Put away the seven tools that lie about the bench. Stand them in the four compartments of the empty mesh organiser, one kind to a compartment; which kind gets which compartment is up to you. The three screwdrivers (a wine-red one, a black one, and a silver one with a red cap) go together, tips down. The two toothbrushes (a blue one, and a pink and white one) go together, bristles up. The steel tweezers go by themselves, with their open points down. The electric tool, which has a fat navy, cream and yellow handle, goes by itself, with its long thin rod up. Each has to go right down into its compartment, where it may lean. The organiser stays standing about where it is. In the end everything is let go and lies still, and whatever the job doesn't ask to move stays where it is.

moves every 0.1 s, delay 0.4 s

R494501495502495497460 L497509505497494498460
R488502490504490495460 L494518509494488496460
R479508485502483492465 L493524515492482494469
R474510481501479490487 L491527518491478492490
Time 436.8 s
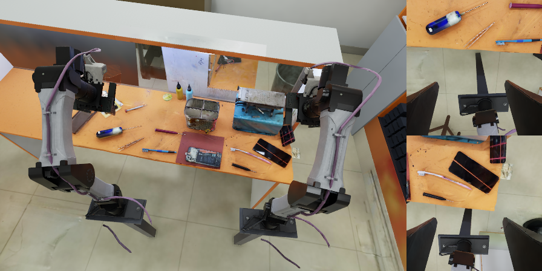C559 R578657360501587549600502494087 L405658371504589546599501490087

R475519488497478490492 L491525518493476492495
R478526496493480491500 L491523517494475492500
R487521501494486493500 L494516511495480494500
R486522502494485493500 L494517512495479494500
R482526503493483493500 L493520514495478494500
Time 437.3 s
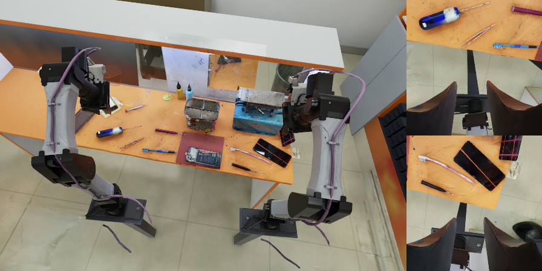C559 R569664355497589545599496515036 L403666376503592538600493507039

R485521503494486494500 L493516512496482495500
R484523502493485494500 L493519512494480495500
R482525502493483493500 L492521514495478494500
R485520501495487494500 L493516512496482496500
R485523501494486494500 L492519512495481495500
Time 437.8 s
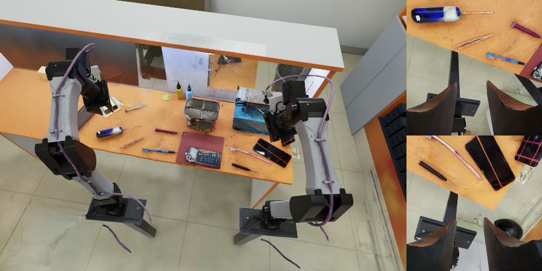C559 R561675354495594532593493537036 L402673381502595532594487532039

R482525500494484493500 L493520513495479495500
R485520500495486495500 L493517511496482496500
R484523500494486494500 L493519512495481495500
R482526501494484494500 L493521514495479495500
R484522501494486495500 L493517512496482496500
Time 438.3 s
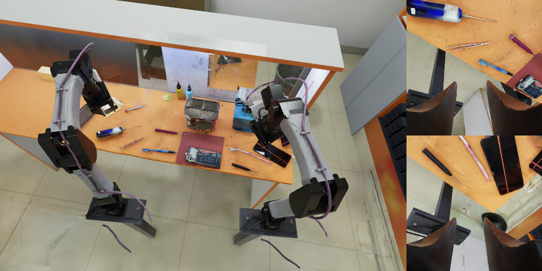C559 R554685353496598522583491555036 L400680386502596527584484552039

R484525499493485494500 L493514516498481496500
R482526500494483494500 L492511521499479495500
R484522499495486495500 L492508519500482496500
R484525498494485494500 L492510521499480496500
R482527499494483494500 L493510523499478496500
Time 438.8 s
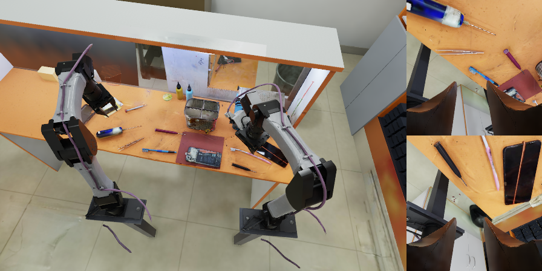C559 R547695352500599510571493570036 L399687390503598521570484569039

R485523499495486495500 L494507521500482497500
R485526497493485495500 L494510523499480496500
R482528498494483494500 L493511525499478496500
R485523499495485495500 L494508522500482497500
R489523498494485495500 L494511522499480496500
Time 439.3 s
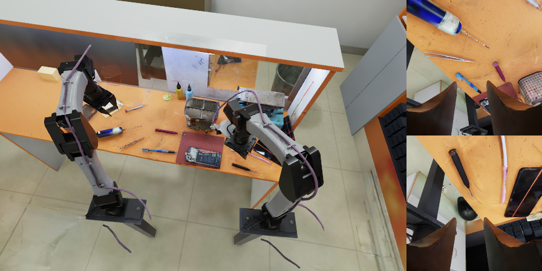C559 R539706350506600500554497584036 L398693396503599515552485584039

R492521500495485495500 L494512526499477496500
R493513503498488497500 L494515530498474495500
R496503505501492500500 L494519530497472494500
R498496507503496501500 L495519530496471494500
R498496506503498501500 L495518529496471494500
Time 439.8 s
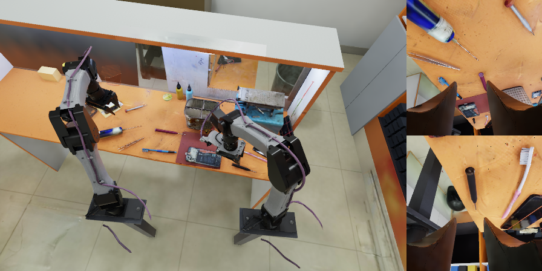C559 R534715349513599493539501592036 L397699403504599512532488594039

R498496506503499501500 L495518529497471494500
R498496506503499501500 L496519528497470493500
R498496506503499501500 L496518526497471493500
R498496506503499501500 L496516523497473494500
R498496505503499502500 L496512519497478495500
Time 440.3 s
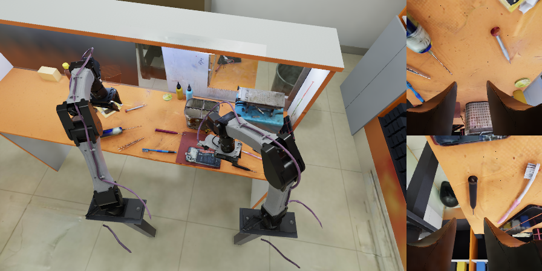C559 R534717349515599492533503594036 L395708414506600507500493600039

R497496505503499502500 L496509517498481496500
R498496505502499501500 L496508515499484496500
R498496504 L497508513499486497500
R498496505 L497507511499488497500
R498496505 L497505509499490497500
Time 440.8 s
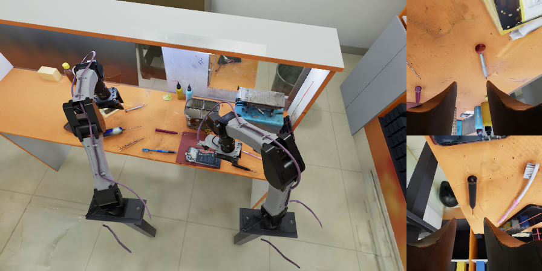C559 R534717349515599492533502594036 L395716421510599504472499596039

R498496505 L499500506500493498500
R498496505 L500496504501496498500
R498496504 L502493503502497499500
R497496504 L502493503
R497496504 L501493502
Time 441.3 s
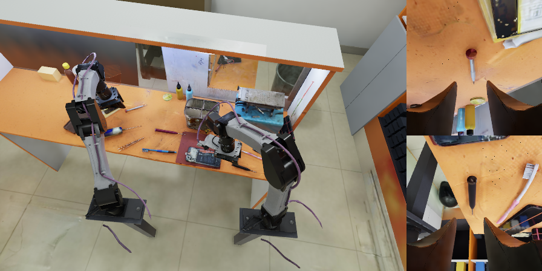C559 R534717349515599492533502594036 L395718424511599504460501592039

R497496504 L501493501
R497496504 L501493501
R497496504 L501493502
R498497503 L501493501
R499498502 L501493502
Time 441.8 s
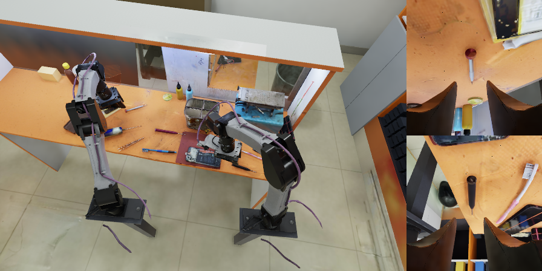C559 R534717350515599493533502595036 L395718424512599504459501591039

R499498501 L501493501
R499498501 L501493501
R499498501 L501493501
L502493501
L502493501
L501494501
L501494501
L501494501
R499512499 L501494500
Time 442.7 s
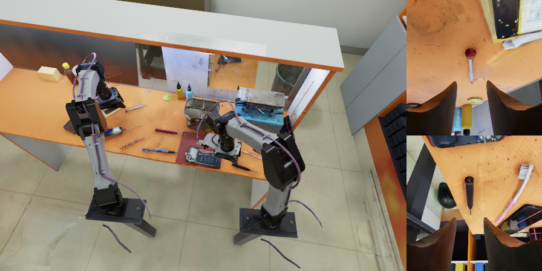C559 R533716351515599494533501595036 L395718424512599504459501591039

R498522499501499501500 L501494501
R499529495 L501494500
R504530487496498497500 L501494501
R505524487495498497500 L501494500
R505524488495499496500 L501494500
R506524489495500496500 L501494500
R506525489494500496500 L501494500
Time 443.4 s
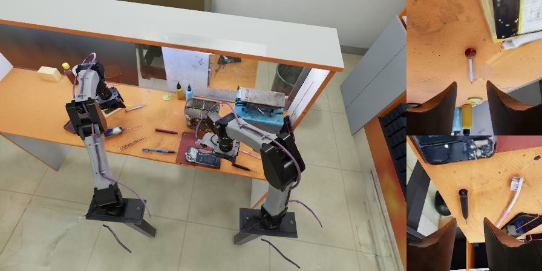C559 R531721353511599499532497595036 L395718424512599504459501591039

R507524488494500496500 L501494500
R506523488495500497500 L501494500
R507522488495500497500 L501494500
R507520488494500496500 L501494500
R508518488494500496500 L501494500
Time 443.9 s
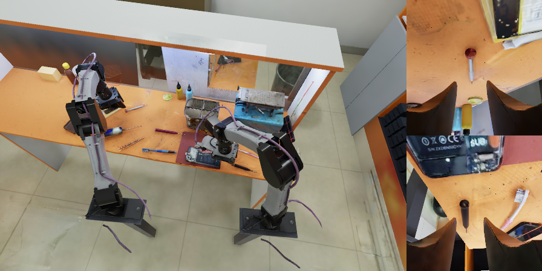C559 R530725353511599499531497595036 L395718424512599504459501591039

R509516489495501497500 L501494500
R508514489495501497500 L500494500
R508513489495501497500 L500493501
R508512490495501497500 L500493501
R508512490495501497500 L500493502
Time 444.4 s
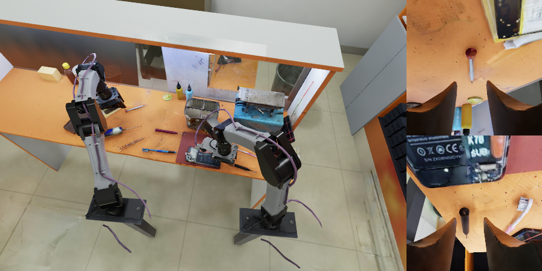C559 R531728353511599499531497595036 L395718424513599504458502591039

R508512489495501497500 L500493502
R507512489495500497500 L500493501
R507512489495501497500 L500493501
R508512489495501497500 L500493501
R508512490495501497500 L500493501
R508512489495501497500 L500493501
R508512489495501497500 L500493501
R508512489495501497500 L500493501
R508512489495501497500 L500493501
R511517484493501495500 L500493501
R512519482492500495500 L500493501
R511517484493500495500 L500493501
R507510490496501497500 L500493501
R506509491496501498500 L500493501
R506509491496501498500 L500493501
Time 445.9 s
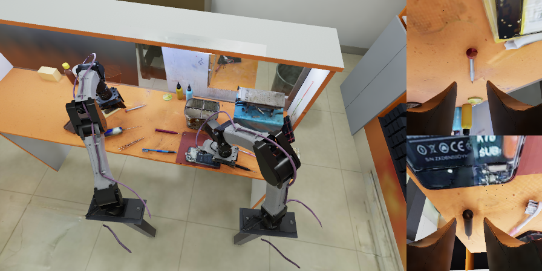C559 R533731349515599494531501595036 L395718424513599504458502591039

R501504497499500500500 L500494501
R496498504501500502500 L500496501
R497498503 L500497501
R497499503 L500497501
R497499503 L500497501
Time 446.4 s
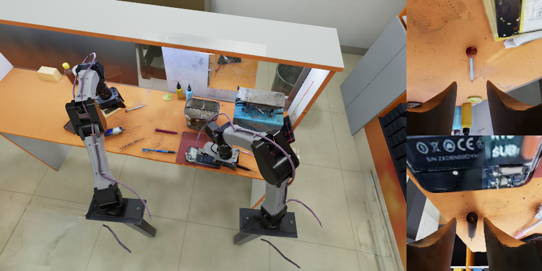C559 R533731349515599494531501595035 L395717424513599504458501591039

R497499503 L500497501
R497499503 L500497501
R497499503 L500497501
R497499503 L500497501
R497498503 L500497501
R498498503 L500497501
R498499503 L500497501
R498499503 L500497501
R498498503 L500497501
R498499503 L500497501
R498499503501500501465 L500497501
R498498503501500501465 L500497501
R498498501500501501484 L500497501
R498498501500501501488 L500497501
R498498501500501501488 L500497501
R498498501500501501488 L500497501
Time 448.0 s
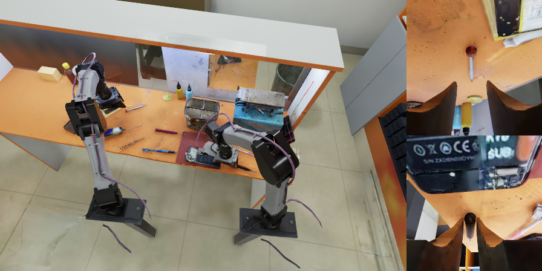C559 R533732350515599495531500595012 L395717424513599504458501591039

R493486508502501502490 L500497501
R488474515503501503490 L500497501
R487466516503501502490 L500497501
R490465513 L500497501
R494470507 L500497501
R495475505 L500497501
R499487500499500500490 L500497501
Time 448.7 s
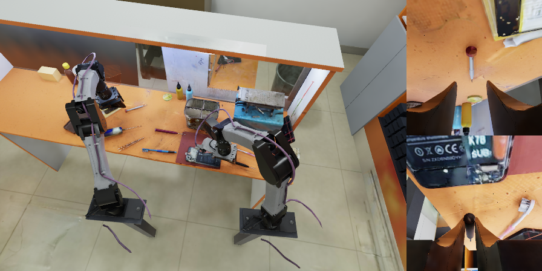C559 R530725354513599498531498595012 L395717424513599504458501591039

R501496497498500499490 L500497501
R504502493497500498490 L500497501
R504502492497501499490 L500497501
R504502493497501499490 L500497501
R504502493497501499490 L500497501
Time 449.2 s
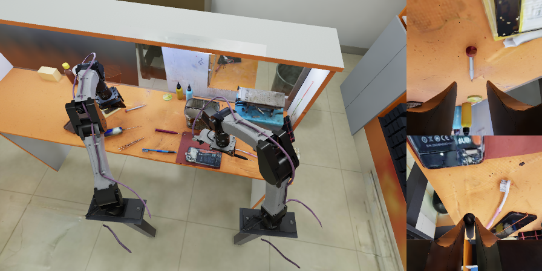C559 R528717357513599498531498595012 L395717424513599504458501591039

R504502493 L500497501
R504502493 L500497501
R504502493 L500497501
R504502494 L500497501
R503503495 L500497501
R503502496 L500497501
R502501497 L500497501
R502501498 L500497501
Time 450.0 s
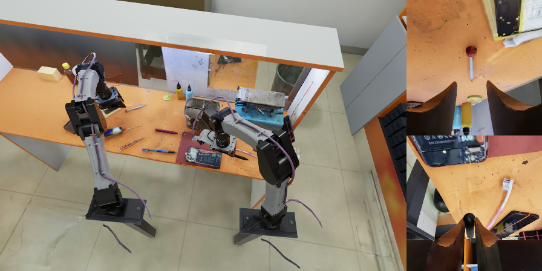C559 R528716356513599497531499595013 L395717424513599504458501591039

R502501498 L500497501
R502501498 L500497501
R502501498 L500497501
R502501498 L500497501
R502501498 L500497501
L500497501
L500497501
L500497501
L500497501
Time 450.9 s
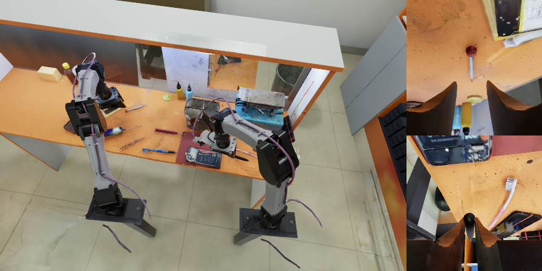C559 R529717355514599496531500595013 L395717424513599504458501591039

R493487508508502504490 L500497501
R486473517515505508490 L500497501
R481465522520508511490 L500497501
R476460528525510512490 L500497501
R473459529526511513490 L500497501
R474460529525512512490 L500497501
R474459527525512512490 L500497501
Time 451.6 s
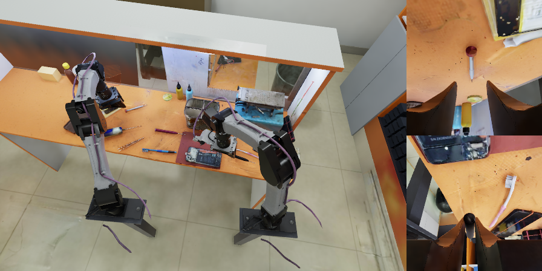C559 R528714356510600501535496594013 L395717424513599504458501591039

R474458528525513512490 L500497501
R475455527525513512490 L500497501
R476454527525513512490 L500497501
R476452527525514513490 L500497501
R477451526525514513490 L500497501
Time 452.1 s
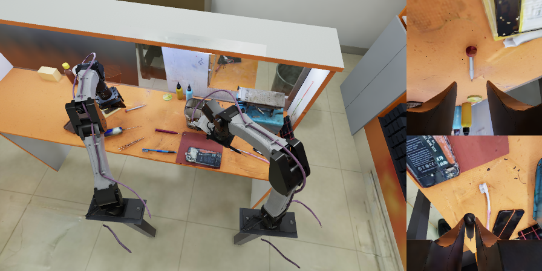C559 R520704365497596527550478584013 L395717424513599504458501591039

R477450526526514514490 L500497501
R479449525525514514490 L500497501
R480449524525514514490 L500497501
R481448524524514515490 L500497501
R481447524524514515490 L500497501
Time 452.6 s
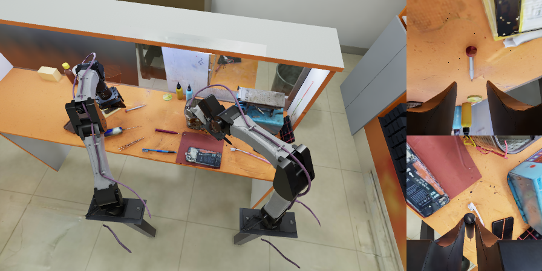C559 R512694374489585552566467568013 L395717424513599504458501591039

R483445523524515516490 L500497501
R481451524523515515490 L500497501
R481458525521515514490 L500497501
R482459526521514514490 L500497501
R483461526521514514490 L500497501
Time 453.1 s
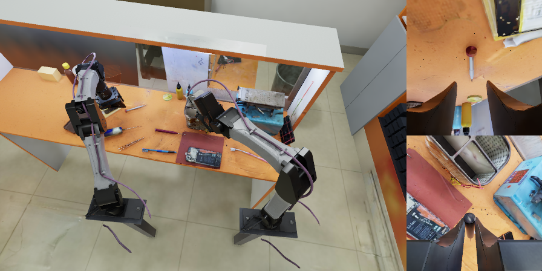C559 R504683383486567573580464548013 L395717424513599504458501591039

R485473524519514512490 L500497501
R487484522516514511490 L500497501
R489489522515514511490 L500497501
R489493523515514512490 L500497501
R494498527515515512490 L500497501
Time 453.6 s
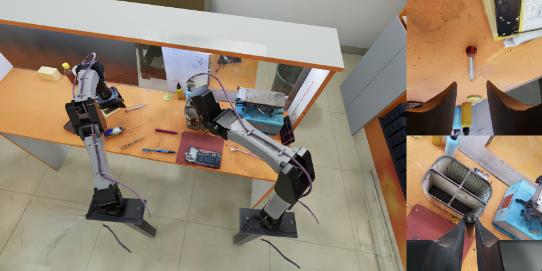C559 R498670393488543589592472526013 L395717424513599504458501591039

R499502530513516512490 L500497501
R500502533512515513490 L500497501
R500498533512513514490 L500497501
R502495526509511512490 L500497501
R502496522505509511490 L500497501
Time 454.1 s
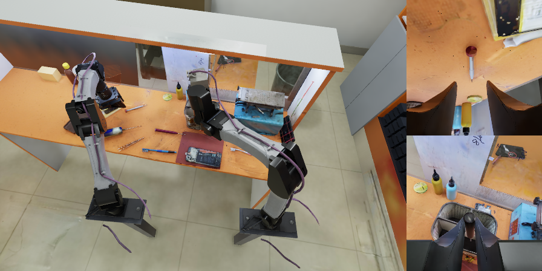C559 R493664404495519598599488507013 L395717424513599504458501591039

R500494521505507513490 L500497501
R499492522505506514490 L500497501
R500495520504505513490 L500497501
R498494516504504511490 L500497501
R496494510503503508490 L500497501
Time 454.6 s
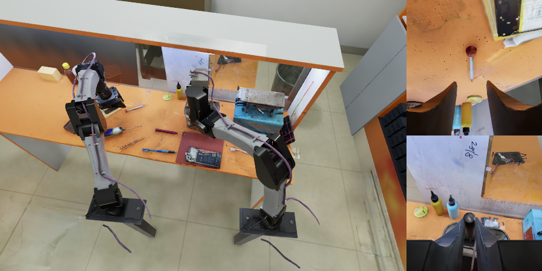C559 R492667413503511599600500497013 L395717424513599504458501591039

R494494506503502505490 L500497501
R494495504502501503490 L500497501
R494498503502501502490 L500497501
R494500502 L500497501
R494501502 L500497501
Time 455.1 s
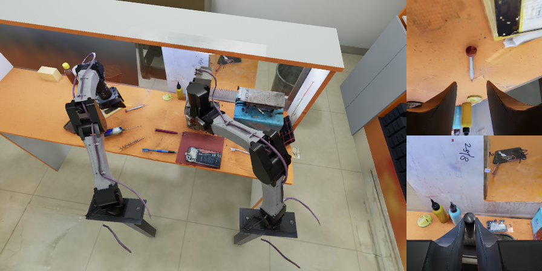C559 R493670417506511599599509493013 L395717424513599504458501591039

R494501502 L500497501
R495503502 L500497501
R495503501 L500497501
R494503501 L500497501
R495503501 L500497501
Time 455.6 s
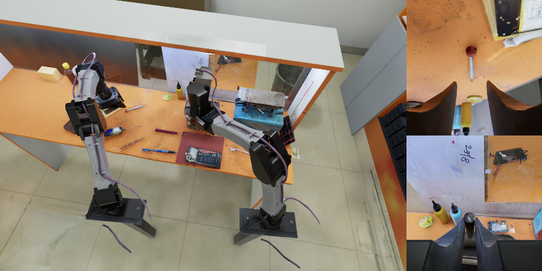C559 R493669417506510599599509493013 L395717424513599504458501591039

R495503502 L500497501
R495503502 L500497501
R495503501 L500497502
R495503501 L500497501
R495503501 L500497501
R494503501 L500497501
R495503501 L500497501
R497503502 L500497501
R498501502 L500497501
R497501501 L500497501
R497501501 L500497501
R497501501 L500497501
R497501502 L500497501
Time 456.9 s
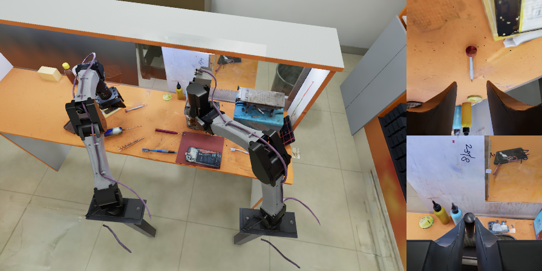C559 R493670417506510599599509493013 L395717424513599504458501591039

R497501501 L500497501
R498501501 L500497501
R498500501 L500497502
R498500501 L500497501
R498500501 L500497501
R493515500500500500490 L500497501
R489529499 L500497501
R490531497 L500497501
R492542496497499497490 L500497501
R494542496 L500497501
R496536497 L500497501
R496540497497500498490 L500497501
R496537497 L500497501
R496534497 L500497501
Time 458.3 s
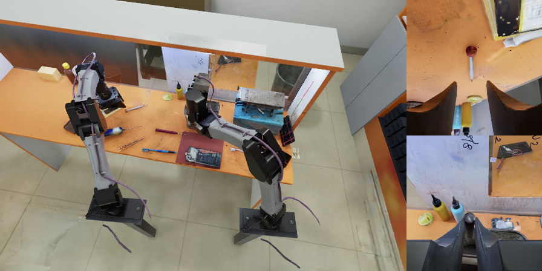C559 R491679418505509599599511494013 L395717424513599504458501591039

R497529497 L500497501
R497524496 L500497501
R497520497 L500497501
R497518497 L500497501
R497518497 L500497501
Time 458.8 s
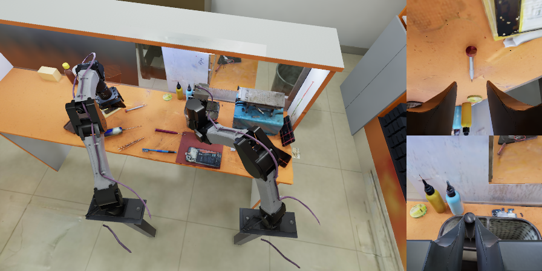C559 R491692418505511599599510494013 L395717424513599504458501591039

R497518497 L500497501
R497515497 L500497501
R499509498 L500497501
R501503499500501500490 L500497501
L500497501
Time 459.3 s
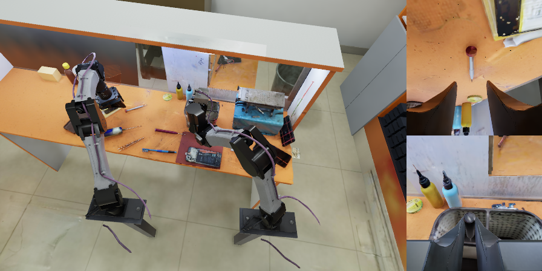C559 R491697418505510599599510494013 L395717424513599504458501591039

L500497501
R500501498 L500497501
R500501499 L500497501
R501502499 L500497501
R501502499 L500497501
R501502499 L500497501
R501502499 L500497501
R501502498 L500497501
R501502499 L500497501
L500497501
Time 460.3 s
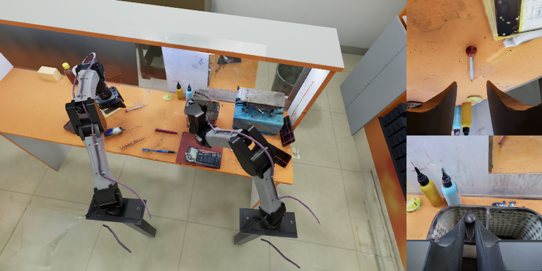C559 R491698418505510599599510493013 L395717424513599504458501591039

L500497502
L500497501
R499501499500500500519 L500497501
R499501499500500500519 L500497501
R499501499500500500516 L500497501
L500497501
L500497501
R499502499 L500497501
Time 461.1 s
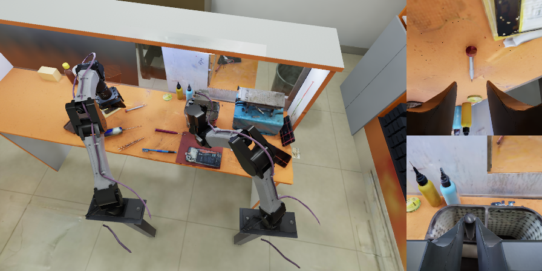C559 R492698418506510599599510493030 L395717424513599504458501591039

R500487497503500501500 L500503502502501501500
R500471495507500502500 L500508503504502501500
R500462494509500502500 L500510503505502501500
R500457486507499501500 L501521498501502500500
R500453479506499500500 L501530496498502500500
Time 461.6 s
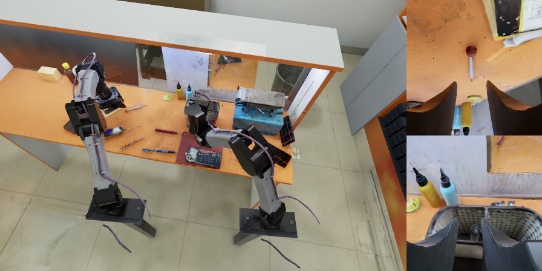C559 R492698418506509599599511493030 L395718425512599505458501591039

R499448475506499500500 L501539495495502499500
R500458482505500500500 L501531496496502499500
R501464476501499498500 L501525497496502499500
R503469468498498496500 L501523495495502499500
R501467466499497497500 L501521496496502499500
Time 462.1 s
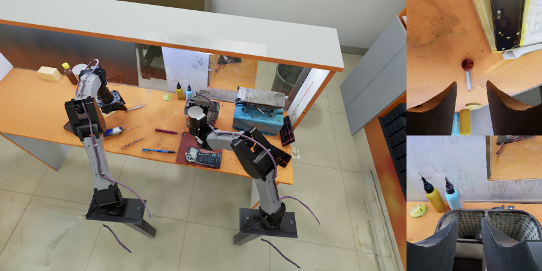C559 R491689413506503600599514494030 L395725425512599508458498591039

R509466472497495496500 L501521496496502499500
R519476478493493491500 L501521496496502499500
R524486482490490489500 L501521496496502499500
R523489485489487489500 L501520496496502499500
R524492488488486489500 L501519496496502499500
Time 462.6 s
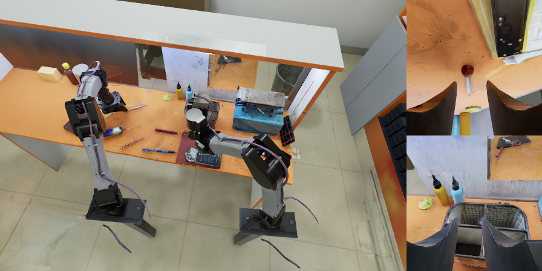C559 R492683403503508600600507496030 L395726425512599509458497591039

R523493488487485489500 L501518496496502499500
R519487489488484491500 L501517496496501499500
R517480490490483492500 L500517497496501500500
R515479491491483493500 L500517497496501500500
R515478491491482493500 L500517497496501500500
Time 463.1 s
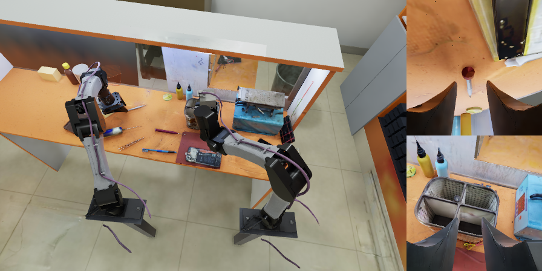C559 R503685395496530595599488507030 L395727425512599508459497591039

R514479492491482493500 L500516497496501500500
R513481492490482493500 L501515497497501499500
R511489494489482492500 L500512498
R510497496489482492500 L501508498
R512501495488482492500 L500508498
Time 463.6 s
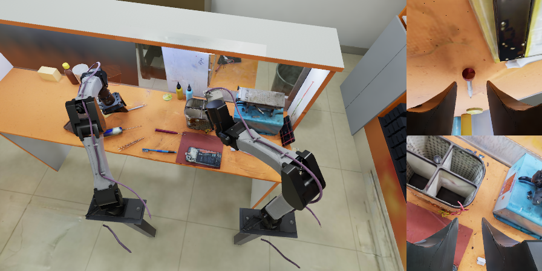C559 R514690389489554584593476527030 L395728425512599507459499591039

R514506494486482491500 L500508498
R516509493485482491500 L500507499
R516510493485481492500 L500507499
R517508493485481492500 L500507499
R517507494486481493500 L500507499
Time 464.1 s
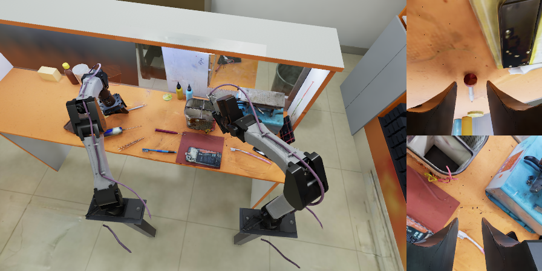C559 R523696384487574566583472548030 L395729425513599506459499591039

R518506494486481494500 L500507499
R519506493486481494500 L500507499
R520506493486481494500 L500506499
R520507493486481494500 L500503500
R519506494486482495500
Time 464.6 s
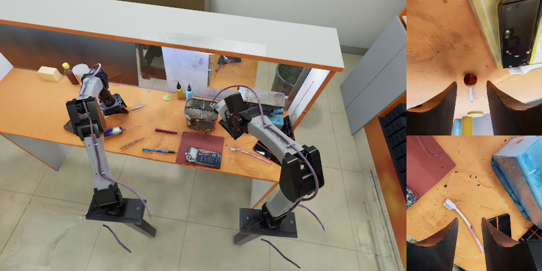C559 R534706377491591540569476569030 L395730425513599506459500591039

R517505496488484496500
R512502500491486498500
R510500502493488499500
R509499502494490500500
R508498502495491501500
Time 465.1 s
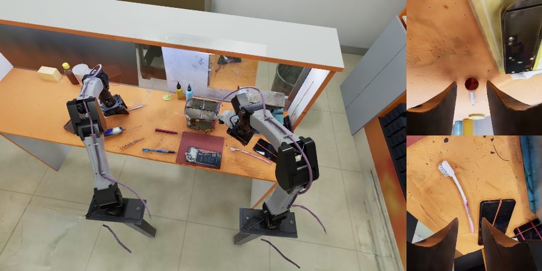C559 R545713370498599514553489584030 L395731424513599505460501591039

R506498503496492501500
R503496504497494502500
R500497503498495502500
R499497501499496502500
R498498499498497502500
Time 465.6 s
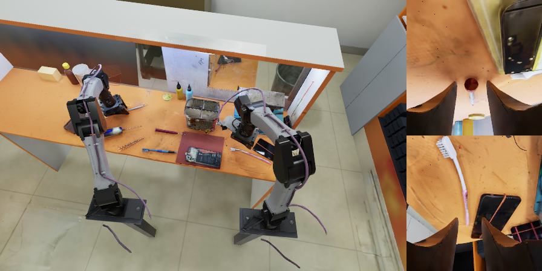C559 R550716368502600504544496590030 L395731424513599505460501591039

R498499497498497502500
R498499498498497502500
R498499498498498502500
R498499497498498502500
R498499498498498502500
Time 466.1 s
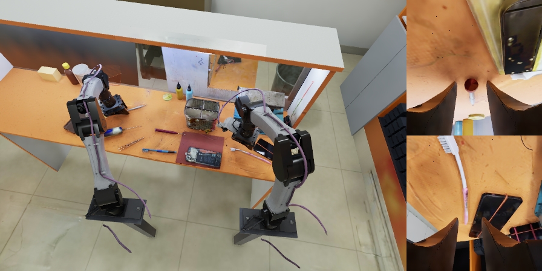C559 R550716368503600502542497591030 L395731424513599505460501591039

R498499498498498502500
R498499498498498502500
R498499498498498502500
R498499498498498502500
R498499499499498502500
R498499500
R498498501
R499498500
R499498501
R499498501 L500500500500500500461
R499498501 L500500500500500500461
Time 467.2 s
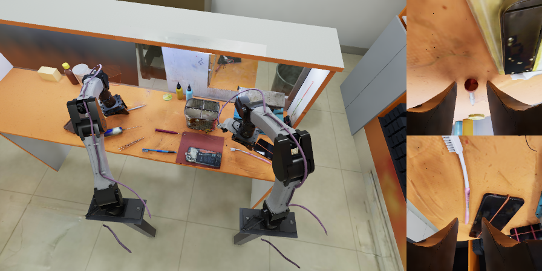C559 R550717367502600500540499592030 L395731424513599505460501591039

R499498501 L500500500500500501483
R499498501 L500500500500500500485
R499498501 L500500499499500500485
R499498501 L500500500500500500485
R500498501 L499485504501500501490
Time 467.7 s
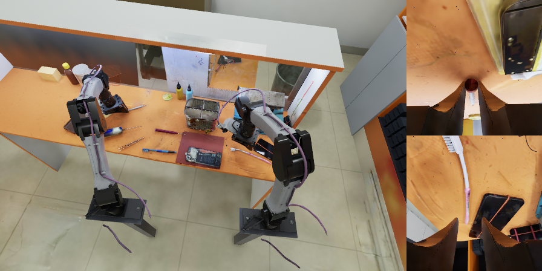C559 R550717367502600500540499592030 L395731424513599505460501591016

R500498501 L498471508503500501490
R500498502 L497459510504500502490
R500498502 L497452511506500502490
R500498502 L498456508505500502490
R500498502 L499463505505500502490
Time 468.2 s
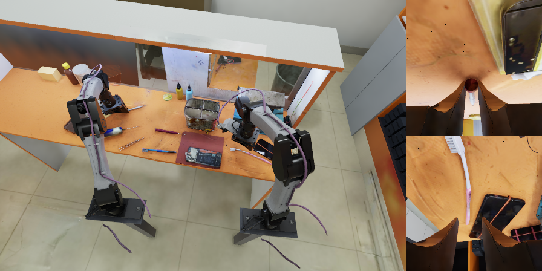C559 R550717367501600500540500592030 L396730424514599503460503591016

R500498502 L499476503503500501490
R500498502 L500486500
R500498502 L500490501501500501490
R500498502 L499492500
L499491501
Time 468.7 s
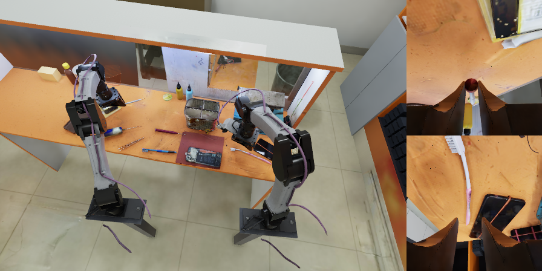C559 R550717367501600500540500592030 L395719425513599505460501591016

L499491502
L500491502
L500491502
L500491502
L500491502
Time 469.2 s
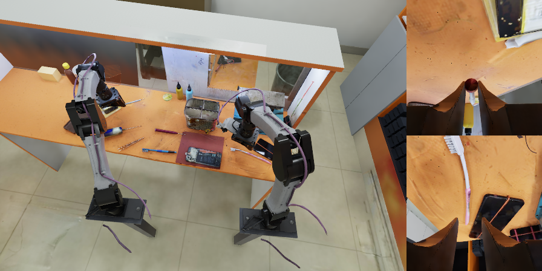C559 R550716367501600500540499592030 L395718424513599504460502591016

L500491502
L499491502
L500491502
L500491502
L500491502
L500491502
L500491502
L508475503507504505490
L516460504513508509490
L522454501516512514490
L529445500519515517490
L529445498519516519490
L526453495518515520490
L522461493517514520490
L522464491516513520490
L521462491517513520490
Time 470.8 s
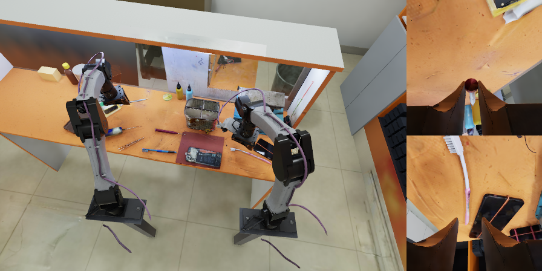C559 R550716367501600500540499592030 L405711425503598518474484595016

L521460491518513520490
L521459490519513520490
L521459490519512520490
L520459490518512520490
L520459490518512520490
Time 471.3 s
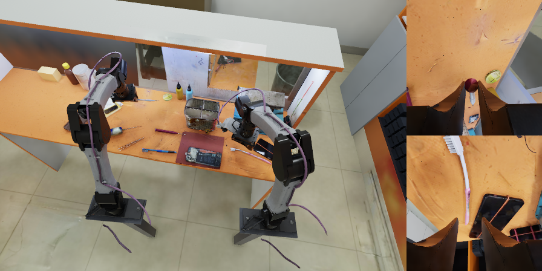C559 R550716367501600500540499592030 L416705423488592537499462593016

L519457491519512520490
L520456490519512520490
L519453490519511520490
L519452490519511519490
L519450490520511519490
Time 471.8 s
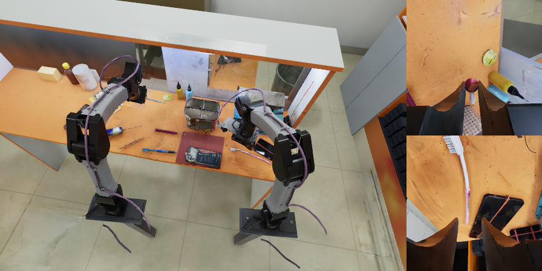C559 R550716367501600500540499592030 L428697421480578559526446580016

L519449489519511519490
L520448488519511520490
L520447489519510520490
L521449487518510520490
L522452486518510520490
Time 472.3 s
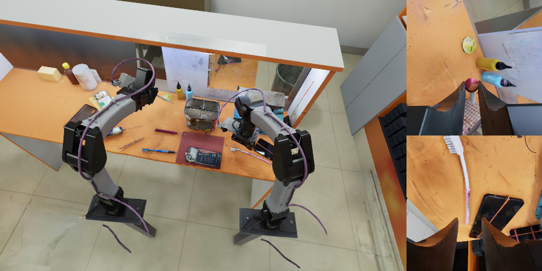C559 R550716367501600500540499592030 L440686419480558579552438559016

L524456484517510520490
L526460482517510521490
L529472484514510522490
L530482487512509523490
L519488491508505518490
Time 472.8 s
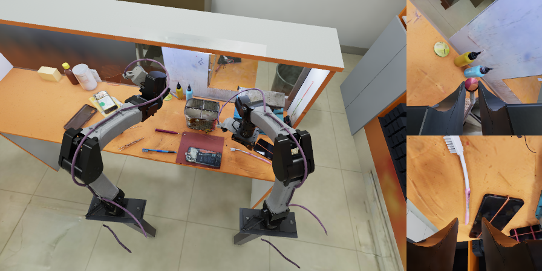C559 R550716367501600500540499592030 L454673418486534593574441532016

L523482497509506518490
L531472502511507518490
L537474506510510520490
L535474508508510519490
L525474508507508515490
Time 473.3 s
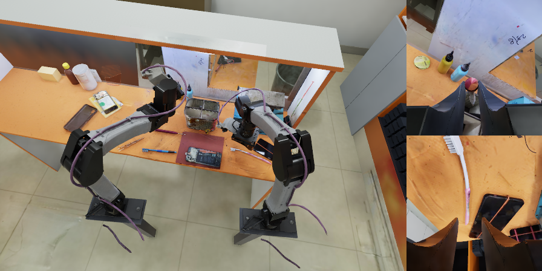C559 R550716367501600500540499592030 L467667415495516599588455512016

L517478510504508513490
L512481511502507512490
L508482510502506510490
L506484504502504506490
L503485501502503503490
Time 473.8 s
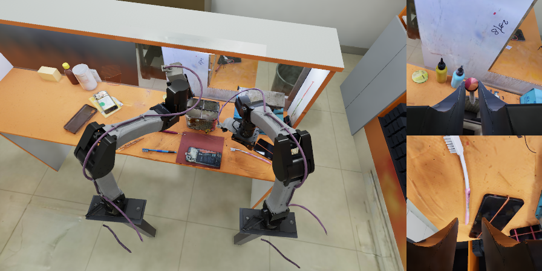C559 R550716367501600500540499592030 L478667419503511599597477499016

L502485500
L502486500502501499490
L501489499
L501492498501501499490
L501493498
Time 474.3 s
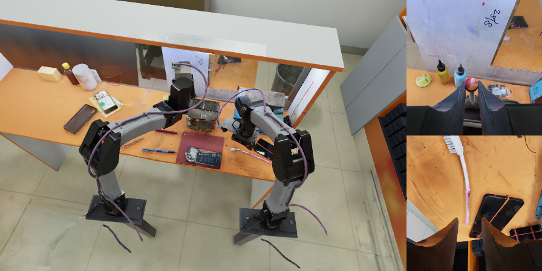C559 R550716367501600500540499592030 L481669420508515599599488494016

L501493498
L500493498
L500493498
L500493498
L500493498
L500493498
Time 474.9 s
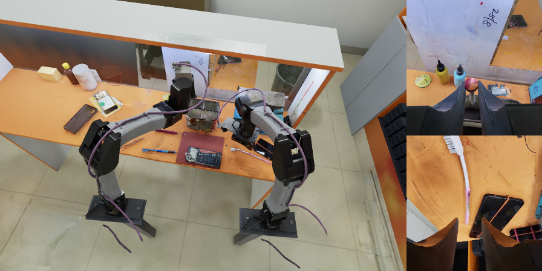C559 R550716367501600500540499592030 L481669420509515598599489493016

L500493498
L500493499
L500493499
L500493499
L500493499
L500493499
L499493499
L500493499
L500493499
L503506497
L507519495501501500490
L505535496
L505547496
L504548498498501502490
L503551499497501503490
L503547499497501503490
L503542499498500502490
L502537498498500502490
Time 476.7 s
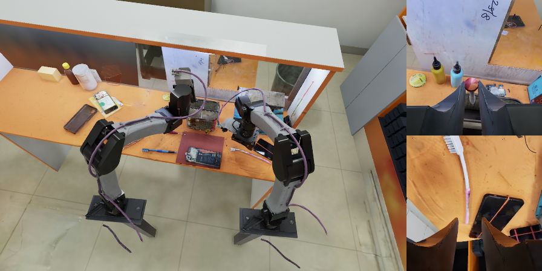C559 R550716367501600500540499592030 L482678419510512599599486492016

L502533498498500502490
L502528498498500502490
L503525498
L502523498
L502522498
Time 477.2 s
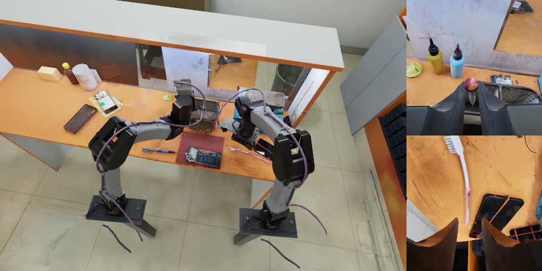C559 R550716367501600500540499592030 L482690419510512599599487492016

L502521498
L502519498
L500516499
L498514500
L499512500
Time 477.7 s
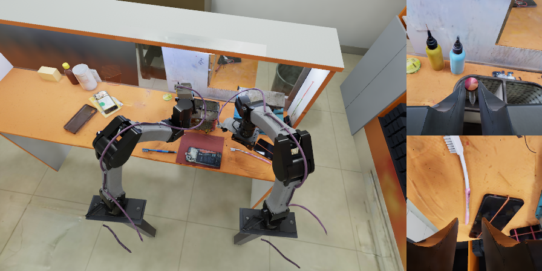C559 R550716367501600500540499592030 L482695419510512599599487492016

L499512500
L499512500
L499512499
L500512499
L499512499
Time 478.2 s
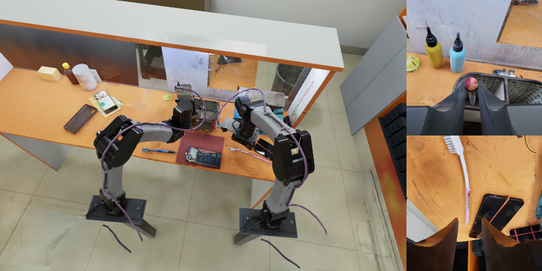C559 R550716367501600500540499592030 L482696419510513599599487492016

L499511500
L499511500
L500511500
L500511500
L500511500
L500511500
L500511499
L500510499
L500507499
L500504500
L499503500
L499504500
L499503500
L500503500
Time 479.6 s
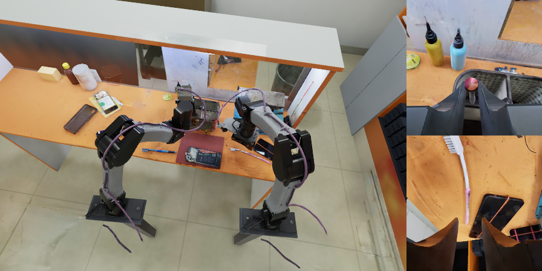C559 R550716367501600500540499592031 L482698419509514599599488492016

L500503500
L500503500
L500503500
L500503500
L500502500
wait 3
L499500500500500500516
L499500500500500500516
L500500500500500500513
hold
hold
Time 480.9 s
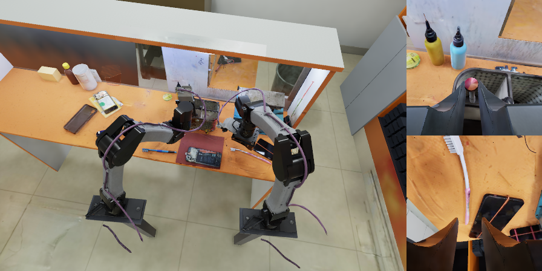C559 R550716367501600500540499592031 L482699419509514599599488492017

hold
L499481497504500498500
L498462494509499496500
L496452483509499497500
L495443472508500497500
L494443463505498496500
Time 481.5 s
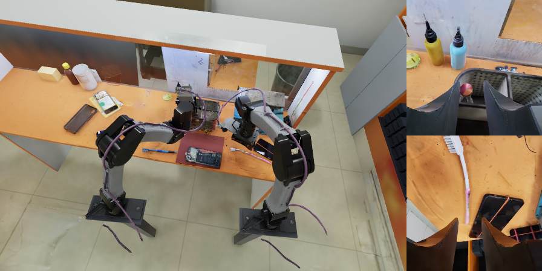C559 R550716367501600500540499592031 L482698419510513599599488492030

L492451460501497495500
L490464465499496494500
L484470479495492488500
L478473490492488483500
L477479497490486478500
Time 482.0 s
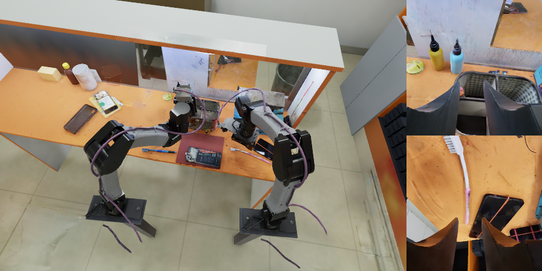C559 R550716367501600500540499592031 L481685409511509599599488490030

L480475502492485474500
L478475506492483473500
L478478507492483473500
L482487508491483475500
L485495508490484476500
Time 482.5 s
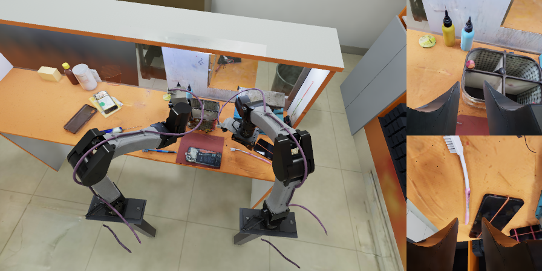C559 R550716367501600500540499592031 L475688402503528596599483502030

L487496508490484477500
L488498508489484478500
L489500507488484478500
L489500507489484479500
L490499507489483479500
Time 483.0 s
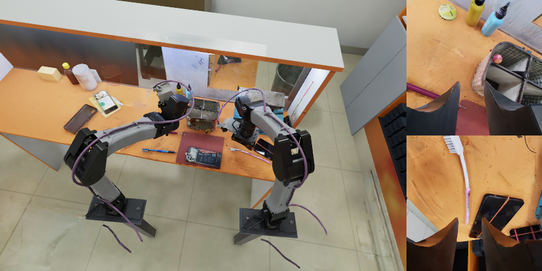C559 R550716367501600500540499592031 L464693401490550586591470528030

L490499506489483481500
L491500506488483481500
L491500506488483482500
L492500505488483483500
L492501505488483483500
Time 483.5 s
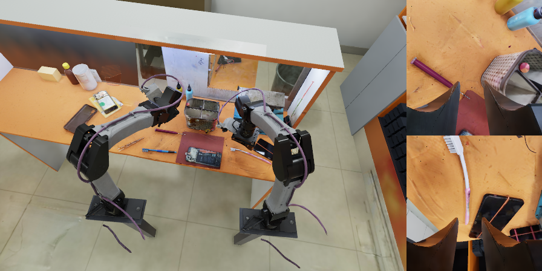C559 R550716367501600500540499592031 L457700400484570569577466553030

L492501505488482484500
L491501504488482485500
L492501504488482485500
L492501504488482485500
L492502504487482486500
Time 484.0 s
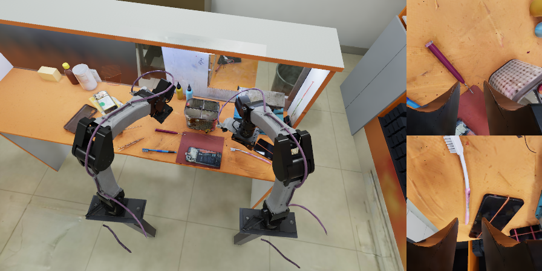C559 R550716367501600500540499592031 L450705399484587547559470575030

L492502503487482487500
L493503504487482487500
L494503504488483487500
L498499505492487490500
L500499505493489492500
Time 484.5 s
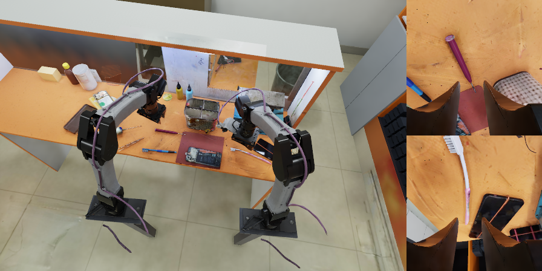C559 R550716367501600500540499592031 L445711397489597523537483591030

L502499506494490493500
L500500506494489493500
L499500504496492495500
L500498502498494497500
L501497500499496499500
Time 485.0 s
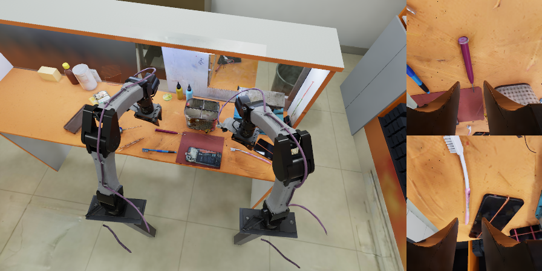C559 R550716367501600500540499592031 L443715397497600506522495597030

L500498498499497500500
L500499498499497500500
L500498498
L499499498
L499499498
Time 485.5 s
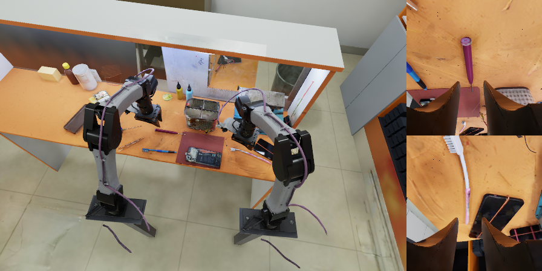C559 R550716367501600500540499592031 L443716396500600501518499598030

L499499498
L499499498
L499499498
L499499498
L499499498
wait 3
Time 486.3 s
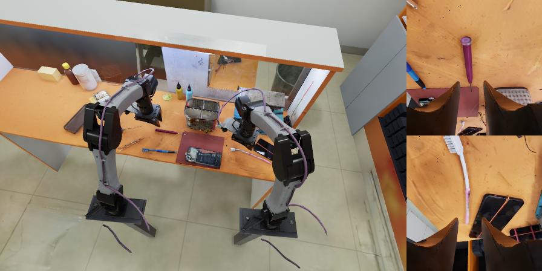C559 R550716367501600500540499592031 L443716396501600500516499599030

L499511498
L499520498
L499525497
L499522499
L499517499
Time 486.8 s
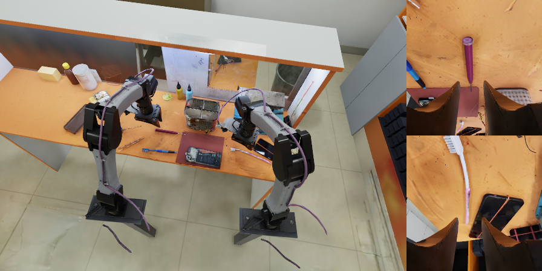C559 R550716367501600500540499592031 L443717395500600499515501599030

L500515500
L500514501
L500514501
L500514501
L500513501
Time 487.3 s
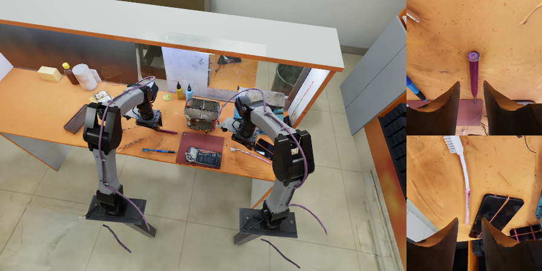C559 R550716367501600500540499592031 L443725394500600500515500599030

L500513501
L500512501
L500509501
L500506501
L500505501
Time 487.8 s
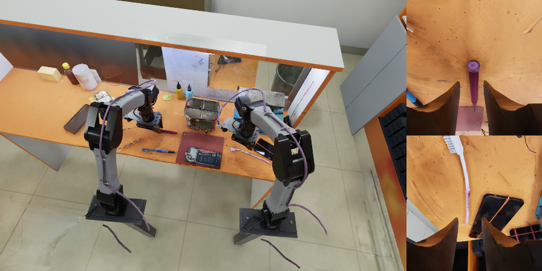C559 R550716367501600500540499592031 L443729394500600500515500599030

L500504502
L500504502
L500504502
L500504502
L500504502
L500504502
L500504502
L500503501
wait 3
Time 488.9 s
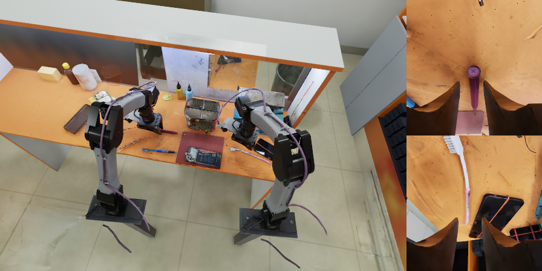C559 R550716367501600500540499592031 L443731394500600499515501599030

L500501500500500500469
L500501500500500500469
L500501500500500500487
L499501500499500500489
L499501500500500500489
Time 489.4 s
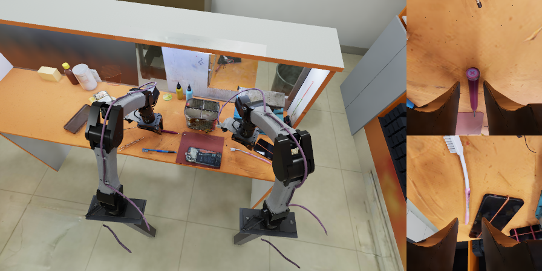C559 R550716367501600500540499592031 L443731394500600499515501599013

L499500500500500500489
L501487507501500500490
L503473514503500500490
L504461519504500500490
L505454522506500499490
L503459517505500499490
L502465513504500499490
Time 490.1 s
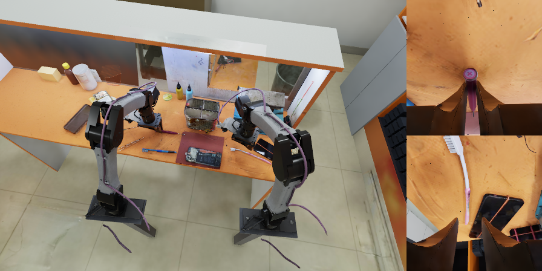C559 R550716367501600500540499592031 L443730394500600497515503599011

L501477508503500500490
L500487505
L499494501501500500490
L499495500
L499495500
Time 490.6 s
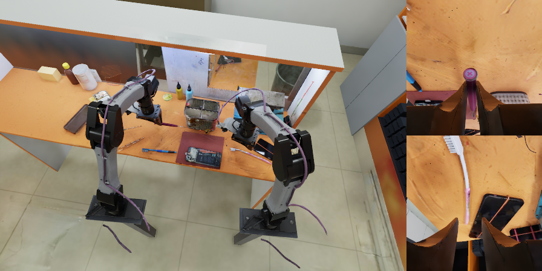C559 R550716367501600500540499592031 L444718398501600500515500599011

L499495500
L499495500
L499495500
L499495500
L499495500
L499495500
L499495500
L499495500
L499495501
L499495501
L499495501
L499495501
L502482499507505501490
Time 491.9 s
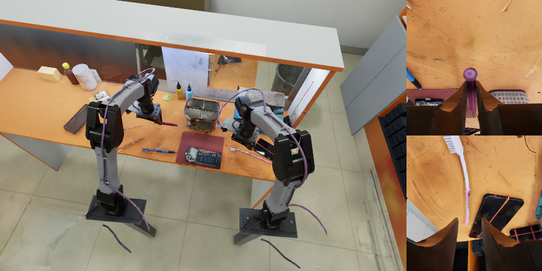C559 R550716367501600500540499592031 L444718398500600499515501599011

L505468497512509502490
L507463496517514505490
L508465496519517507490
L511473496518518509490
L509479496517518511490
L509479499518517511490
L509477501518517511490
L509475503519516511490
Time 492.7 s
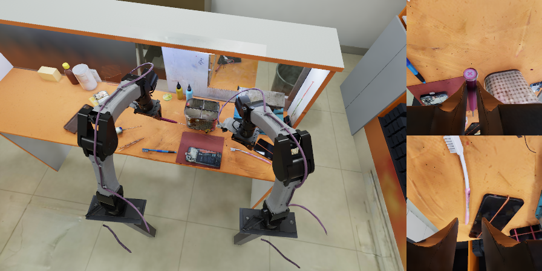C559 R550716367501600500540499592031 L446704397498598519528482594011

L509475504519516512490
L510475504519515512490
L510474504520515512490
L511474503520515512490
L510473502519514513490
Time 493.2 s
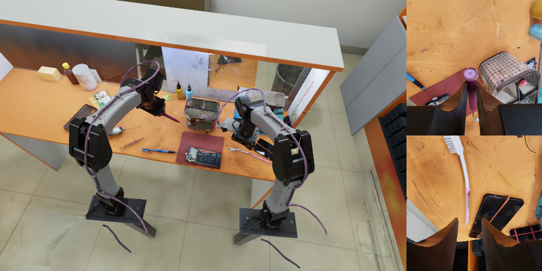C559 R550716367501600500540499592031 L451694398495590544548464580011

L511473503519514513490
L511473503520514514490
L511473502520513514490
L512473502519513515490
L512473502519512515490
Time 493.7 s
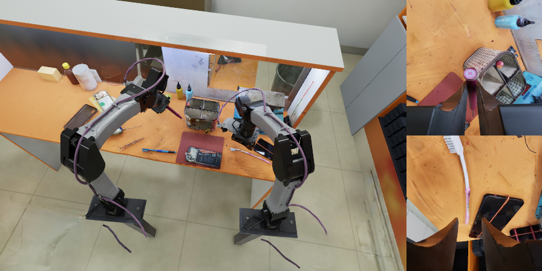C559 R550716367501600500540499592031 L456682401497573568565450557011

L513474503519512515490
L513476503519511516490
L514477503520511517490
L515482503519510518490
L515485502519509518490
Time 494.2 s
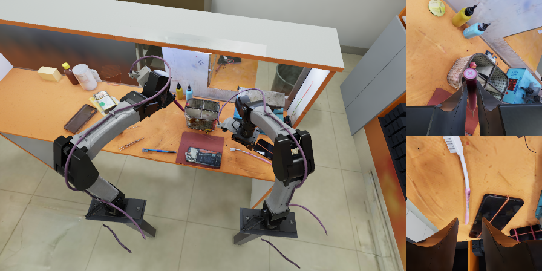C559 R550716367501600500540499592031 L463670404503551586578445530011

L517496505517509520490
L519506507516509522490
L522508512516508522490
L525511517515508523490
L524513525512507524490
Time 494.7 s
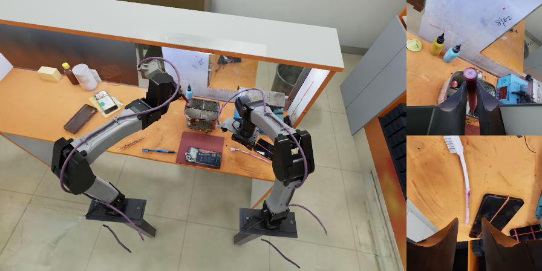C559 R550716367501600500540499592031 L470660407510524597587451503011

L521511529509507523490
L520504529509507519490
L517492523508506512490
L514492520506506511490
L513497518503507511490
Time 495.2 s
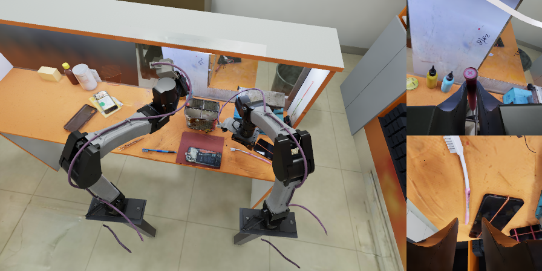C559 R550716367501600500540499592031 L477659415514505599595472488011

L514503518501507511490
L513507516500506510490
L512507510500505507490
L511506506500505505490
L510506504500504503490
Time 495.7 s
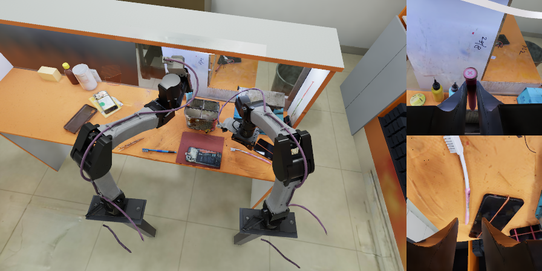C559 R550716367501600500540499592031 L480659421520503598597486481011

L509508503500503503490
L509511503499503503490
L508512503499503503490
L509512503499503502490
L508512503499502502490
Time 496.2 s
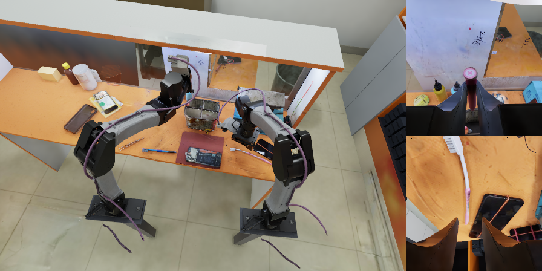C559 R550716367501600500540499592031 L481661422522505597597491478011

L508512503499502502490
L508512503499502502490
L508512503499502502490
L508512503499502502490
L508512503499502502490
L507509502499502502490
L505504501
L503499500
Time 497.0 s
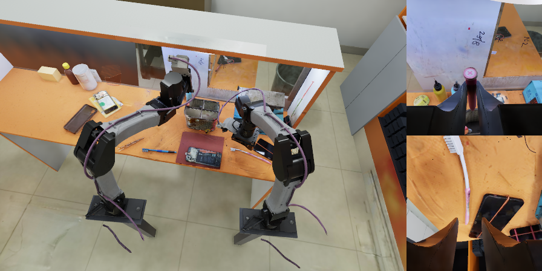C559 R550716367501600500540499592031 L481661423523506597597492478011

L503498500
L503498500
L502498500
L502498500
L502498500
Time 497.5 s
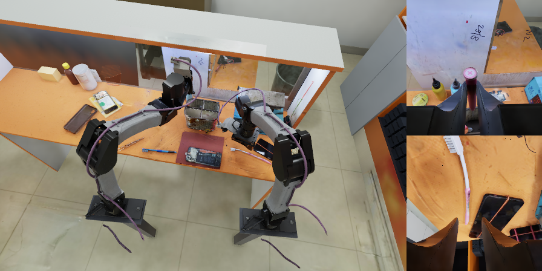C559 R550716367501600500540499592031 L482664423524508597597493477011

L502498500
L502498500
L502498500
L502498500
L505512498501501500490
L508526496501502500490
L506530495
L505545495495502503490
L504547495497501502490
L502548495497501502490
L501553495496501503490
L501550495496501502490
L501544495497501502490
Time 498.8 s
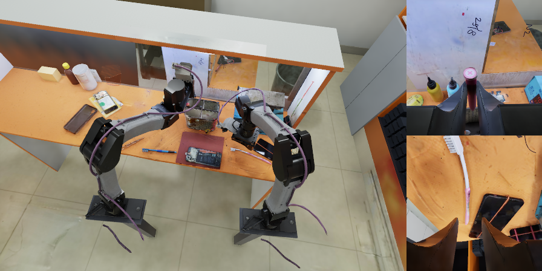C559 R550716367501600500540499592031 L484671424525503597597492475011

L501538495497500502490
L501532495497500502490
L501527495
L500523495
L500521495
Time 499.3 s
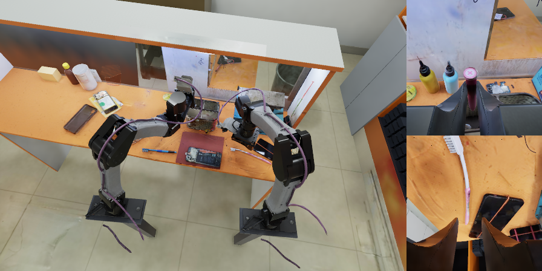C559 R550716367501600500540499592031 L484687424525505597597493475011

L499520495
L499519495
L499518495
L497515496
L496512497
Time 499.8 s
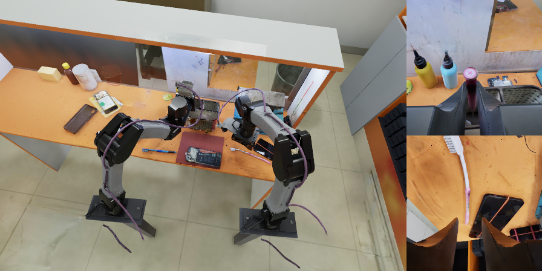C559 R550716367501600500540499592031 L484693424525505597597493475011

L496510497
L496510497
L497510496
L497510496
L497510496
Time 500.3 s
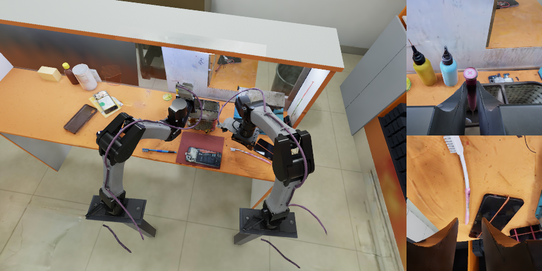C559 R550716367501600500540499592031 L484695424526505597597493475011

L497509497
L497509497
L498507497
L498506498
L498506498
L499506498
L499506498
L499506498
L498506498
L498506498
L498505498
L499504499
L499504499
L499504499
L499504499
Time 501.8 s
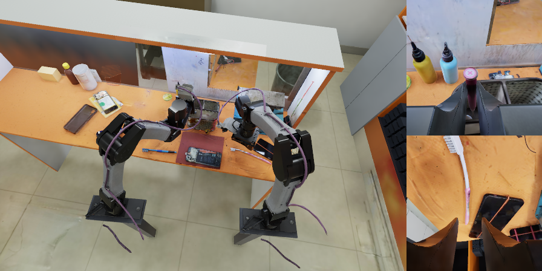C559 R550716367501600500540499592031 L484697423526507596597493475011

L499504499
L499504499
L499502499
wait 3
L500500500500499499518
L500500500500499499518
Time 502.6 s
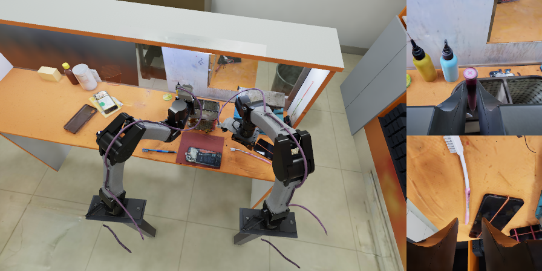C559 R550716367501600500540499592031 L484698423526507596597494475011

L499500500500499499515
hold
hold
hold
R497515498500499500500 L498485498504500498500
R495529497500498500500 L498470496507500496500
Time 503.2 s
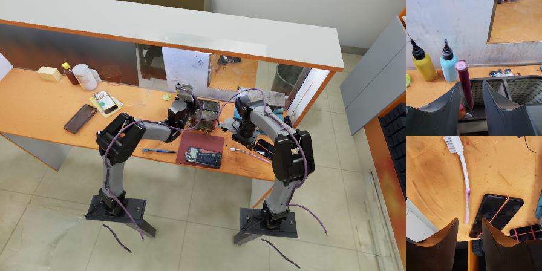C559 R550716367501600500540499592031 L484698423526507596597494475028

R494536493498498500500 L497463495508500496500
R496537491496498499500 L494454486508499497500
R496538492496498499500 L492444477508499497500
R497533491495498499500 L494448478507499497500
R499523490495499499500 L492455473504499497500
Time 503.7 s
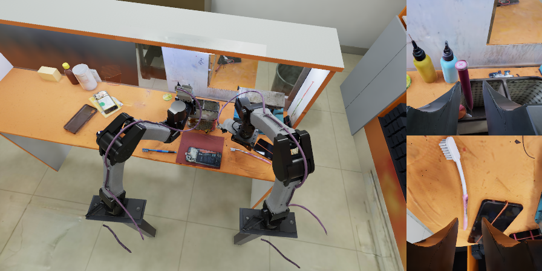C559 R550721368500600503540497592031 L483697422526505597596493475028

R499515493496499499500 L488467467499498497500
R499512495496499499500 L488471466498497497500
R499512495496499499500 L486472471494494490500
R499512495496499499500 L482480475489492487500
R499511495497499499500 L477483484487489482500
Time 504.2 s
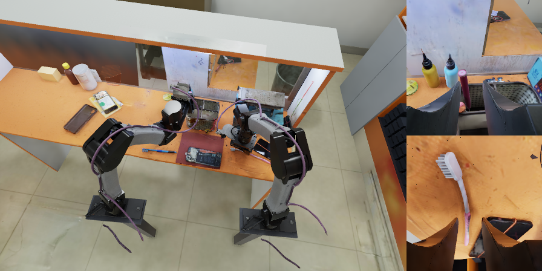C559 R550728367501600502539498592031 L481685413526502596596493474028

R499511495497499499500 L475479492489487478500
R499511495497499499500 L477482494489486477500
R499511495497499499500 L478484495489486477500
R499511495497499499500 L478483496489485477500
R499511495497499499500 L480480497490485477500
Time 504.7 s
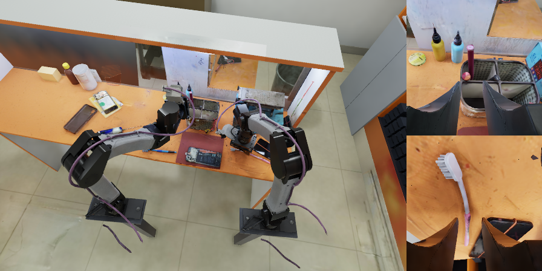C559 R550728367501600502539498592031 L475685403519519596597481484028

R499510495497499499500 L481479497491485476500
R499507496 L483480497491485477500
R499503498 L484482497490485477500
L487482496490486477500
L488483496491486478500
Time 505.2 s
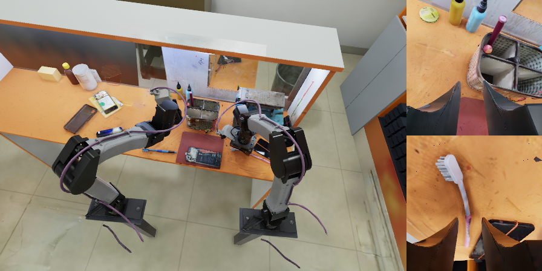C559 R550730366501600500539499592031 L465693398508542590594466508028

L489483496491486478500
L490484495490485479500
L490484495490485480500
L492489496489485481500
L492496496488485483500
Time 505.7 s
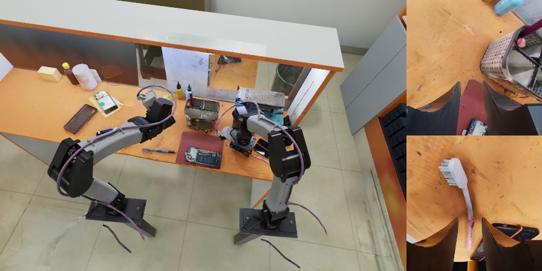C559 R549731366501600499539500592031 L457699392500562578583457535028

L492497495487485484500
L492498494487485484500
L492498495487484485500
L493497495487484485500
L493497495486484486500
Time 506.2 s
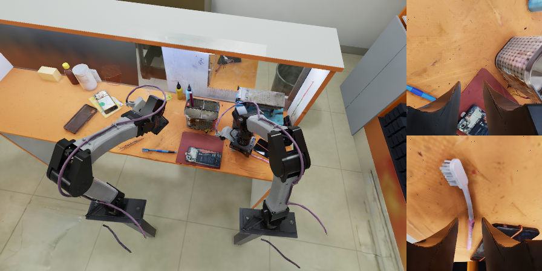C559 R549731366501600499539500592031 L450705386497580560567457561028

L493497494486484486500
L494497494487484486500
L494497494487484487500
L494497493486484487500
L494498494486484487500
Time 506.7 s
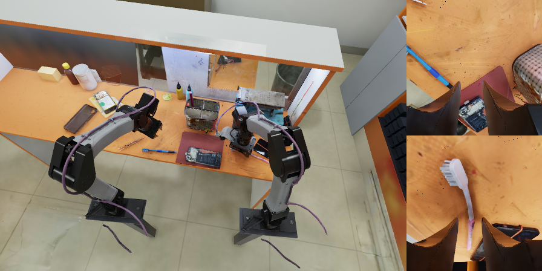C559 R549731366501600499539500592031 L444710379498593538547467582028

L494498494486484488500
L495497494487485489500
L498494498492489491500
L499493501494490492500
L498493500494491493500
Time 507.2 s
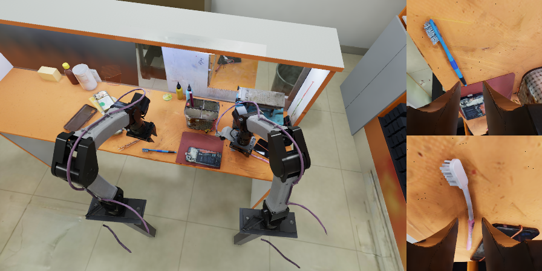C559 R549731366501600499539500592031 L439714373505599515525484596028

L497495499493491494500
L499493503497494495500
L501493503499496497500
L501494501499498498500
L500497499
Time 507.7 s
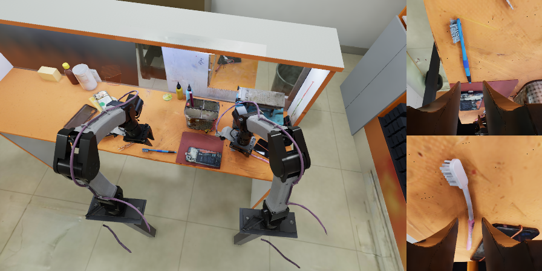C559 R549731366501600499539500592031 L437716369511599502511497599028

L500498497498499499500
L500499497
L499499497
L499498497
L499498497
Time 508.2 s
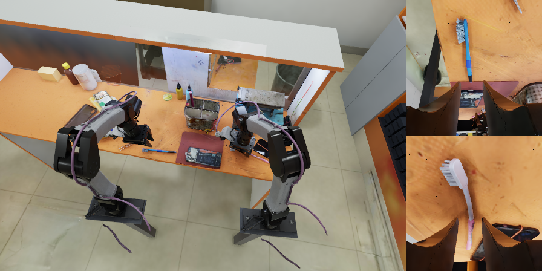C559 R549731366501600499539500592031 L437716369513599500510499600028

L499498498
L499498498
L499498498
L499498498
L499498498
L499498499
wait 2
L499498501
L499498501
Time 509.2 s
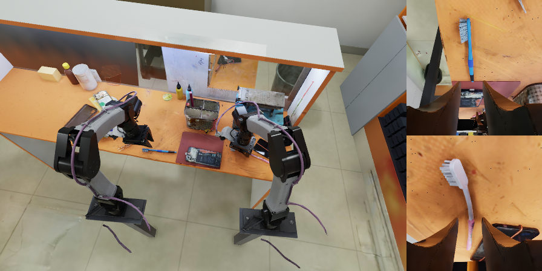C559 R549731366501600499539500592031 L437716368513599498509500600028

L499498501
L500498502
L500499501
L500499501
R500500500500500500470 L500499501
R500500500500500500470
R500500500500500500487
R499500499499500501493
R499500500499500501493
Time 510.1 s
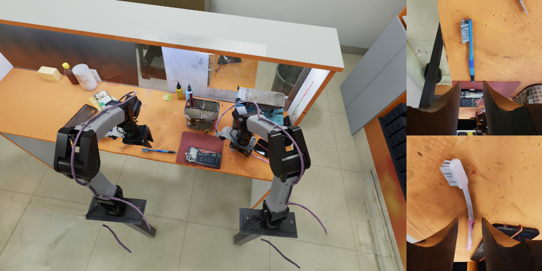C559 R549731366501600499539500592014 L437716368514599498509501600028

R499500500500500501493
R497487508501500501493
R494474517503500502493
R493463522504500502493
R492458525505500502493
R494463519504500502493
R495468516504500502493
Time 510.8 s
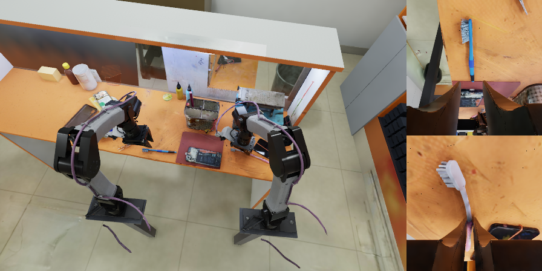C559 R550729365502600498539501592008 L437716368514599498509501600028

R496480509502500501493
R498489505
R499495501500500501493
R499497499
R499497500
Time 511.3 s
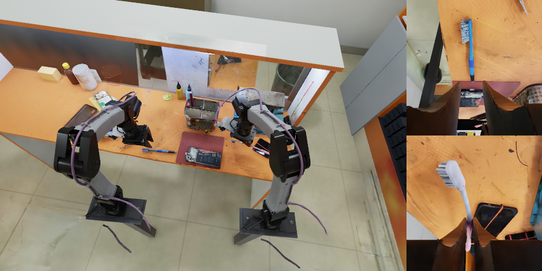C559 R548718371501600500539499592008 L437716368514599498509501600028

R499497500
R500497499
R500497499
R499497499
R500497499
R500497499
R500497499
R500497499
R500497499
R499497500
R499497500
R499497501
R499497501
R494485506507502503493
R488473511514504505493
R482464516520507507493
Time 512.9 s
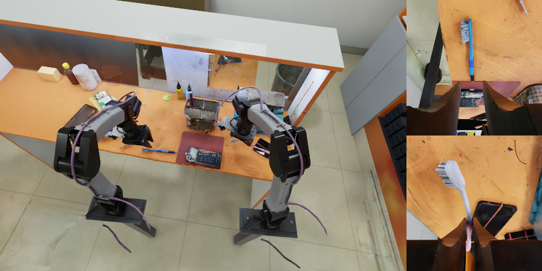C559 R548718370502600500539500592008 L437716368514599498509501600028

R477458520525509509493
R477459519525511510493
R478464516523512509493
R480467514522513509493
R481467513521513508493
R482465514522514509493
R482464515522514509493
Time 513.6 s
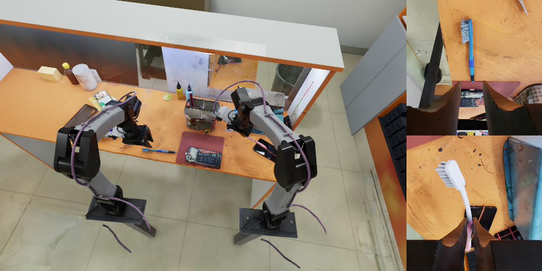C559 R539705379491595529546478586008 L437716368514599498509501600028

R483464514522514509493
R484465514522515509493
R485465514522515510493
R486463514522515510493
R488462513522515511493
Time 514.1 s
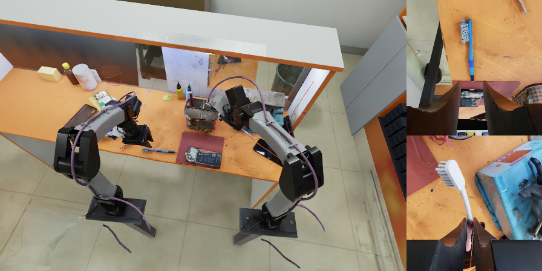C559 R528693386484581556558462572008 L437716368514599498509501600028

R488461513522515511493
R488468514520515511493
R487475516518515510493
R488477515518515510493
R487478514518515510493
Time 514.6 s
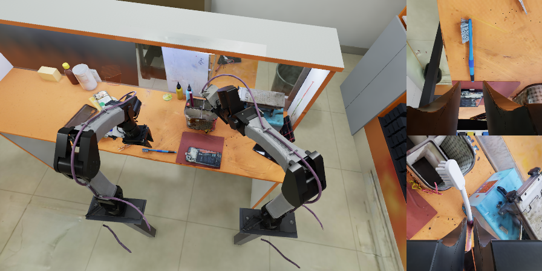C559 R518682394483559579571452552008 L437716368514599498509501600028

R486483512518516510493
R486485511517516510493
R488483515516516511493
R489479519515516513493
R495481529514516516493
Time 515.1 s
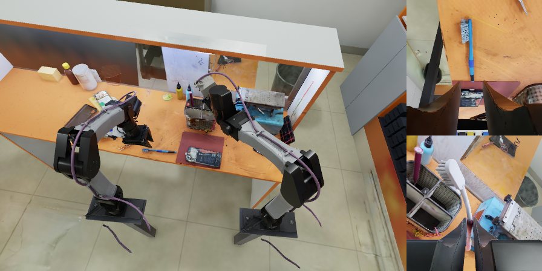C559 R508668401486530594584453528008 L437716368514599498509501600028

R497479535513515518493
R501481533511513517493
R504488530506512516493
R508492527503511516493
R509492524502510516493
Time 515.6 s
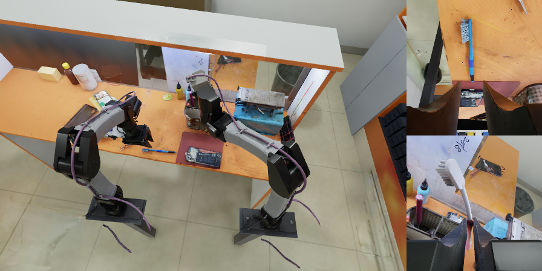C559 R501664410497510599592462507008 L437716368514599498509501600028

R508493520502509515493
R507492516503507513493
R506494510502506509493
R506496506502505506493
R506497504501504505493
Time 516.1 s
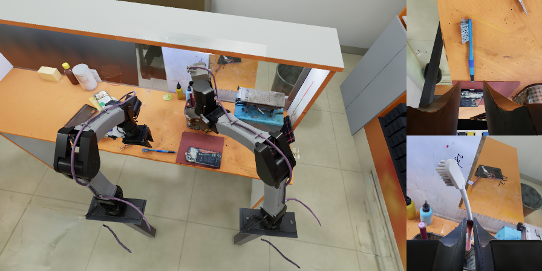C559 R499664419504508600597475498008 L437716368514599498509501600028

R505499504501504504493
R505501503501504503493
R505501503501504503493
R505501503501504503493
R504501503501503503493
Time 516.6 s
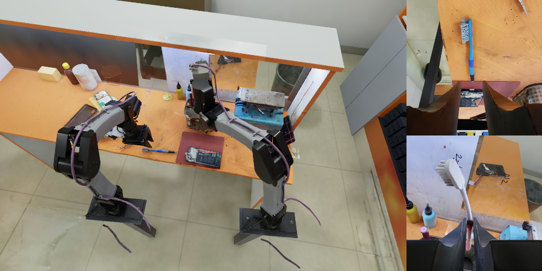C559 R499665420505509599598479497008 L437716368514599498509501600028

R504501503501503503493
R504501503501503503493
R504501503501503503493
R504501503501503503493
R504501503501503502493
R504501502
R504500502
R504499502
R503499501
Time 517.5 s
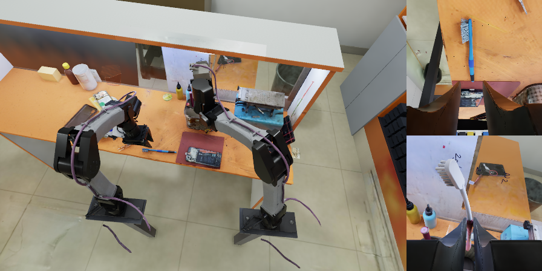C559 R500666420506509599598480495008 L437716368514599498509501600028

R503499501
R503499501
R503499501
R503499501
R502499501
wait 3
R496513498499500501493
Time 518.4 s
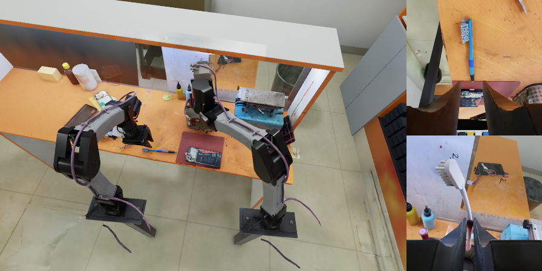C559 R500666420508508599598481494008 L437716368514599498509501600028

R491528496498499502493
R492544496496499502493
R494555497494499501493
R495550497494499500493
R495545496496499500493
R495539496
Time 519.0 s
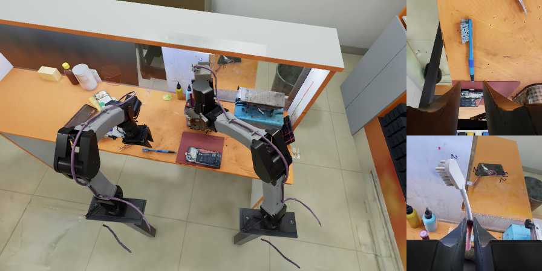C559 R500670421509508599598484493008 L437716368514599498509501600028

R496537496
R496535496497498499493
R496529496498498498493
R496523496
R496520496498498498493
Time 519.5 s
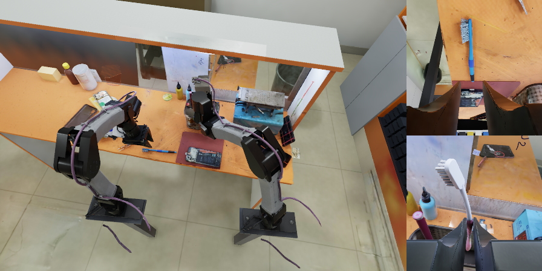C559 R500687421509511599599485493008 L437716368514599498509501600028

R496519495498498498493
R495517496498498498493
R495517496498498498493
R496515496498498498493
R498512496
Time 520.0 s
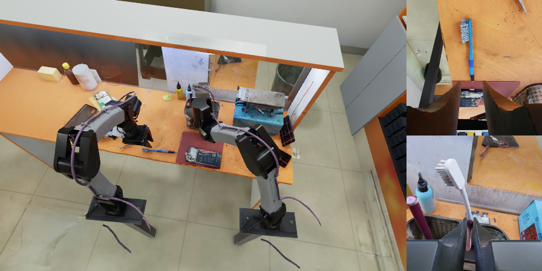C559 R500694421509511599599485493008 L437716368514599498509501600028

R500509497498499498493
R499507497
R499507497
R498507497
R499507497
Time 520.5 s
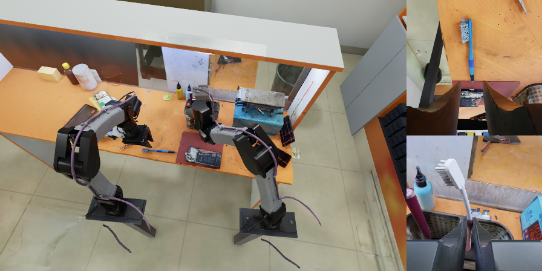C559 R500697421509512599599485493008 L437716368514599498509501600028

R499507497
R499507497
R499507497
R499507497
R498506498
R498504499
R498502499
R498502499
R498502499
R498502499
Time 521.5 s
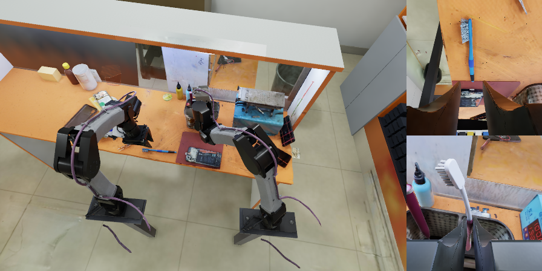C559 R500698420509512599599484493008 L437716368514599498509501600028

R498502499
R498502499
R498502499
R498502499
R498501499
R498501500
R499501500500499500519
R499500500500500500519
R499500500500500500515
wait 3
R499486498503500500500 L500513499
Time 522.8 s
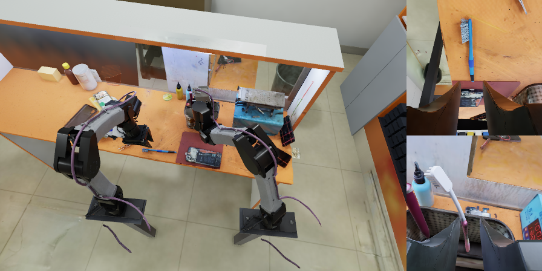C559 R500698420509512599599485493026 L437716368514599498509501600028

R500471496507500501500 L499527498500498500500
R501460494509500502500 L498537493
R501452484508500502500 L497541485494498501500
R500443474508500503500 L497541486493498501500
R499442474508500504500 L497536486493499501500
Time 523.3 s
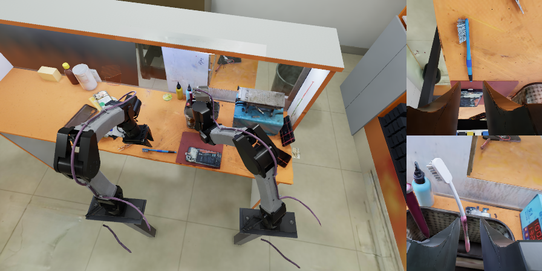C559 R500698420509511599599484493026 L438718371515599503509496600028

R502445469507503504500 L497527486493499502500
R507453465506505504500 L497519487493499501500
R509456460506506504500 L498515488494499501500
R508462471505505504500 L498515488494499501500
R517457478506507505500 L498515488494499501500
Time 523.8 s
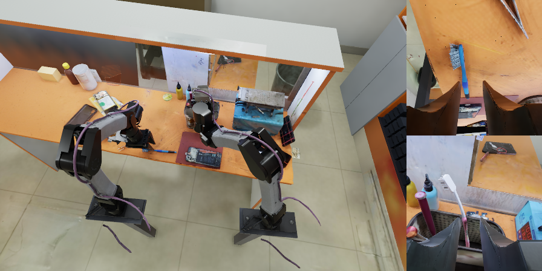C559 R499686414507506600599486494026 L437727370515599503508496600028

R525455481507509506500 L498515488494499501500
R531449479508510506500 L498515488494499501500
R524455482508508506500 L498515488494499501500
R527456483508508506500 L498515488494499501500
R530458484507508505500 L498512490495500501500
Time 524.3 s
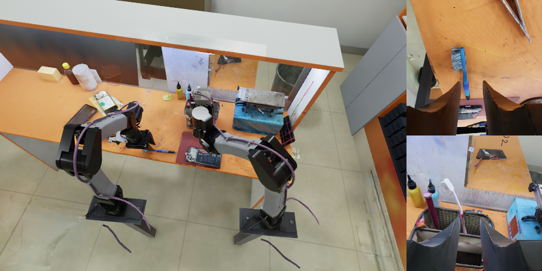C559 R502677404511502599599488489026 L437727370515599503507496600028

R535455483507509506500 L499507495
R532456486507509506500 L500503498
R533457484507509506500
R536458484507509505500 L500502499
R539455481507510505500 L500502499
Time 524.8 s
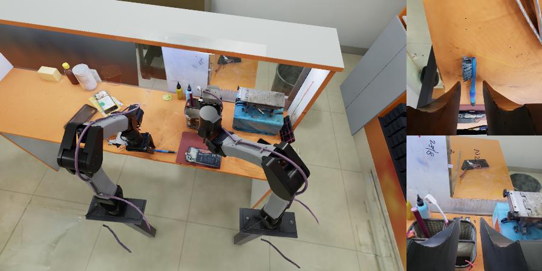C559 R510665399519496598598493481026 L437731367514599499507500600028

R533461484506508505500 L500502499
R532460484507508506500 L500502499
R532459484507508506500 L500501499
R534454482508508507500
R530456483508507507500
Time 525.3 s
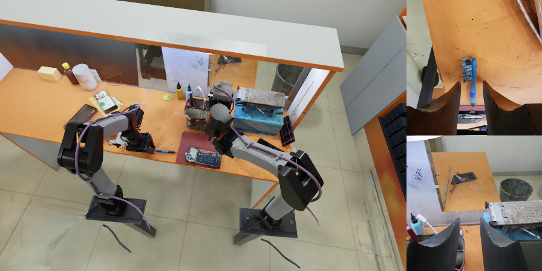C559 R519652394527490596596501473026 L437731367514599499507500600028

R532454482508507507500
R535453481508507507500
R539447479509508508500
R534450480509507508500
R534450480510507508500
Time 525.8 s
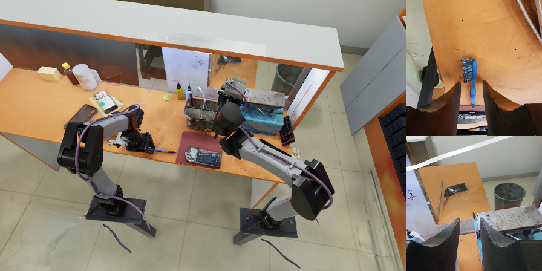C559 R526643390533486593594506467026 L437731367514599499507500600028

R537450481510507507500
R541447480510508507500
R536450480510507508500
R536450481511507507500
R538451483511507506500
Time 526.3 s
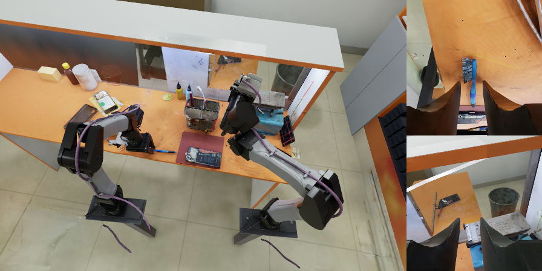C559 R536632386540483590592512462026 L437731367514599499507500600028

R542449483512508506500
R536452482512506506500
R536452488512506505500
R538452494513507504500
R539453499513507503500
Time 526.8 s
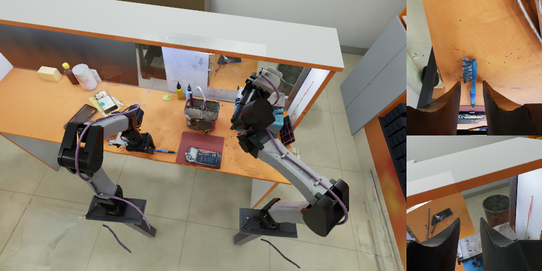C559 R548621383549478584587519454026 L437731367514599499507500600028

R537458504513507502500
R536462508514506502500
R536463509514506502500
R526466504513503502500
R526463502515502502500
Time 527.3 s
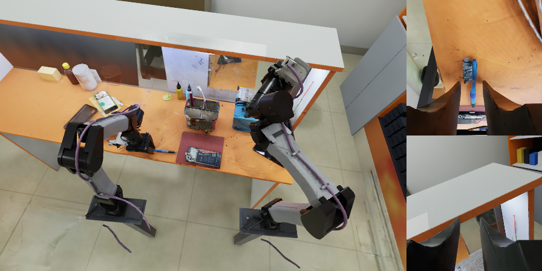C559 R563609383560471575580527446026 L437731367514599499507501600028

R530461503516503502500
R537459505516504502500
R526466502514502501500
R524464499514502501500
R527460497514503500500
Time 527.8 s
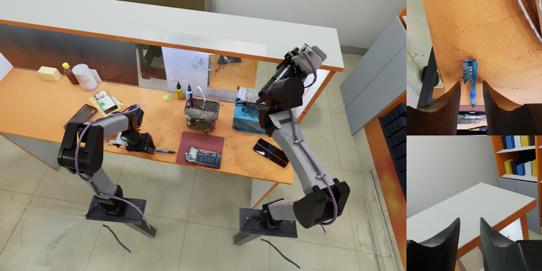C559 R576603389568465565574533441026 L437731367514599499507501600028

R533455496516504500500
R525461494514503500500
R520464494512502500500
R518466493511501500500
R519467492511501499500
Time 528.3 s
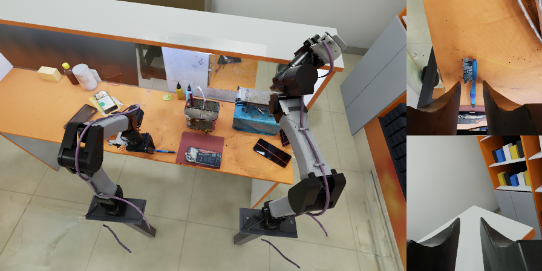C559 R589595393573460555568540438026 L437731367514599499507501600028

R516469491511501499500
R512472492510500499500
R509475492508500499500
R505480492507499499500
R501485494505499499500
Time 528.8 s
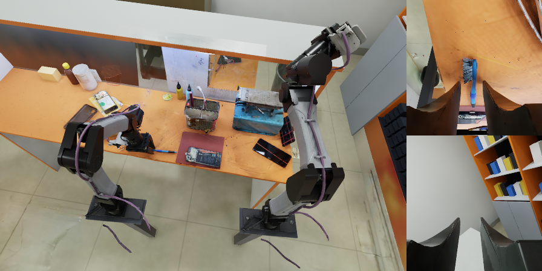C559 R597588394576456547565545438026 L437731367514599499507501600028

R500488495504498499500
R499491496503498499500
R499491496503498499500
R499491496503499499500
R499491496503499499500
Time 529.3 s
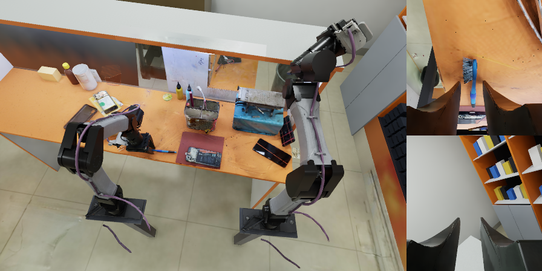C559 R599587395576455546564546439026 L437731367514599499507501600028

R499491496503499499500
R499491495503499499500
R499490494503498500500
R499490494503498500500
R499489493503499499500
R499489493504499499500
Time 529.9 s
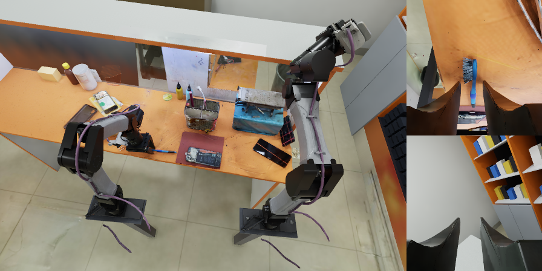C559 R599587396576455546564546439026 L437731367514599499507501600028

R499489493504499499500
R499489493504499499500
R500490493503499499500
R499490493503499499500
R499490493503499499500
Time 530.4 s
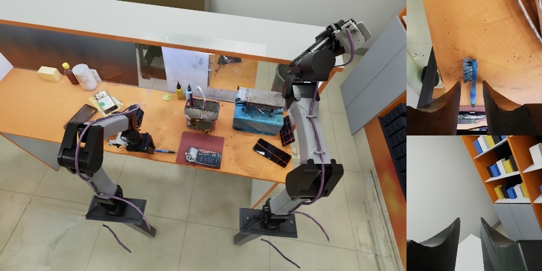C559 R599587396576455546564546439026 L437731367514599499507501600028

R500490493503499500500 L500500500500500500471
R500490493503499500500 L500500500500500500471
R500490493503499499500 L500500500500500500488
R500490493503499499500 L500500500500500500495
R500490493503499499500 L500500500500500500495
R500490493503499500500 L500500500500500500495
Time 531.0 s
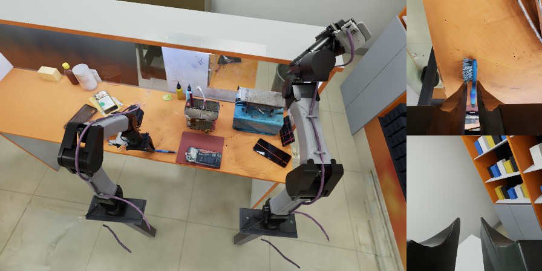C559 R599587396576455546565546439026 L437731367514599499507501600005

R500490493503499500500 L501487509501500500495
R500490493503499500500 L503474519503500500495
R500490493503499500500 L505463527505500499495
R500490493503499500500 L506458531507500499495
R500490492503499499500 L504463523505500499495
R500490492503499499500 L503468519505500499495
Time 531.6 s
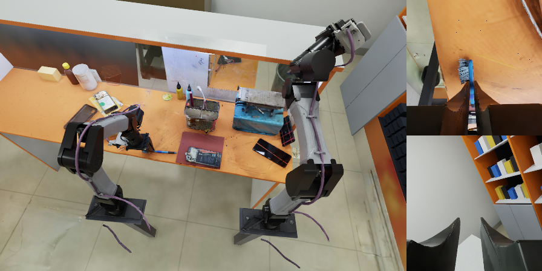C559 R599587396576455547565546439026 L437729366513599496507503600005

R500490492503500499500 L502480513504500499495
R500490492503500500500 L502489508502500499495
R500490492503500500500 L501494503
R500490492503500500500 L500495503501500500495
R500490492503500500500 L500495503
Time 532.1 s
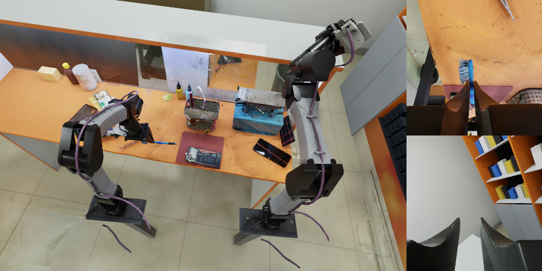C559 R599587396576455547565546439026 L438718373514599499507500600005

R500490492503500500500 L500495503
R500490492503500500500 L500495504
R500490492503500500500 L501495504
R500490492503500500500 L501495504
R500491493 L501495504
R500493494 L501495504
R500495495 L500495504
R500496495 L500495504
R500496495 L501495504
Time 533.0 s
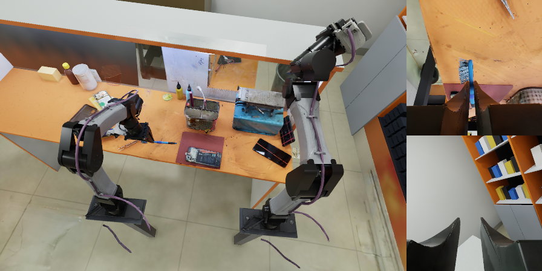C559 R599586396576454546565547440026 L438718372514599498507501600005

R500496495 L501495504
R500496495 L501495504
R500496495 L501495505
R500496496 L500495505
R500496496 L500495505
R500497497 L501496504
R500498498 L501496504
R501499498 L501496504
R500499499 L501496504
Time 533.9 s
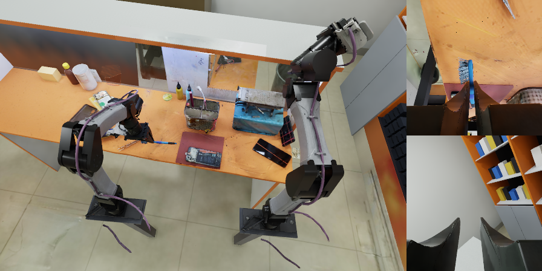C559 R599585395576454546565547440026 L438718372513599497507502600005

R500499499 L508481512509503501495
L515467520517507503495
L520461521521511506495
L521461519522513509495
L518465516522512512495
L517468516522512513495
L516467517523512514495
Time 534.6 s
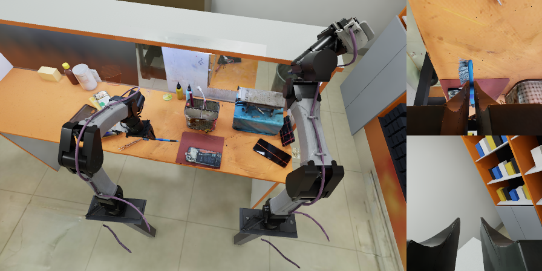C559 R599585395576454546565547440026 L442712376512599506513492599005

L516464519524513513495
L515463518524513514495
L515462517524512514495
L516461517525512514495
L516460517525512514495
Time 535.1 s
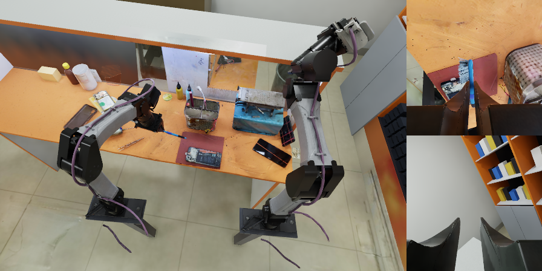C559 R599585395576454546565547440026 L452702380503596528533472590005

L516465518523512515495
L517470519522511516495
L517470518522511517495
L518471517522511518495
L519470516522510519495
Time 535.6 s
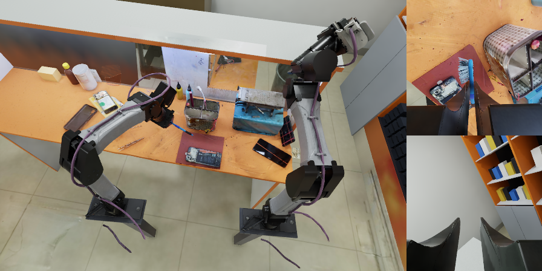C559 R599585395576453546565547441026 L462691385497585552554457573005

L519468515522510519495
L519466515522509519495
L519465515522509520495
L521465514521508521495
L522467513521507522495
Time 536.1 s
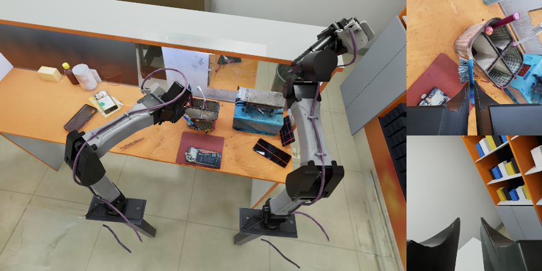C559 R599585395576453546565547441026 L474680390496567574572450549005

L523471513521506522495
L523474513520505524495
L524480513519503526495
L527484513519502527495
L527490515517500528495
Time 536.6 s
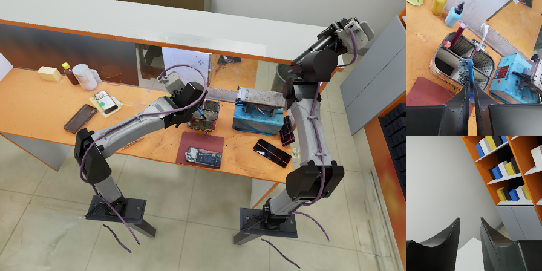C559 R599585395576453546565547441026 L487667396499543590585453523005

L527495516515499530495
L515498512510498525495
L513502514508497526495
L515500517508497523495
L517500518507497521495
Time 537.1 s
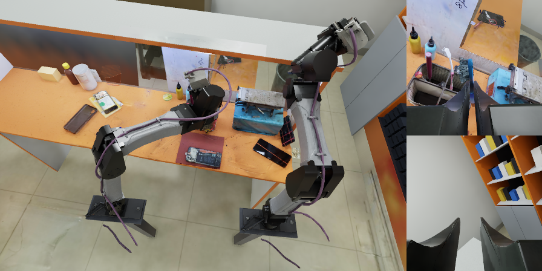C559 R599585395576453546565547441026 L503660403498516599595469507005

L509509516503496522495
L502510515501496520495
L498506514500495516495
L497503513500495512495
L496502511501496508495
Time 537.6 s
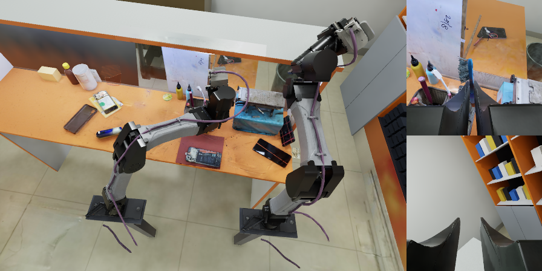C559 R599585395576453546565547441026 L510662410494505600599492506005

L495506507500496507495
L495508505499497506495
L496509503499497504495
L497509502499498504495
L497510501499498504495
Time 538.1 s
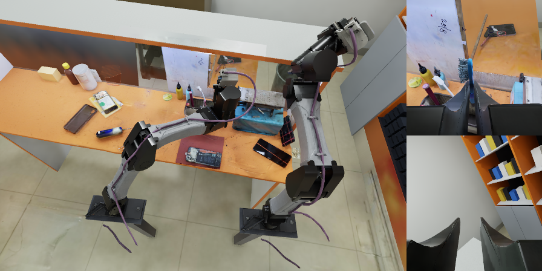C559 R599585395576453546565547441026 L512664413492504600599506508005

L497510501499498503495
L497510502499498503495
L497510502499498503495
L497510501499498503495
L497510502499498503495
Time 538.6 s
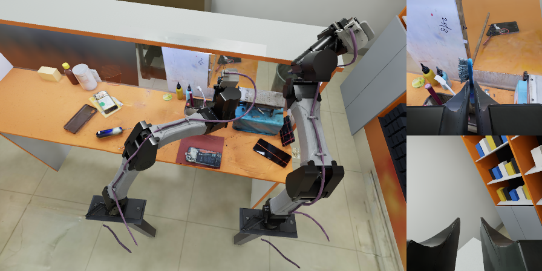C559 R599585395576453546565547441026 L512665413491505600599509508005

L497510502499498503495
L497510502499498503495
L497510502499498503495
L497510501499498503495
L497509501499498503495
L498507501
L498506501
L498505501
L498505501
L498504501
L498504501
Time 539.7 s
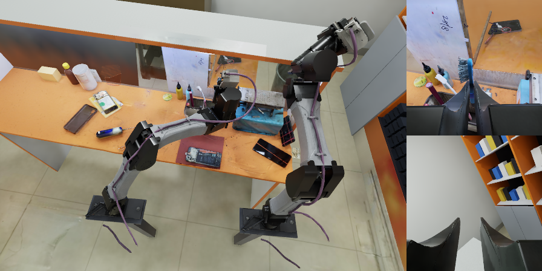C559 R599585395576453546565547441026 L512666413490505599599510509005

L498504501
L498504501
L498504501
L498504501
L499504501
L499504501
L499503501
L499502500
hold
L499502500
L499502500
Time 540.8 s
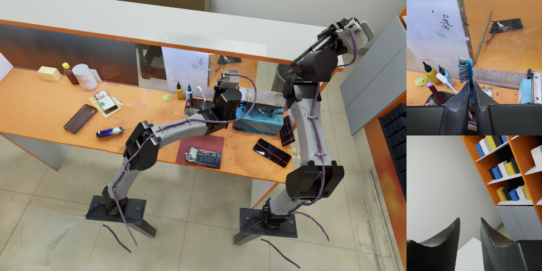C559 R599585395576453546565547441026 L511667413490505599599511510005

L499502500
hold
hold
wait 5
L503512497500501501495
L507525494500502503495
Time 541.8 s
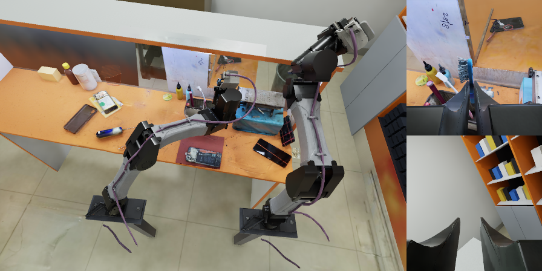C559 R599585395576453546565547441026 L511667413489505599599512510005

L507538494499502506495
L507545495498502507495
L505543496498502508495
L505541496498502506495
L505535496499501504495
L506530496
L505527496
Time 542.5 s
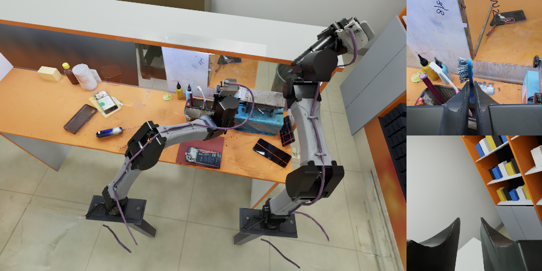C559 R599585395576453546565547441026 L511680413490504599598515510005

L505523495
L505519495
L505515496
L505513496
L505513495
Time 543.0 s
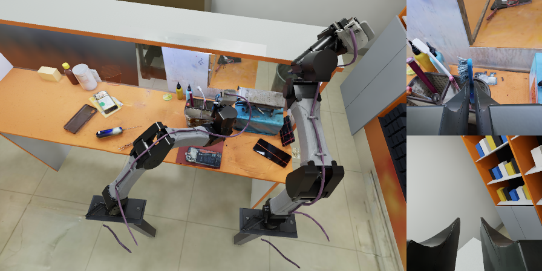C559 R599585395576453546565547441026 L511692413489505599598517510005

L505513495
L505511495
L504508497
L502504499
L502503499
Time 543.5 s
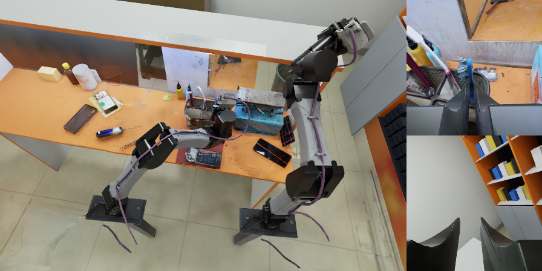C559 R599585395576453546565547441026 L511696413489504599598517510005

L504503498
L505502497
L505501497
L505501497
L505501497
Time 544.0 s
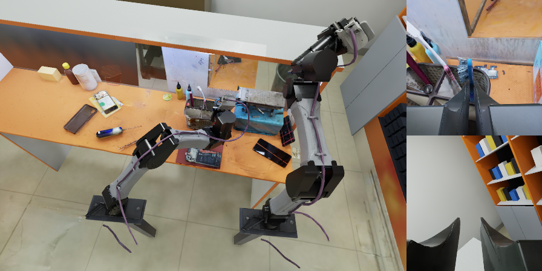C559 R599585395576453546565547441026 L511698413489505599598518510005

L505501497
L505501497
L505501497
L504501498
L503501499
L503501499
L503501499
L502501499
L502501499
L502501499
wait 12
L500500501500499500521
L500499501500499500521
L500499500500500499516
L500497500
L500497501
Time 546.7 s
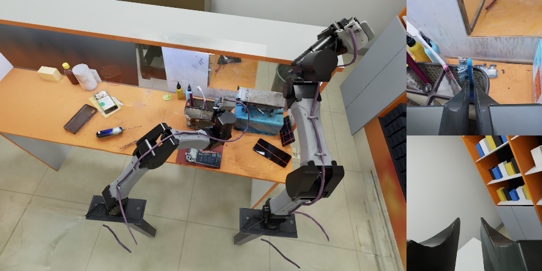C559 R599585395576453546565547441026 L511699413490505599598518509009

L500497500
L499476498504499497500
L498455496508499495500
L497446487508499496500
L496442477507499499500
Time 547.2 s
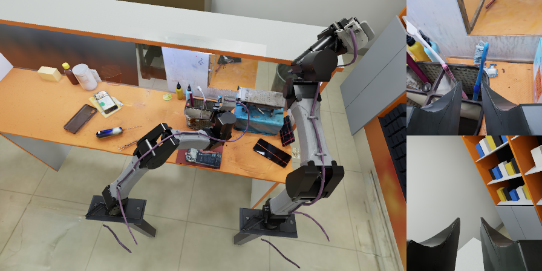C559 R599585395576453546565547441026 L511699413490505599598519509025

L495439463504500499500
L494438453501500499500
L484449458496503502500
L475462468492505504500
L462476485489505503500
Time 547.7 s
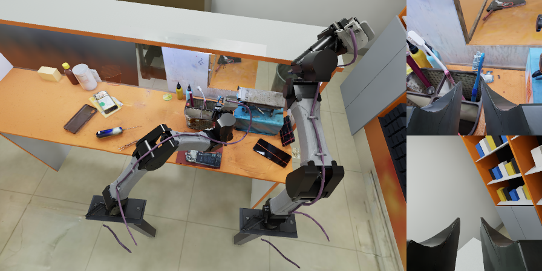C559 R599585395576453546565547441026 L514690407493499600598518508025

L458484498489505500500
L467486505492503495500
L467490507491503496500
L465496503487505500500
L460498501484507501500
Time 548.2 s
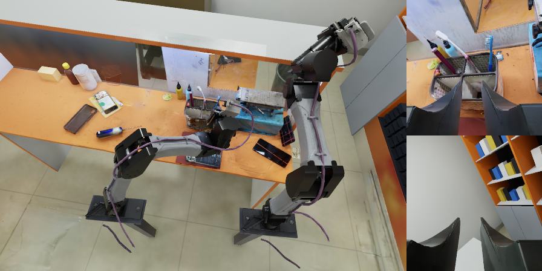C559 R599585395576453546565547441026 L506683393500514599593537494025

L459495502484506500500
L460495501484506499500
L461499500483506500500
L461502498482506501500
L460502497482507502500
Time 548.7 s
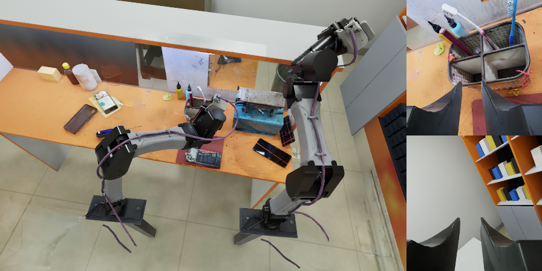C559 R599585395576453546565547441026 L491688394503536593587545480025

L462496499483507501500
L464489501484507500500
L464489501485507501500
L466487502486508501500
L480481503493506498500
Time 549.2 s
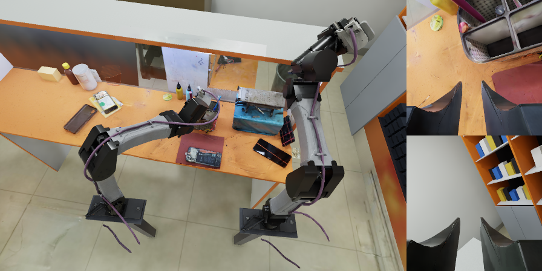C559 R599585395576453546565547441026 L474695393503562578580545461025

L481486503493506498500
L478493502490505500500
L479493504492504501500
L476494506491504501500
L472500503488505503500
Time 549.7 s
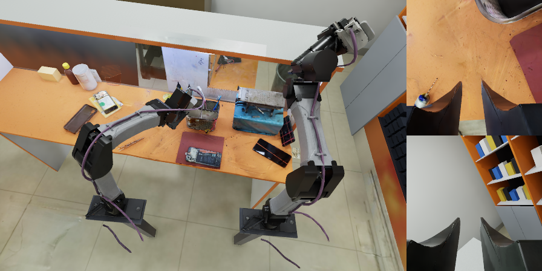C559 R599585395576453546565547441026 L460701391502581559573539444025

L474501504489504503500
L472502504489505503500
L469501502487506503500
L473498503490505502500
L471500505489505502500
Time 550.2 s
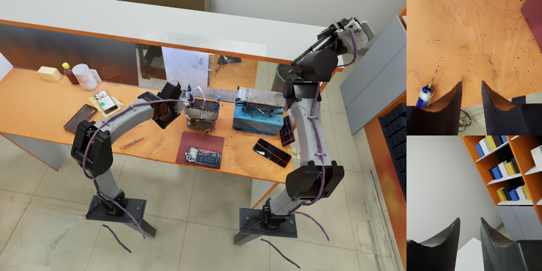C559 R599585394576453546565547441026 L448705389498591541568531434025

L469502503488506502500
L474500504491505501500
L475501504491505502500
L479499504491505501500
L478500504491504501500
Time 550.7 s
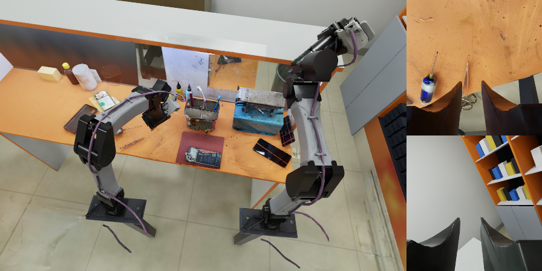C559 R599585394576453546565547441026 L435709386493598520562520424025

L482499505494503501500
L487499505495503501500
L490499506495503500500
L491500506494502500500
L491500506495502500500
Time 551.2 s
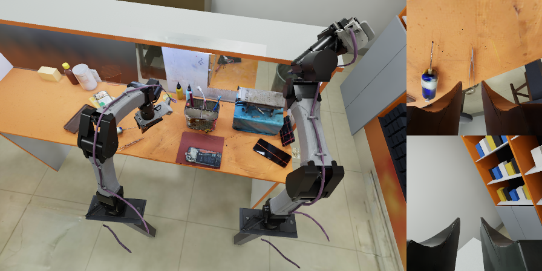C559 R599585394576453546565547441026 L426714385490599504557509418025

L493497506
L495496503500500499500
L496495501500499499500
L497497499499499500500
L497497498
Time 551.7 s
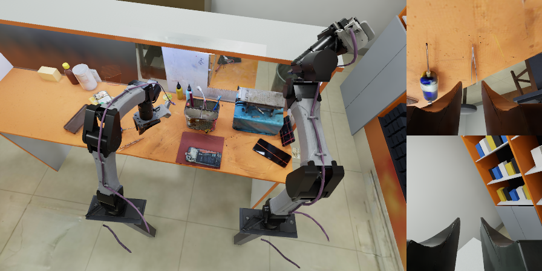C559 R599585394576453546565547441026 L424717385487599494553501415025

L497497499
L497497499
L497497499
L497497499
L497497499
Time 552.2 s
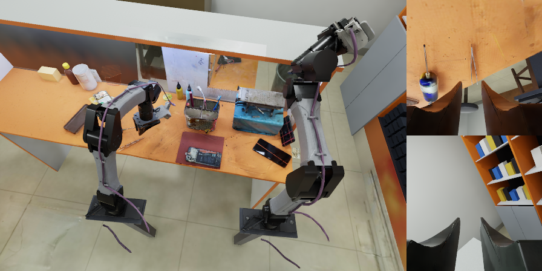C559 R599585394576453546565547441026 L424717384487599493552500415025

L497497499
L497497499
L497497500
L497497501
L498498501
L499498501
L499498501
L499498501
L499498501
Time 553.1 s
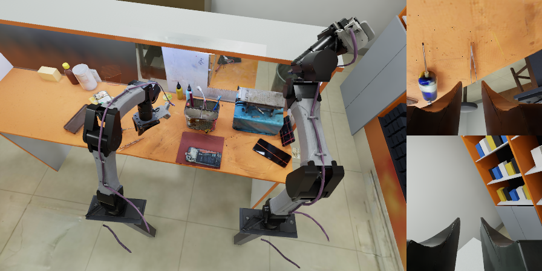C559 R599585394576453546565547441026 L423717384487599492553500415025

L500498501
L500498501
L500498501
L500498501
L500498501
L500510500
L500519500
L499526497
L499525495498499500500
L498520495
L499519495
L499519496
L499519496
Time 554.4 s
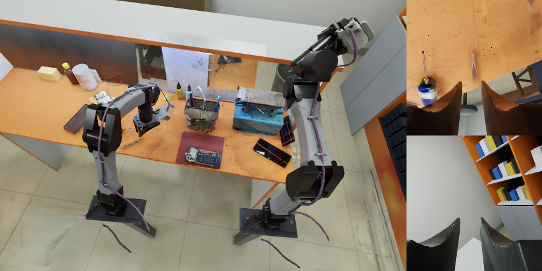C559 R599585394576453546565547441026 L423722384488599494553501415025

L499518495
L499518495
L499517496
L499517496
L500514496
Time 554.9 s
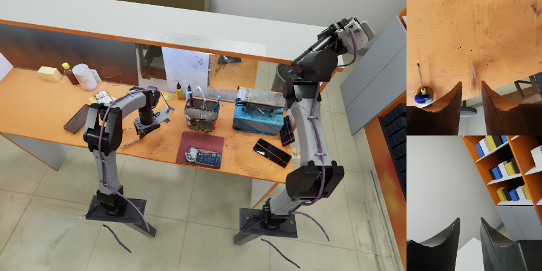C559 R599585394576453546565547441026 L422726384488599494554501416025

L499511495
L499509496
L500508496
L500508496
L500508496
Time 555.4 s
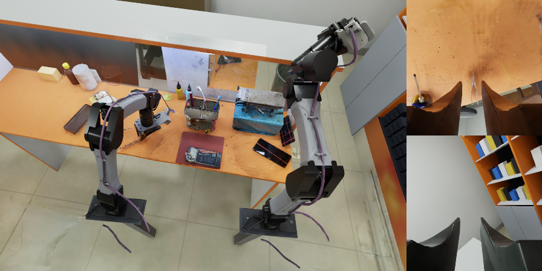C559 R599585394576453546565547441026 L422729384488599493554501416025

L500508496
L500508496
L500508496
L500507497
L500505498
L500502499
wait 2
L500501500500500500475
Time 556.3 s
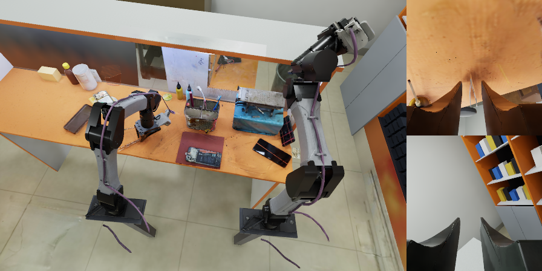C559 R599585394576453546565547441026 L422731383488599491554499416025

L500501500500499500475
L500501500500500500490
hold
hold
hold
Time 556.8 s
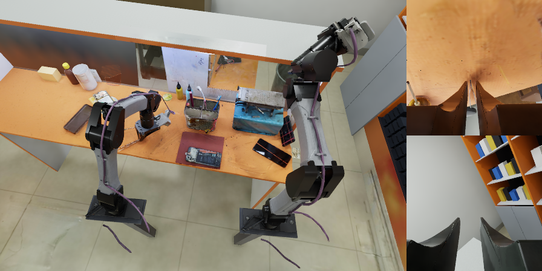C559 R599585394576453546565547441026 L422731383488599491554499416003

L503488508502500500497
L505475515504500499497
L506464520505499499497
L507458522505499499497
L505462517505500499497
L504468514504500499497
L502480507
L502488504502500500497
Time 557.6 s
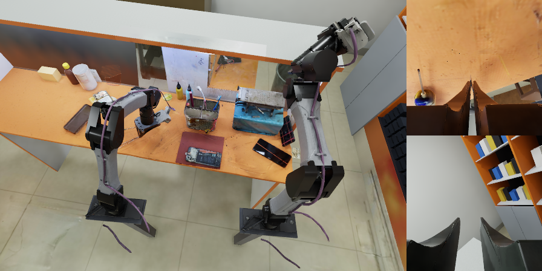C559 R599585394576453546565547441026 L423723386488599492554499416004

L501494501500500500497
L500495500
L501495501
L501495502
L501495502
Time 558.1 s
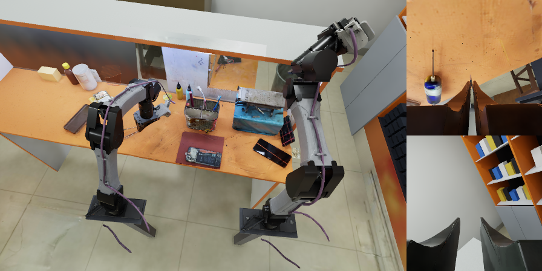C559 R599584394576453546565547441026 L423718387488599492554500416004

L501495502
L501495502
L501495502
L501495502
L501495503
L501496503
L501496503
L501496503
L501496503
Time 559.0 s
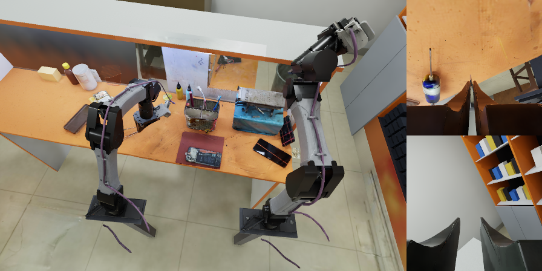C559 R599584394576453546565547441026 L423718386488599491554499416004

L501496503
L512483504508499496497
L523471505514498491497
L534462504520496487497
L542456503523495483497
L544460496520495482497
L543468492517494482497
L542473491515493482497
L542472491515493481497
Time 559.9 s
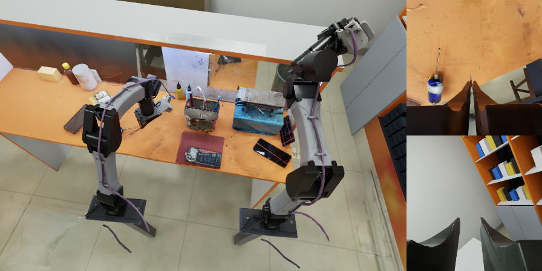C559 R599584394576453546565547441026 L431708390498600509557509418004

L540470491515493481497
L539468491515494481497
L539468491514494481497
L538469491514494480497
L537470491513494480497
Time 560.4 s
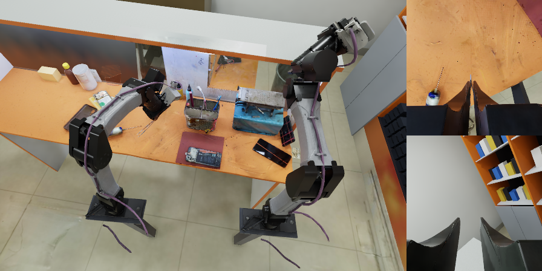C559 R599584394576453546565547441026 L448696392520591536565515425004

L536469491513494480497
L536468493513494480497
L534469494513493481497
L531468496512493481497
L529468497512492481497
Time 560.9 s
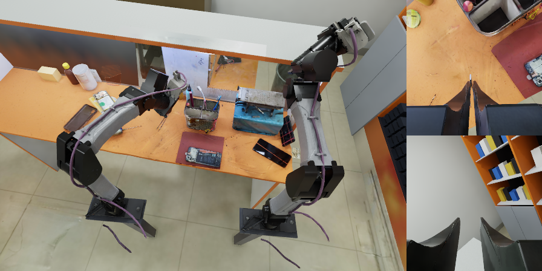C559 R599584394576453546565547441026 L466681393540571558573514433004

L529476501511492482497
L531484504509492483497
L518496502505493490497
L519502508503493490497
L521507513503494490497
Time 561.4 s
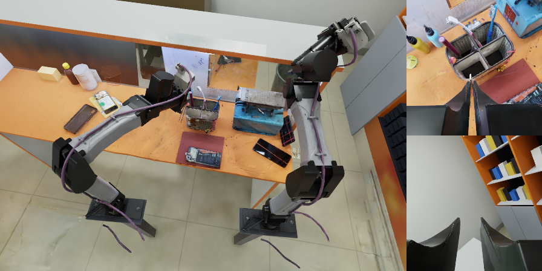C559 R599584394576453546565547441026 L483666395554543572578505438004

L524509514503495490497
L514513507500496495497
L509517508499496496497
L507517510499497495497
L506519511498498495497
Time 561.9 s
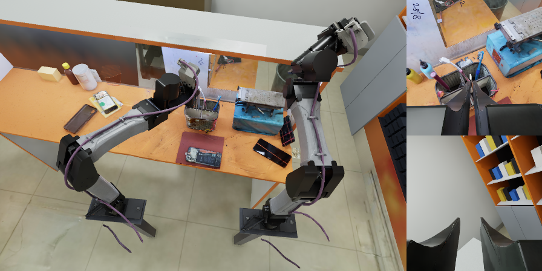C559 R599584394576453546565547441026 L494659400557522579582497442004

L504523509496498497497
L504521507496499497497
L502518507497499497497
L501516508498499497497
L500516507498499498497
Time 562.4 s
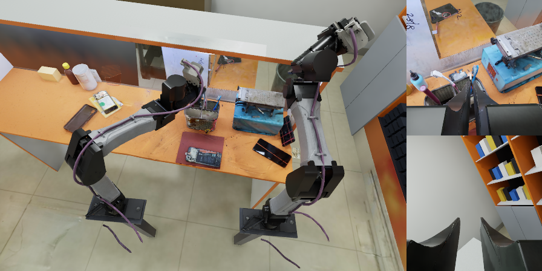C559 R599584394576453546565547441026 L498661404557517580582491444004

L501516503
L502515499
L501513498
L501512498
L500512499
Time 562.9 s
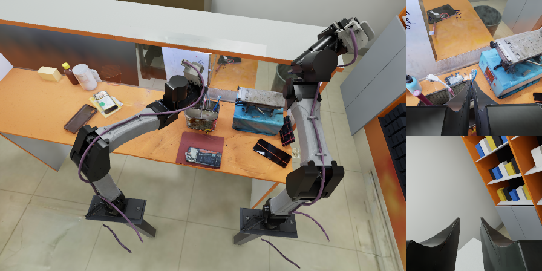C559 R599584394576453546565547441026 L500663406557516581582486445004

L500512499
L500512499
L500512499
L500512499
L500512499
L500509499
L499504499
L499500500
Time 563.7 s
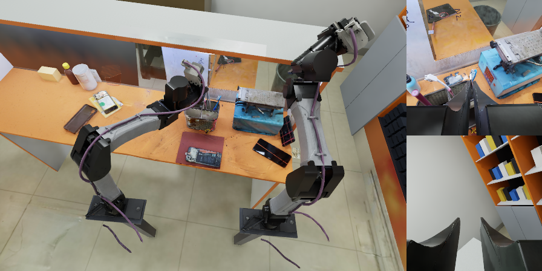C559 R599584394576453546565547441026 L500664407557516581582486445004

hold
L499498500
L499498500
L499498500
L500498500
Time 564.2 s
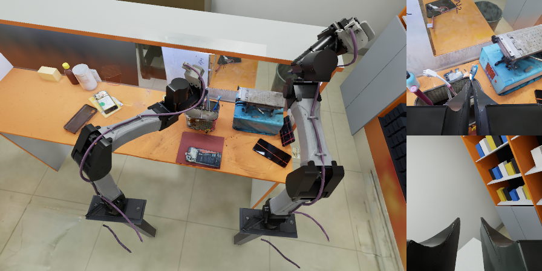C559 R599584394576453546565547441026 L500666406557517581582486445003

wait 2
L499498500
hold
L503512497500501500497
L506526494500502500497
L505541494
L505550495498502502497
L504547496498502502497
L504544496498502502497
L504538497
L503534497
L503530496
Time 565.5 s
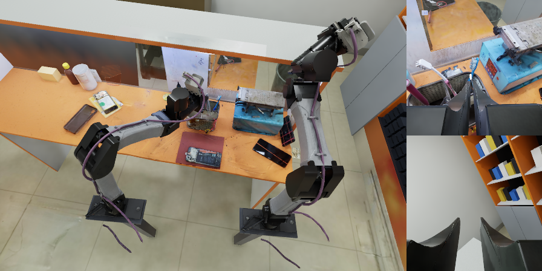C559 R599584394576453546565547441026 L500680406557515580582486444003

L503525496
L503520497
L503517497
L503515497
L503513497
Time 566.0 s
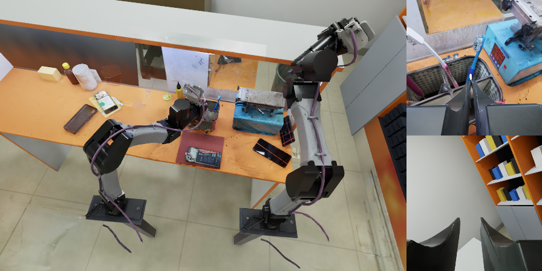C559 R599584394576453546565547441026 L500692406557516580582486444004

L503512497
L503510497
L501508498
L500505500499500501497
L500503500
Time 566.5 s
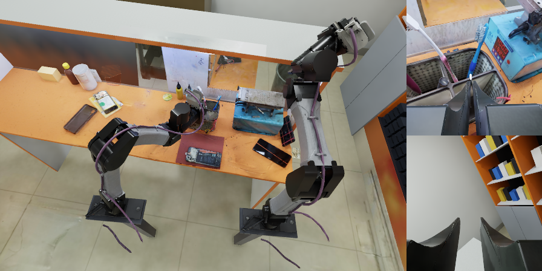C559 R599584394576453546565547441026 L500697406557516580582486444003

L500503500
L501503500
L501503499
L501503499
L501503499
L501503499
L501503500
L501503499
L501502500
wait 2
L501501500500501500518
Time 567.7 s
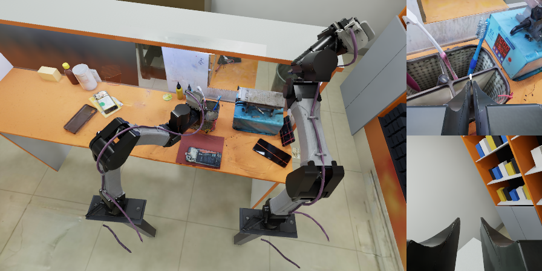C559 R599584394576453546565547441026 L500699406557517580582486445003

L501501500500501500518
L500501500500500500514
hold
hold
hold
L497482499504500497500
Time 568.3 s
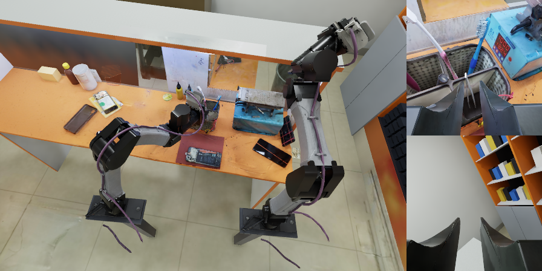C559 R599584394576453546565547441026 L500699406557517580582486445020

L494463498508500494500
L489454487508500494500
L485443477507501494500
L480442471506501497500
L477451468503502500500
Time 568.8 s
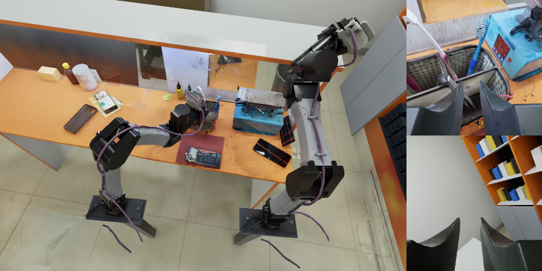C559 R599584394576453546565547441026 L500698406557515580582486444020

L481465471502502502500
L476471483501503507500
L470473493500504512500
L465480498499506516500
L462476505501506516500
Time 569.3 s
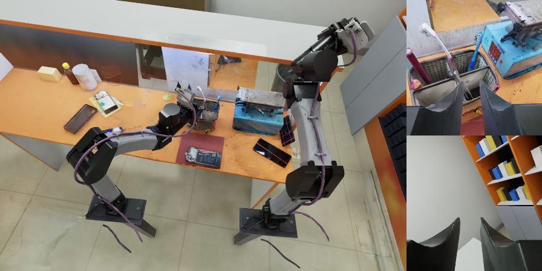C559 R599584394576453546565547441026 L492683396558513581581485444020

L465475506501508516500
L465478506501509516500
L479474505505508509500
L481479506504509509500
L478487505500509512500
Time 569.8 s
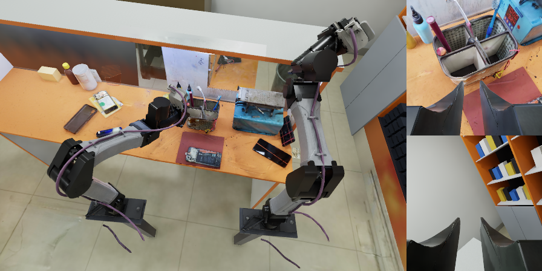C559 R599584394576453546565547441026 L476689393553541574582498442020

L479487507501507510500
L477488509501508511500
L471494508498509513500
L473494509499508512500
L472493509500509512500
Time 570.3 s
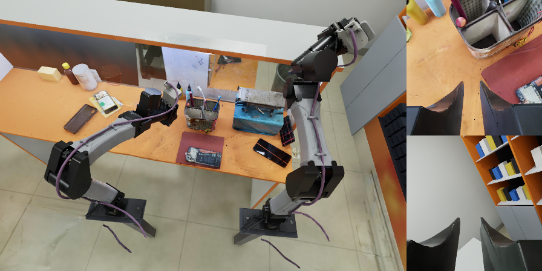C559 R599584394576453546565547441026 L464692393549557566577507437020

L470493508499510513500
L473492509500509512500
L471493510499509512500
L468494509498510513500
L472493510499509511500
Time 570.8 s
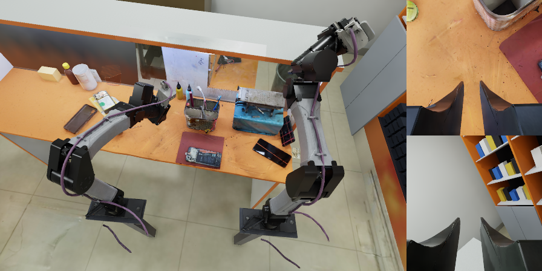C559 R599584394576453546565547441026 L450697393541573554571512430020

L470494511499509512500
L467495509498510513500
L469495510499509512500
L465496510498509513500
L461496510496509514500
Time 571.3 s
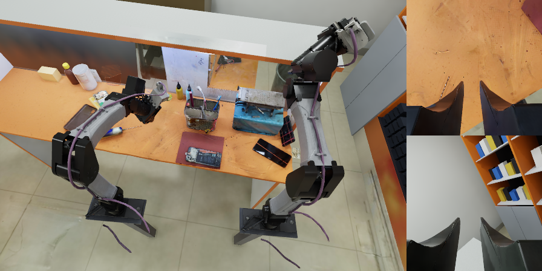C559 R599584394576453546565547441026 L438700393532585542563515423020

L465495511498508513500
L463496511498509513500
L460496508496510515500
L464495509497509513500
L462498510496509514500
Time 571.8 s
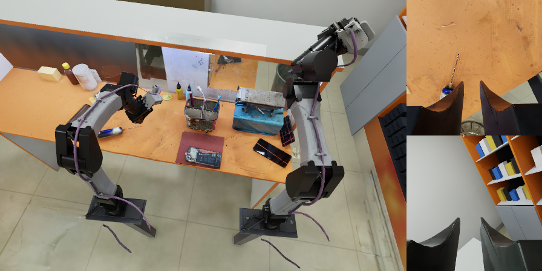C559 R599584394576453546565547441026 L423704393520594529554514417020

L459499509494510514500
L463498509495508513500
L463501509495508513500
L467500508495509512500
L467501507495508511500
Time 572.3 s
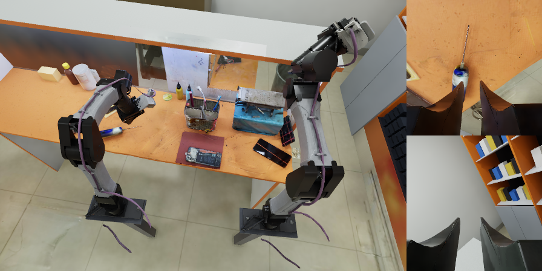C559 R599584394576453546565547441026 L410707392508598516543511411020

L474498507497507509500
L480499507496507508500
L484499507496506508500
L486501507496506507500
L487501505497505507500
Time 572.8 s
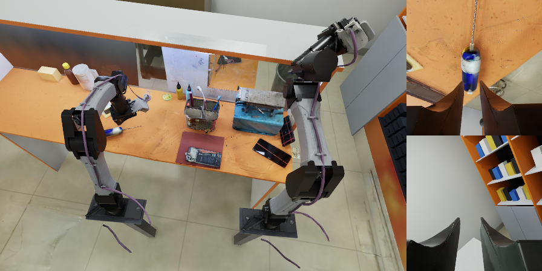C559 R599584394576453546565547441026 L398711393495600505535506407020

L489498506498504505500
L492496504499503504500
L495496502499503503500
L497497499499502502500
L499498498
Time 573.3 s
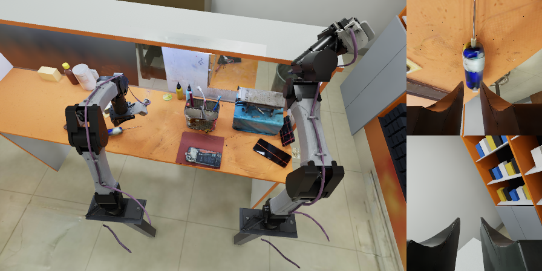C559 R599584394576453546565547441026 L395715394489599498529501404020

L499498498
L498498498
L498498498
L498498498
L499498498
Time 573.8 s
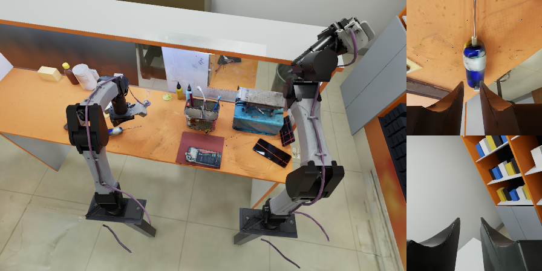C559 R599584394576453546565547441026 L394715394487599497528501404020

L499498498
L499499498
L498499498
L498499498
L499499498
L499499498
L499499498
L499499498
L500502498498501500540
L500505497498501500540
L500511497499500500525
L500516497
L501521499
L501522500
L500520499
L500518498
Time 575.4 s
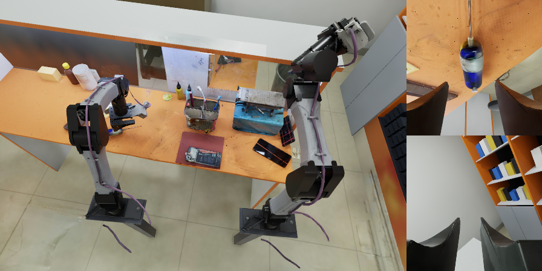C559 R599584394576453546565547441026 L394717392487599496528500404063

L500514500
L500512500
L500512500
L500512500
L500512500
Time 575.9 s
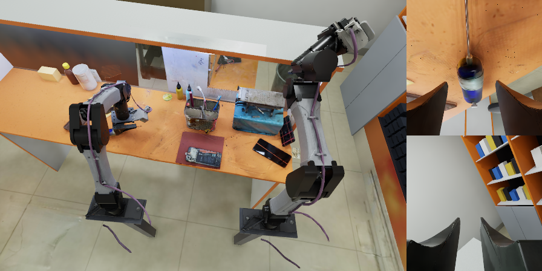C559 R599584394576453546565547441026 L394724392487599496528500404063

L500511500
L500508500
L500505500
L500503500
L500503501
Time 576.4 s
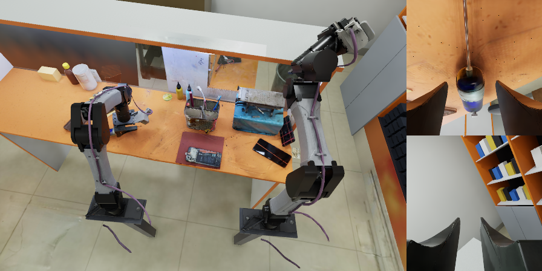C559 R599584394576453546565547441026 L394728392487599496528500404063

L500503501
L500503501
L500503501
L500503501
L500502500
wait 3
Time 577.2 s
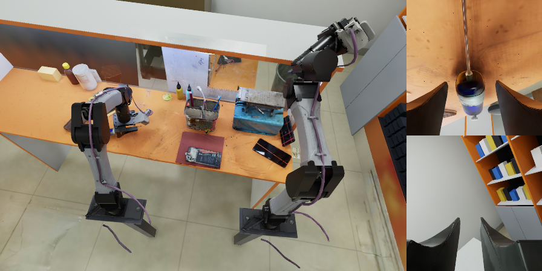C559 R599584394576453546565547441026 L394729392487599496528499404063

L500500500500499500460
L500500500500499500460
L500500500500499500460
L500500500500499500465
L500500500500499500465
L500500500500499500465
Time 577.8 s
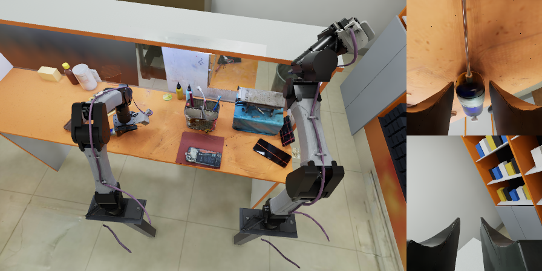C559 R599584394576453546565547441026 L394729392487599495528499404036

L500485510502499500490
L500470520505499500490
L500459525506500500490
L500453525508500500490
L500458517506500500490
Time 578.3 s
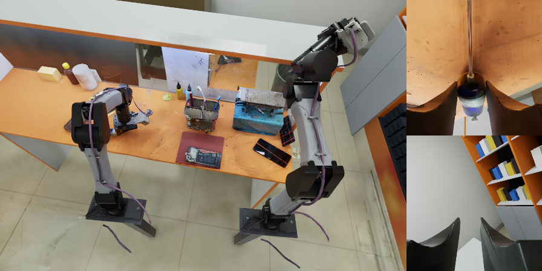C559 R599584394576453546565547441026 L394729392487599495528499404036

L500464513505500500490
L500476508504500500490
L500485505503501500490
L500492501501501500490
L500494499
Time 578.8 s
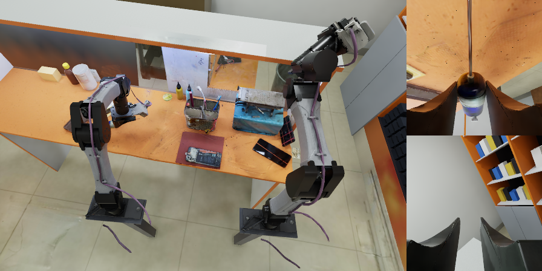C559 R599584394576453546565547441026 L394717397487599496529500404036

L500496497500501500490
L500496497
L500495498
L500495499
L500495499
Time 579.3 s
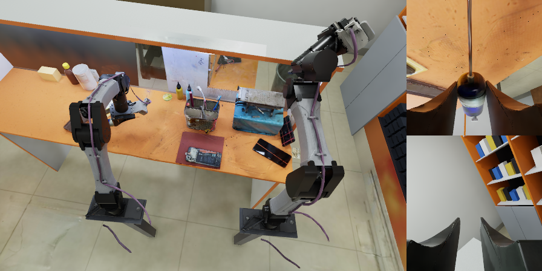C559 R599584394576453546565547441026 L394716397487599496529500404036

L500495498
L500495498
L500494499
L500494499
L500494499
L500494499
L500494499
L500494499
L500494499
L500494499
L512479501507500496490
L525465502514500492490
L538459503518499487490
L547458504520498483490
L539470505516498485490
L538478501512497484490
L541479501512497483490
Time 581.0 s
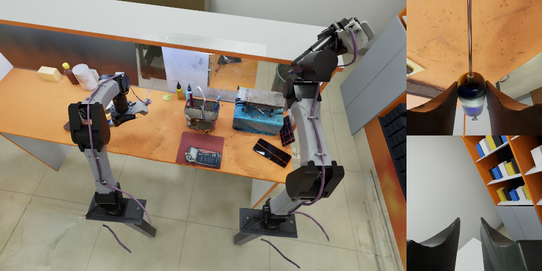C559 R599584394576453546565547441026 L398711395491600501529504404036

L536479501511498485490
L540473502513498483490
L542471502514498482490
L537475501512498484490
L540473499511498482490
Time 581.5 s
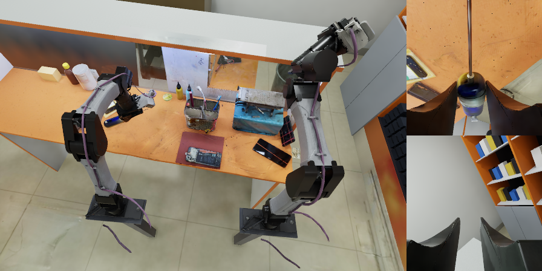C559 R599584394576453546565547441026 L412704397508598518533515407036

L542471500512498481490
L537474499510499483490
L541469498511499481490
L545467498513499479490
L552462498514500476490
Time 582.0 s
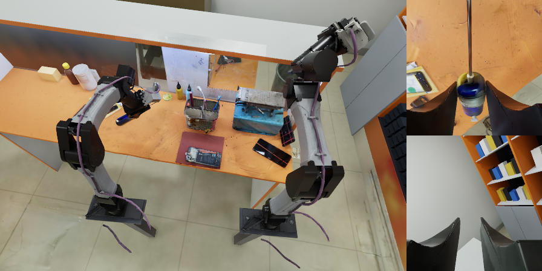C559 R599584394576453546565547441026 L425697398524591533540522411036

L554459495513500475490
L553459495512500474490
L551460494511500474490
L550460493510501474490
L549460492509501474490
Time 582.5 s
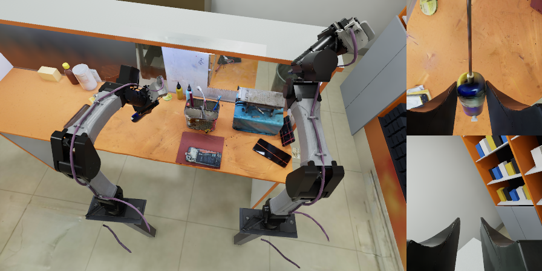C559 R599584394576453546565547441026 L441687400543576549547528416036

L548459490509502474490
L546460488509502474490
L546471493506502476490
L545483498502502478490
L533492499499502484490
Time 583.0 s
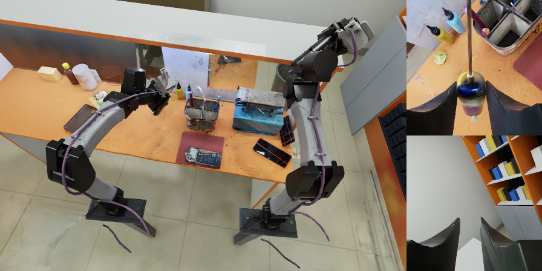C559 R599584394576453546565547441026 L461675402562549561556528422036

L535488508499502483490
L541478517501503479490
L536481521498504479490
L526488519494505482490
L517486516494505485490
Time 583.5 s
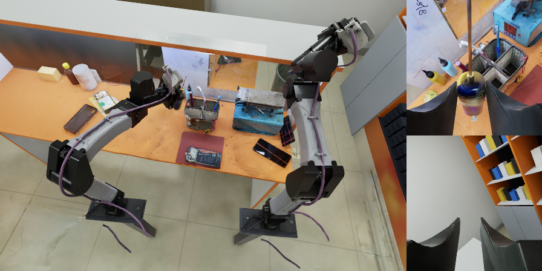C559 R599584394576453546565547441026 L476667403573525564561520423036

L512484508497504489490
L507482504500503493490
L504483502502502495490
L503485502502502496490
L503488502502502497490
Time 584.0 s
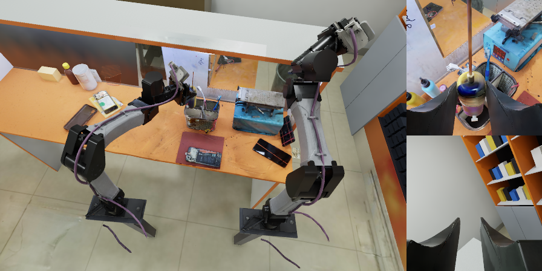C559 R599584394576453546565547441026 L487670409578517560561502421036

L503492501502502498490
L503494501502502498490
L503494501502502498490
L503494501
L503495501
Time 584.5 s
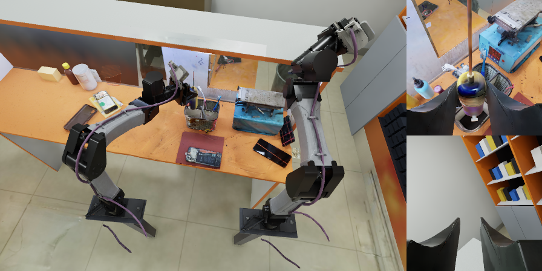C559 R599584394576453546565547441026 L487670408579517559560499420036

L502495501
L502496500
L501496501
L501496501
L501496501
L501496501
L501496501
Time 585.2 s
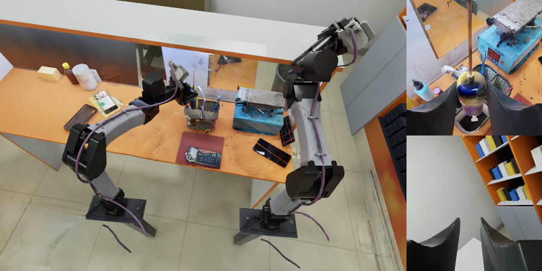C559 R599584394576453546565547441026 L488670408580516558559499419036

L501497501
L500497501
L500498502
L500498502
L500498502
L500497501
L499497501
L499497501
L498496497502500499490
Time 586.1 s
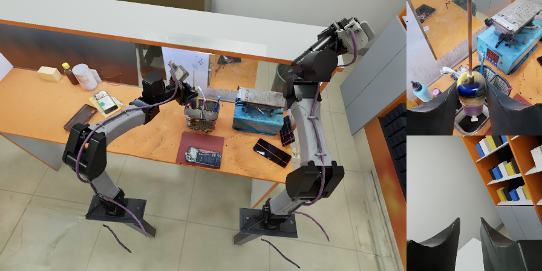C559 R599584394576453546565547441026 L488670408580515558559499419036

L496495492504501498490
L497512493502501499490
L497527495499500501490
L498533499498500502490
L499541500498500502490
L499547500497500502490
L498537499497500502490
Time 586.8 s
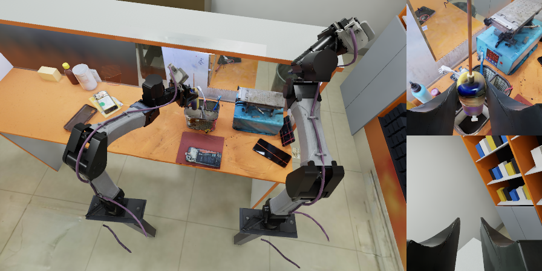C559 R599584394576453546565547441026 L488673407581512558558500418036

L498531498
L498524499
L498526499
L498525498498499502490
L498522498
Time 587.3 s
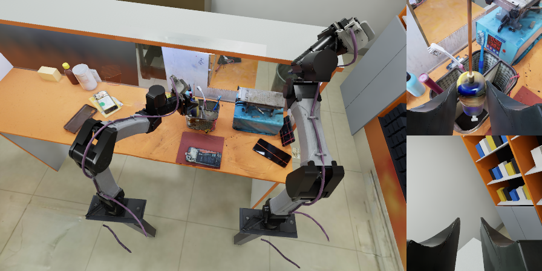C559 R599584394576453546565547441026 L488686408581514557558499418036

L498516499
L498515500
L498516499
L498516499
L498515499
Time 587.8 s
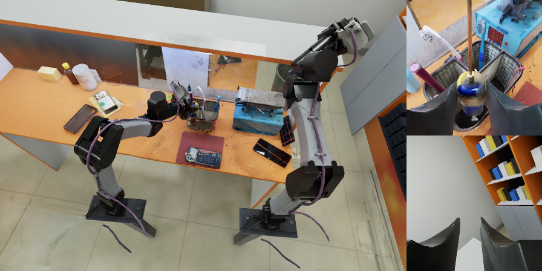C559 R599584394576453546565547441026 L488693407581513557558500418036

L498514499
L498512499
L498509499
L498507499
L498505499
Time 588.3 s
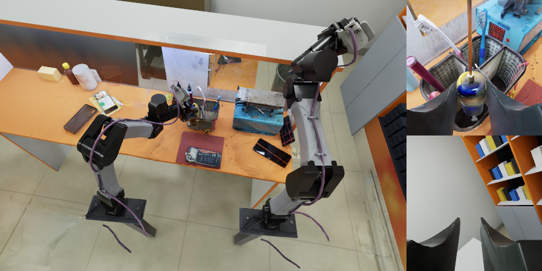C559 R599584394576453546565547441026 L488697407581513557558499418036

L498505499
L498505499
L498505499
L498505500
L498504500
L499503500
L499503500
L499503500
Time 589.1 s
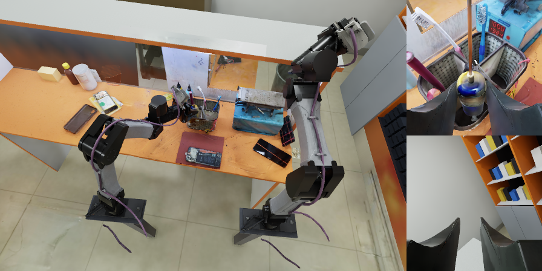C559 R599584394576453546565547441026 L488699407581514557558499418036

L499502501
L499502501
hold
L500501500500500500519
L499501500500500500519
L500501500500500500517
L499503500
L499503500
L499503500
L499503500
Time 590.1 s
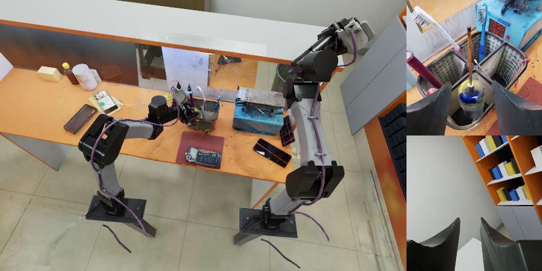C559 R599584394576453546565547441026 L488698407581514557558499418053

L494486501502499498500
L489469502506498495500
L482459495506498494500
L478450488506499494500
L472447477505500495500
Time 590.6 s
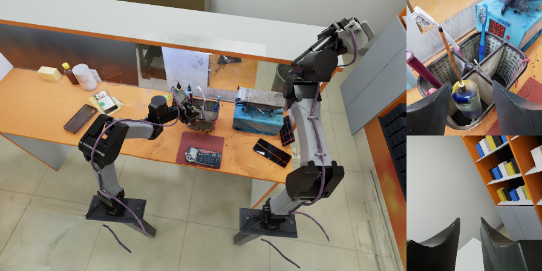C559 R599584394576453546565547441026 L488698407581514557558499418053

L466452470503502497500
L466459469501502498500
L469461471501503498500
L484476479501503499500
L496490486500504499500
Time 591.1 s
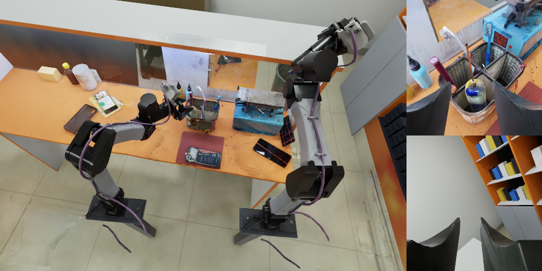C559 R599584394576453546565547441026 L477685403579507561561501421053

L503503491498504500500
L503508493497503501500
L503506495497502500500
L503506495497502500500
L503505495497502500500
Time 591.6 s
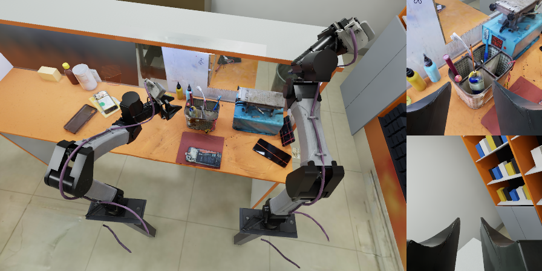C559 R599584394576453546565547441026 L470676398579506560560501420053

L503505496497502500500
L503505496498502500500
L503505496498502500500
L503504495498502500500
L503504495498502500500
L503503496498502500500
L502503496
L503503496
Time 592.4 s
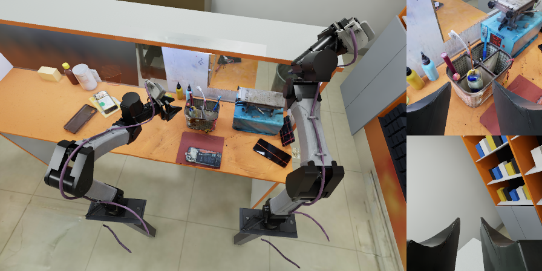C559 R599584394576453546565547441026 L470677397580506560560501420053

L503503496
L503503496
L503503496
L503503496
L502503496
L501503497
L501502498
L501501498
L500501499
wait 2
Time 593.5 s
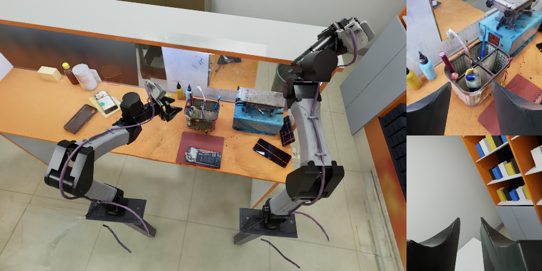C559 R599584394576453546565547441026 L470677397580507559559500420053

hold
hold
hold
hold
hold
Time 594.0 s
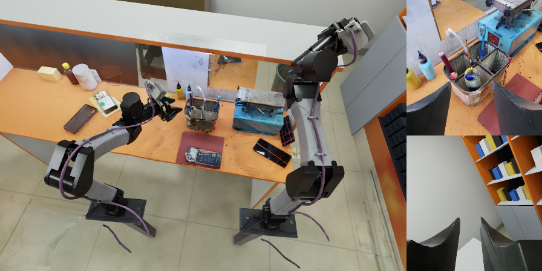C559 R599584394576453546565547441026 L470678397580507559559499419053

done
